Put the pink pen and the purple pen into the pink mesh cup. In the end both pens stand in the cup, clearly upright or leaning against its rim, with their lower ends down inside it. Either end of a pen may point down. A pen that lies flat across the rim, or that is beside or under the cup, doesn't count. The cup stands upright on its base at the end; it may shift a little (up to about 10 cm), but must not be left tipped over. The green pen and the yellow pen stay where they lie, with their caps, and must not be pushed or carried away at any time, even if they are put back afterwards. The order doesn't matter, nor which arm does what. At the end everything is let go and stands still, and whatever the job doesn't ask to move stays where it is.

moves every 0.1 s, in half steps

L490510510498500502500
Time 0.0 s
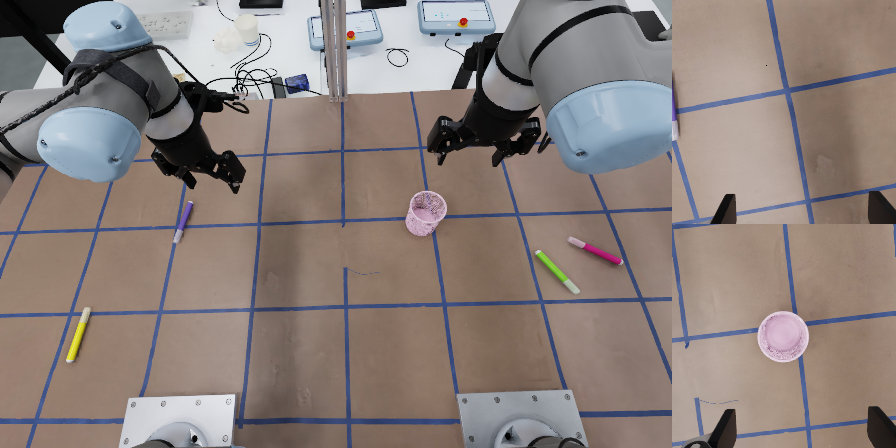C566 R552619330503600507600498492088 L436634328500600494599499485088

L460536538490500504500
L418576576478498508500
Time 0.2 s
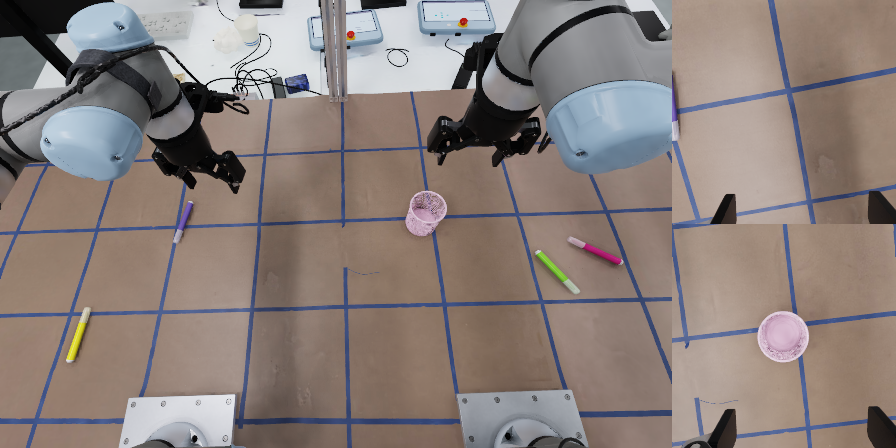C566 R552619330503600507600498492088 L434636330499600492599499485088

L366624612466498512500
L318674634454498512500
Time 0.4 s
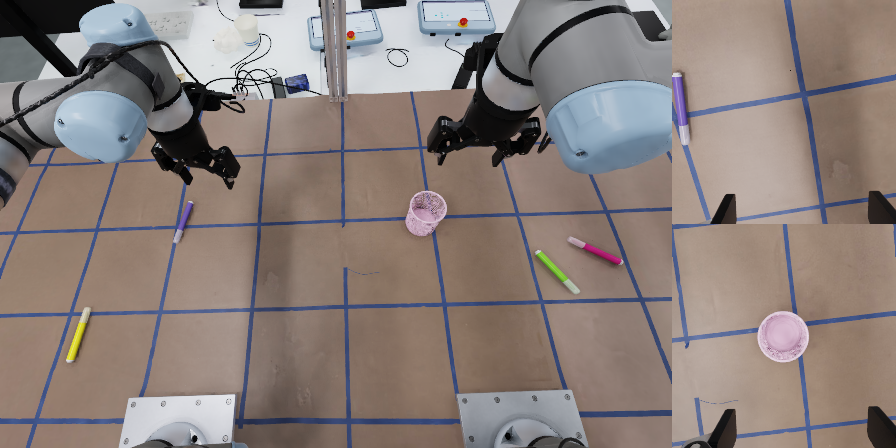C566 R552619330503600507600498492088 L427642336497599486599501485088

L346650610462500510500
L320682606456500508500
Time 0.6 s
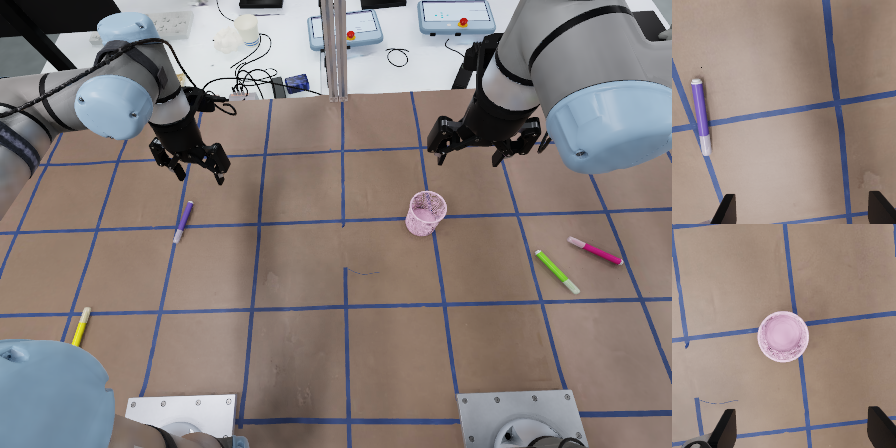C566 R552619330503600507600498492088 L417652344495597477599502486088

L366638572468500506500
L344668568462500506500
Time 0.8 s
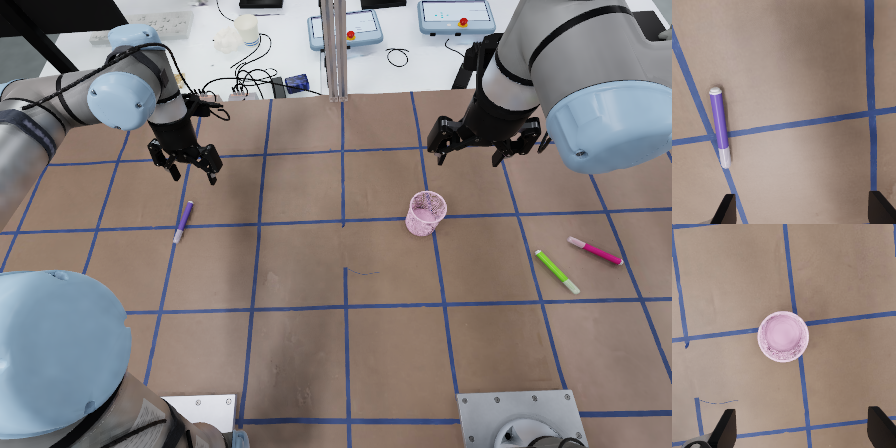C566 R552619330503600507600498492088 L408662349494595469599502485088

L334688558460500504500
L366654544468502502500
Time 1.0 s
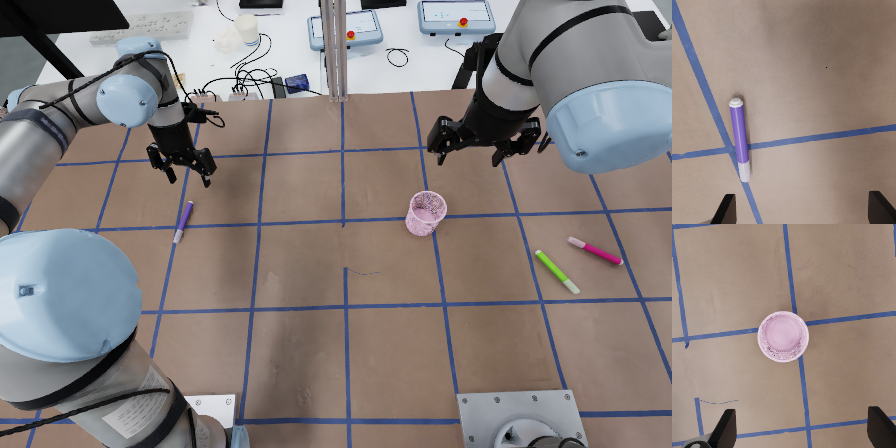C566 R552619330503600507600498492088 L399672352493592462599502485088

L368654532468502500500
L396624520474502500500
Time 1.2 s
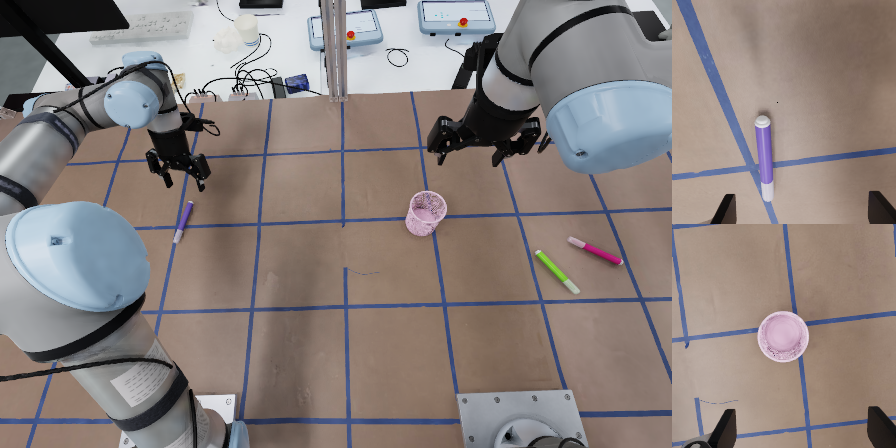C566 R552619330503600507600498492088 L391681355492589456599501485088

L426588512482500500500
L454556506488500500500
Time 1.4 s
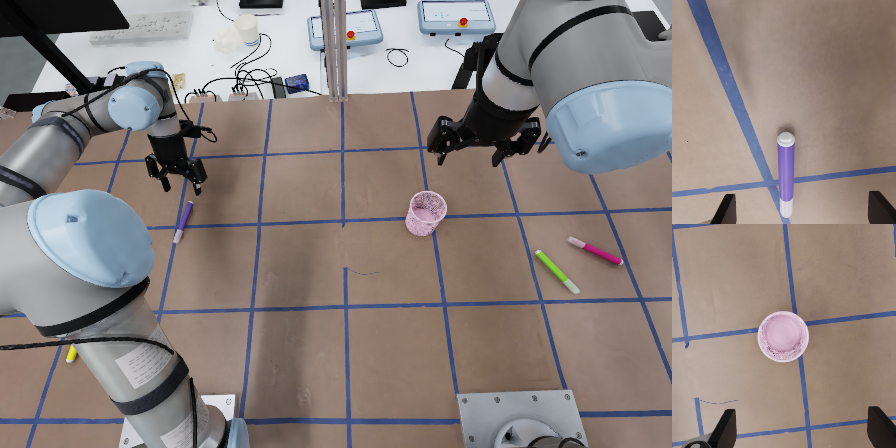C566 R552619330503600507600498492088 L386687355492587452599500485088

L474530504
L488514502
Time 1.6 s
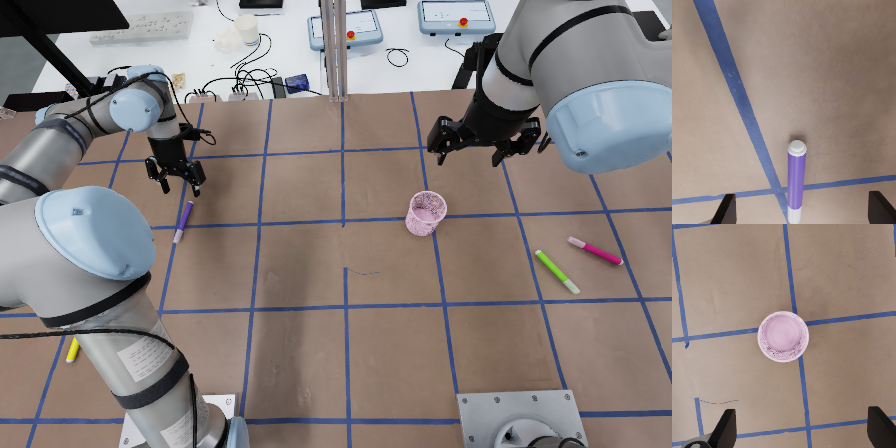C566 R552619330503600507600498492088 L384689356492587451599500485088

L494506502
L496502502
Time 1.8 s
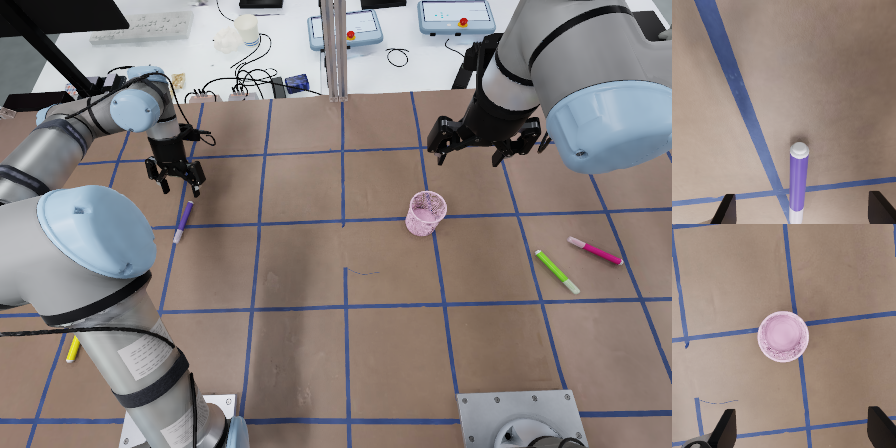C566 R552619330503600507600498492088 L384690356492586450599500485088

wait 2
R508506504500504500500
R530520514498514504500
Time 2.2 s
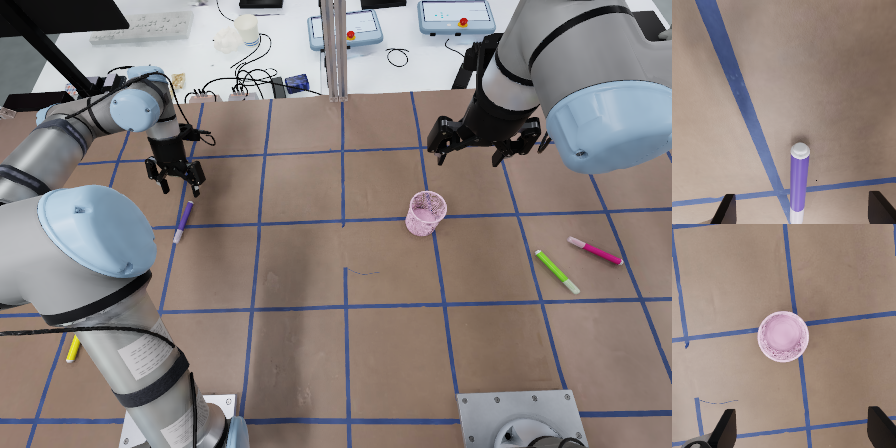C566 R552619330503600507600498491088 L383690356492586450599500485088

R566544530494530508500
R610572546490548512500
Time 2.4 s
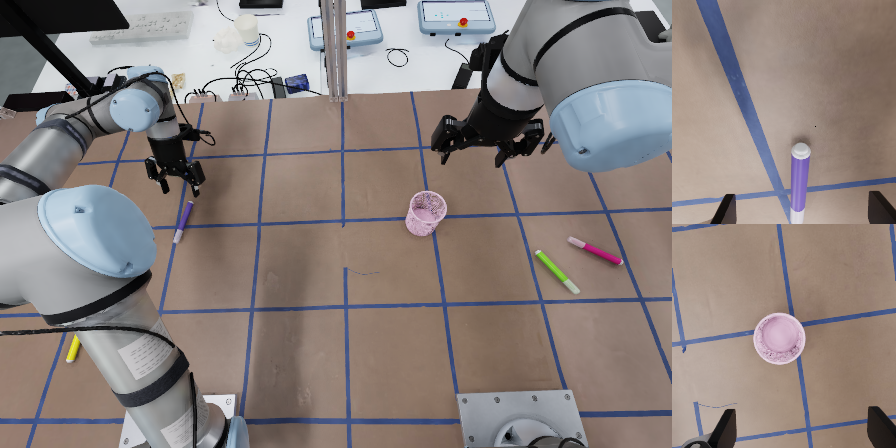C566 R556621331502600506599499487088 L383690356492586450599500485088

R660602558486568518500
R708628560482588522500
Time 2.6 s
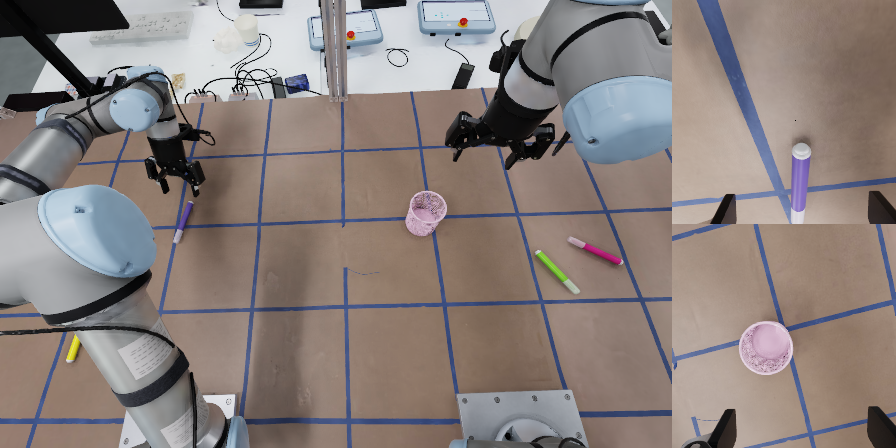C566 R564627335499600504597502474088 L383690356492586450599500485088

R674606546486574518500
R706622538484586522500
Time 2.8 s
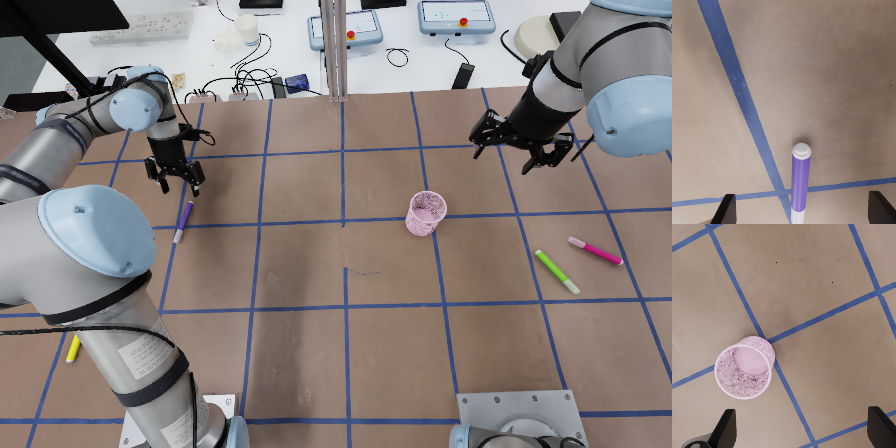C566 R576634338495600500590505457088 L383690356492586450599500485088

R736636524482598526500
R694610516486580522500
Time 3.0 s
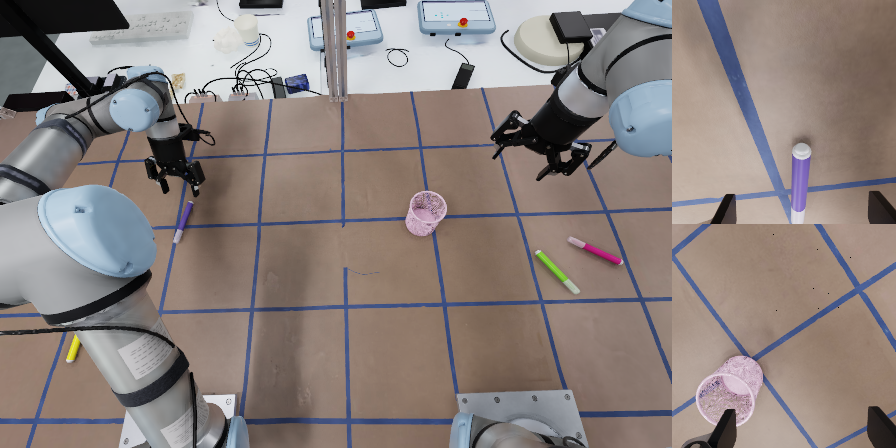C566 R588641340490600498581507441088 L383690356492586450599500485088

R730628500484596526500
R756640478484608530500
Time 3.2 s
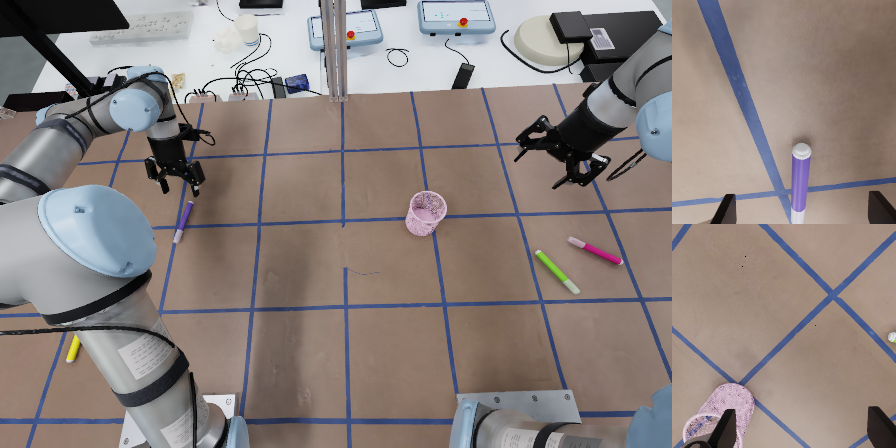C566 R601648340485599498568509427088 L383690356492586450599500485088

R708612476488588526500
R734626454486600530500
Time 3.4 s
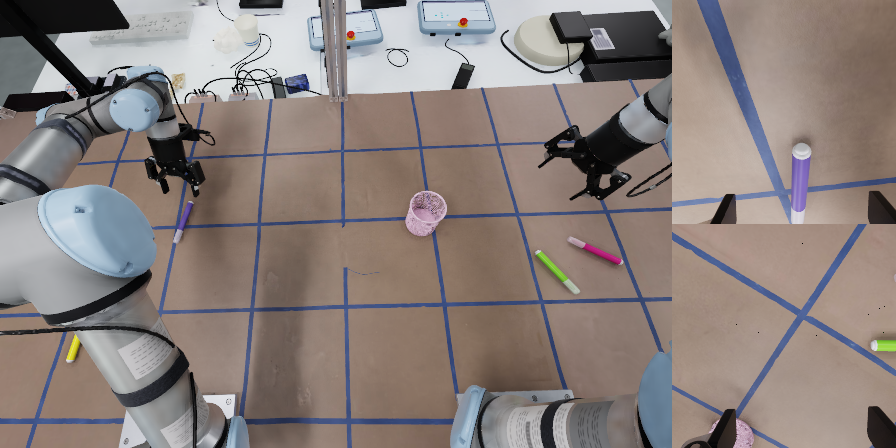C566 R616656339479598498550510414088 L383690356492586450599500485088

R746632430486608534500
R696606438490588526500
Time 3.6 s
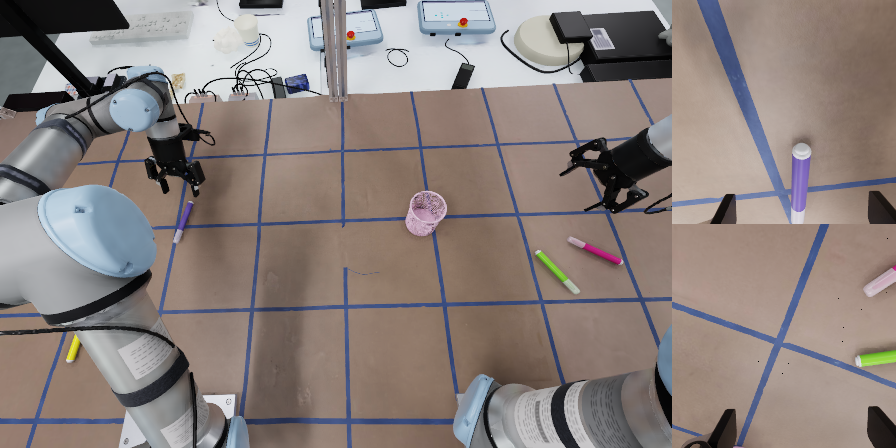C566 R630664336472596501531510405088 L383690356492586450599500485088

R710614416490598530500
R710614400490600532500
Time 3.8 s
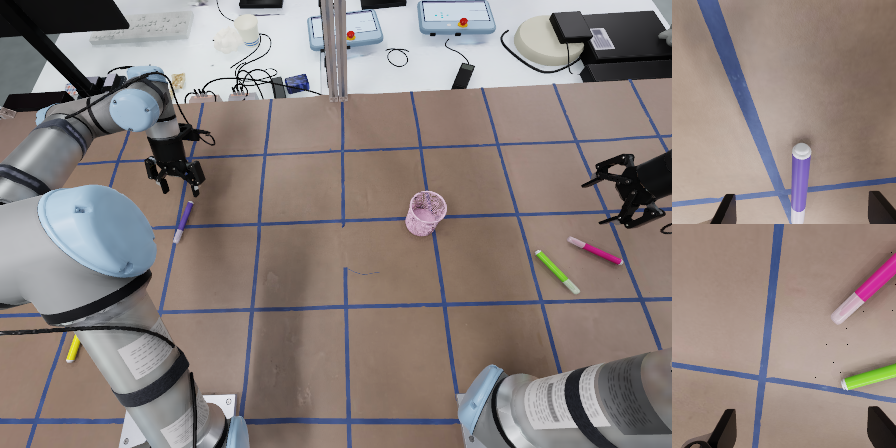C566 R642670331467594505511509401088 L383690356492586450599500485088

R664590416492580526500
R666592402494584528500
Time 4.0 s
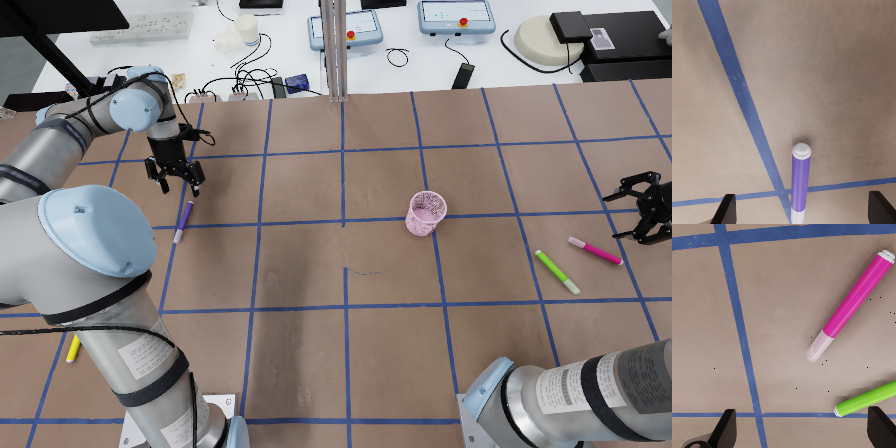C566 R653676326463592510492507401088 L383690356492586450599500485088

R654586396494582528500
R646584392496580526500
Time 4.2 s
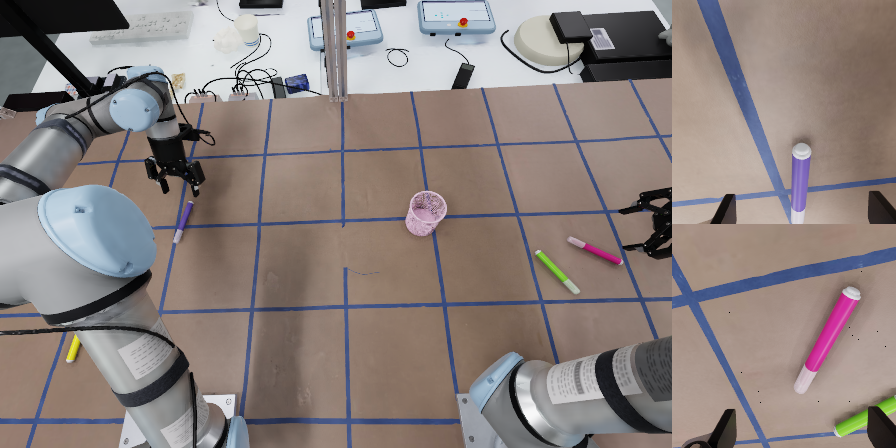C566 R660680321460591513480506402088 L383690356492586450599500485088

R628574398496572524500
R596556420498556518500
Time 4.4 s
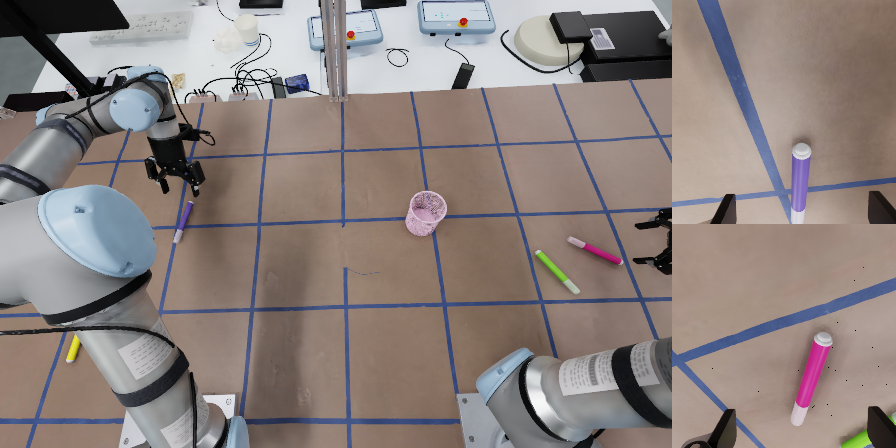C566 R671686314458588521460502408088 L383690356492586450599500485088

R562538446498538512500
R536522468500522508500
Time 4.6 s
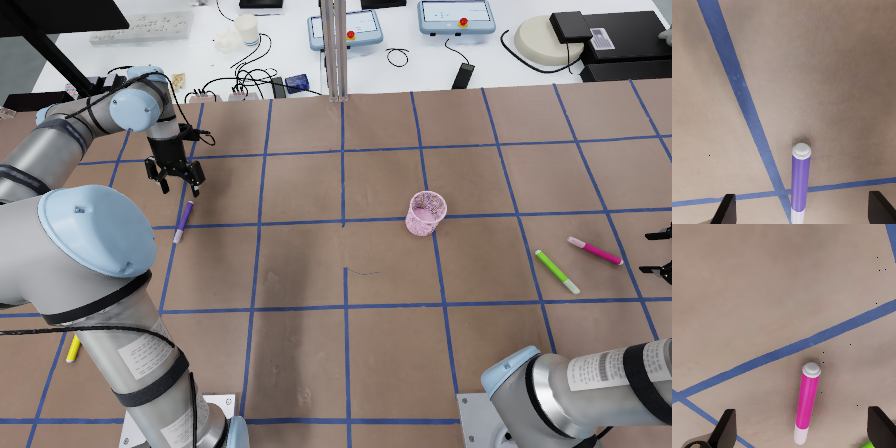C566 R675689310457587524452501412088 L383690356492586450599500485088

R520512482500512504500
R510506492
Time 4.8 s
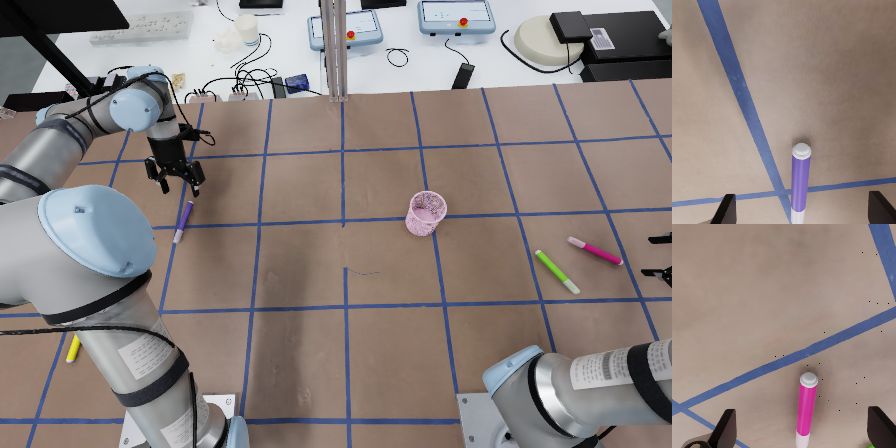C566 R676689308457587525449500414088 L383690356492586450599500485088

R506504496
hold
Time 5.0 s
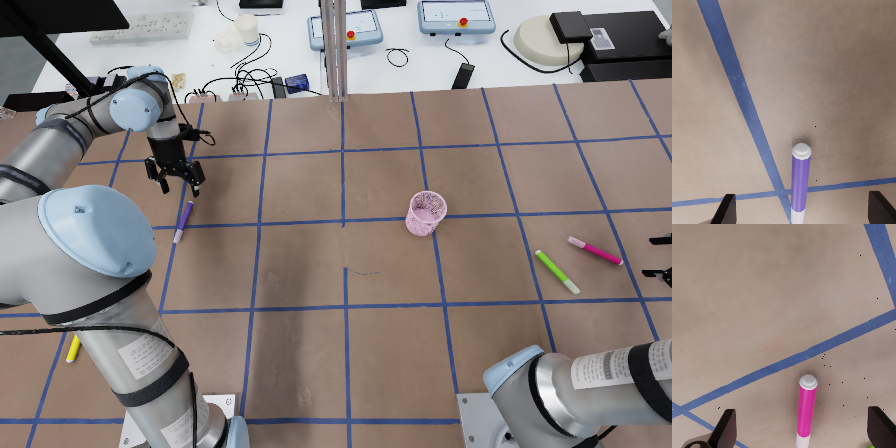C566 R677690308457587526449500414088 L383690356492586450599500485088

hold
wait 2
R492506502500500500460 L500508494500500500460
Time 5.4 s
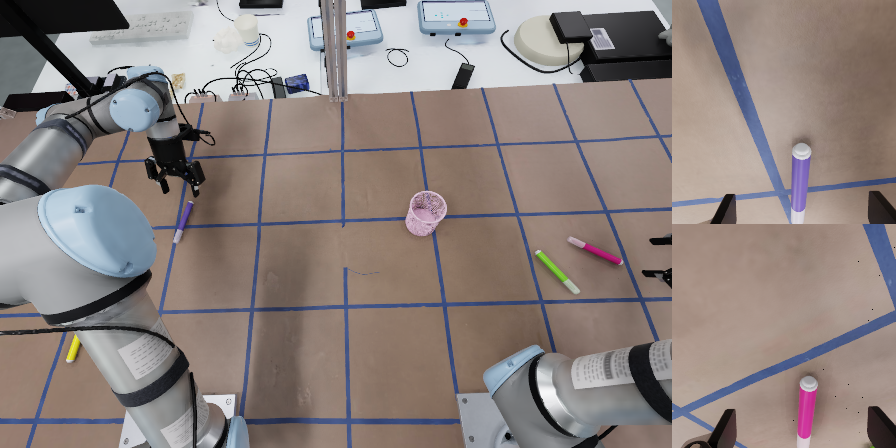C566 R677690308457587526448500414088 L383690356492586450599500485088

R484512502500500500460 L500514488500500500460
R476518504500500500460 L500520484500500500460
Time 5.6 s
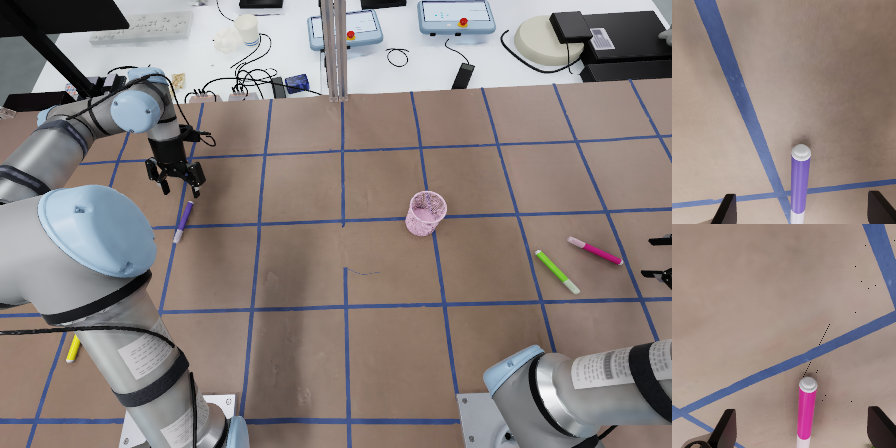C566 R676691308457587526448500414081 L383691355492586450599500485080

R470522506 L500524480
R468526508500500500474 L498524480502500500476
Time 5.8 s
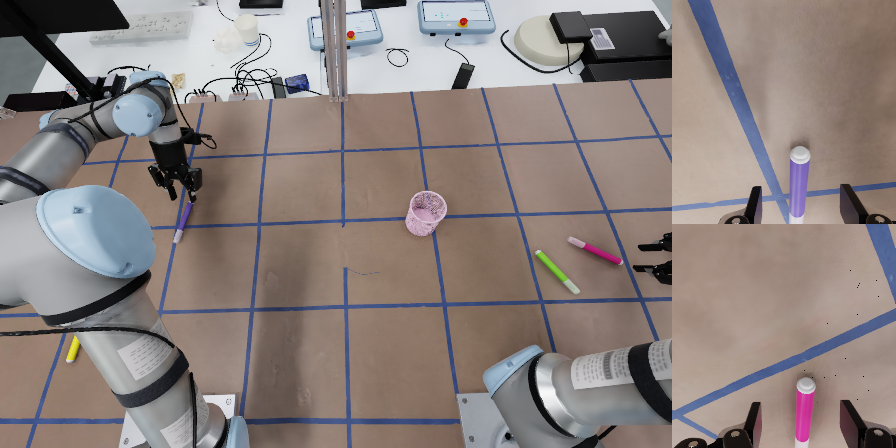C566 R675692308457587526448500415053 L383693354492586450599500485052

R468528510500500500491 L498526478502500500492
R468530510 L498528478
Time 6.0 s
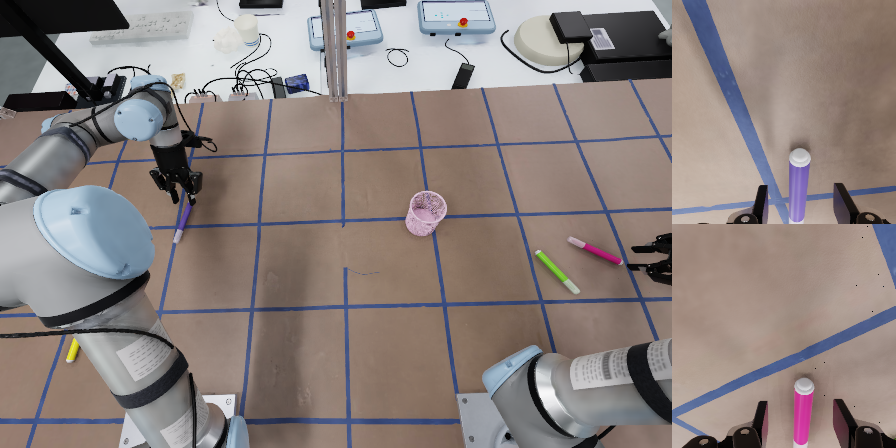C566 R673694309457587526448500415048 L383694353492586450599500485048

R468530510 L498528478
R470532510 L498528480
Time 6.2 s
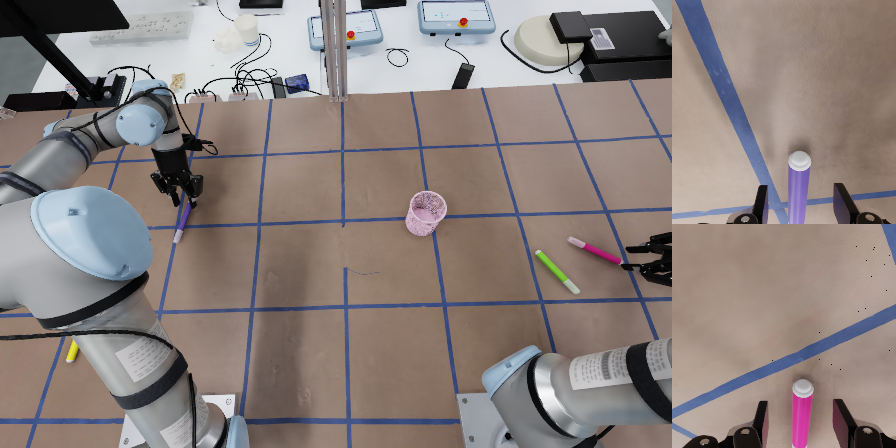C566 R671695309457587526448500415048 L383696352492586450599500485048

R472532510 L496528480
R476530510 L496526482
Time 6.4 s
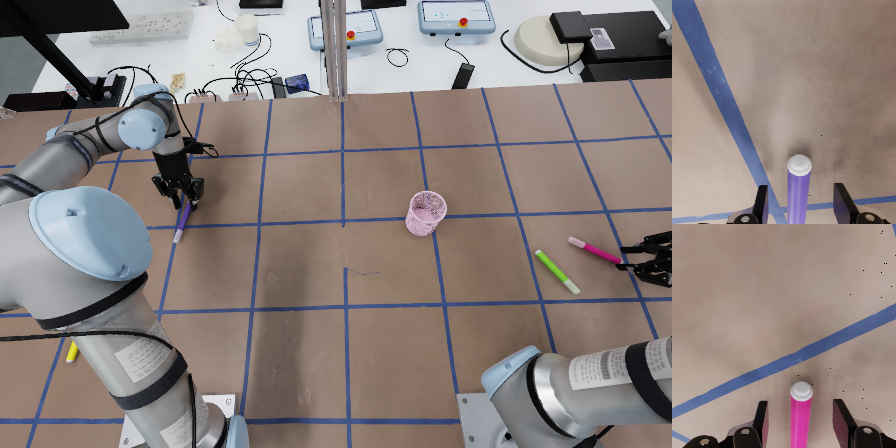C566 R670697310457587526448500415048 L383698350492587450599500485048

R480528510 L496524484
R484520508500500500460 L496518488500498500460
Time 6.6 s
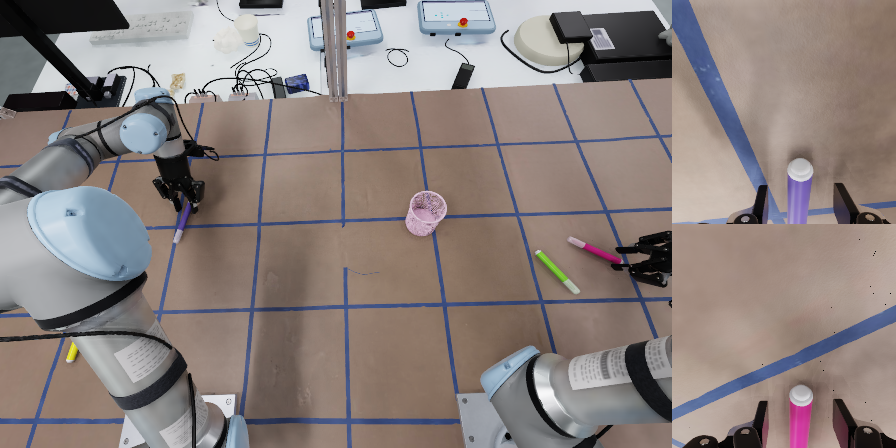C566 R669699310457587526448500415048 L383700349492587450599500485048

R490516506500500500460 L496512494500498500460
R492510504500500500460 L498508496500500500460
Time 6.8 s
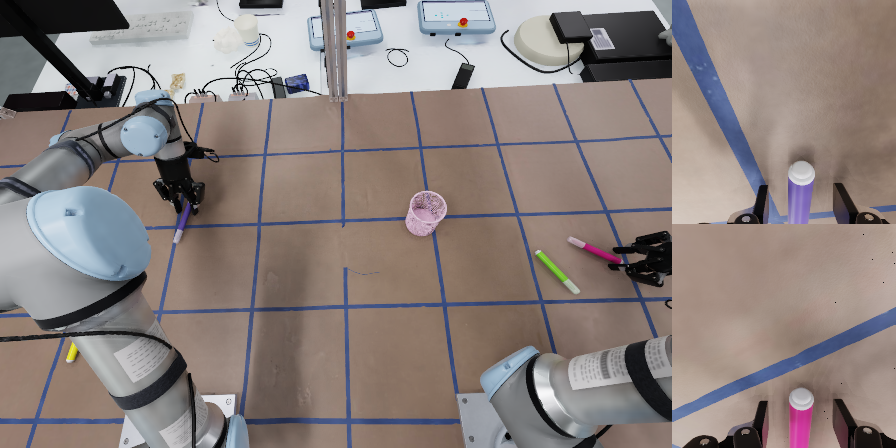C566 R668700311457587526448500415040 L383700349493587450599500485040

R496506502 L498504498500500500460
R496502502500500500467 L500502500500500500468
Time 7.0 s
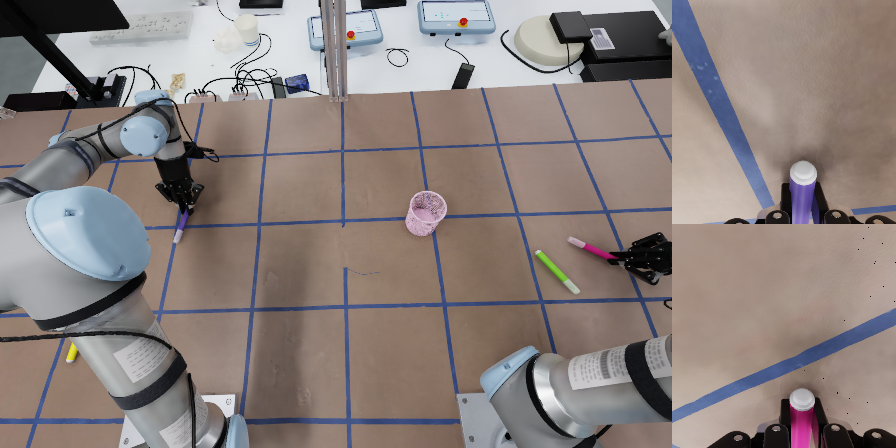C566 R668700311457586527447500415016 L383700349493587451599500485016

R496496498500500500483 L500498498500500500483
R496492498500500500485 L502494498500500500485
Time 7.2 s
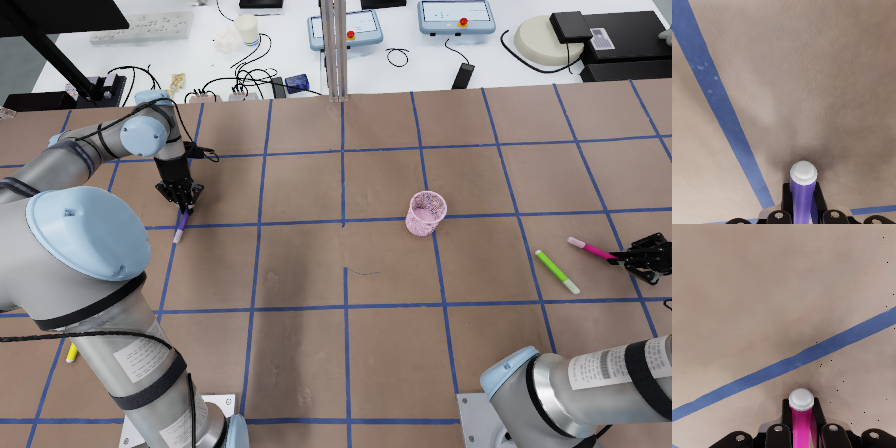C566 R668700311457586526447500415015 L383700349493587451599500485016

R498492498500500500485 L500494498500500500485
R498486498500500500485 L500482500500500500485
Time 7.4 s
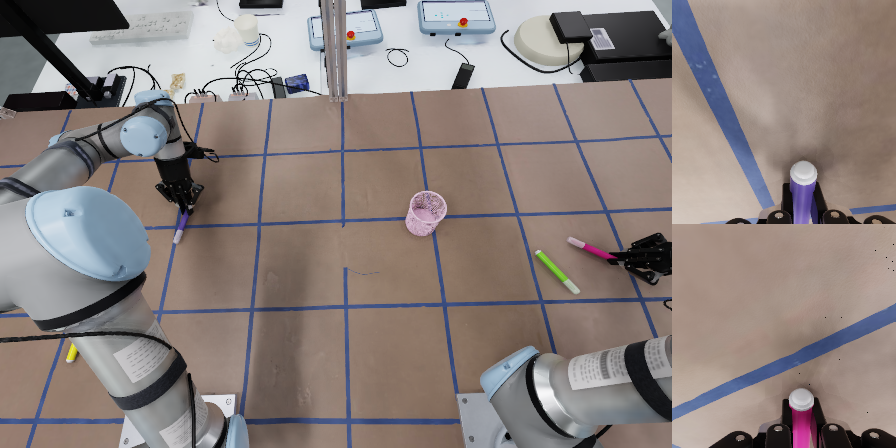C566 R667700311457586526447500415015 L383700349493587451599500485016

R500484500 L500470500
R500480500 L500460500
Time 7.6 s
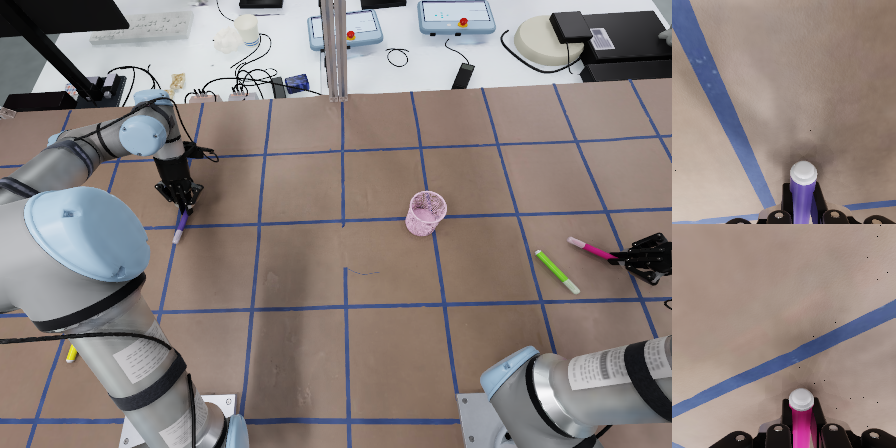C566 R667699310457586526447500415015 L383699348493586450599500485016

R500482500 L500460502
R502480500 L500456502
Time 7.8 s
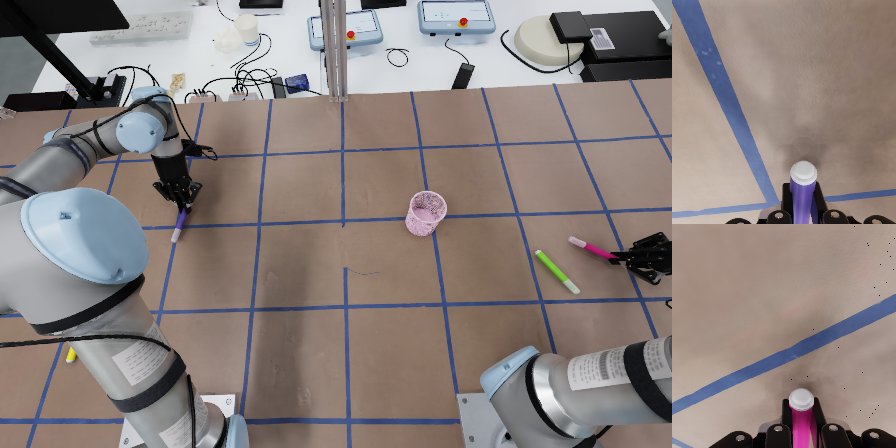C566 R667698310457586526447500415015 L383697348493586450599500485016

R500478500 L500454502
R500478502 L500452502
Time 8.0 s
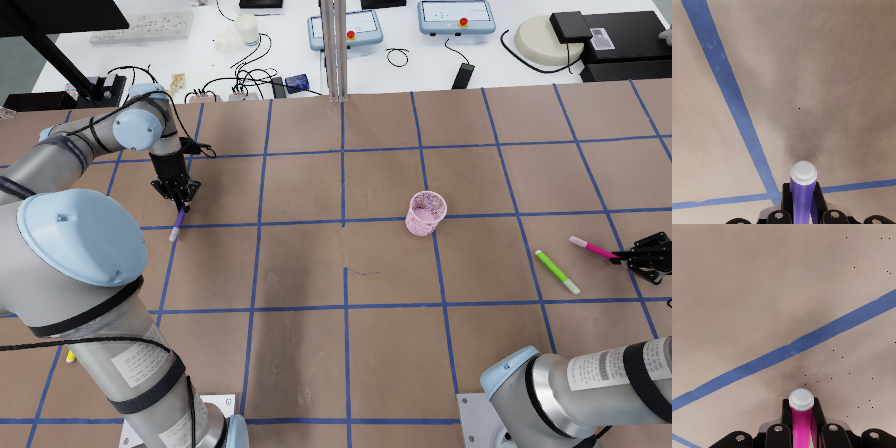C566 R667698310457586526447500415015 L383694348493586450599500485016

R500480502 L500456502
R502478502 L500454502
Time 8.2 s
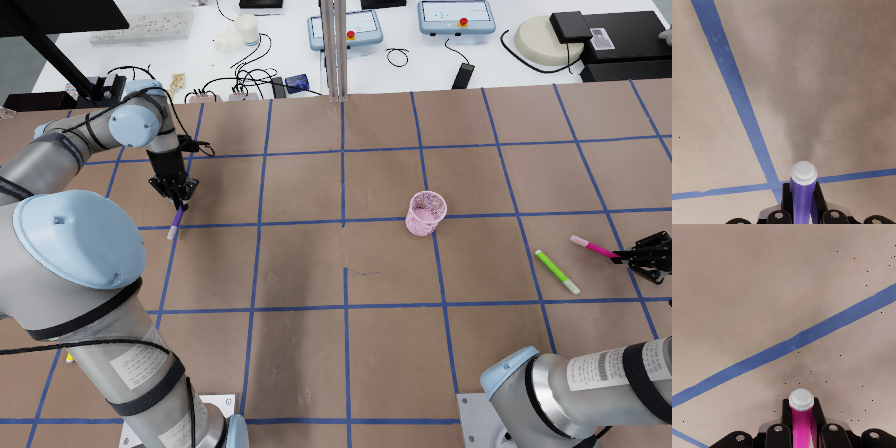C566 R667697310457586526447500415015 L383692348493586450599500485016

R502478502 L500454502
R502478502 L500454502
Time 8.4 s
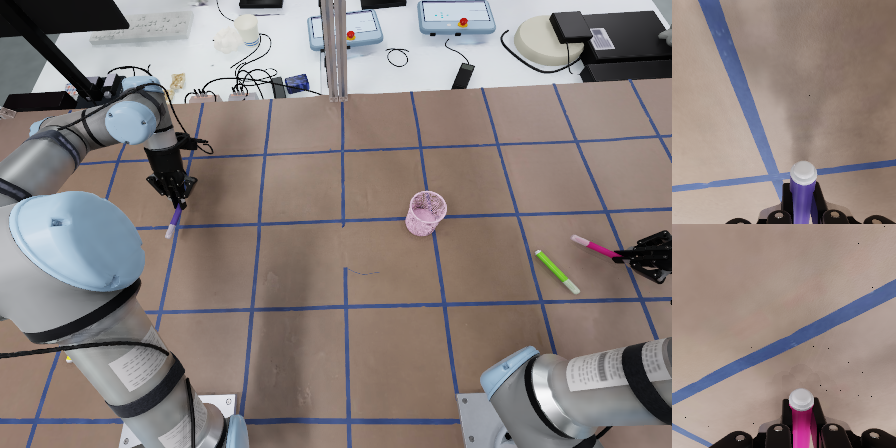C566 R667696310457586526447500415015 L383690348493586450599500485016

R500478500 L500456502
R500480500 L500458502
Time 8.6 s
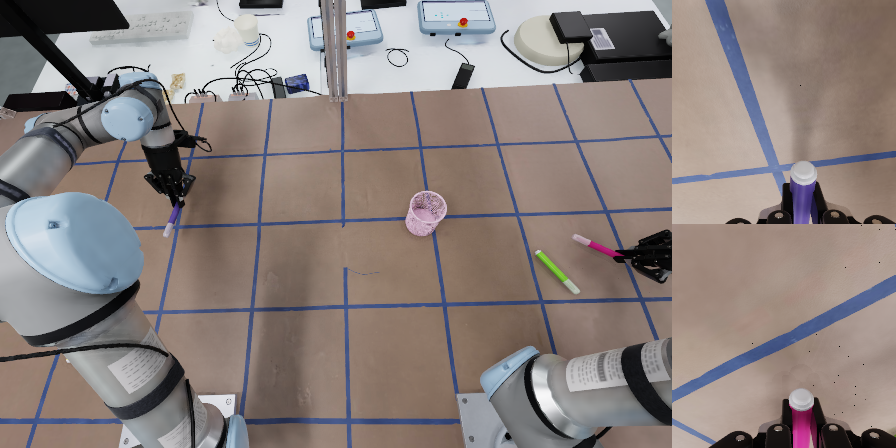C566 R667695310457586526447500415015 L383687348493586450599500485016

R500482500 L500462502
R502482500 L500464502
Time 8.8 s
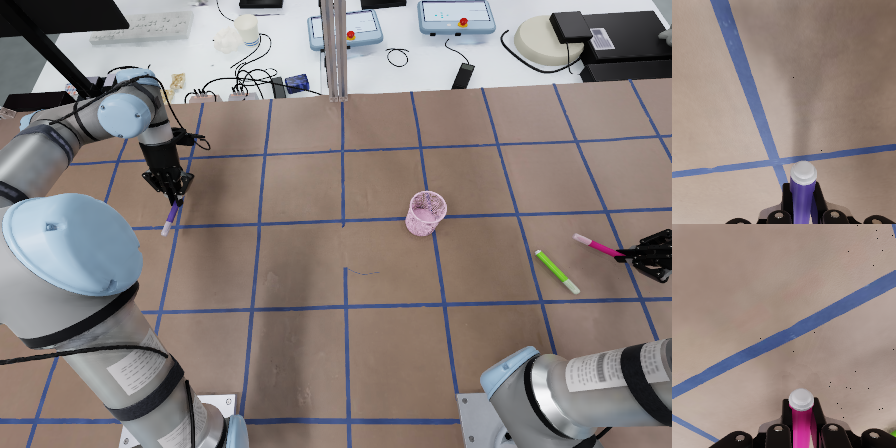C566 R667694310457586526447500415015 L383685348493586450599500485016

R502484502 L500466502
R502484502 L500468502
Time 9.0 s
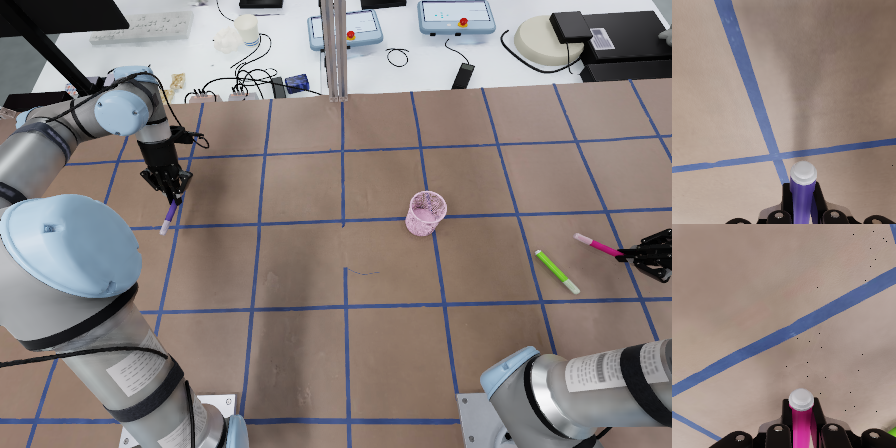C566 R667693310457586526447500415015 L383683348493586450599500485016

R502486502 L500470502
R500488500 L500476502
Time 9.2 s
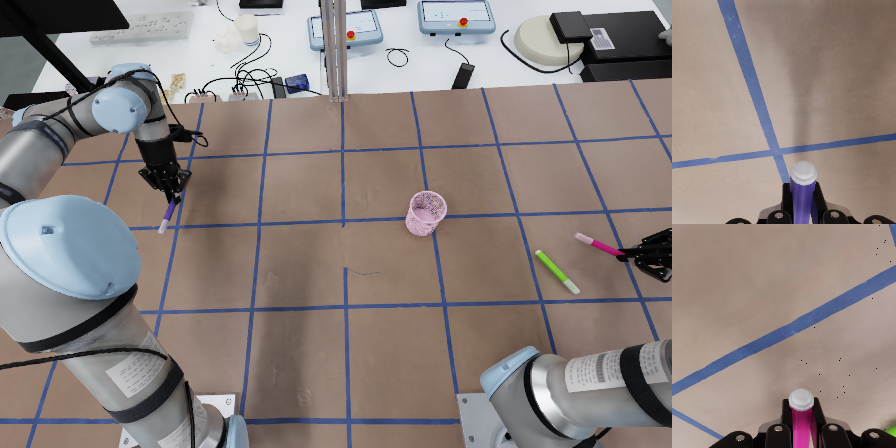C566 R667692310457586526447500415015 L383682348493586450599500485016

R500488500 L500478502
R500488500 L500480502
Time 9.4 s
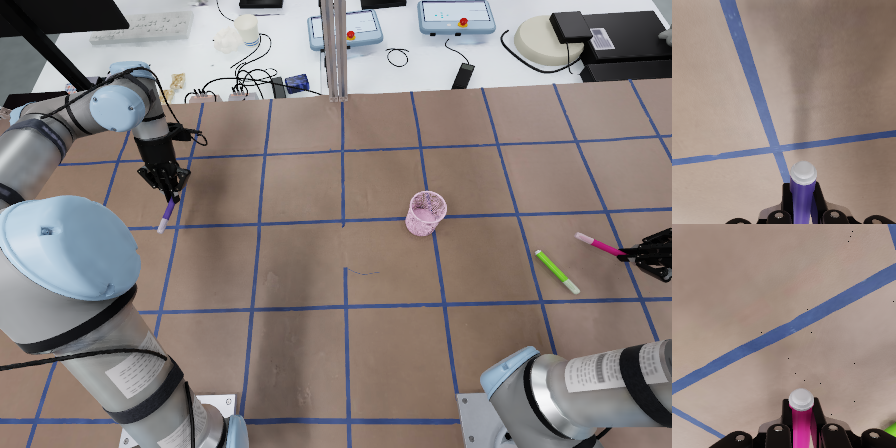C566 R667692310457586526447500415015 L383681348493586450599500485016

R500488500 L500480502
R502490502 L500480502
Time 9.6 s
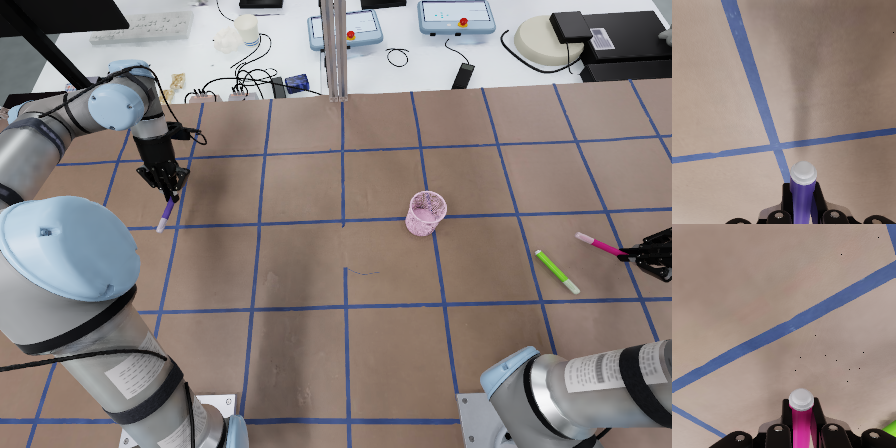C566 R667692310457586526447500415015 L383680348493586450599500485016

R502490502 L500482502
R502490502 L500482502
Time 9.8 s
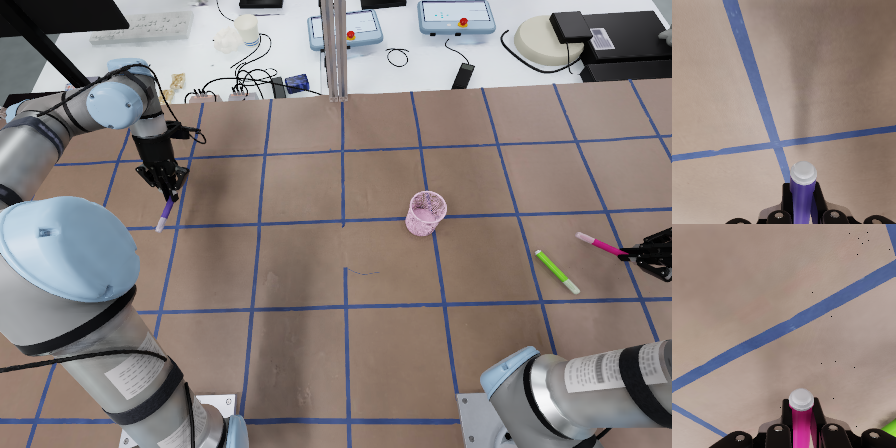C566 R667691310457586526447500415015 L383679348493586450599500485016

R500490502 L500484502
R500492500 L500486502
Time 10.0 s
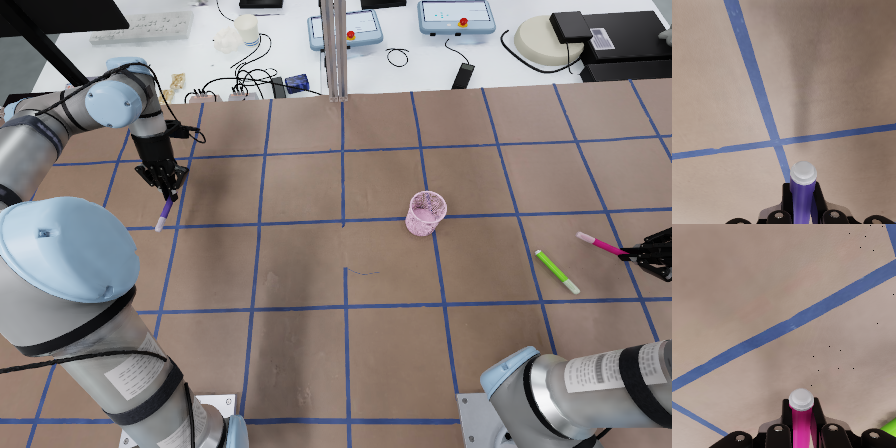C566 R667691310457586526447500415015 L383678348493586450599500485016

R500492500 L500486502
R500492500 L500486502
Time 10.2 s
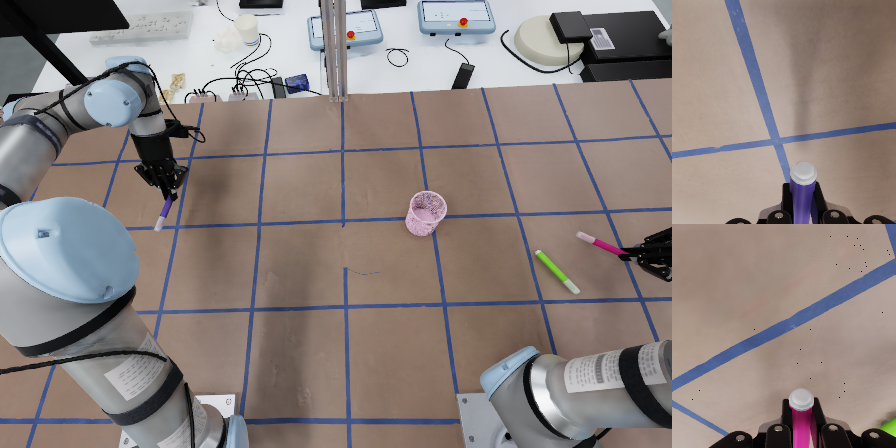C566 R667691310457586526447500415015 L383678349493586450599500485016

R500492500 L500486502
R500492500 L500486502
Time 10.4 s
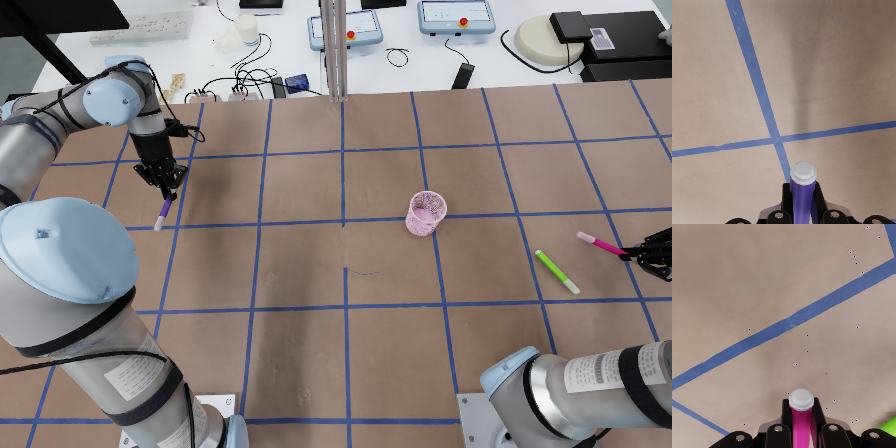C566 R667691310457586526447500415015 L383677349493586450599500485016

R500492502 L500486502
R502492502 L500486502
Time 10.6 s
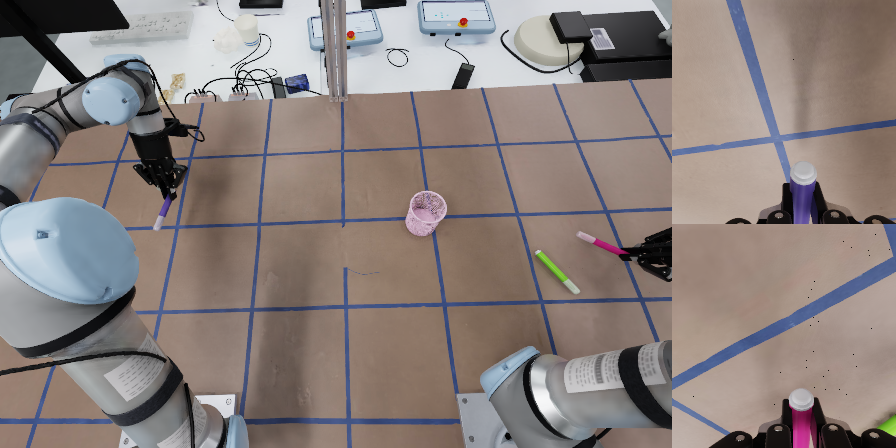C566 R667690310457586526447500415015 L383677349493586450599500485016

R502492502 L500488500
R500494502 L500488500
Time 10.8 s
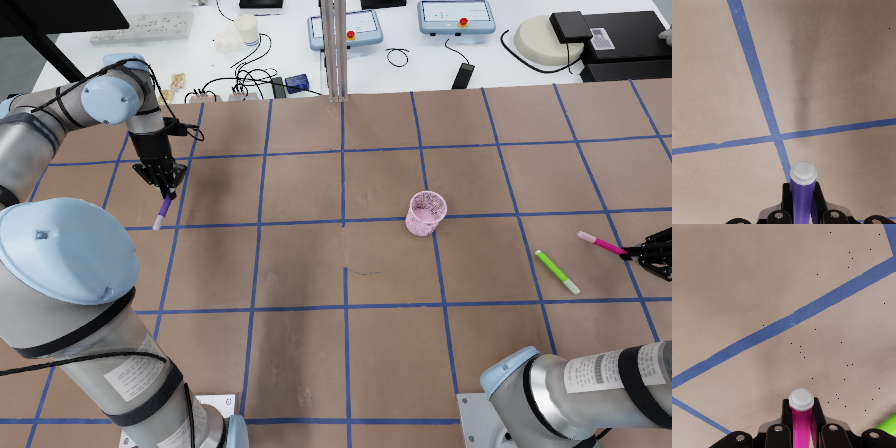C566 R667690310457586526447500415015 L383676349493586450599500485016

R500494500 L500488500
R500496500 L500490502
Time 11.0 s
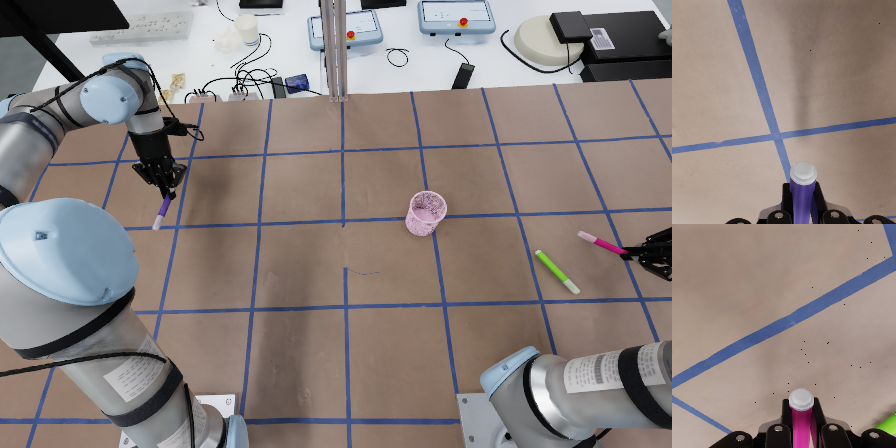C566 R667690310457586526447500415015 L383676348493586450599500485016

L500492502
L500494502
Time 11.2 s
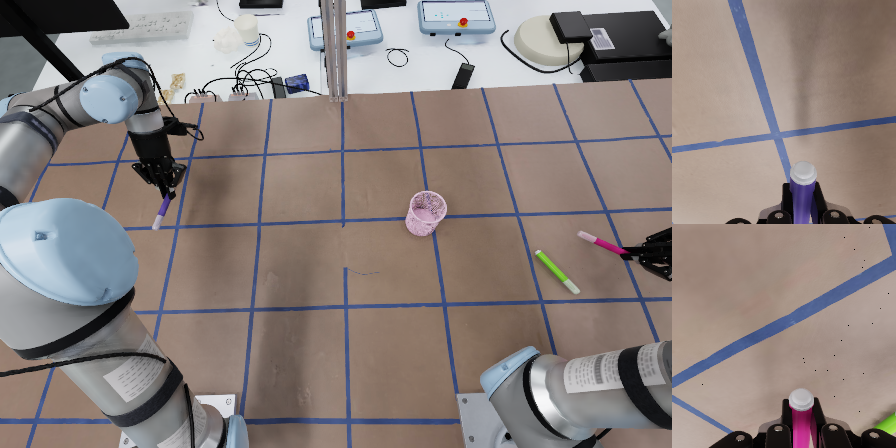C566 R667689310457586526447500415015 L383675349493586450599500485016

L500494502
L500494502
L500494502
L500494502
L500496502
L500496502
hold
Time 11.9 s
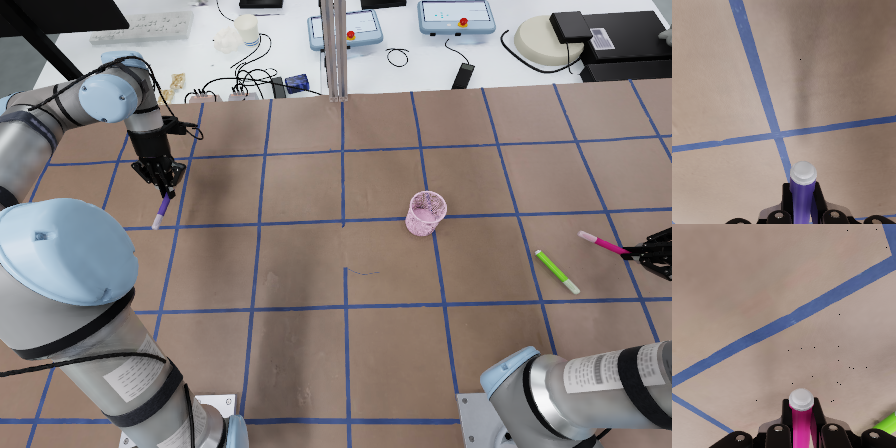C566 R667689310457586526447500415015 L383675349493587451599500485016

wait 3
L506500504
L522504514506502500490
L548510530512506500490
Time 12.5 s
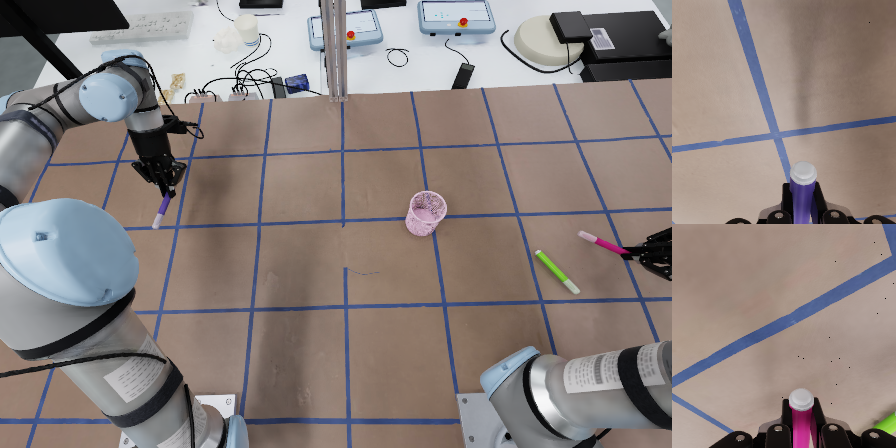C566 R667689310457586526447500415015 L384675349493587451599500485016

L580516552522508500490
L618522570532512498490
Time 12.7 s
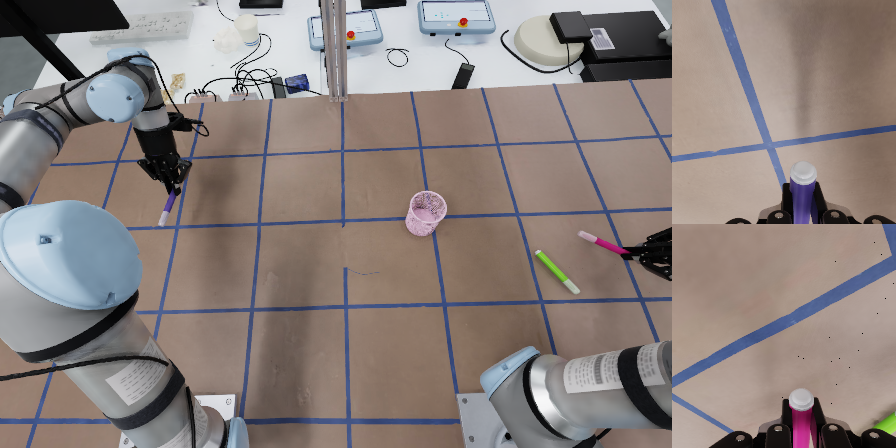C566 R667689310457586526447500415015 L388675352492589455599501483016

L656524588542516496490
L694522600550520494490
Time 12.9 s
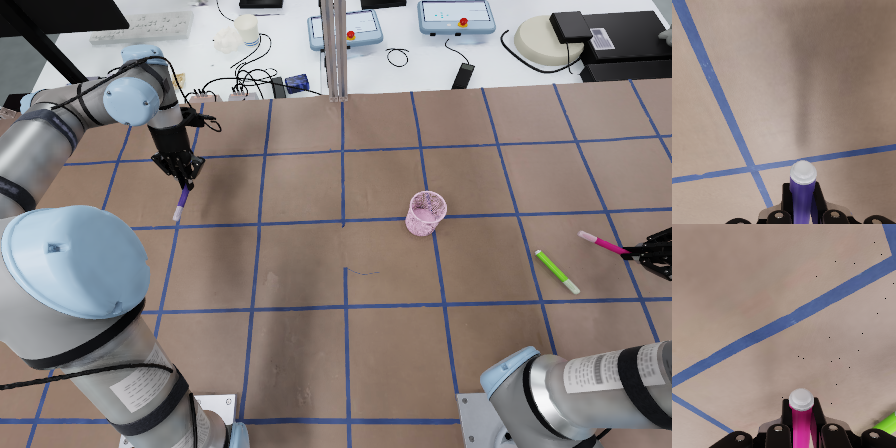C566 R667689310457586526447500415015 L396677357491592462598502481016

L732516606558524490490
L690510582546520492490
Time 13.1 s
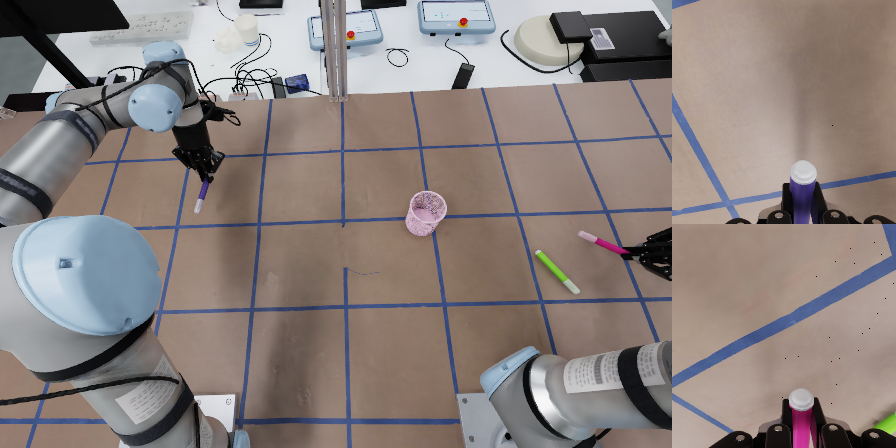C566 R667689310457586526447500415015 L409678364491596474597503476016

L716502578550524488490
L746492572554526484490
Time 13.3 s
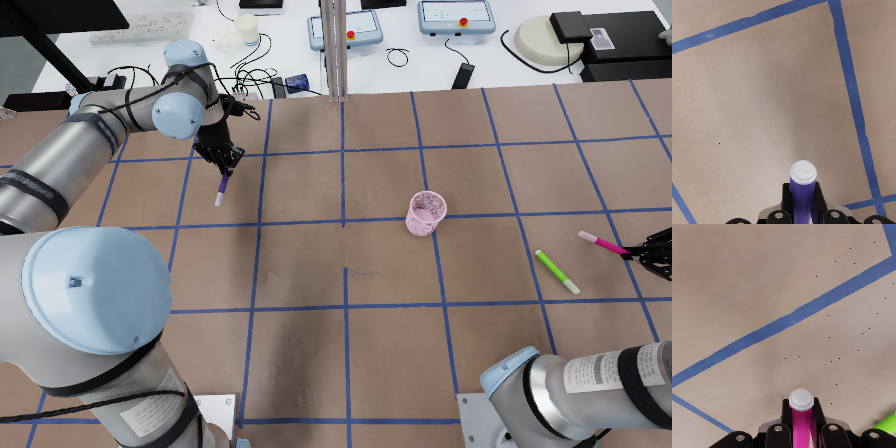C566 R667689310457586526447500415015 L421678369492598484596503472016

L700492554542522486490
L740480550550526482490
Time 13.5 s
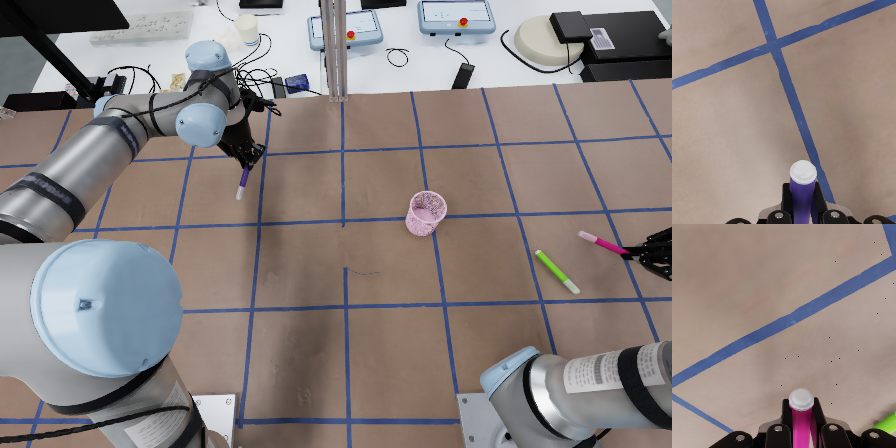C566 R667689310457586526447500415015 L435677373495600495595504468016

L772468538554530476490
L724472526544524480490
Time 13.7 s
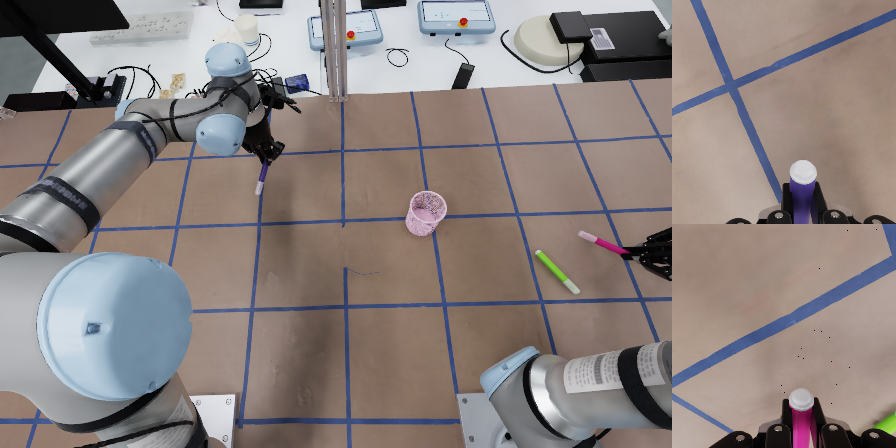C566 R667689310457586526447500415015 L450676376499600505593503463016

L760458512548530474490
L786442492552534470490
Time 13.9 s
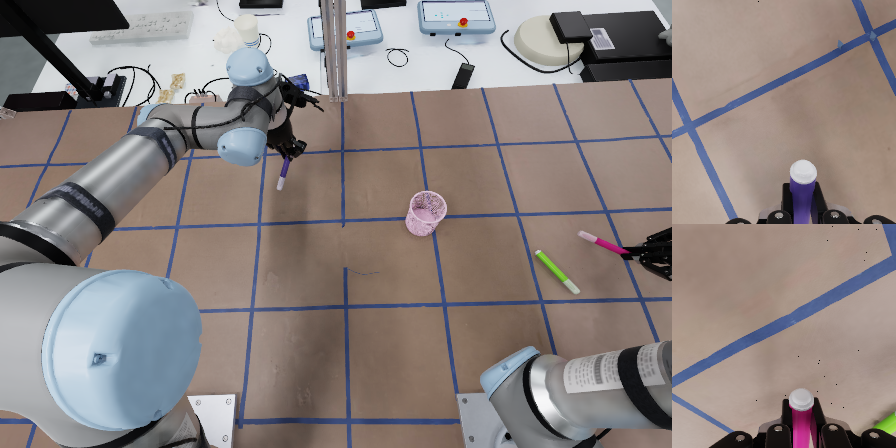C566 R667689310457586526447500415015 L465673377504599515591503458016

L730452488542528476490
L760436466546532470490
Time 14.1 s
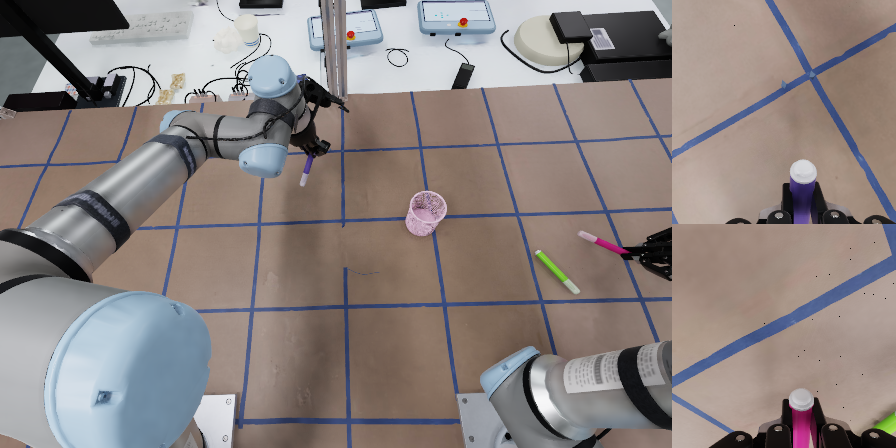C566 R667689310457586526447500415015 L481670377511596525588502452016

L774424442546536466490
L720438448536530472490
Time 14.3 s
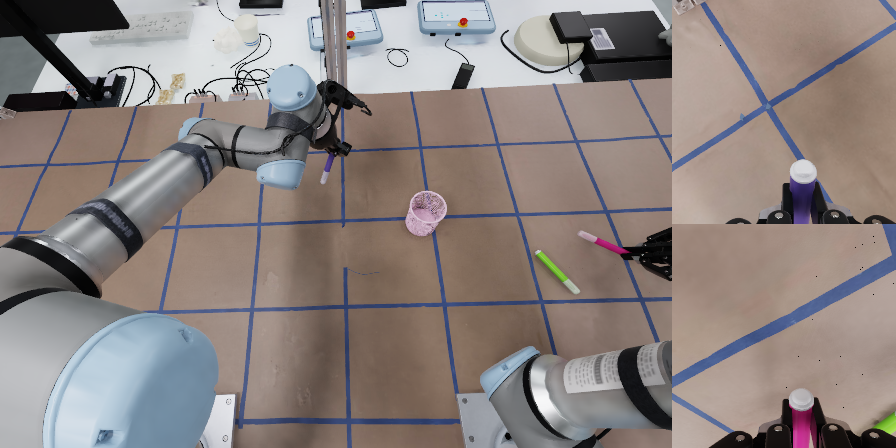C566 R667689310457586526447500415015 L496666374519593533584502446016

L736426424538534468490
L738418404538536466490
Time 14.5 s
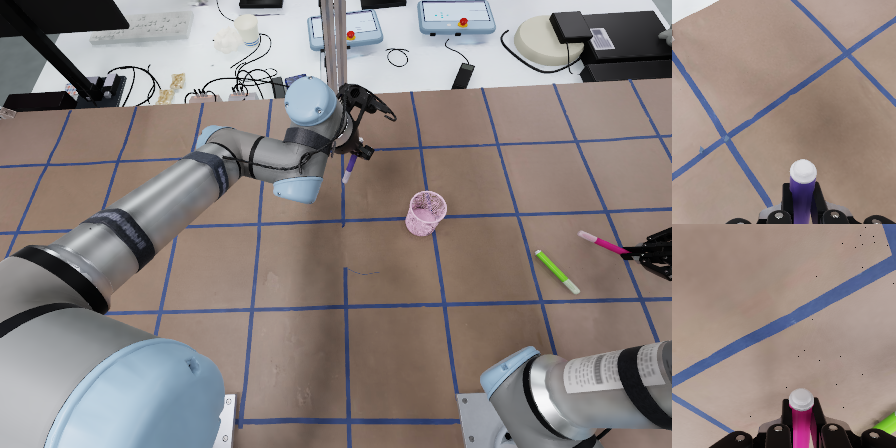C566 R667689310457586526447500415015 L510662371527588538581501441016

L688434418530528472490
L694426400532530470490
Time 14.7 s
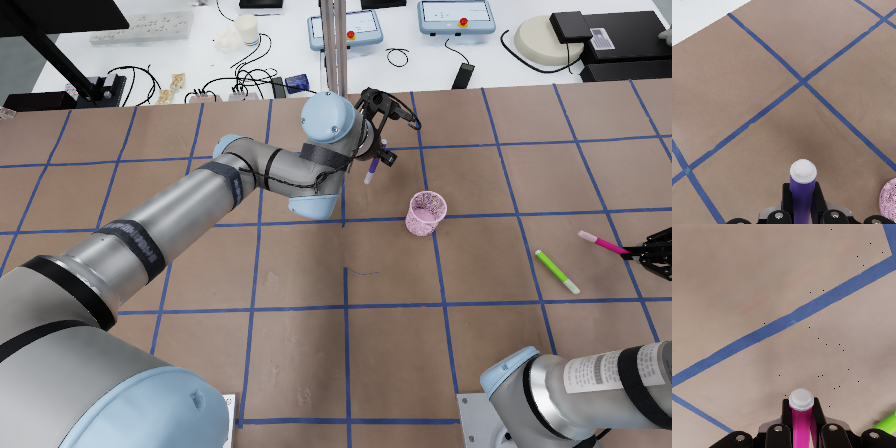C566 R667689310457586527447500415015 L523657365536583542576500435015

L686424390530530470490
L684420378530532470490
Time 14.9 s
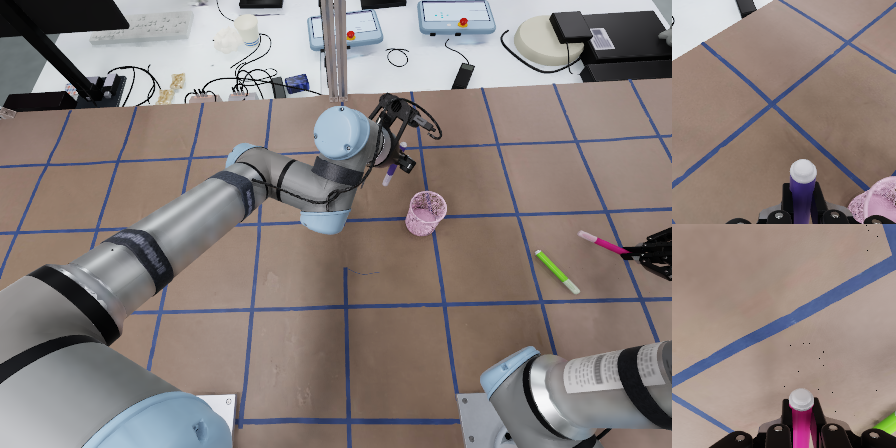C566 R667689310457586527447500415015 L534652359543578545572500431015

L668424378528530470490
L640434388524526474490
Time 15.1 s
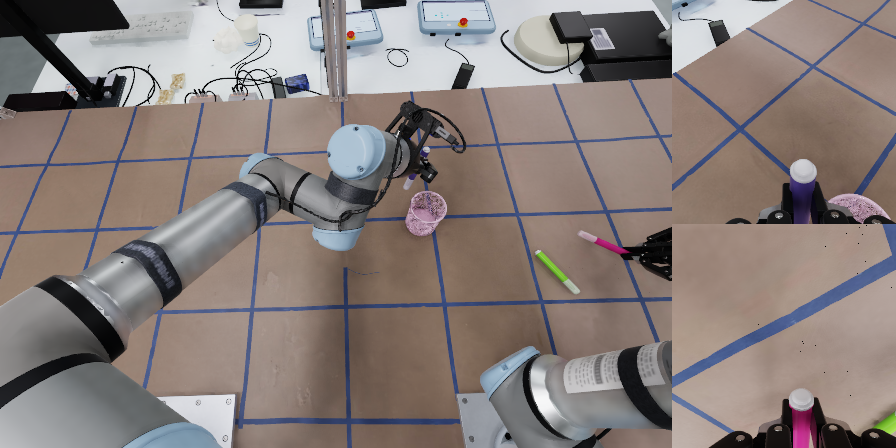C566 R667689310457586527447500415015 L545647352551572547568500426015

L602450414516520480490
L564468442510514488490
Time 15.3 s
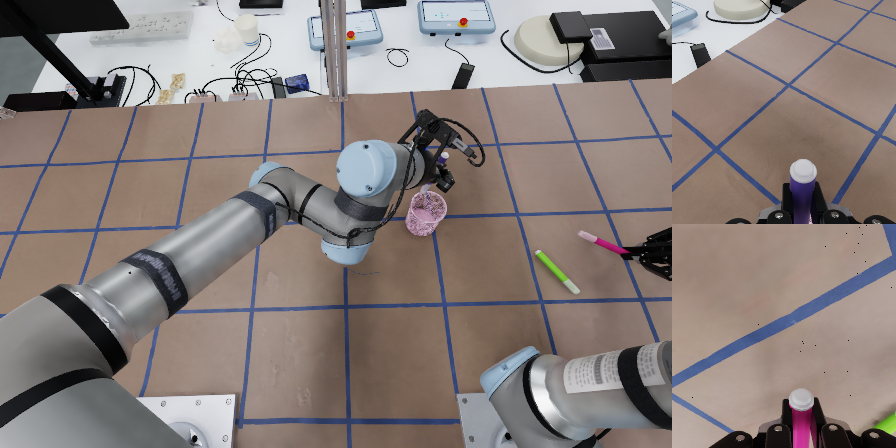C566 R667689310457586527447500415015 L552644346556568547564500423015

L536484466506508494490
L518494482
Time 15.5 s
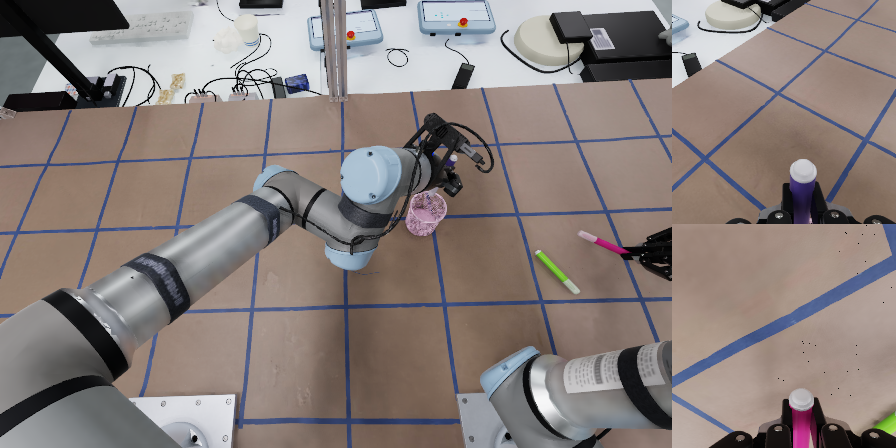C566 R667689310457586526447500415015 L555642344558566547563500422015

L508498490
L504502494
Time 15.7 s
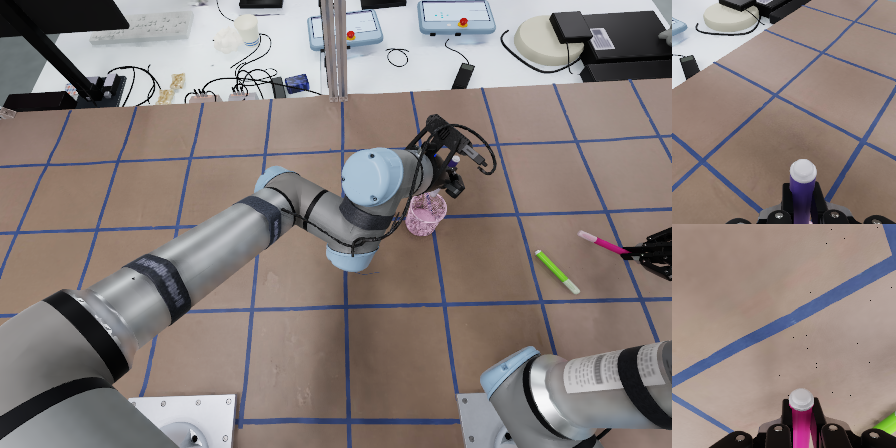C566 R667689310457586526447500415015 L555642343559566547562500422015

L500502496
hold
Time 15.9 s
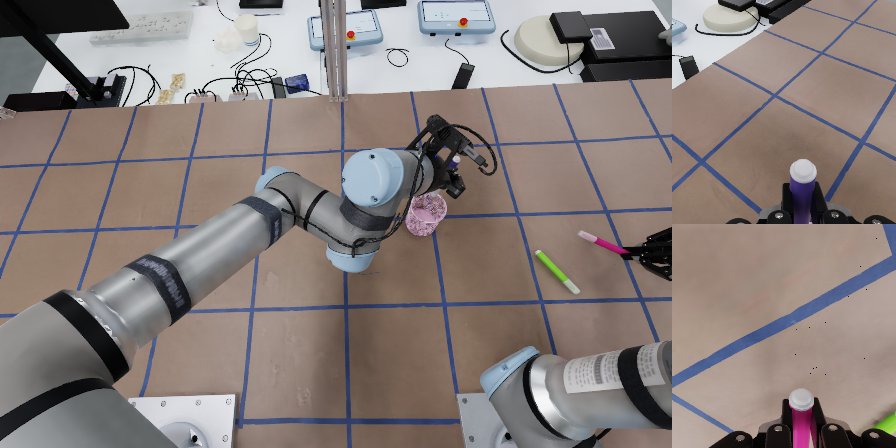C566 R667689310457586526447500415015 L555642343559566547562500422015

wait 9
L504540504
L504628508
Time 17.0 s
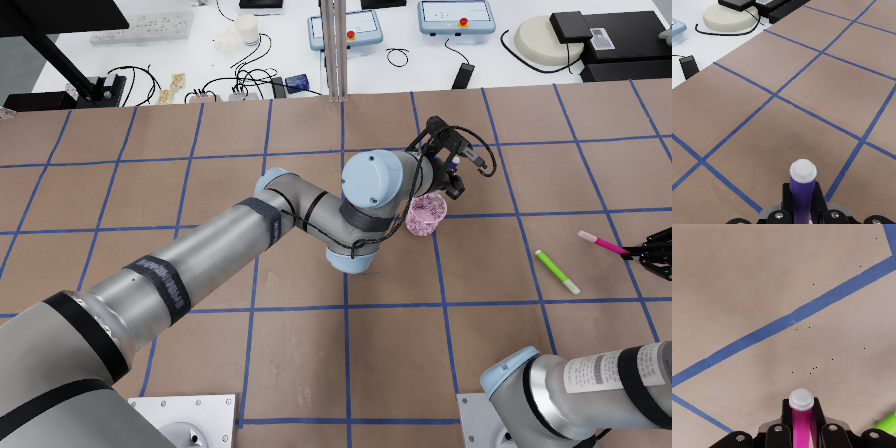C566 R667689310457586526447500415015 L555643343559566547562500422015

L502714504
L500738498
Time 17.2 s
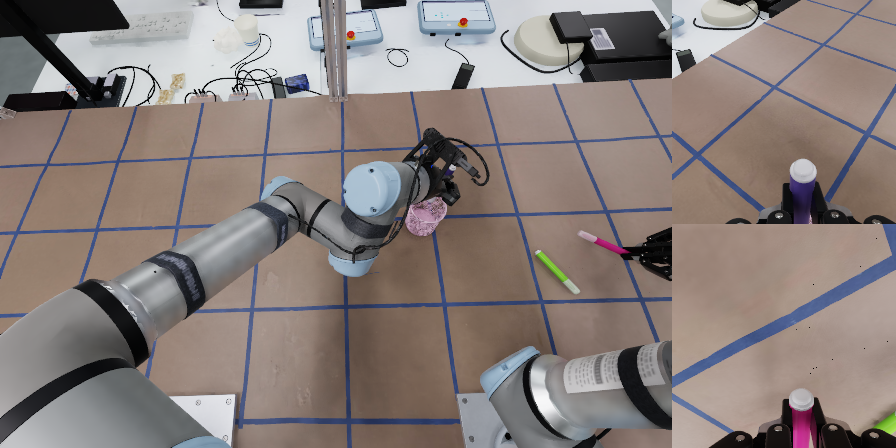C566 R667689310457586526447500415015 L556654344559566547562500422015

L498692496
L496630494
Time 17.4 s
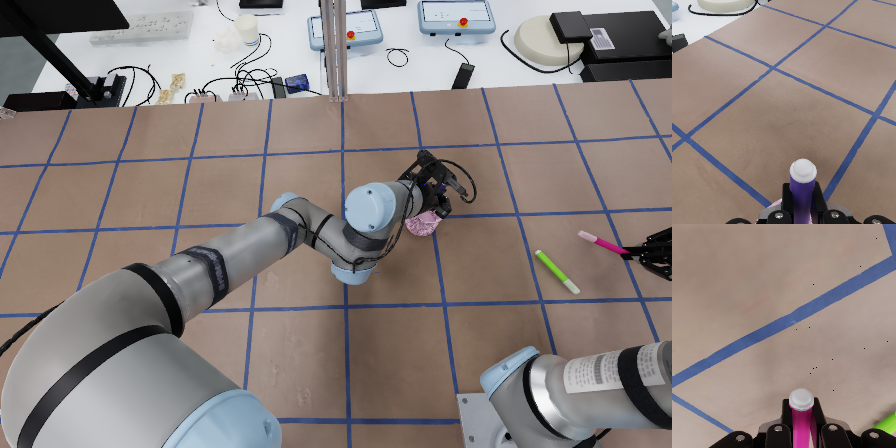C566 R667689310457586526447500415015 L556667343559566547562500422015

L496574496
L498538498
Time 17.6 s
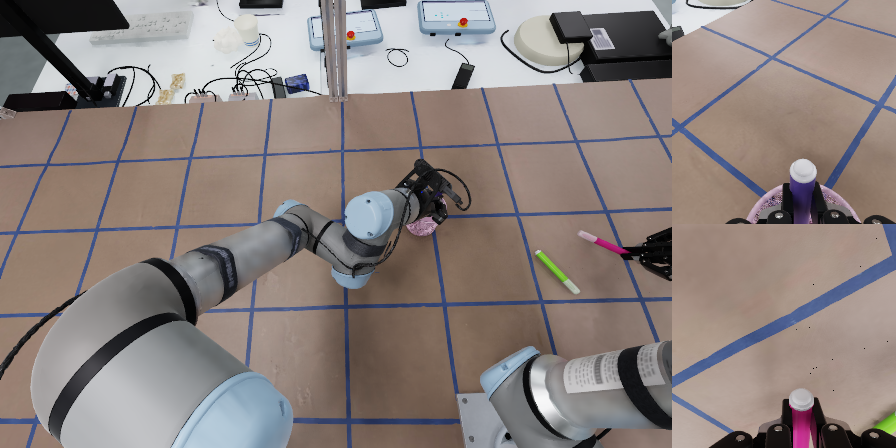C566 R667689310457586526447500415015 L556672343559566547562500422015

L498520498
L498512500
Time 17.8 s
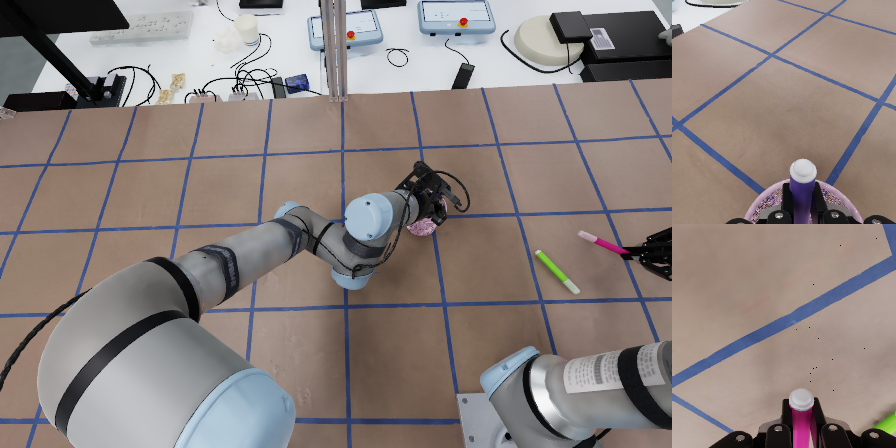C566 R667689310457586526447500415015 L555673343559566547562500422015

L498508500
L498508500
L498506500
L498506500
L500504502
L500504502
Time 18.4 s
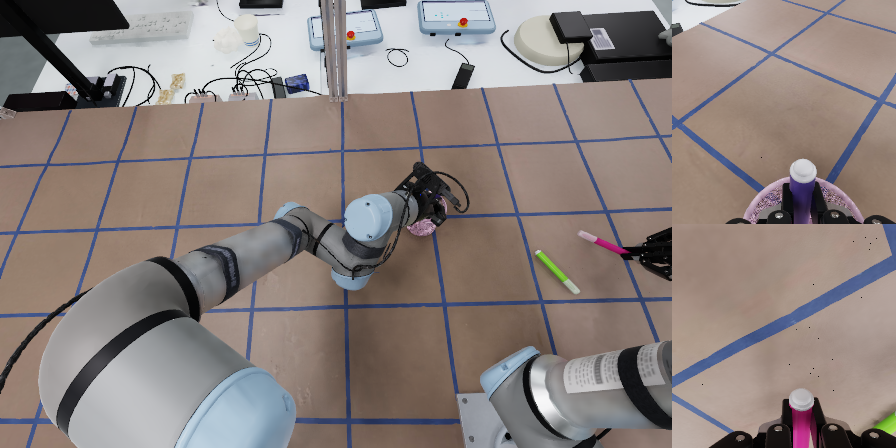C566 R667689310457586526447500415015 L555673343559566547562500422015

L500504502
hold
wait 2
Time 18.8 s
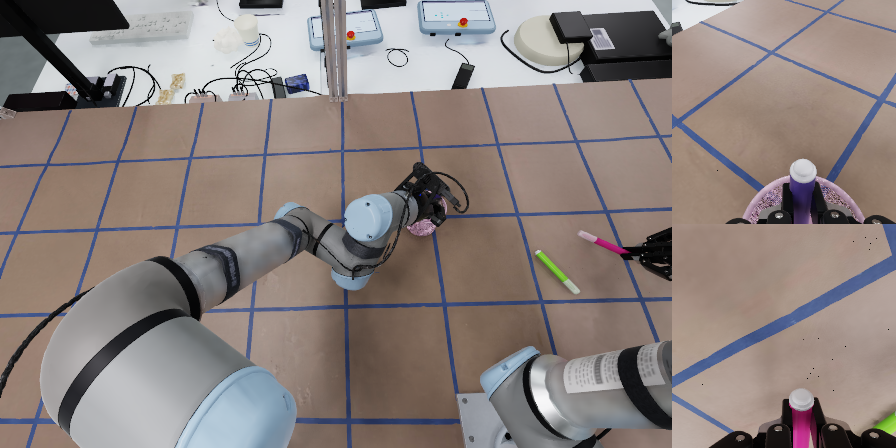C566 R667689310457586526447500415015 L555674343559566547562500422015

hold
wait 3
L500502498500500500540
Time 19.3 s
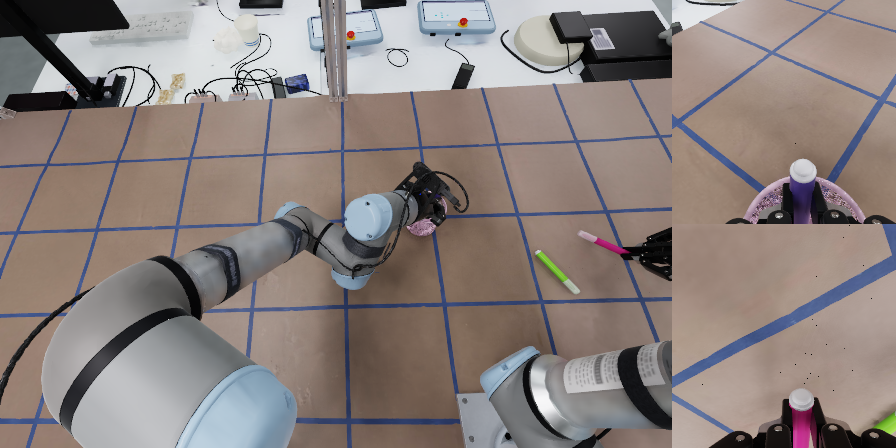C566 R667689310457586526447500415015 L555674343559566547562500422015

L500502498500500500540
L500502498500500500540
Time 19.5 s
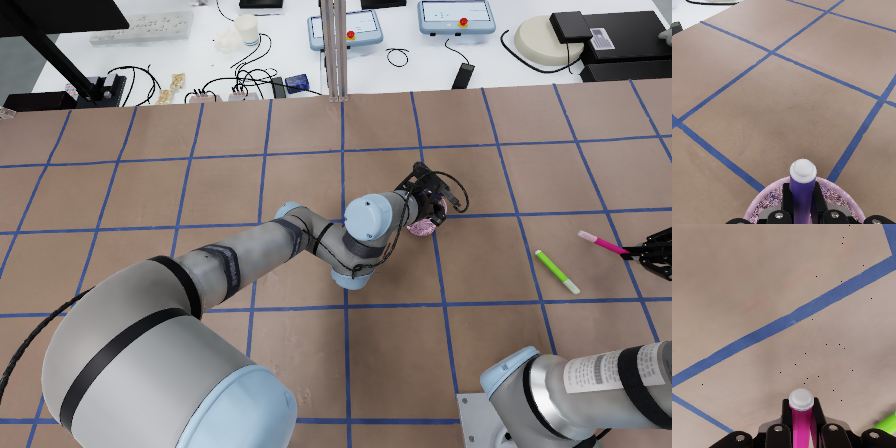C566 R667689310457586526447500415015 L555674343559566547562500422022

L500502498500500500540
L490494496498500500540
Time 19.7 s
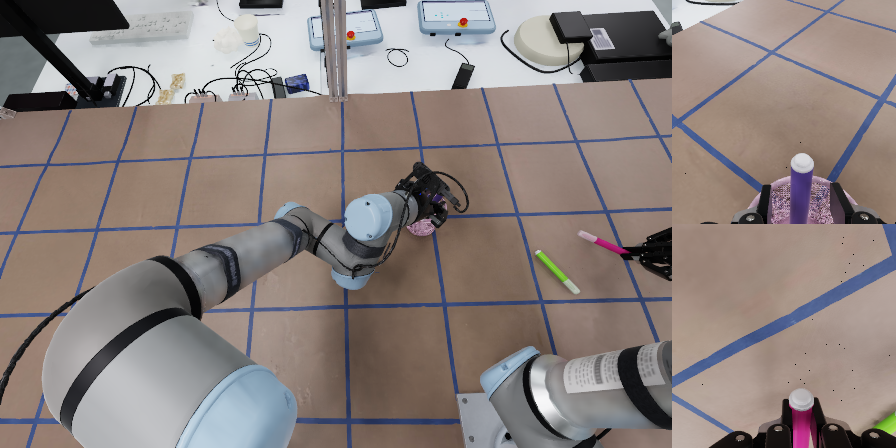C566 R667689310457586526447500415015 L555674343559566547562500422050

L482488492498502502540
L472480490496504504533
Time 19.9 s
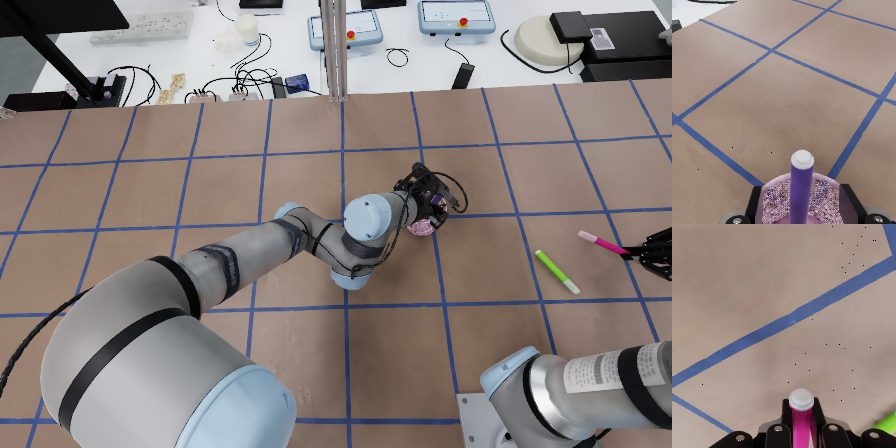C566 R667689310457586526447500415015 L555674343559566546562500422062

L466470488496504506533
L464468488496504506521
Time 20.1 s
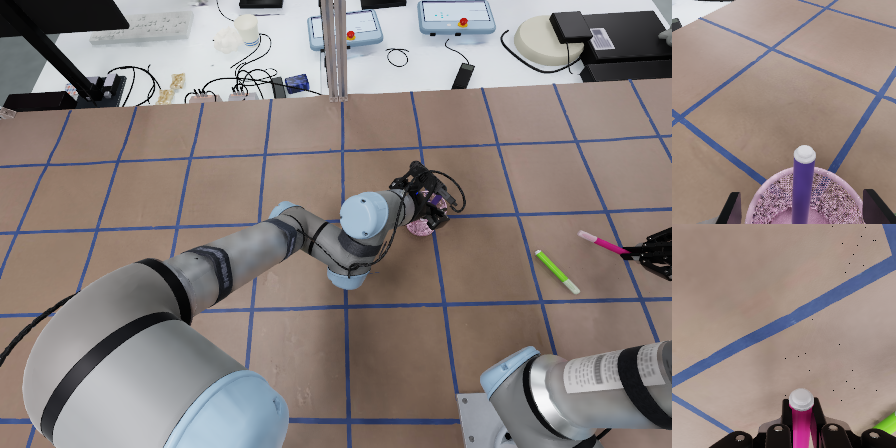C566 R667689310457586526447500415015 L553673342558567545561500421085

L462468488496504506506
L462468490496504506500
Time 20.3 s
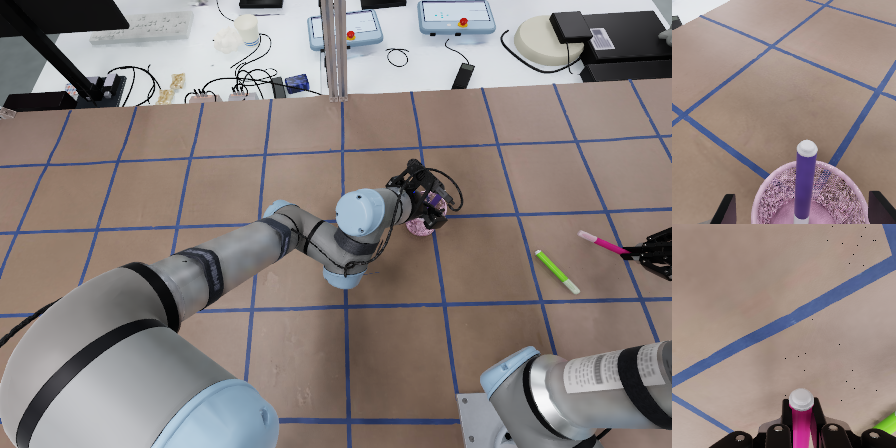C566 R667689310457586526447500415015 L550671341558569544561500421088

L460468492496504506500
L460468494496504506500
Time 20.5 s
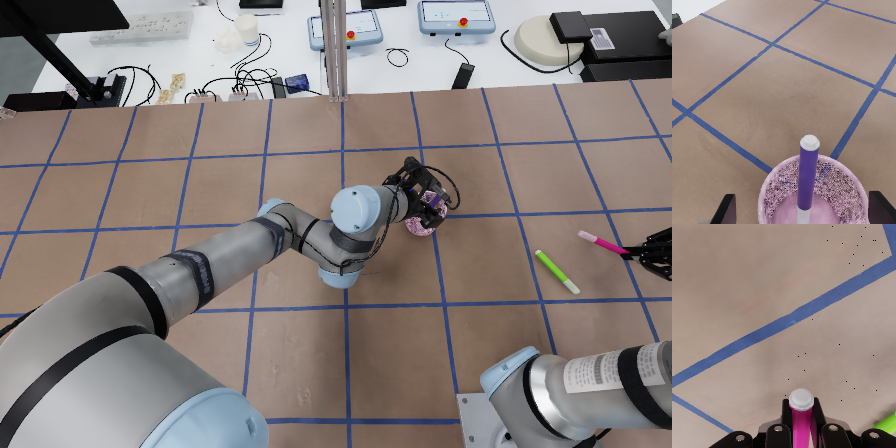C566 R667689310457586526447500415015 L548669341557570543560500420088

L462468494496504506500
L460468494496504506500
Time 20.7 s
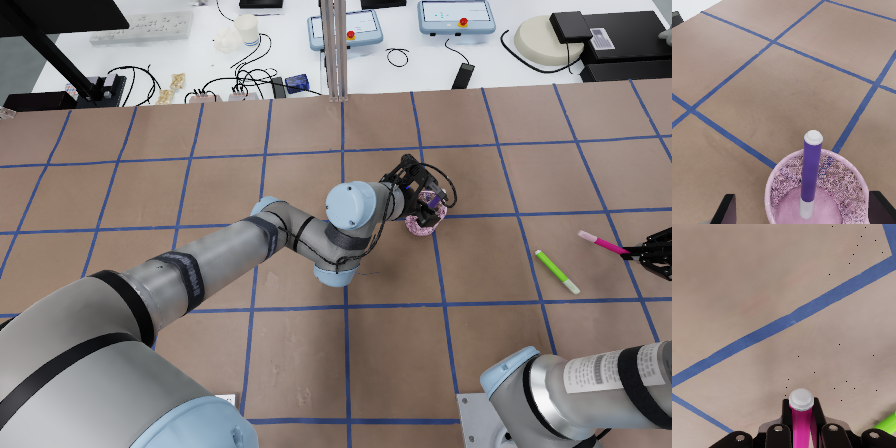C566 R667689310457586526447500415015 L546668341557571542560500420088

L460468496496506506500
L460468496496506506500
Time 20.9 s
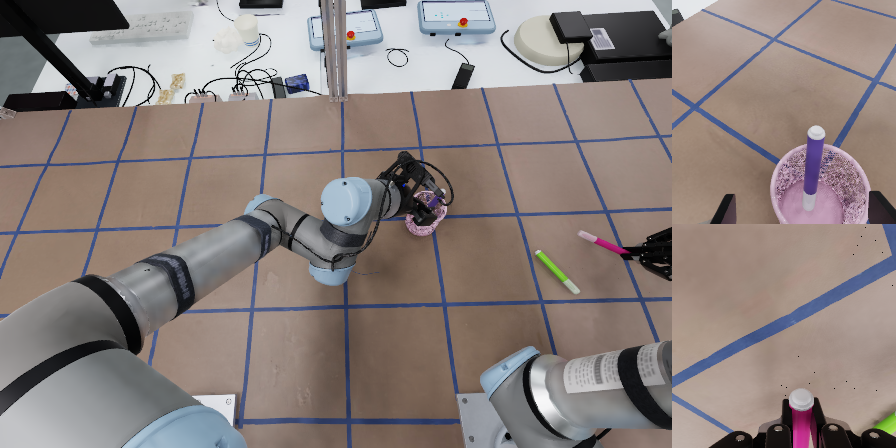C566 R667689310457586526447500415015 L544666340556572541559500419088

L458468496496506506500
L460470498498504504500
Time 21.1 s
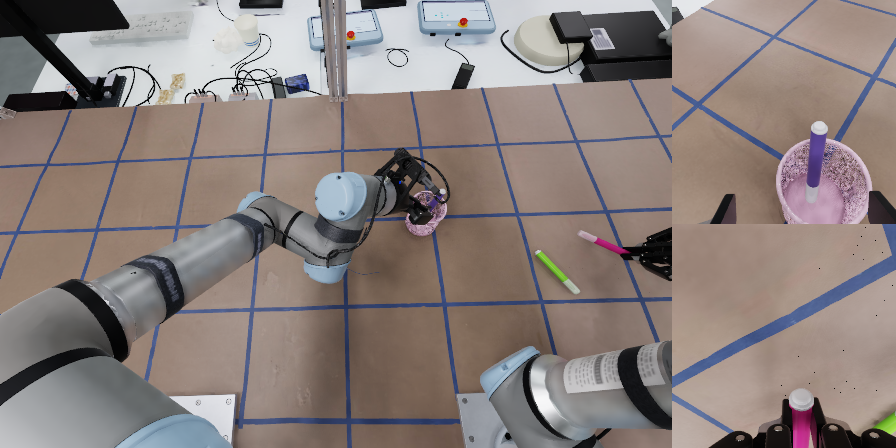C566 R667689310457586526447500415015 L541664340556573539557500418088

L460470498498504504500
L460470498498504506500
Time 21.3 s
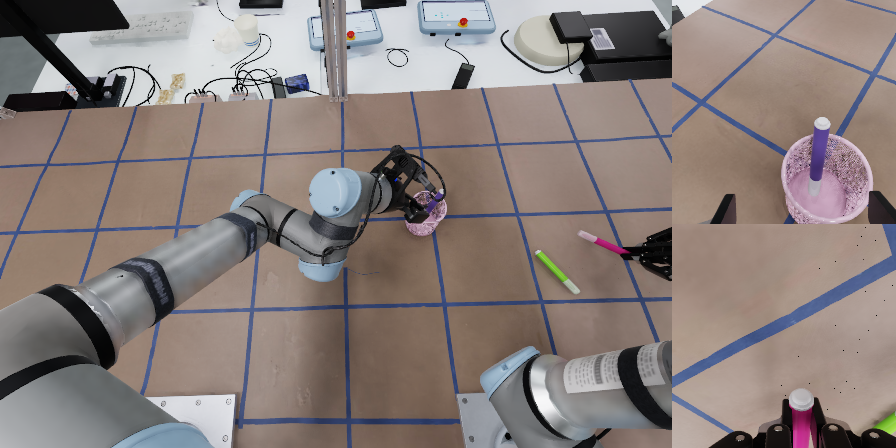C566 R667689310457586526447500415015 L539663340556574539557500418088

L460468498496504506500
L458468498496504506500
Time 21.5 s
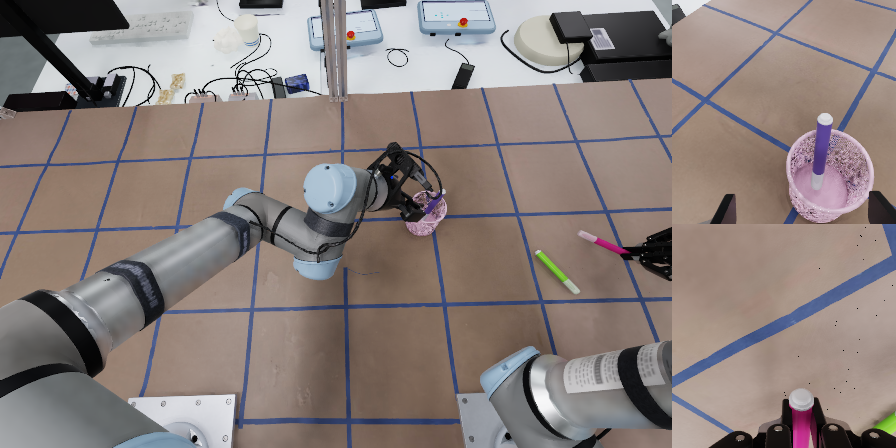C566 R667689310457586526447500415015 L537661340555575538556500417088

L460468498496504506500
L460468498496504506500
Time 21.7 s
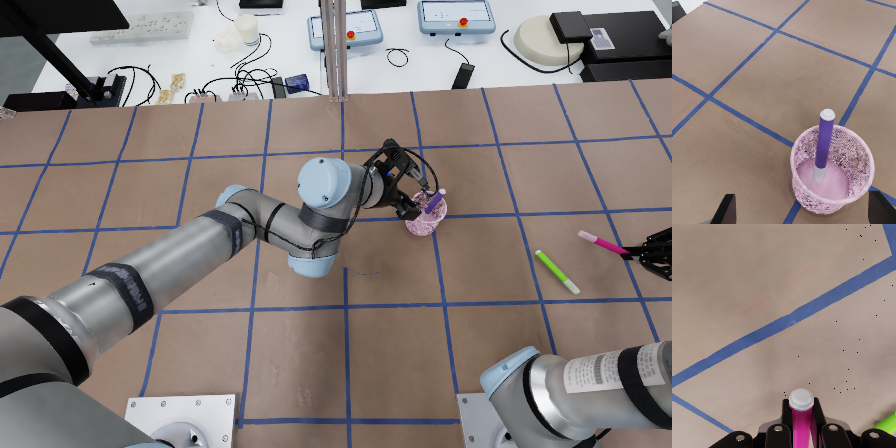C566 R667689310457586526447500415015 L534659340554576536555500417088

L460468500496504506500
L460468500496506506500
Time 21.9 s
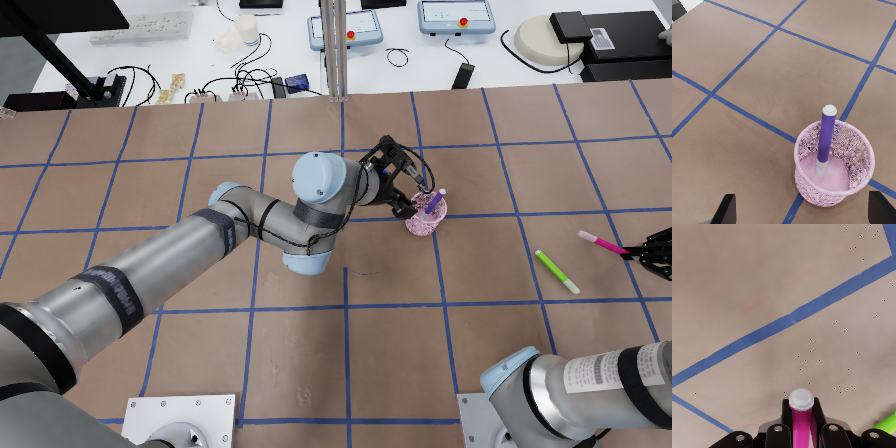C566 R667689310457586526447500415015 L532658340554577535555500416088

L460468500496506506500
L462468500496504506500
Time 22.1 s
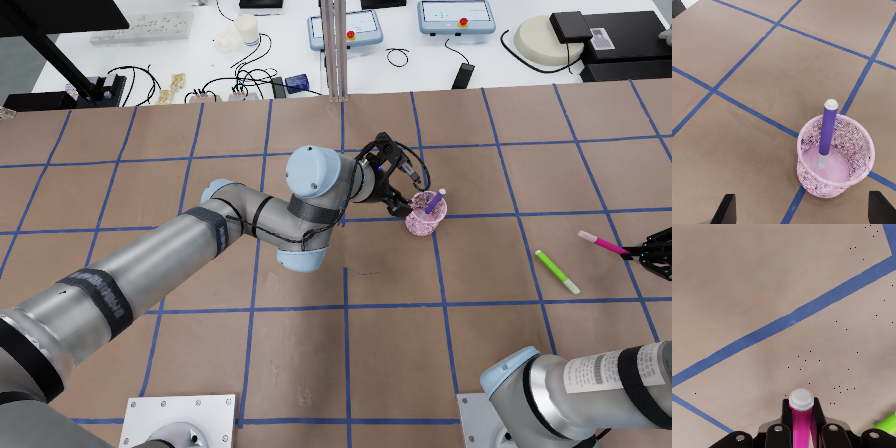C566 R667689310457586526447500415015 L529657340553578534554500416088

L462468502496504506500
L460466502496504506500
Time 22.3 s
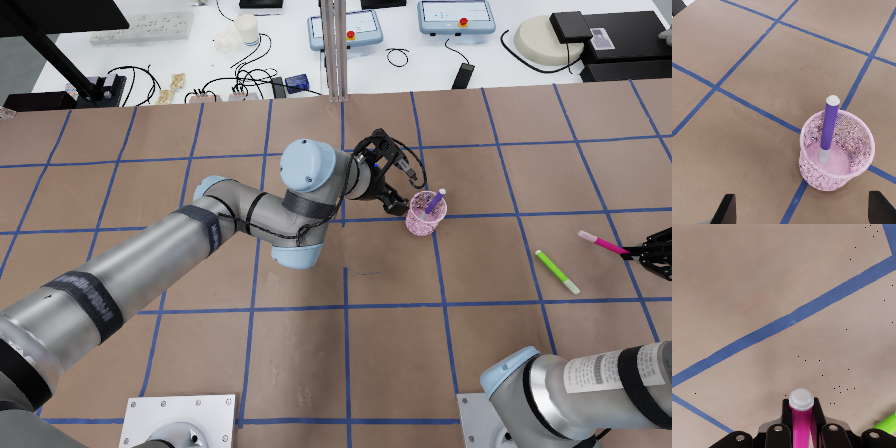C566 R667689310457586526447500415015 L527655340552579533553500415088

L460466502496504506500
L458466502498504506500
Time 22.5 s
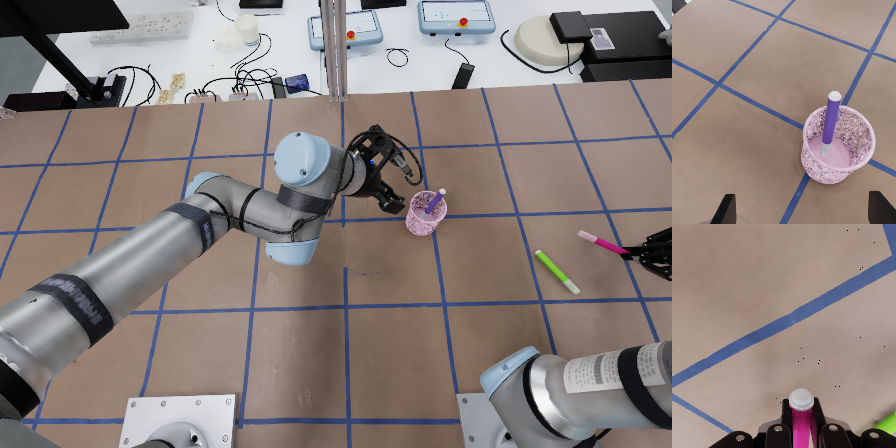C566 R667689310457586526447500415015 L525653340551580531552500415088

L460466502498504504500
L470474502
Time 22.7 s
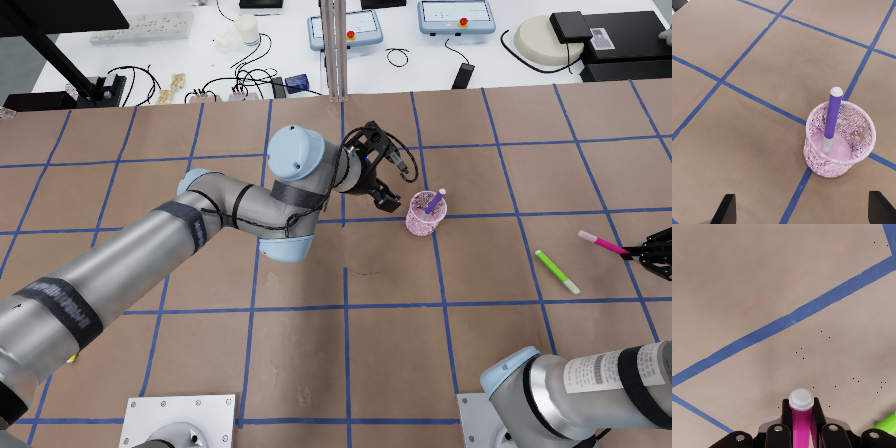C566 R667689310457586526447500415015 L522652340551581530552500414088

L480480500
L490486500
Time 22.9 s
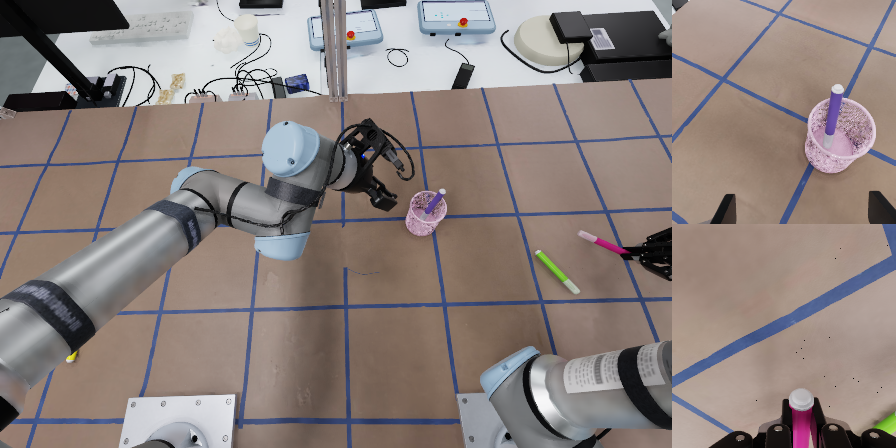C566 R667689310457586526447500415015 L521651340551581530551500414088

L494490500
L498492500
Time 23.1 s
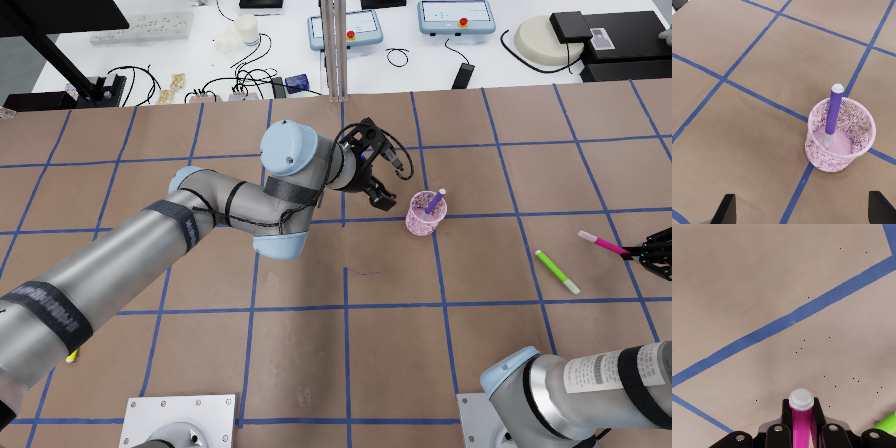C566 R667689310457586526447500415015 L521651340551581530551500414088

L498492500
L500494500
L500494500
L500494500
L500494500
L500494500
L500494500
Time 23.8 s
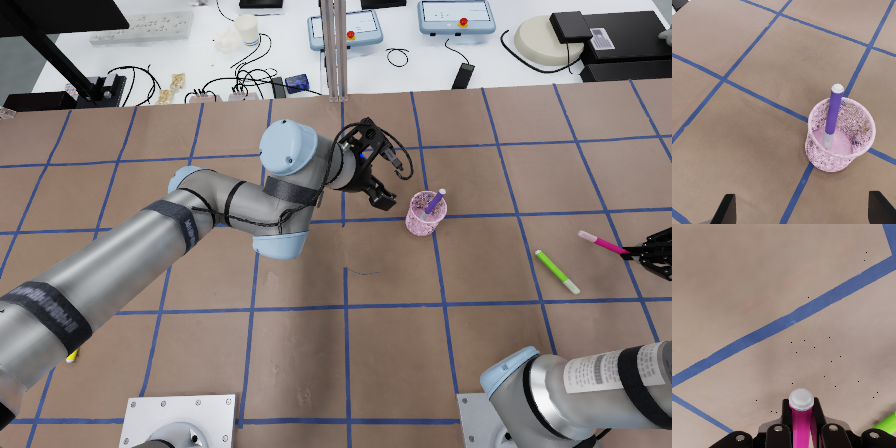C566 R667689310457586526447500415015 L520650340551581530551500414088

L500494500
hold
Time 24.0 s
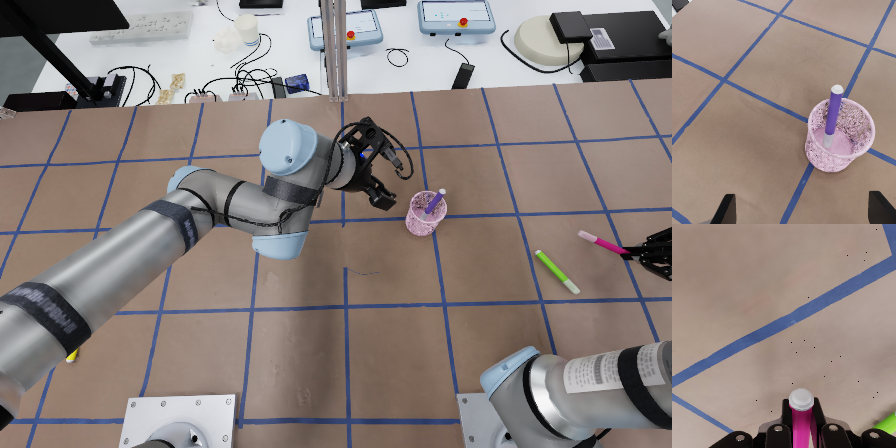C566 R667689310457586526447500415015 L520650340551581530551500414088

hold
hold
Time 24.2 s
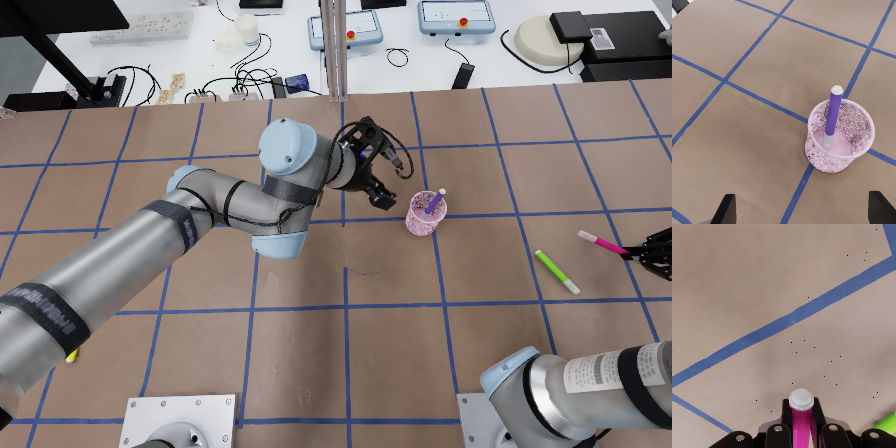C566 R667689310457586526447500415015 L520649340551581530551500414088

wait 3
R496498504500496498490
R488494514504490494490
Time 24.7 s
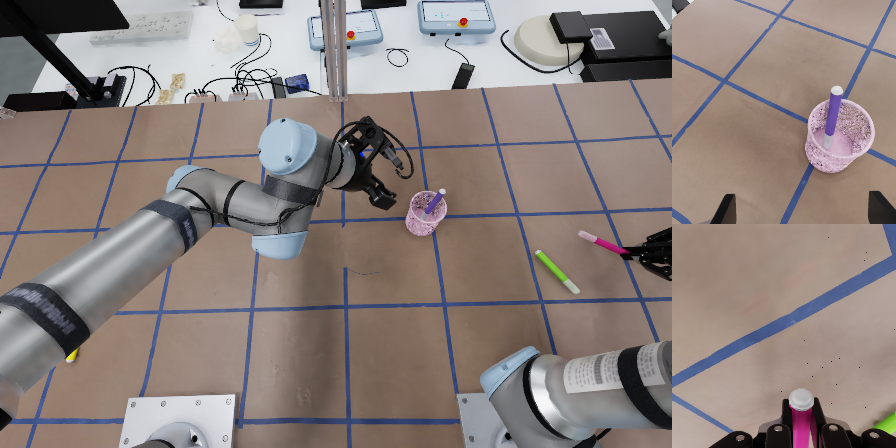C566 R667689311457586526448500415015 L520649340551581530551500414088

R472488532512478488490
R454480552520464480490
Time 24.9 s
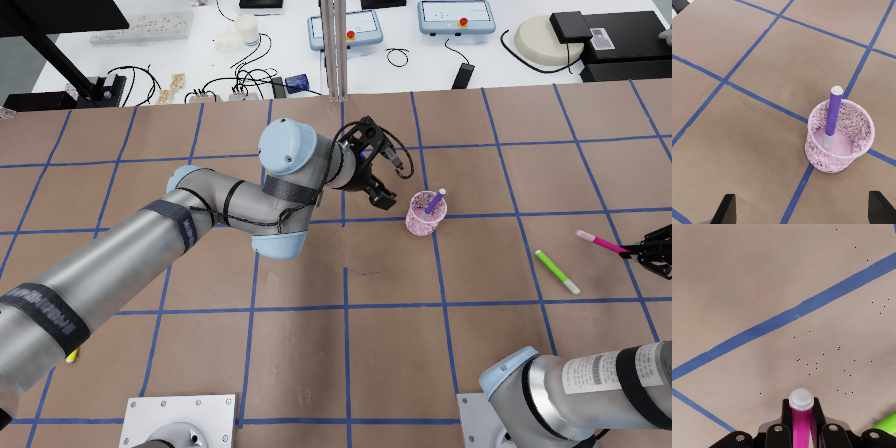C566 R666689312458587526451502413015 L520649340551581530551500414088

R432470572530448470490
R408460590540432462490
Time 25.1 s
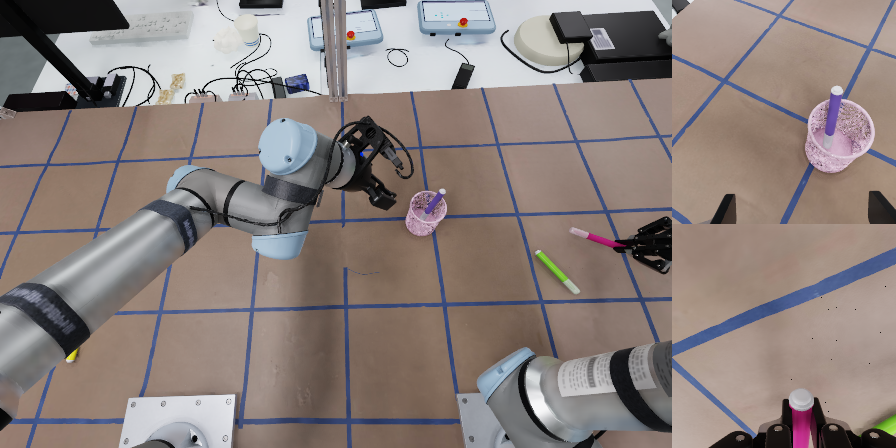C566 R662687316460588527460510409015 L520649340551581530551500414088

R384450604548418456490
R358440614556406450490
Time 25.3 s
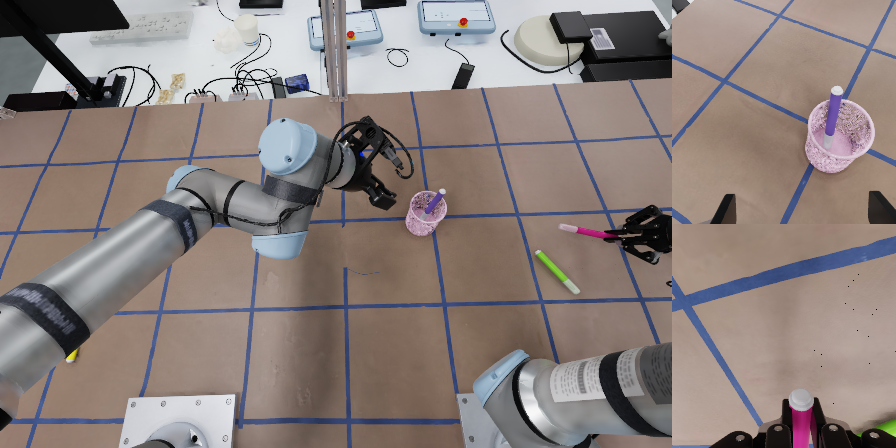C566 R656685322463588529476521405015 L520649340551581530551500414088

R332430620562394444490
R308420620566386440490
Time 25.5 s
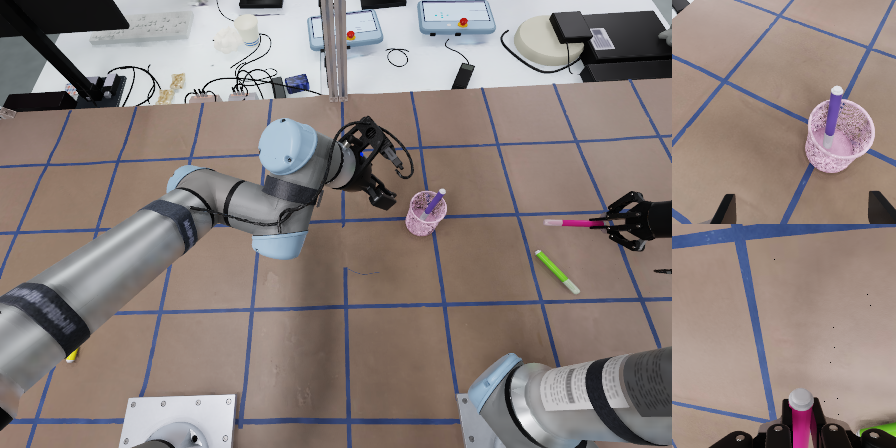C566 R647681329466588533500535406015 L520649340551581530551500414088

R284410614572378436490
R328428584556406450490
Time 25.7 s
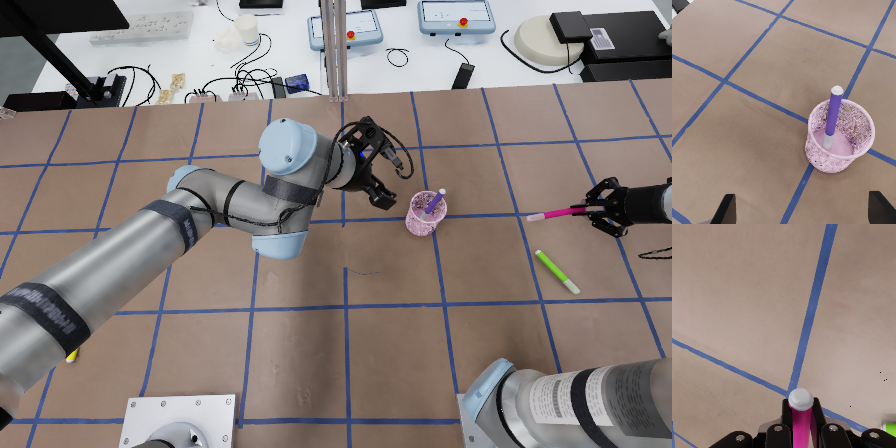C566 R635676336469588537527546415015 L520649340551581530551500414088

R312422574560402448490
R298416562562398446490
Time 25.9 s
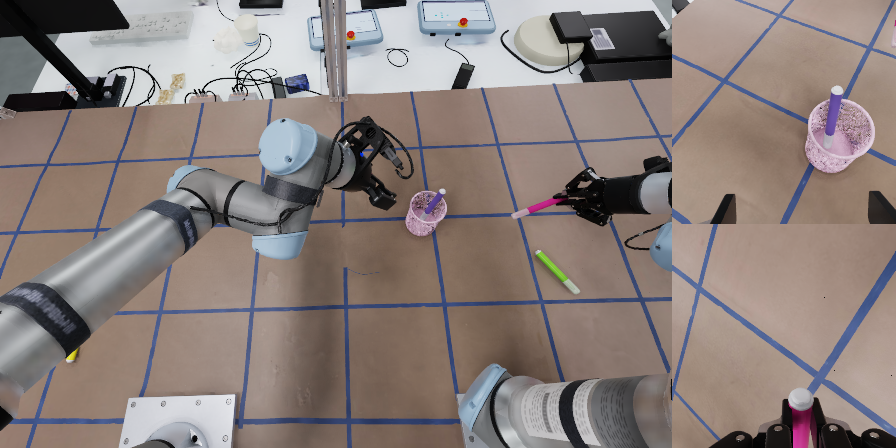C566 R624672341470586542548551429015 L520649340551581530551500414088

R270404554570388440490
R312422538556410452490
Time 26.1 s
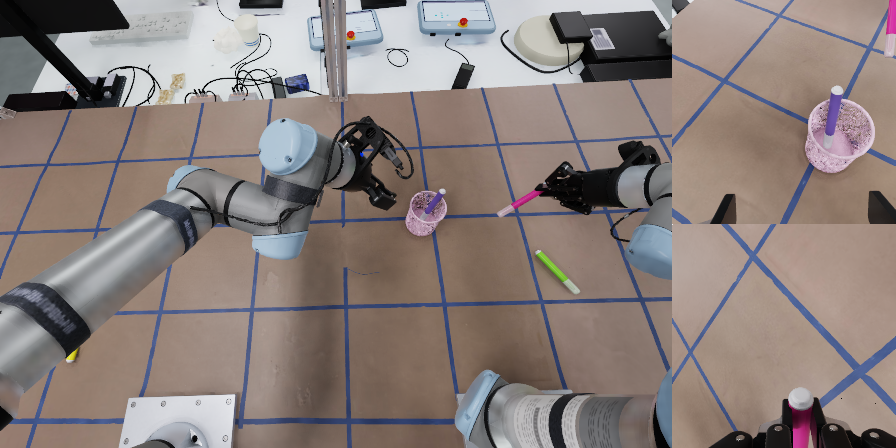C566 R611666345470583547568553449015 L521649340551581530551500414088

R298416526560406450490
R290410512564406450490
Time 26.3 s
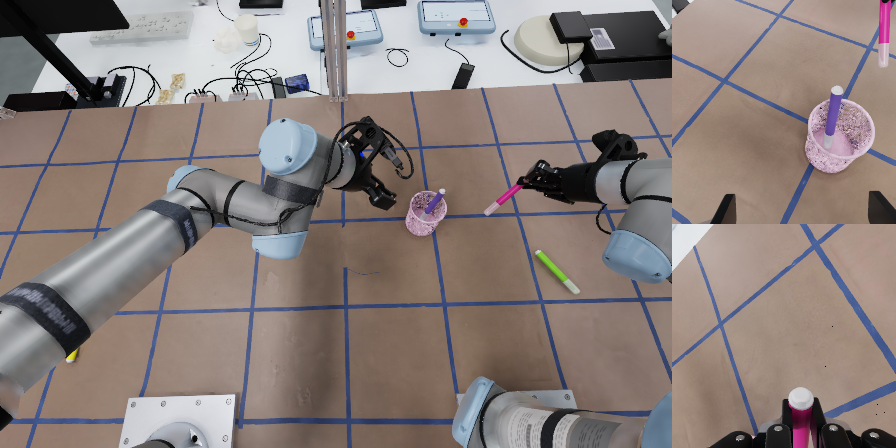C566 R599662347469581551581550469015 L521649340551581530551500414088

R272402498570400446490
R262398484574396446490
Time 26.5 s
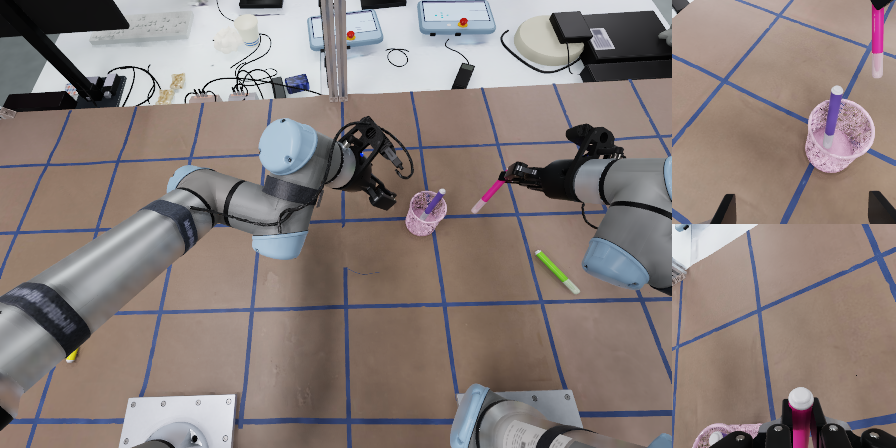C566 R586656347467577555590543493015 L520649340551581530551500414088

R314420480558420458490
R322422470558424460490
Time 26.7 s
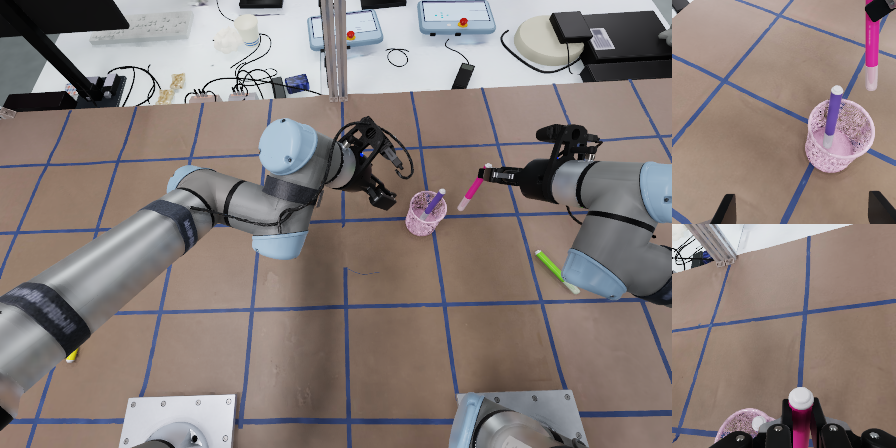C566 R573651346463572559593533517015 L520650340551581530551500414088

R334426460556430462490
R340428454556434464490
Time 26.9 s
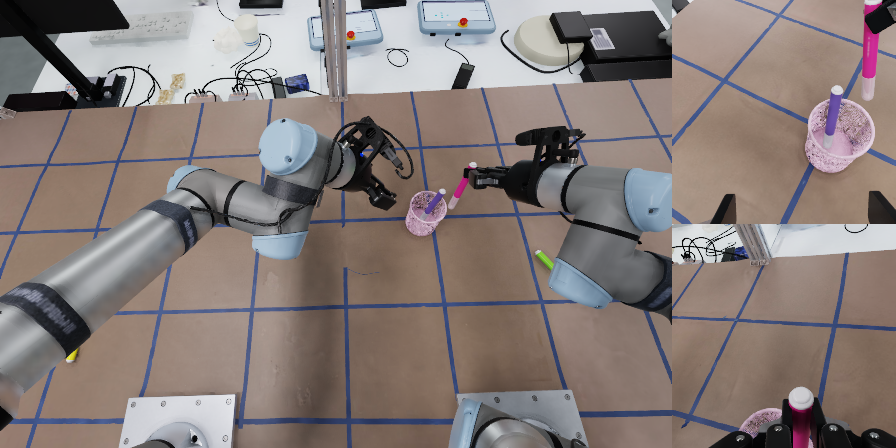C566 R564646344460568561591523533015 L520650340551581530551500414088

R352434450552440466490
R376444454544450472490
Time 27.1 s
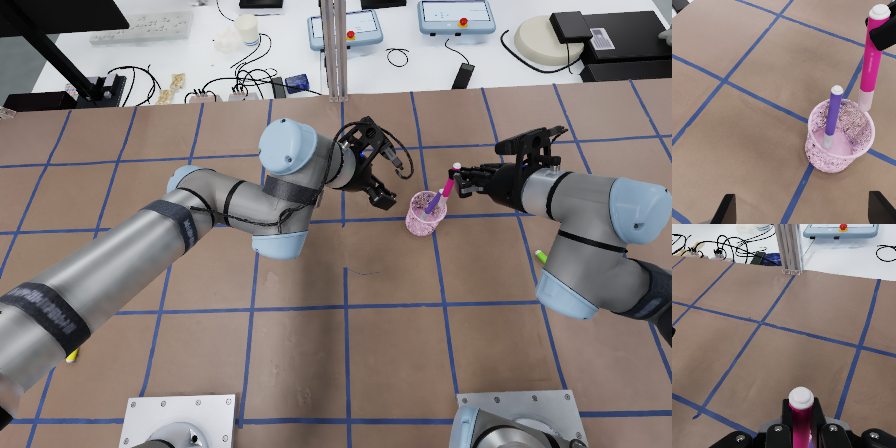C566 R554642341457565563587512547015 L520650340551581530551500414088

R408458462532462480490
R440472474522476488490
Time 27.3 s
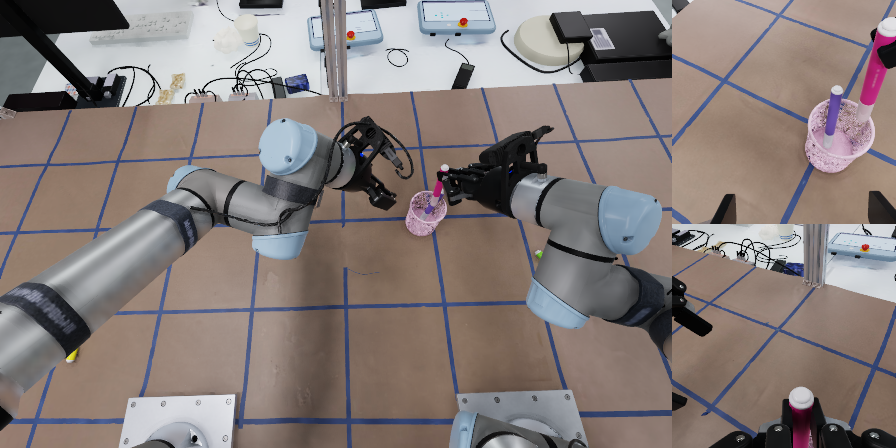C566 R548640339454562564583505555015 L520650340551581530551500414088

R466482484512486492490
R482490492508492496490
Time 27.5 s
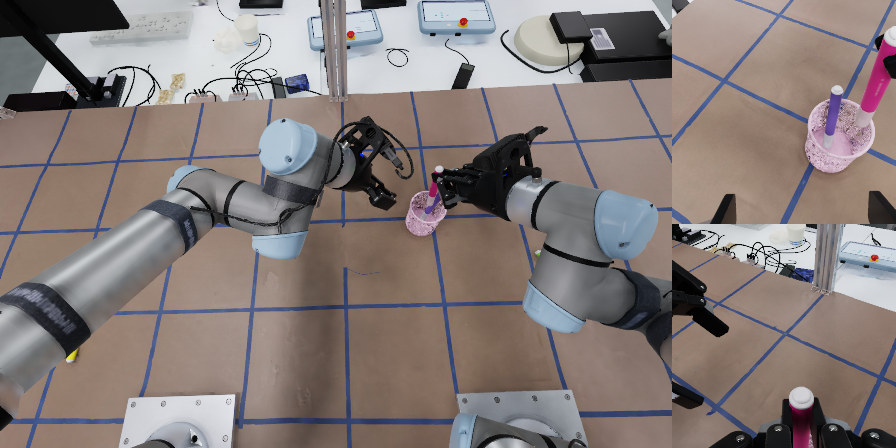C566 R546639338453561564581501558015 L520650340551581530551500414088

R490494496
R496496498
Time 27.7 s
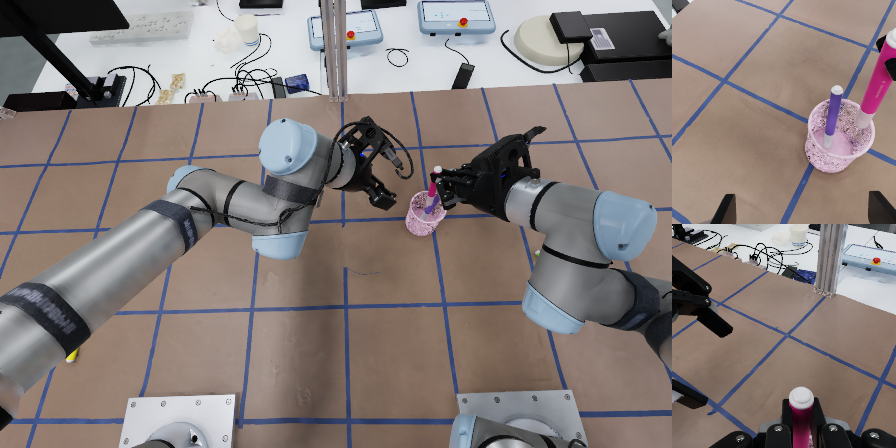C566 R545638337453560564581500559015 L520650340551581530551500414088

hold
hold
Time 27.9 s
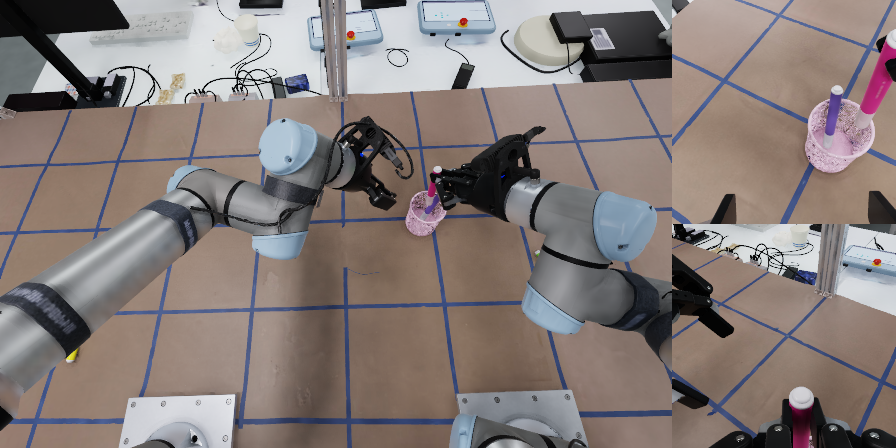C566 R545638337453560564580500559015 L520650340551581530551500414088

hold
R500510502
R502538508
R502576514
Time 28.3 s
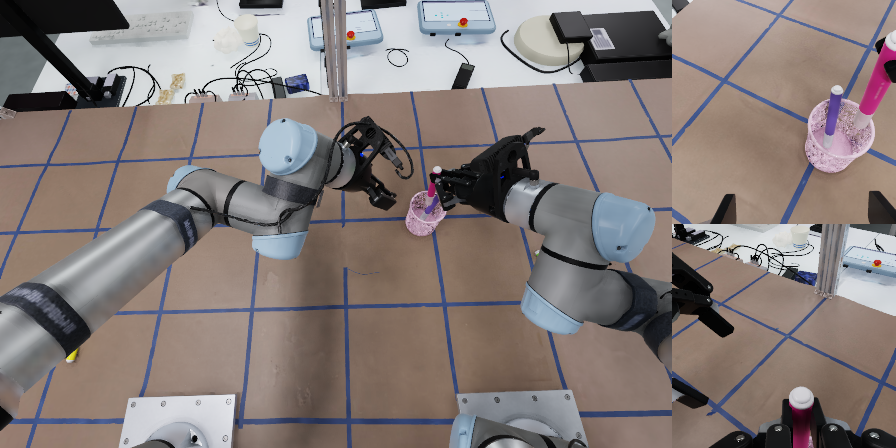C566 R545639338453560564580500559015 L520650340551581530551500414088

R504620516
R502652514
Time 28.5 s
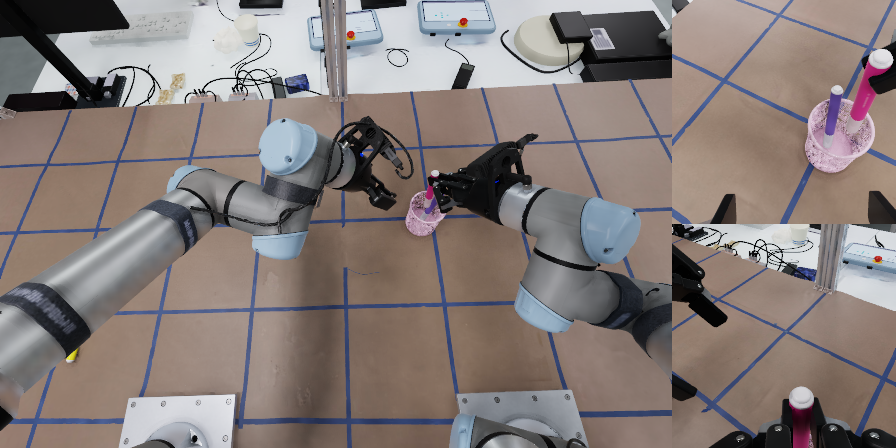C566 R545646339453560565580500559015 L520650340551581530551500414088

R500672504
R498672492
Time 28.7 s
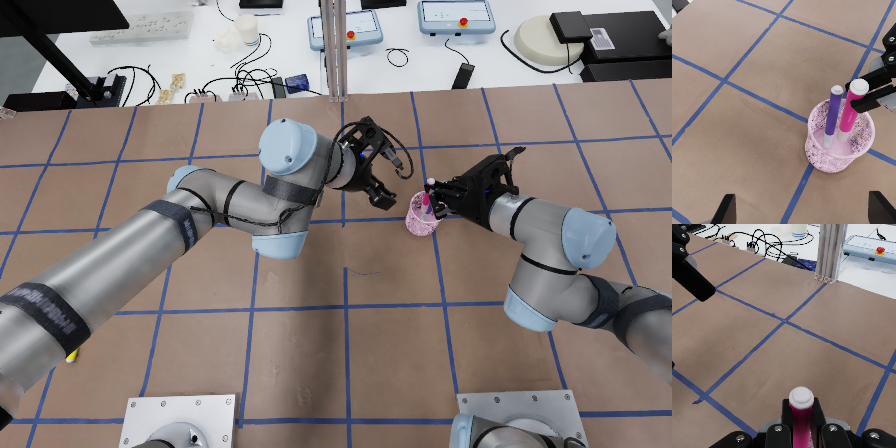C566 R545656340453560565580500560015 L520650340551581530551500414088

R496654484
R494620480
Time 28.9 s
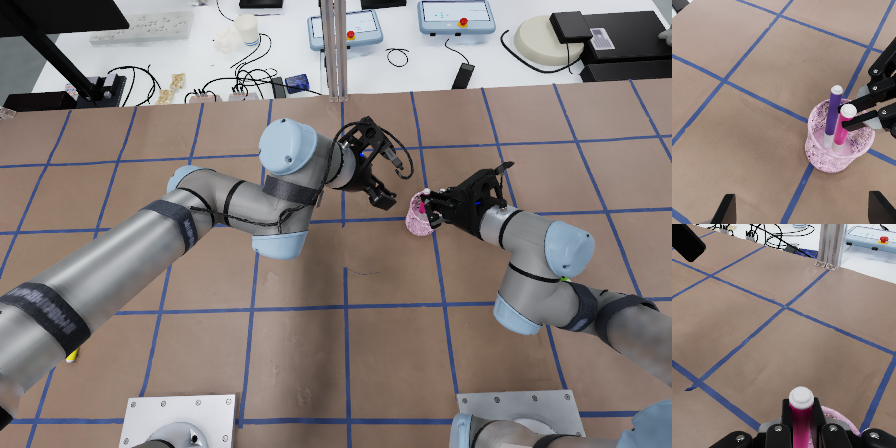C566 R545665339453560565580500560015 L520650340551581530551500414088

R496580484
R496548488
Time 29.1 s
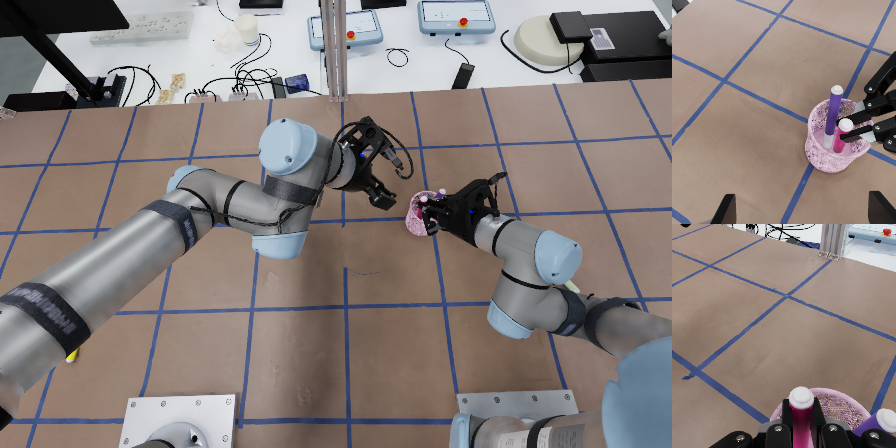C566 R545671338453560565580500560015 L520650340551581530551500414088

R498526494
R498512496
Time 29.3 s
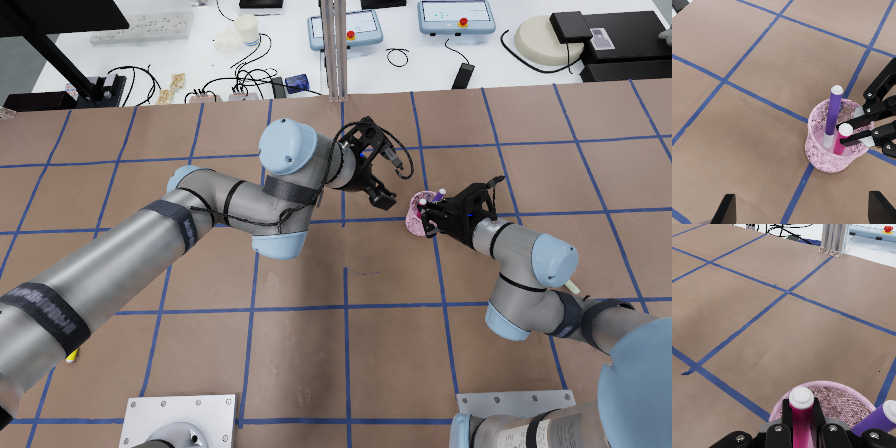C566 R545673337453560565580500560015 L520650340551581530551500414088

R500506498
R500504500
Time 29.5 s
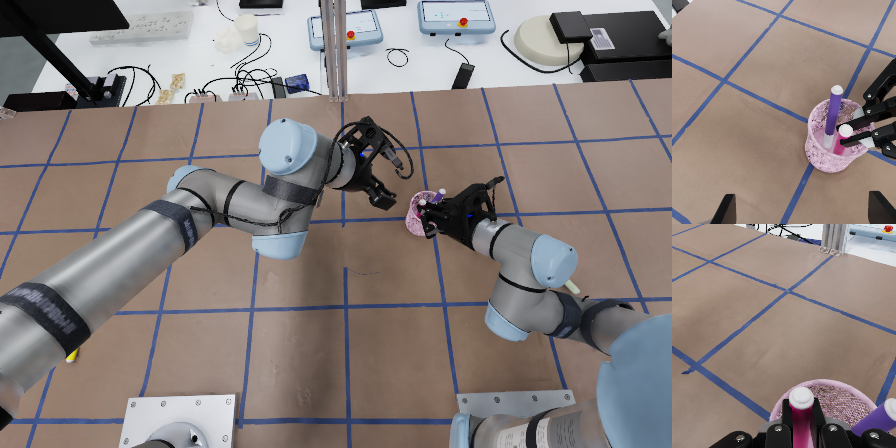C566 R545673337453560565580500560015 L520650340551581530551500414088

hold
hold
R500504500498500500519
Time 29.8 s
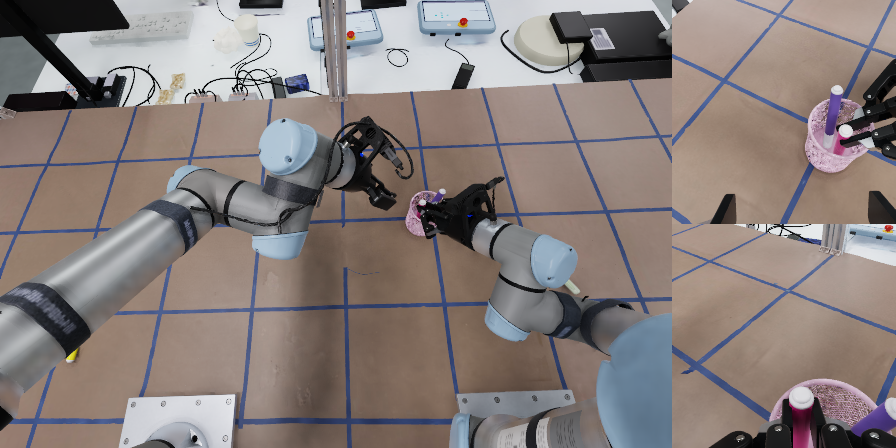C566 R545673337453560564580500560015 L520650340551581530551500414088

R500506500498500500519
R500504500498500500519
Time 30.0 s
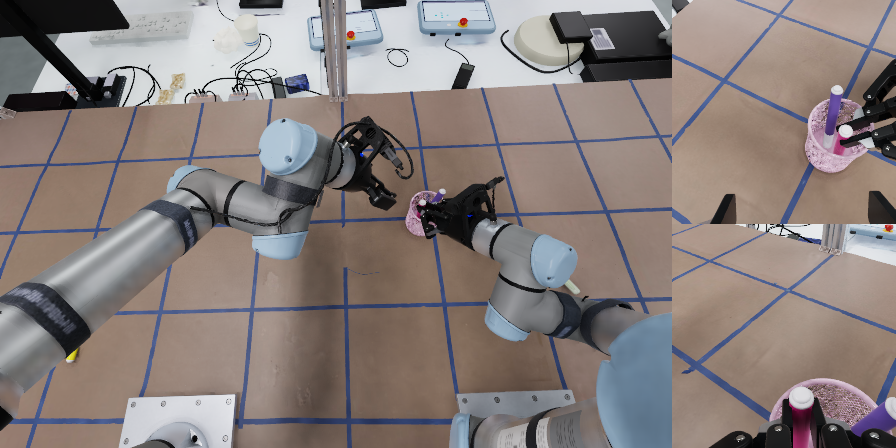C566 R545673337453560564580500560019 L520650340551581530551500414088

R500504500498500500519
R502492496500500500511
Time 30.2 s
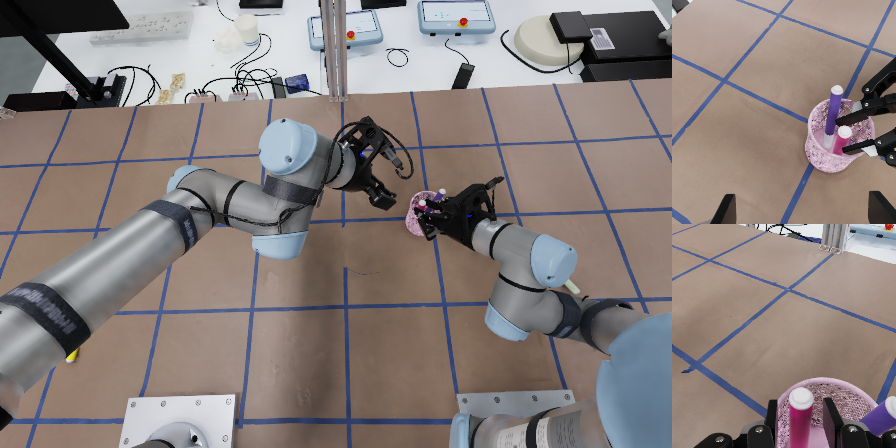C566 R545673337452560564580500560034 L520650340551581530551500414088

R506480492
R508468488
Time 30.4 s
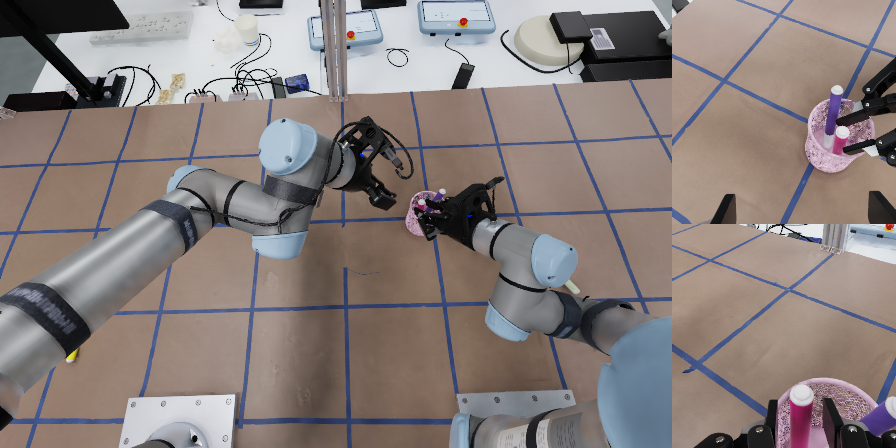C566 R545673337452560564580500560034 L520650340551581530551500414088

R510466488
R512462486500500500527
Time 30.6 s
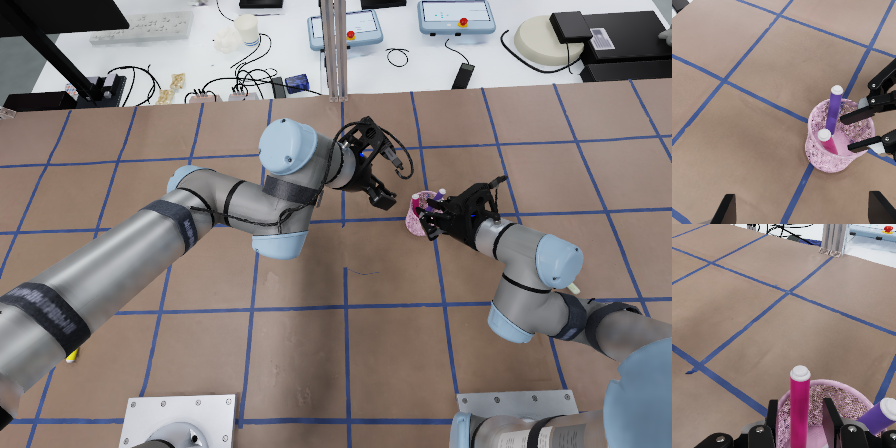C566 R545670336452560564580500560034 L520650340551581530551500414088

R512460484500500500527
R514458484500500500527
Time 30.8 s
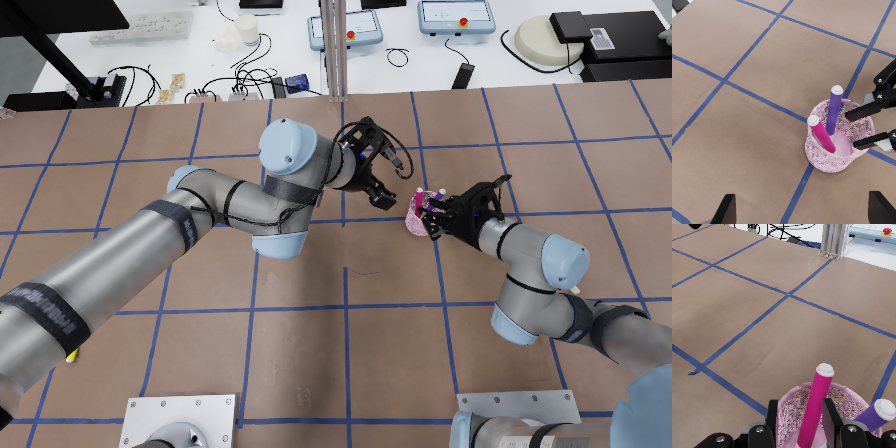C566 R546668335452560564580500560041 L520650340551581530551500414088

R512464484500500500527
R512464484500500500540
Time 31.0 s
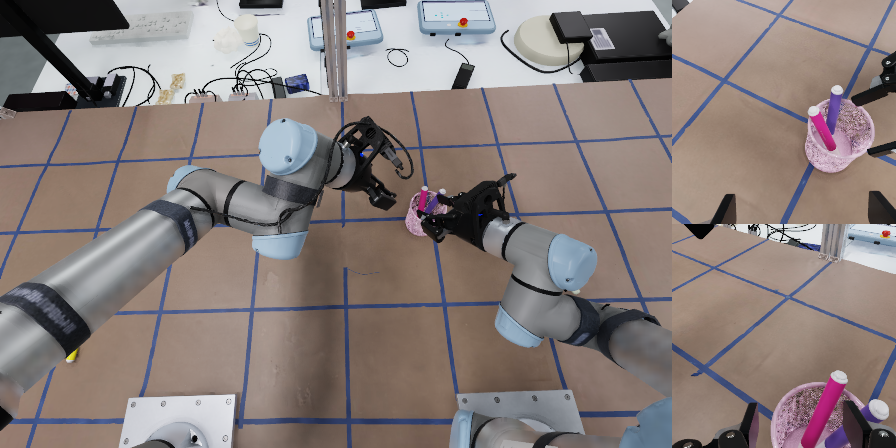C566 R547666334452560564580500560061 L520650340551581530551500414088

R512464484500500500527
R512460484500500500528
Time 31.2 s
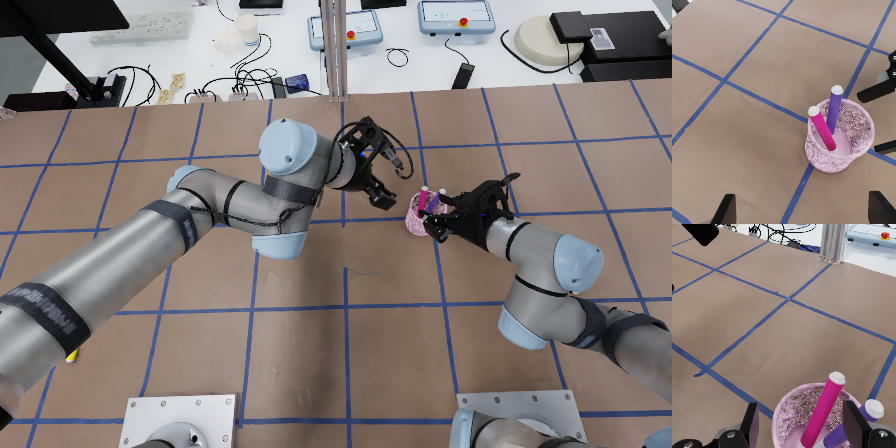C566 R547664333452560564580500560068 L520650340551581530551500414088

R512466486500500500527
R512464486500502500513
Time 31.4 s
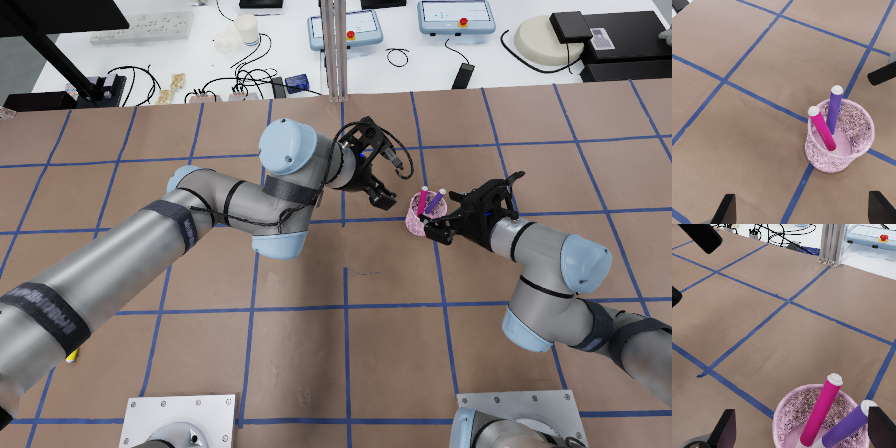C566 R548661332452560564580500560088 L520650340551581530551500414088

R512462484
R512460484
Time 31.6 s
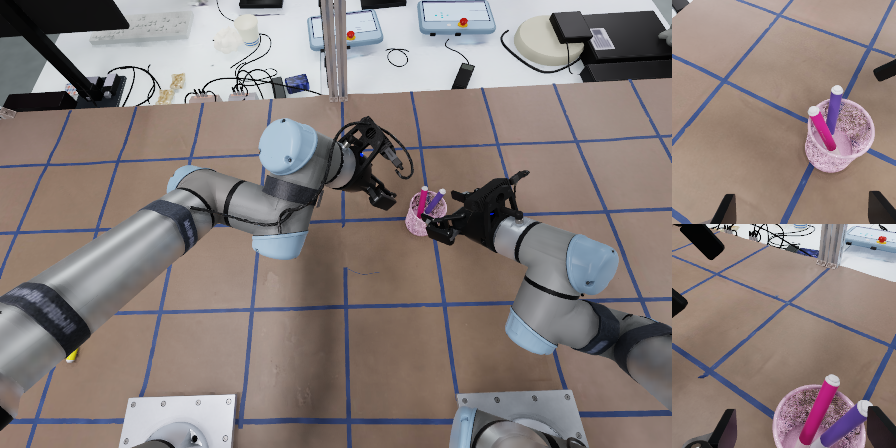C566 R549659332453560564580500559088 L520650340551581530551500414088

R510464484
R508474488
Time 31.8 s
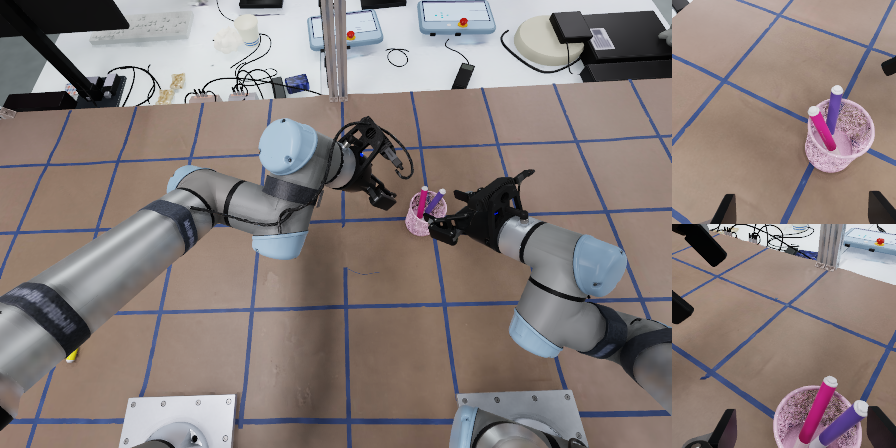C566 R549657331453560565581500559088 L520650340551581530551500414088

R506484492
R504492496
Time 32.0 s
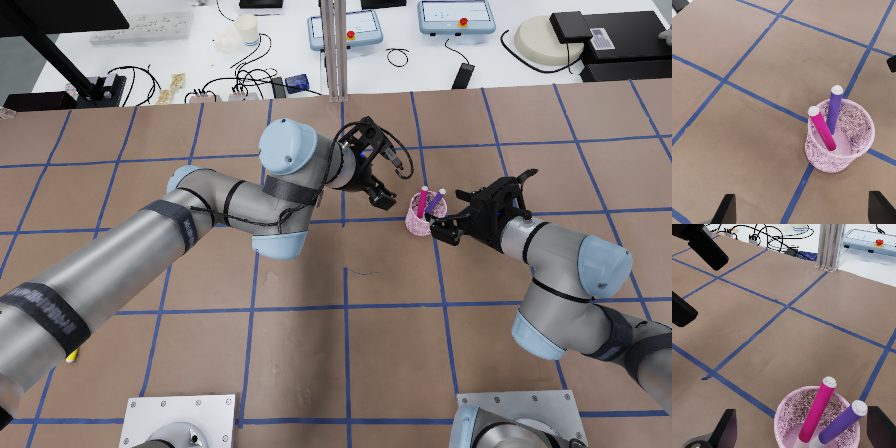C566 R550656330453560565581500559088 L520650340551581530551500414088

R502496498
hold
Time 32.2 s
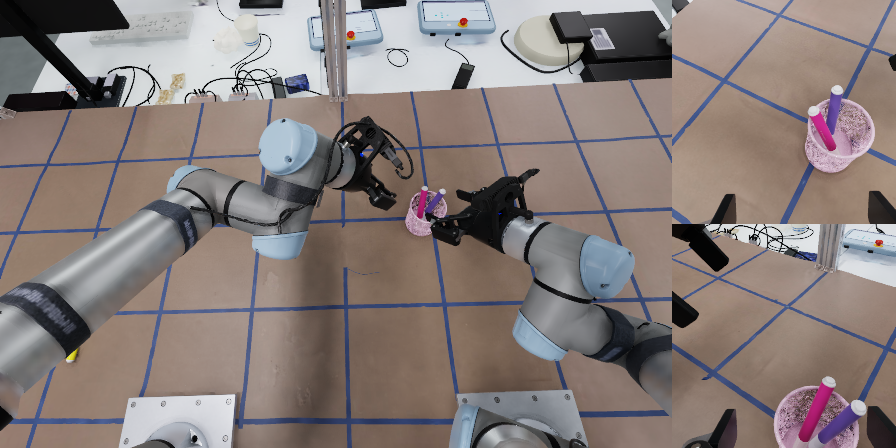C566 R550655330453560565581500559088 L520650340551581530551500414088

hold
hold
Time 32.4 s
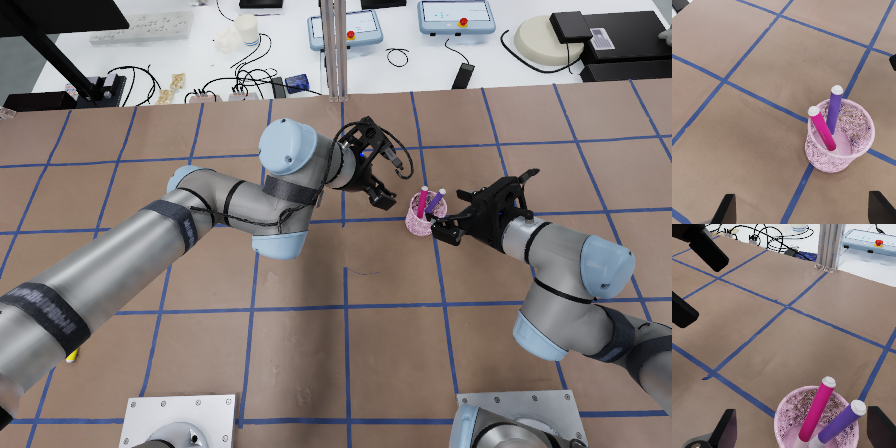C566 R550655330453560565581500559088 L520650340551581530551500414088

hold
hold
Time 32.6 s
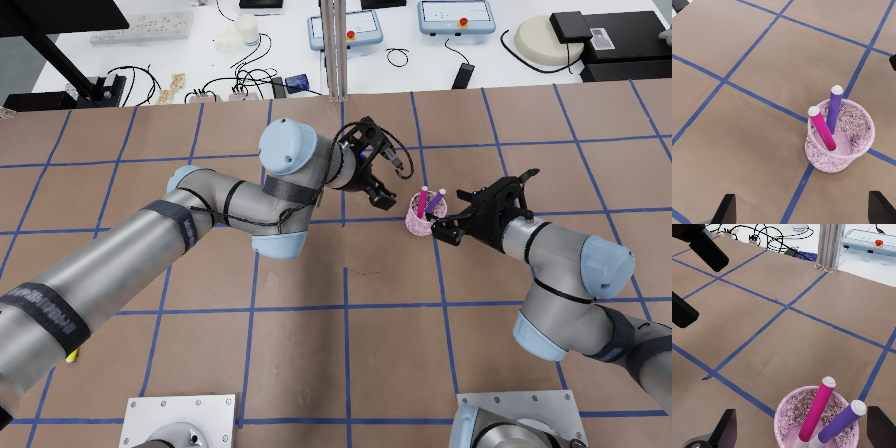C566 R550655330453560565581500559088 L520650340551581530551500414088

hold
hold
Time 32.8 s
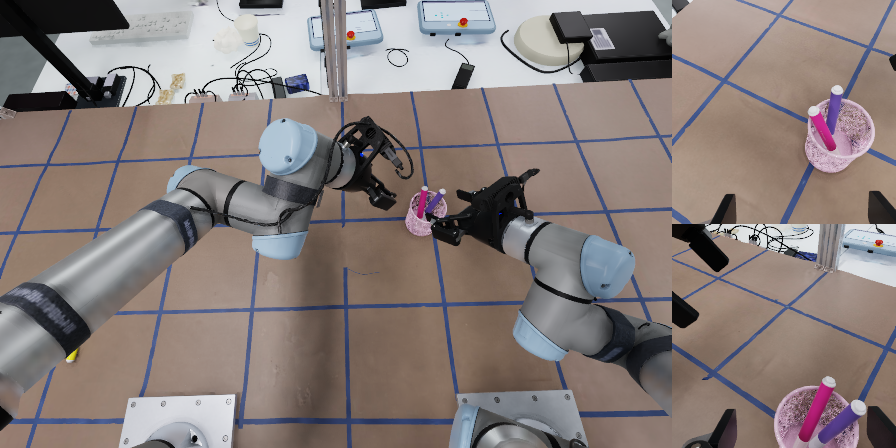C566 R550655330453560565581500559088 L520650340551581530551500414088

hold
hold
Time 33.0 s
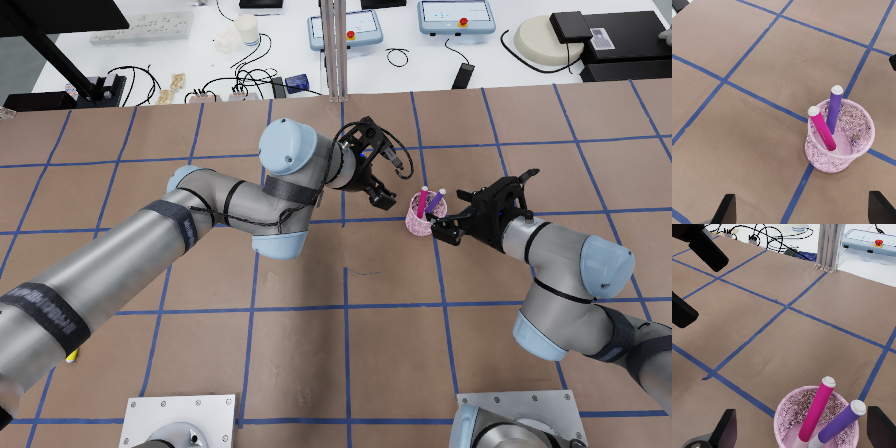C566 R550655330453560565581500559088 L520650340551581530551500414088

hold
hold
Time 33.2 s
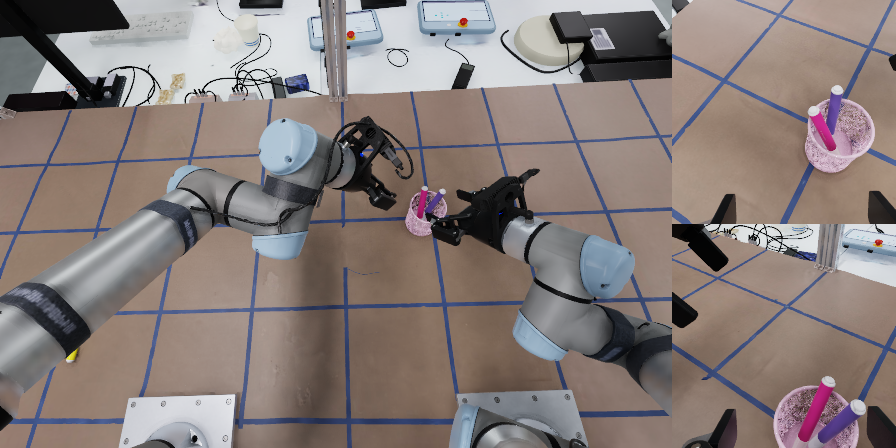C566 R550655330453560565581500559088 L520650340551581530551500414088

hold
hold
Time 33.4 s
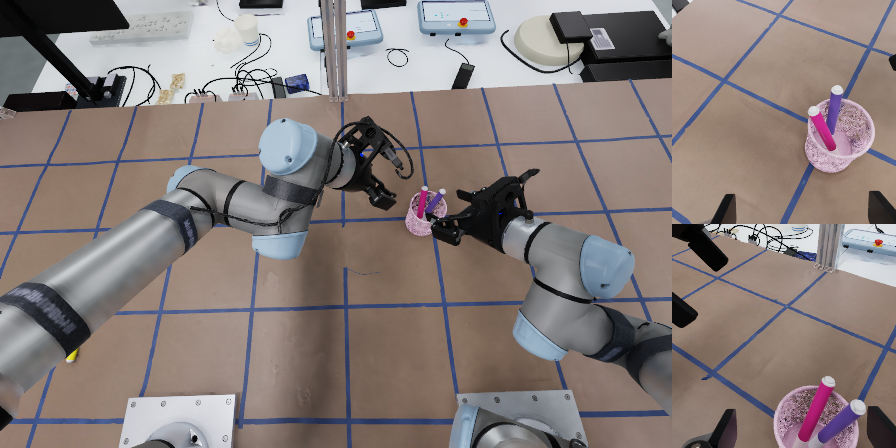C566 R550655330453560565581500559088 L520650340551581530551500414088

done
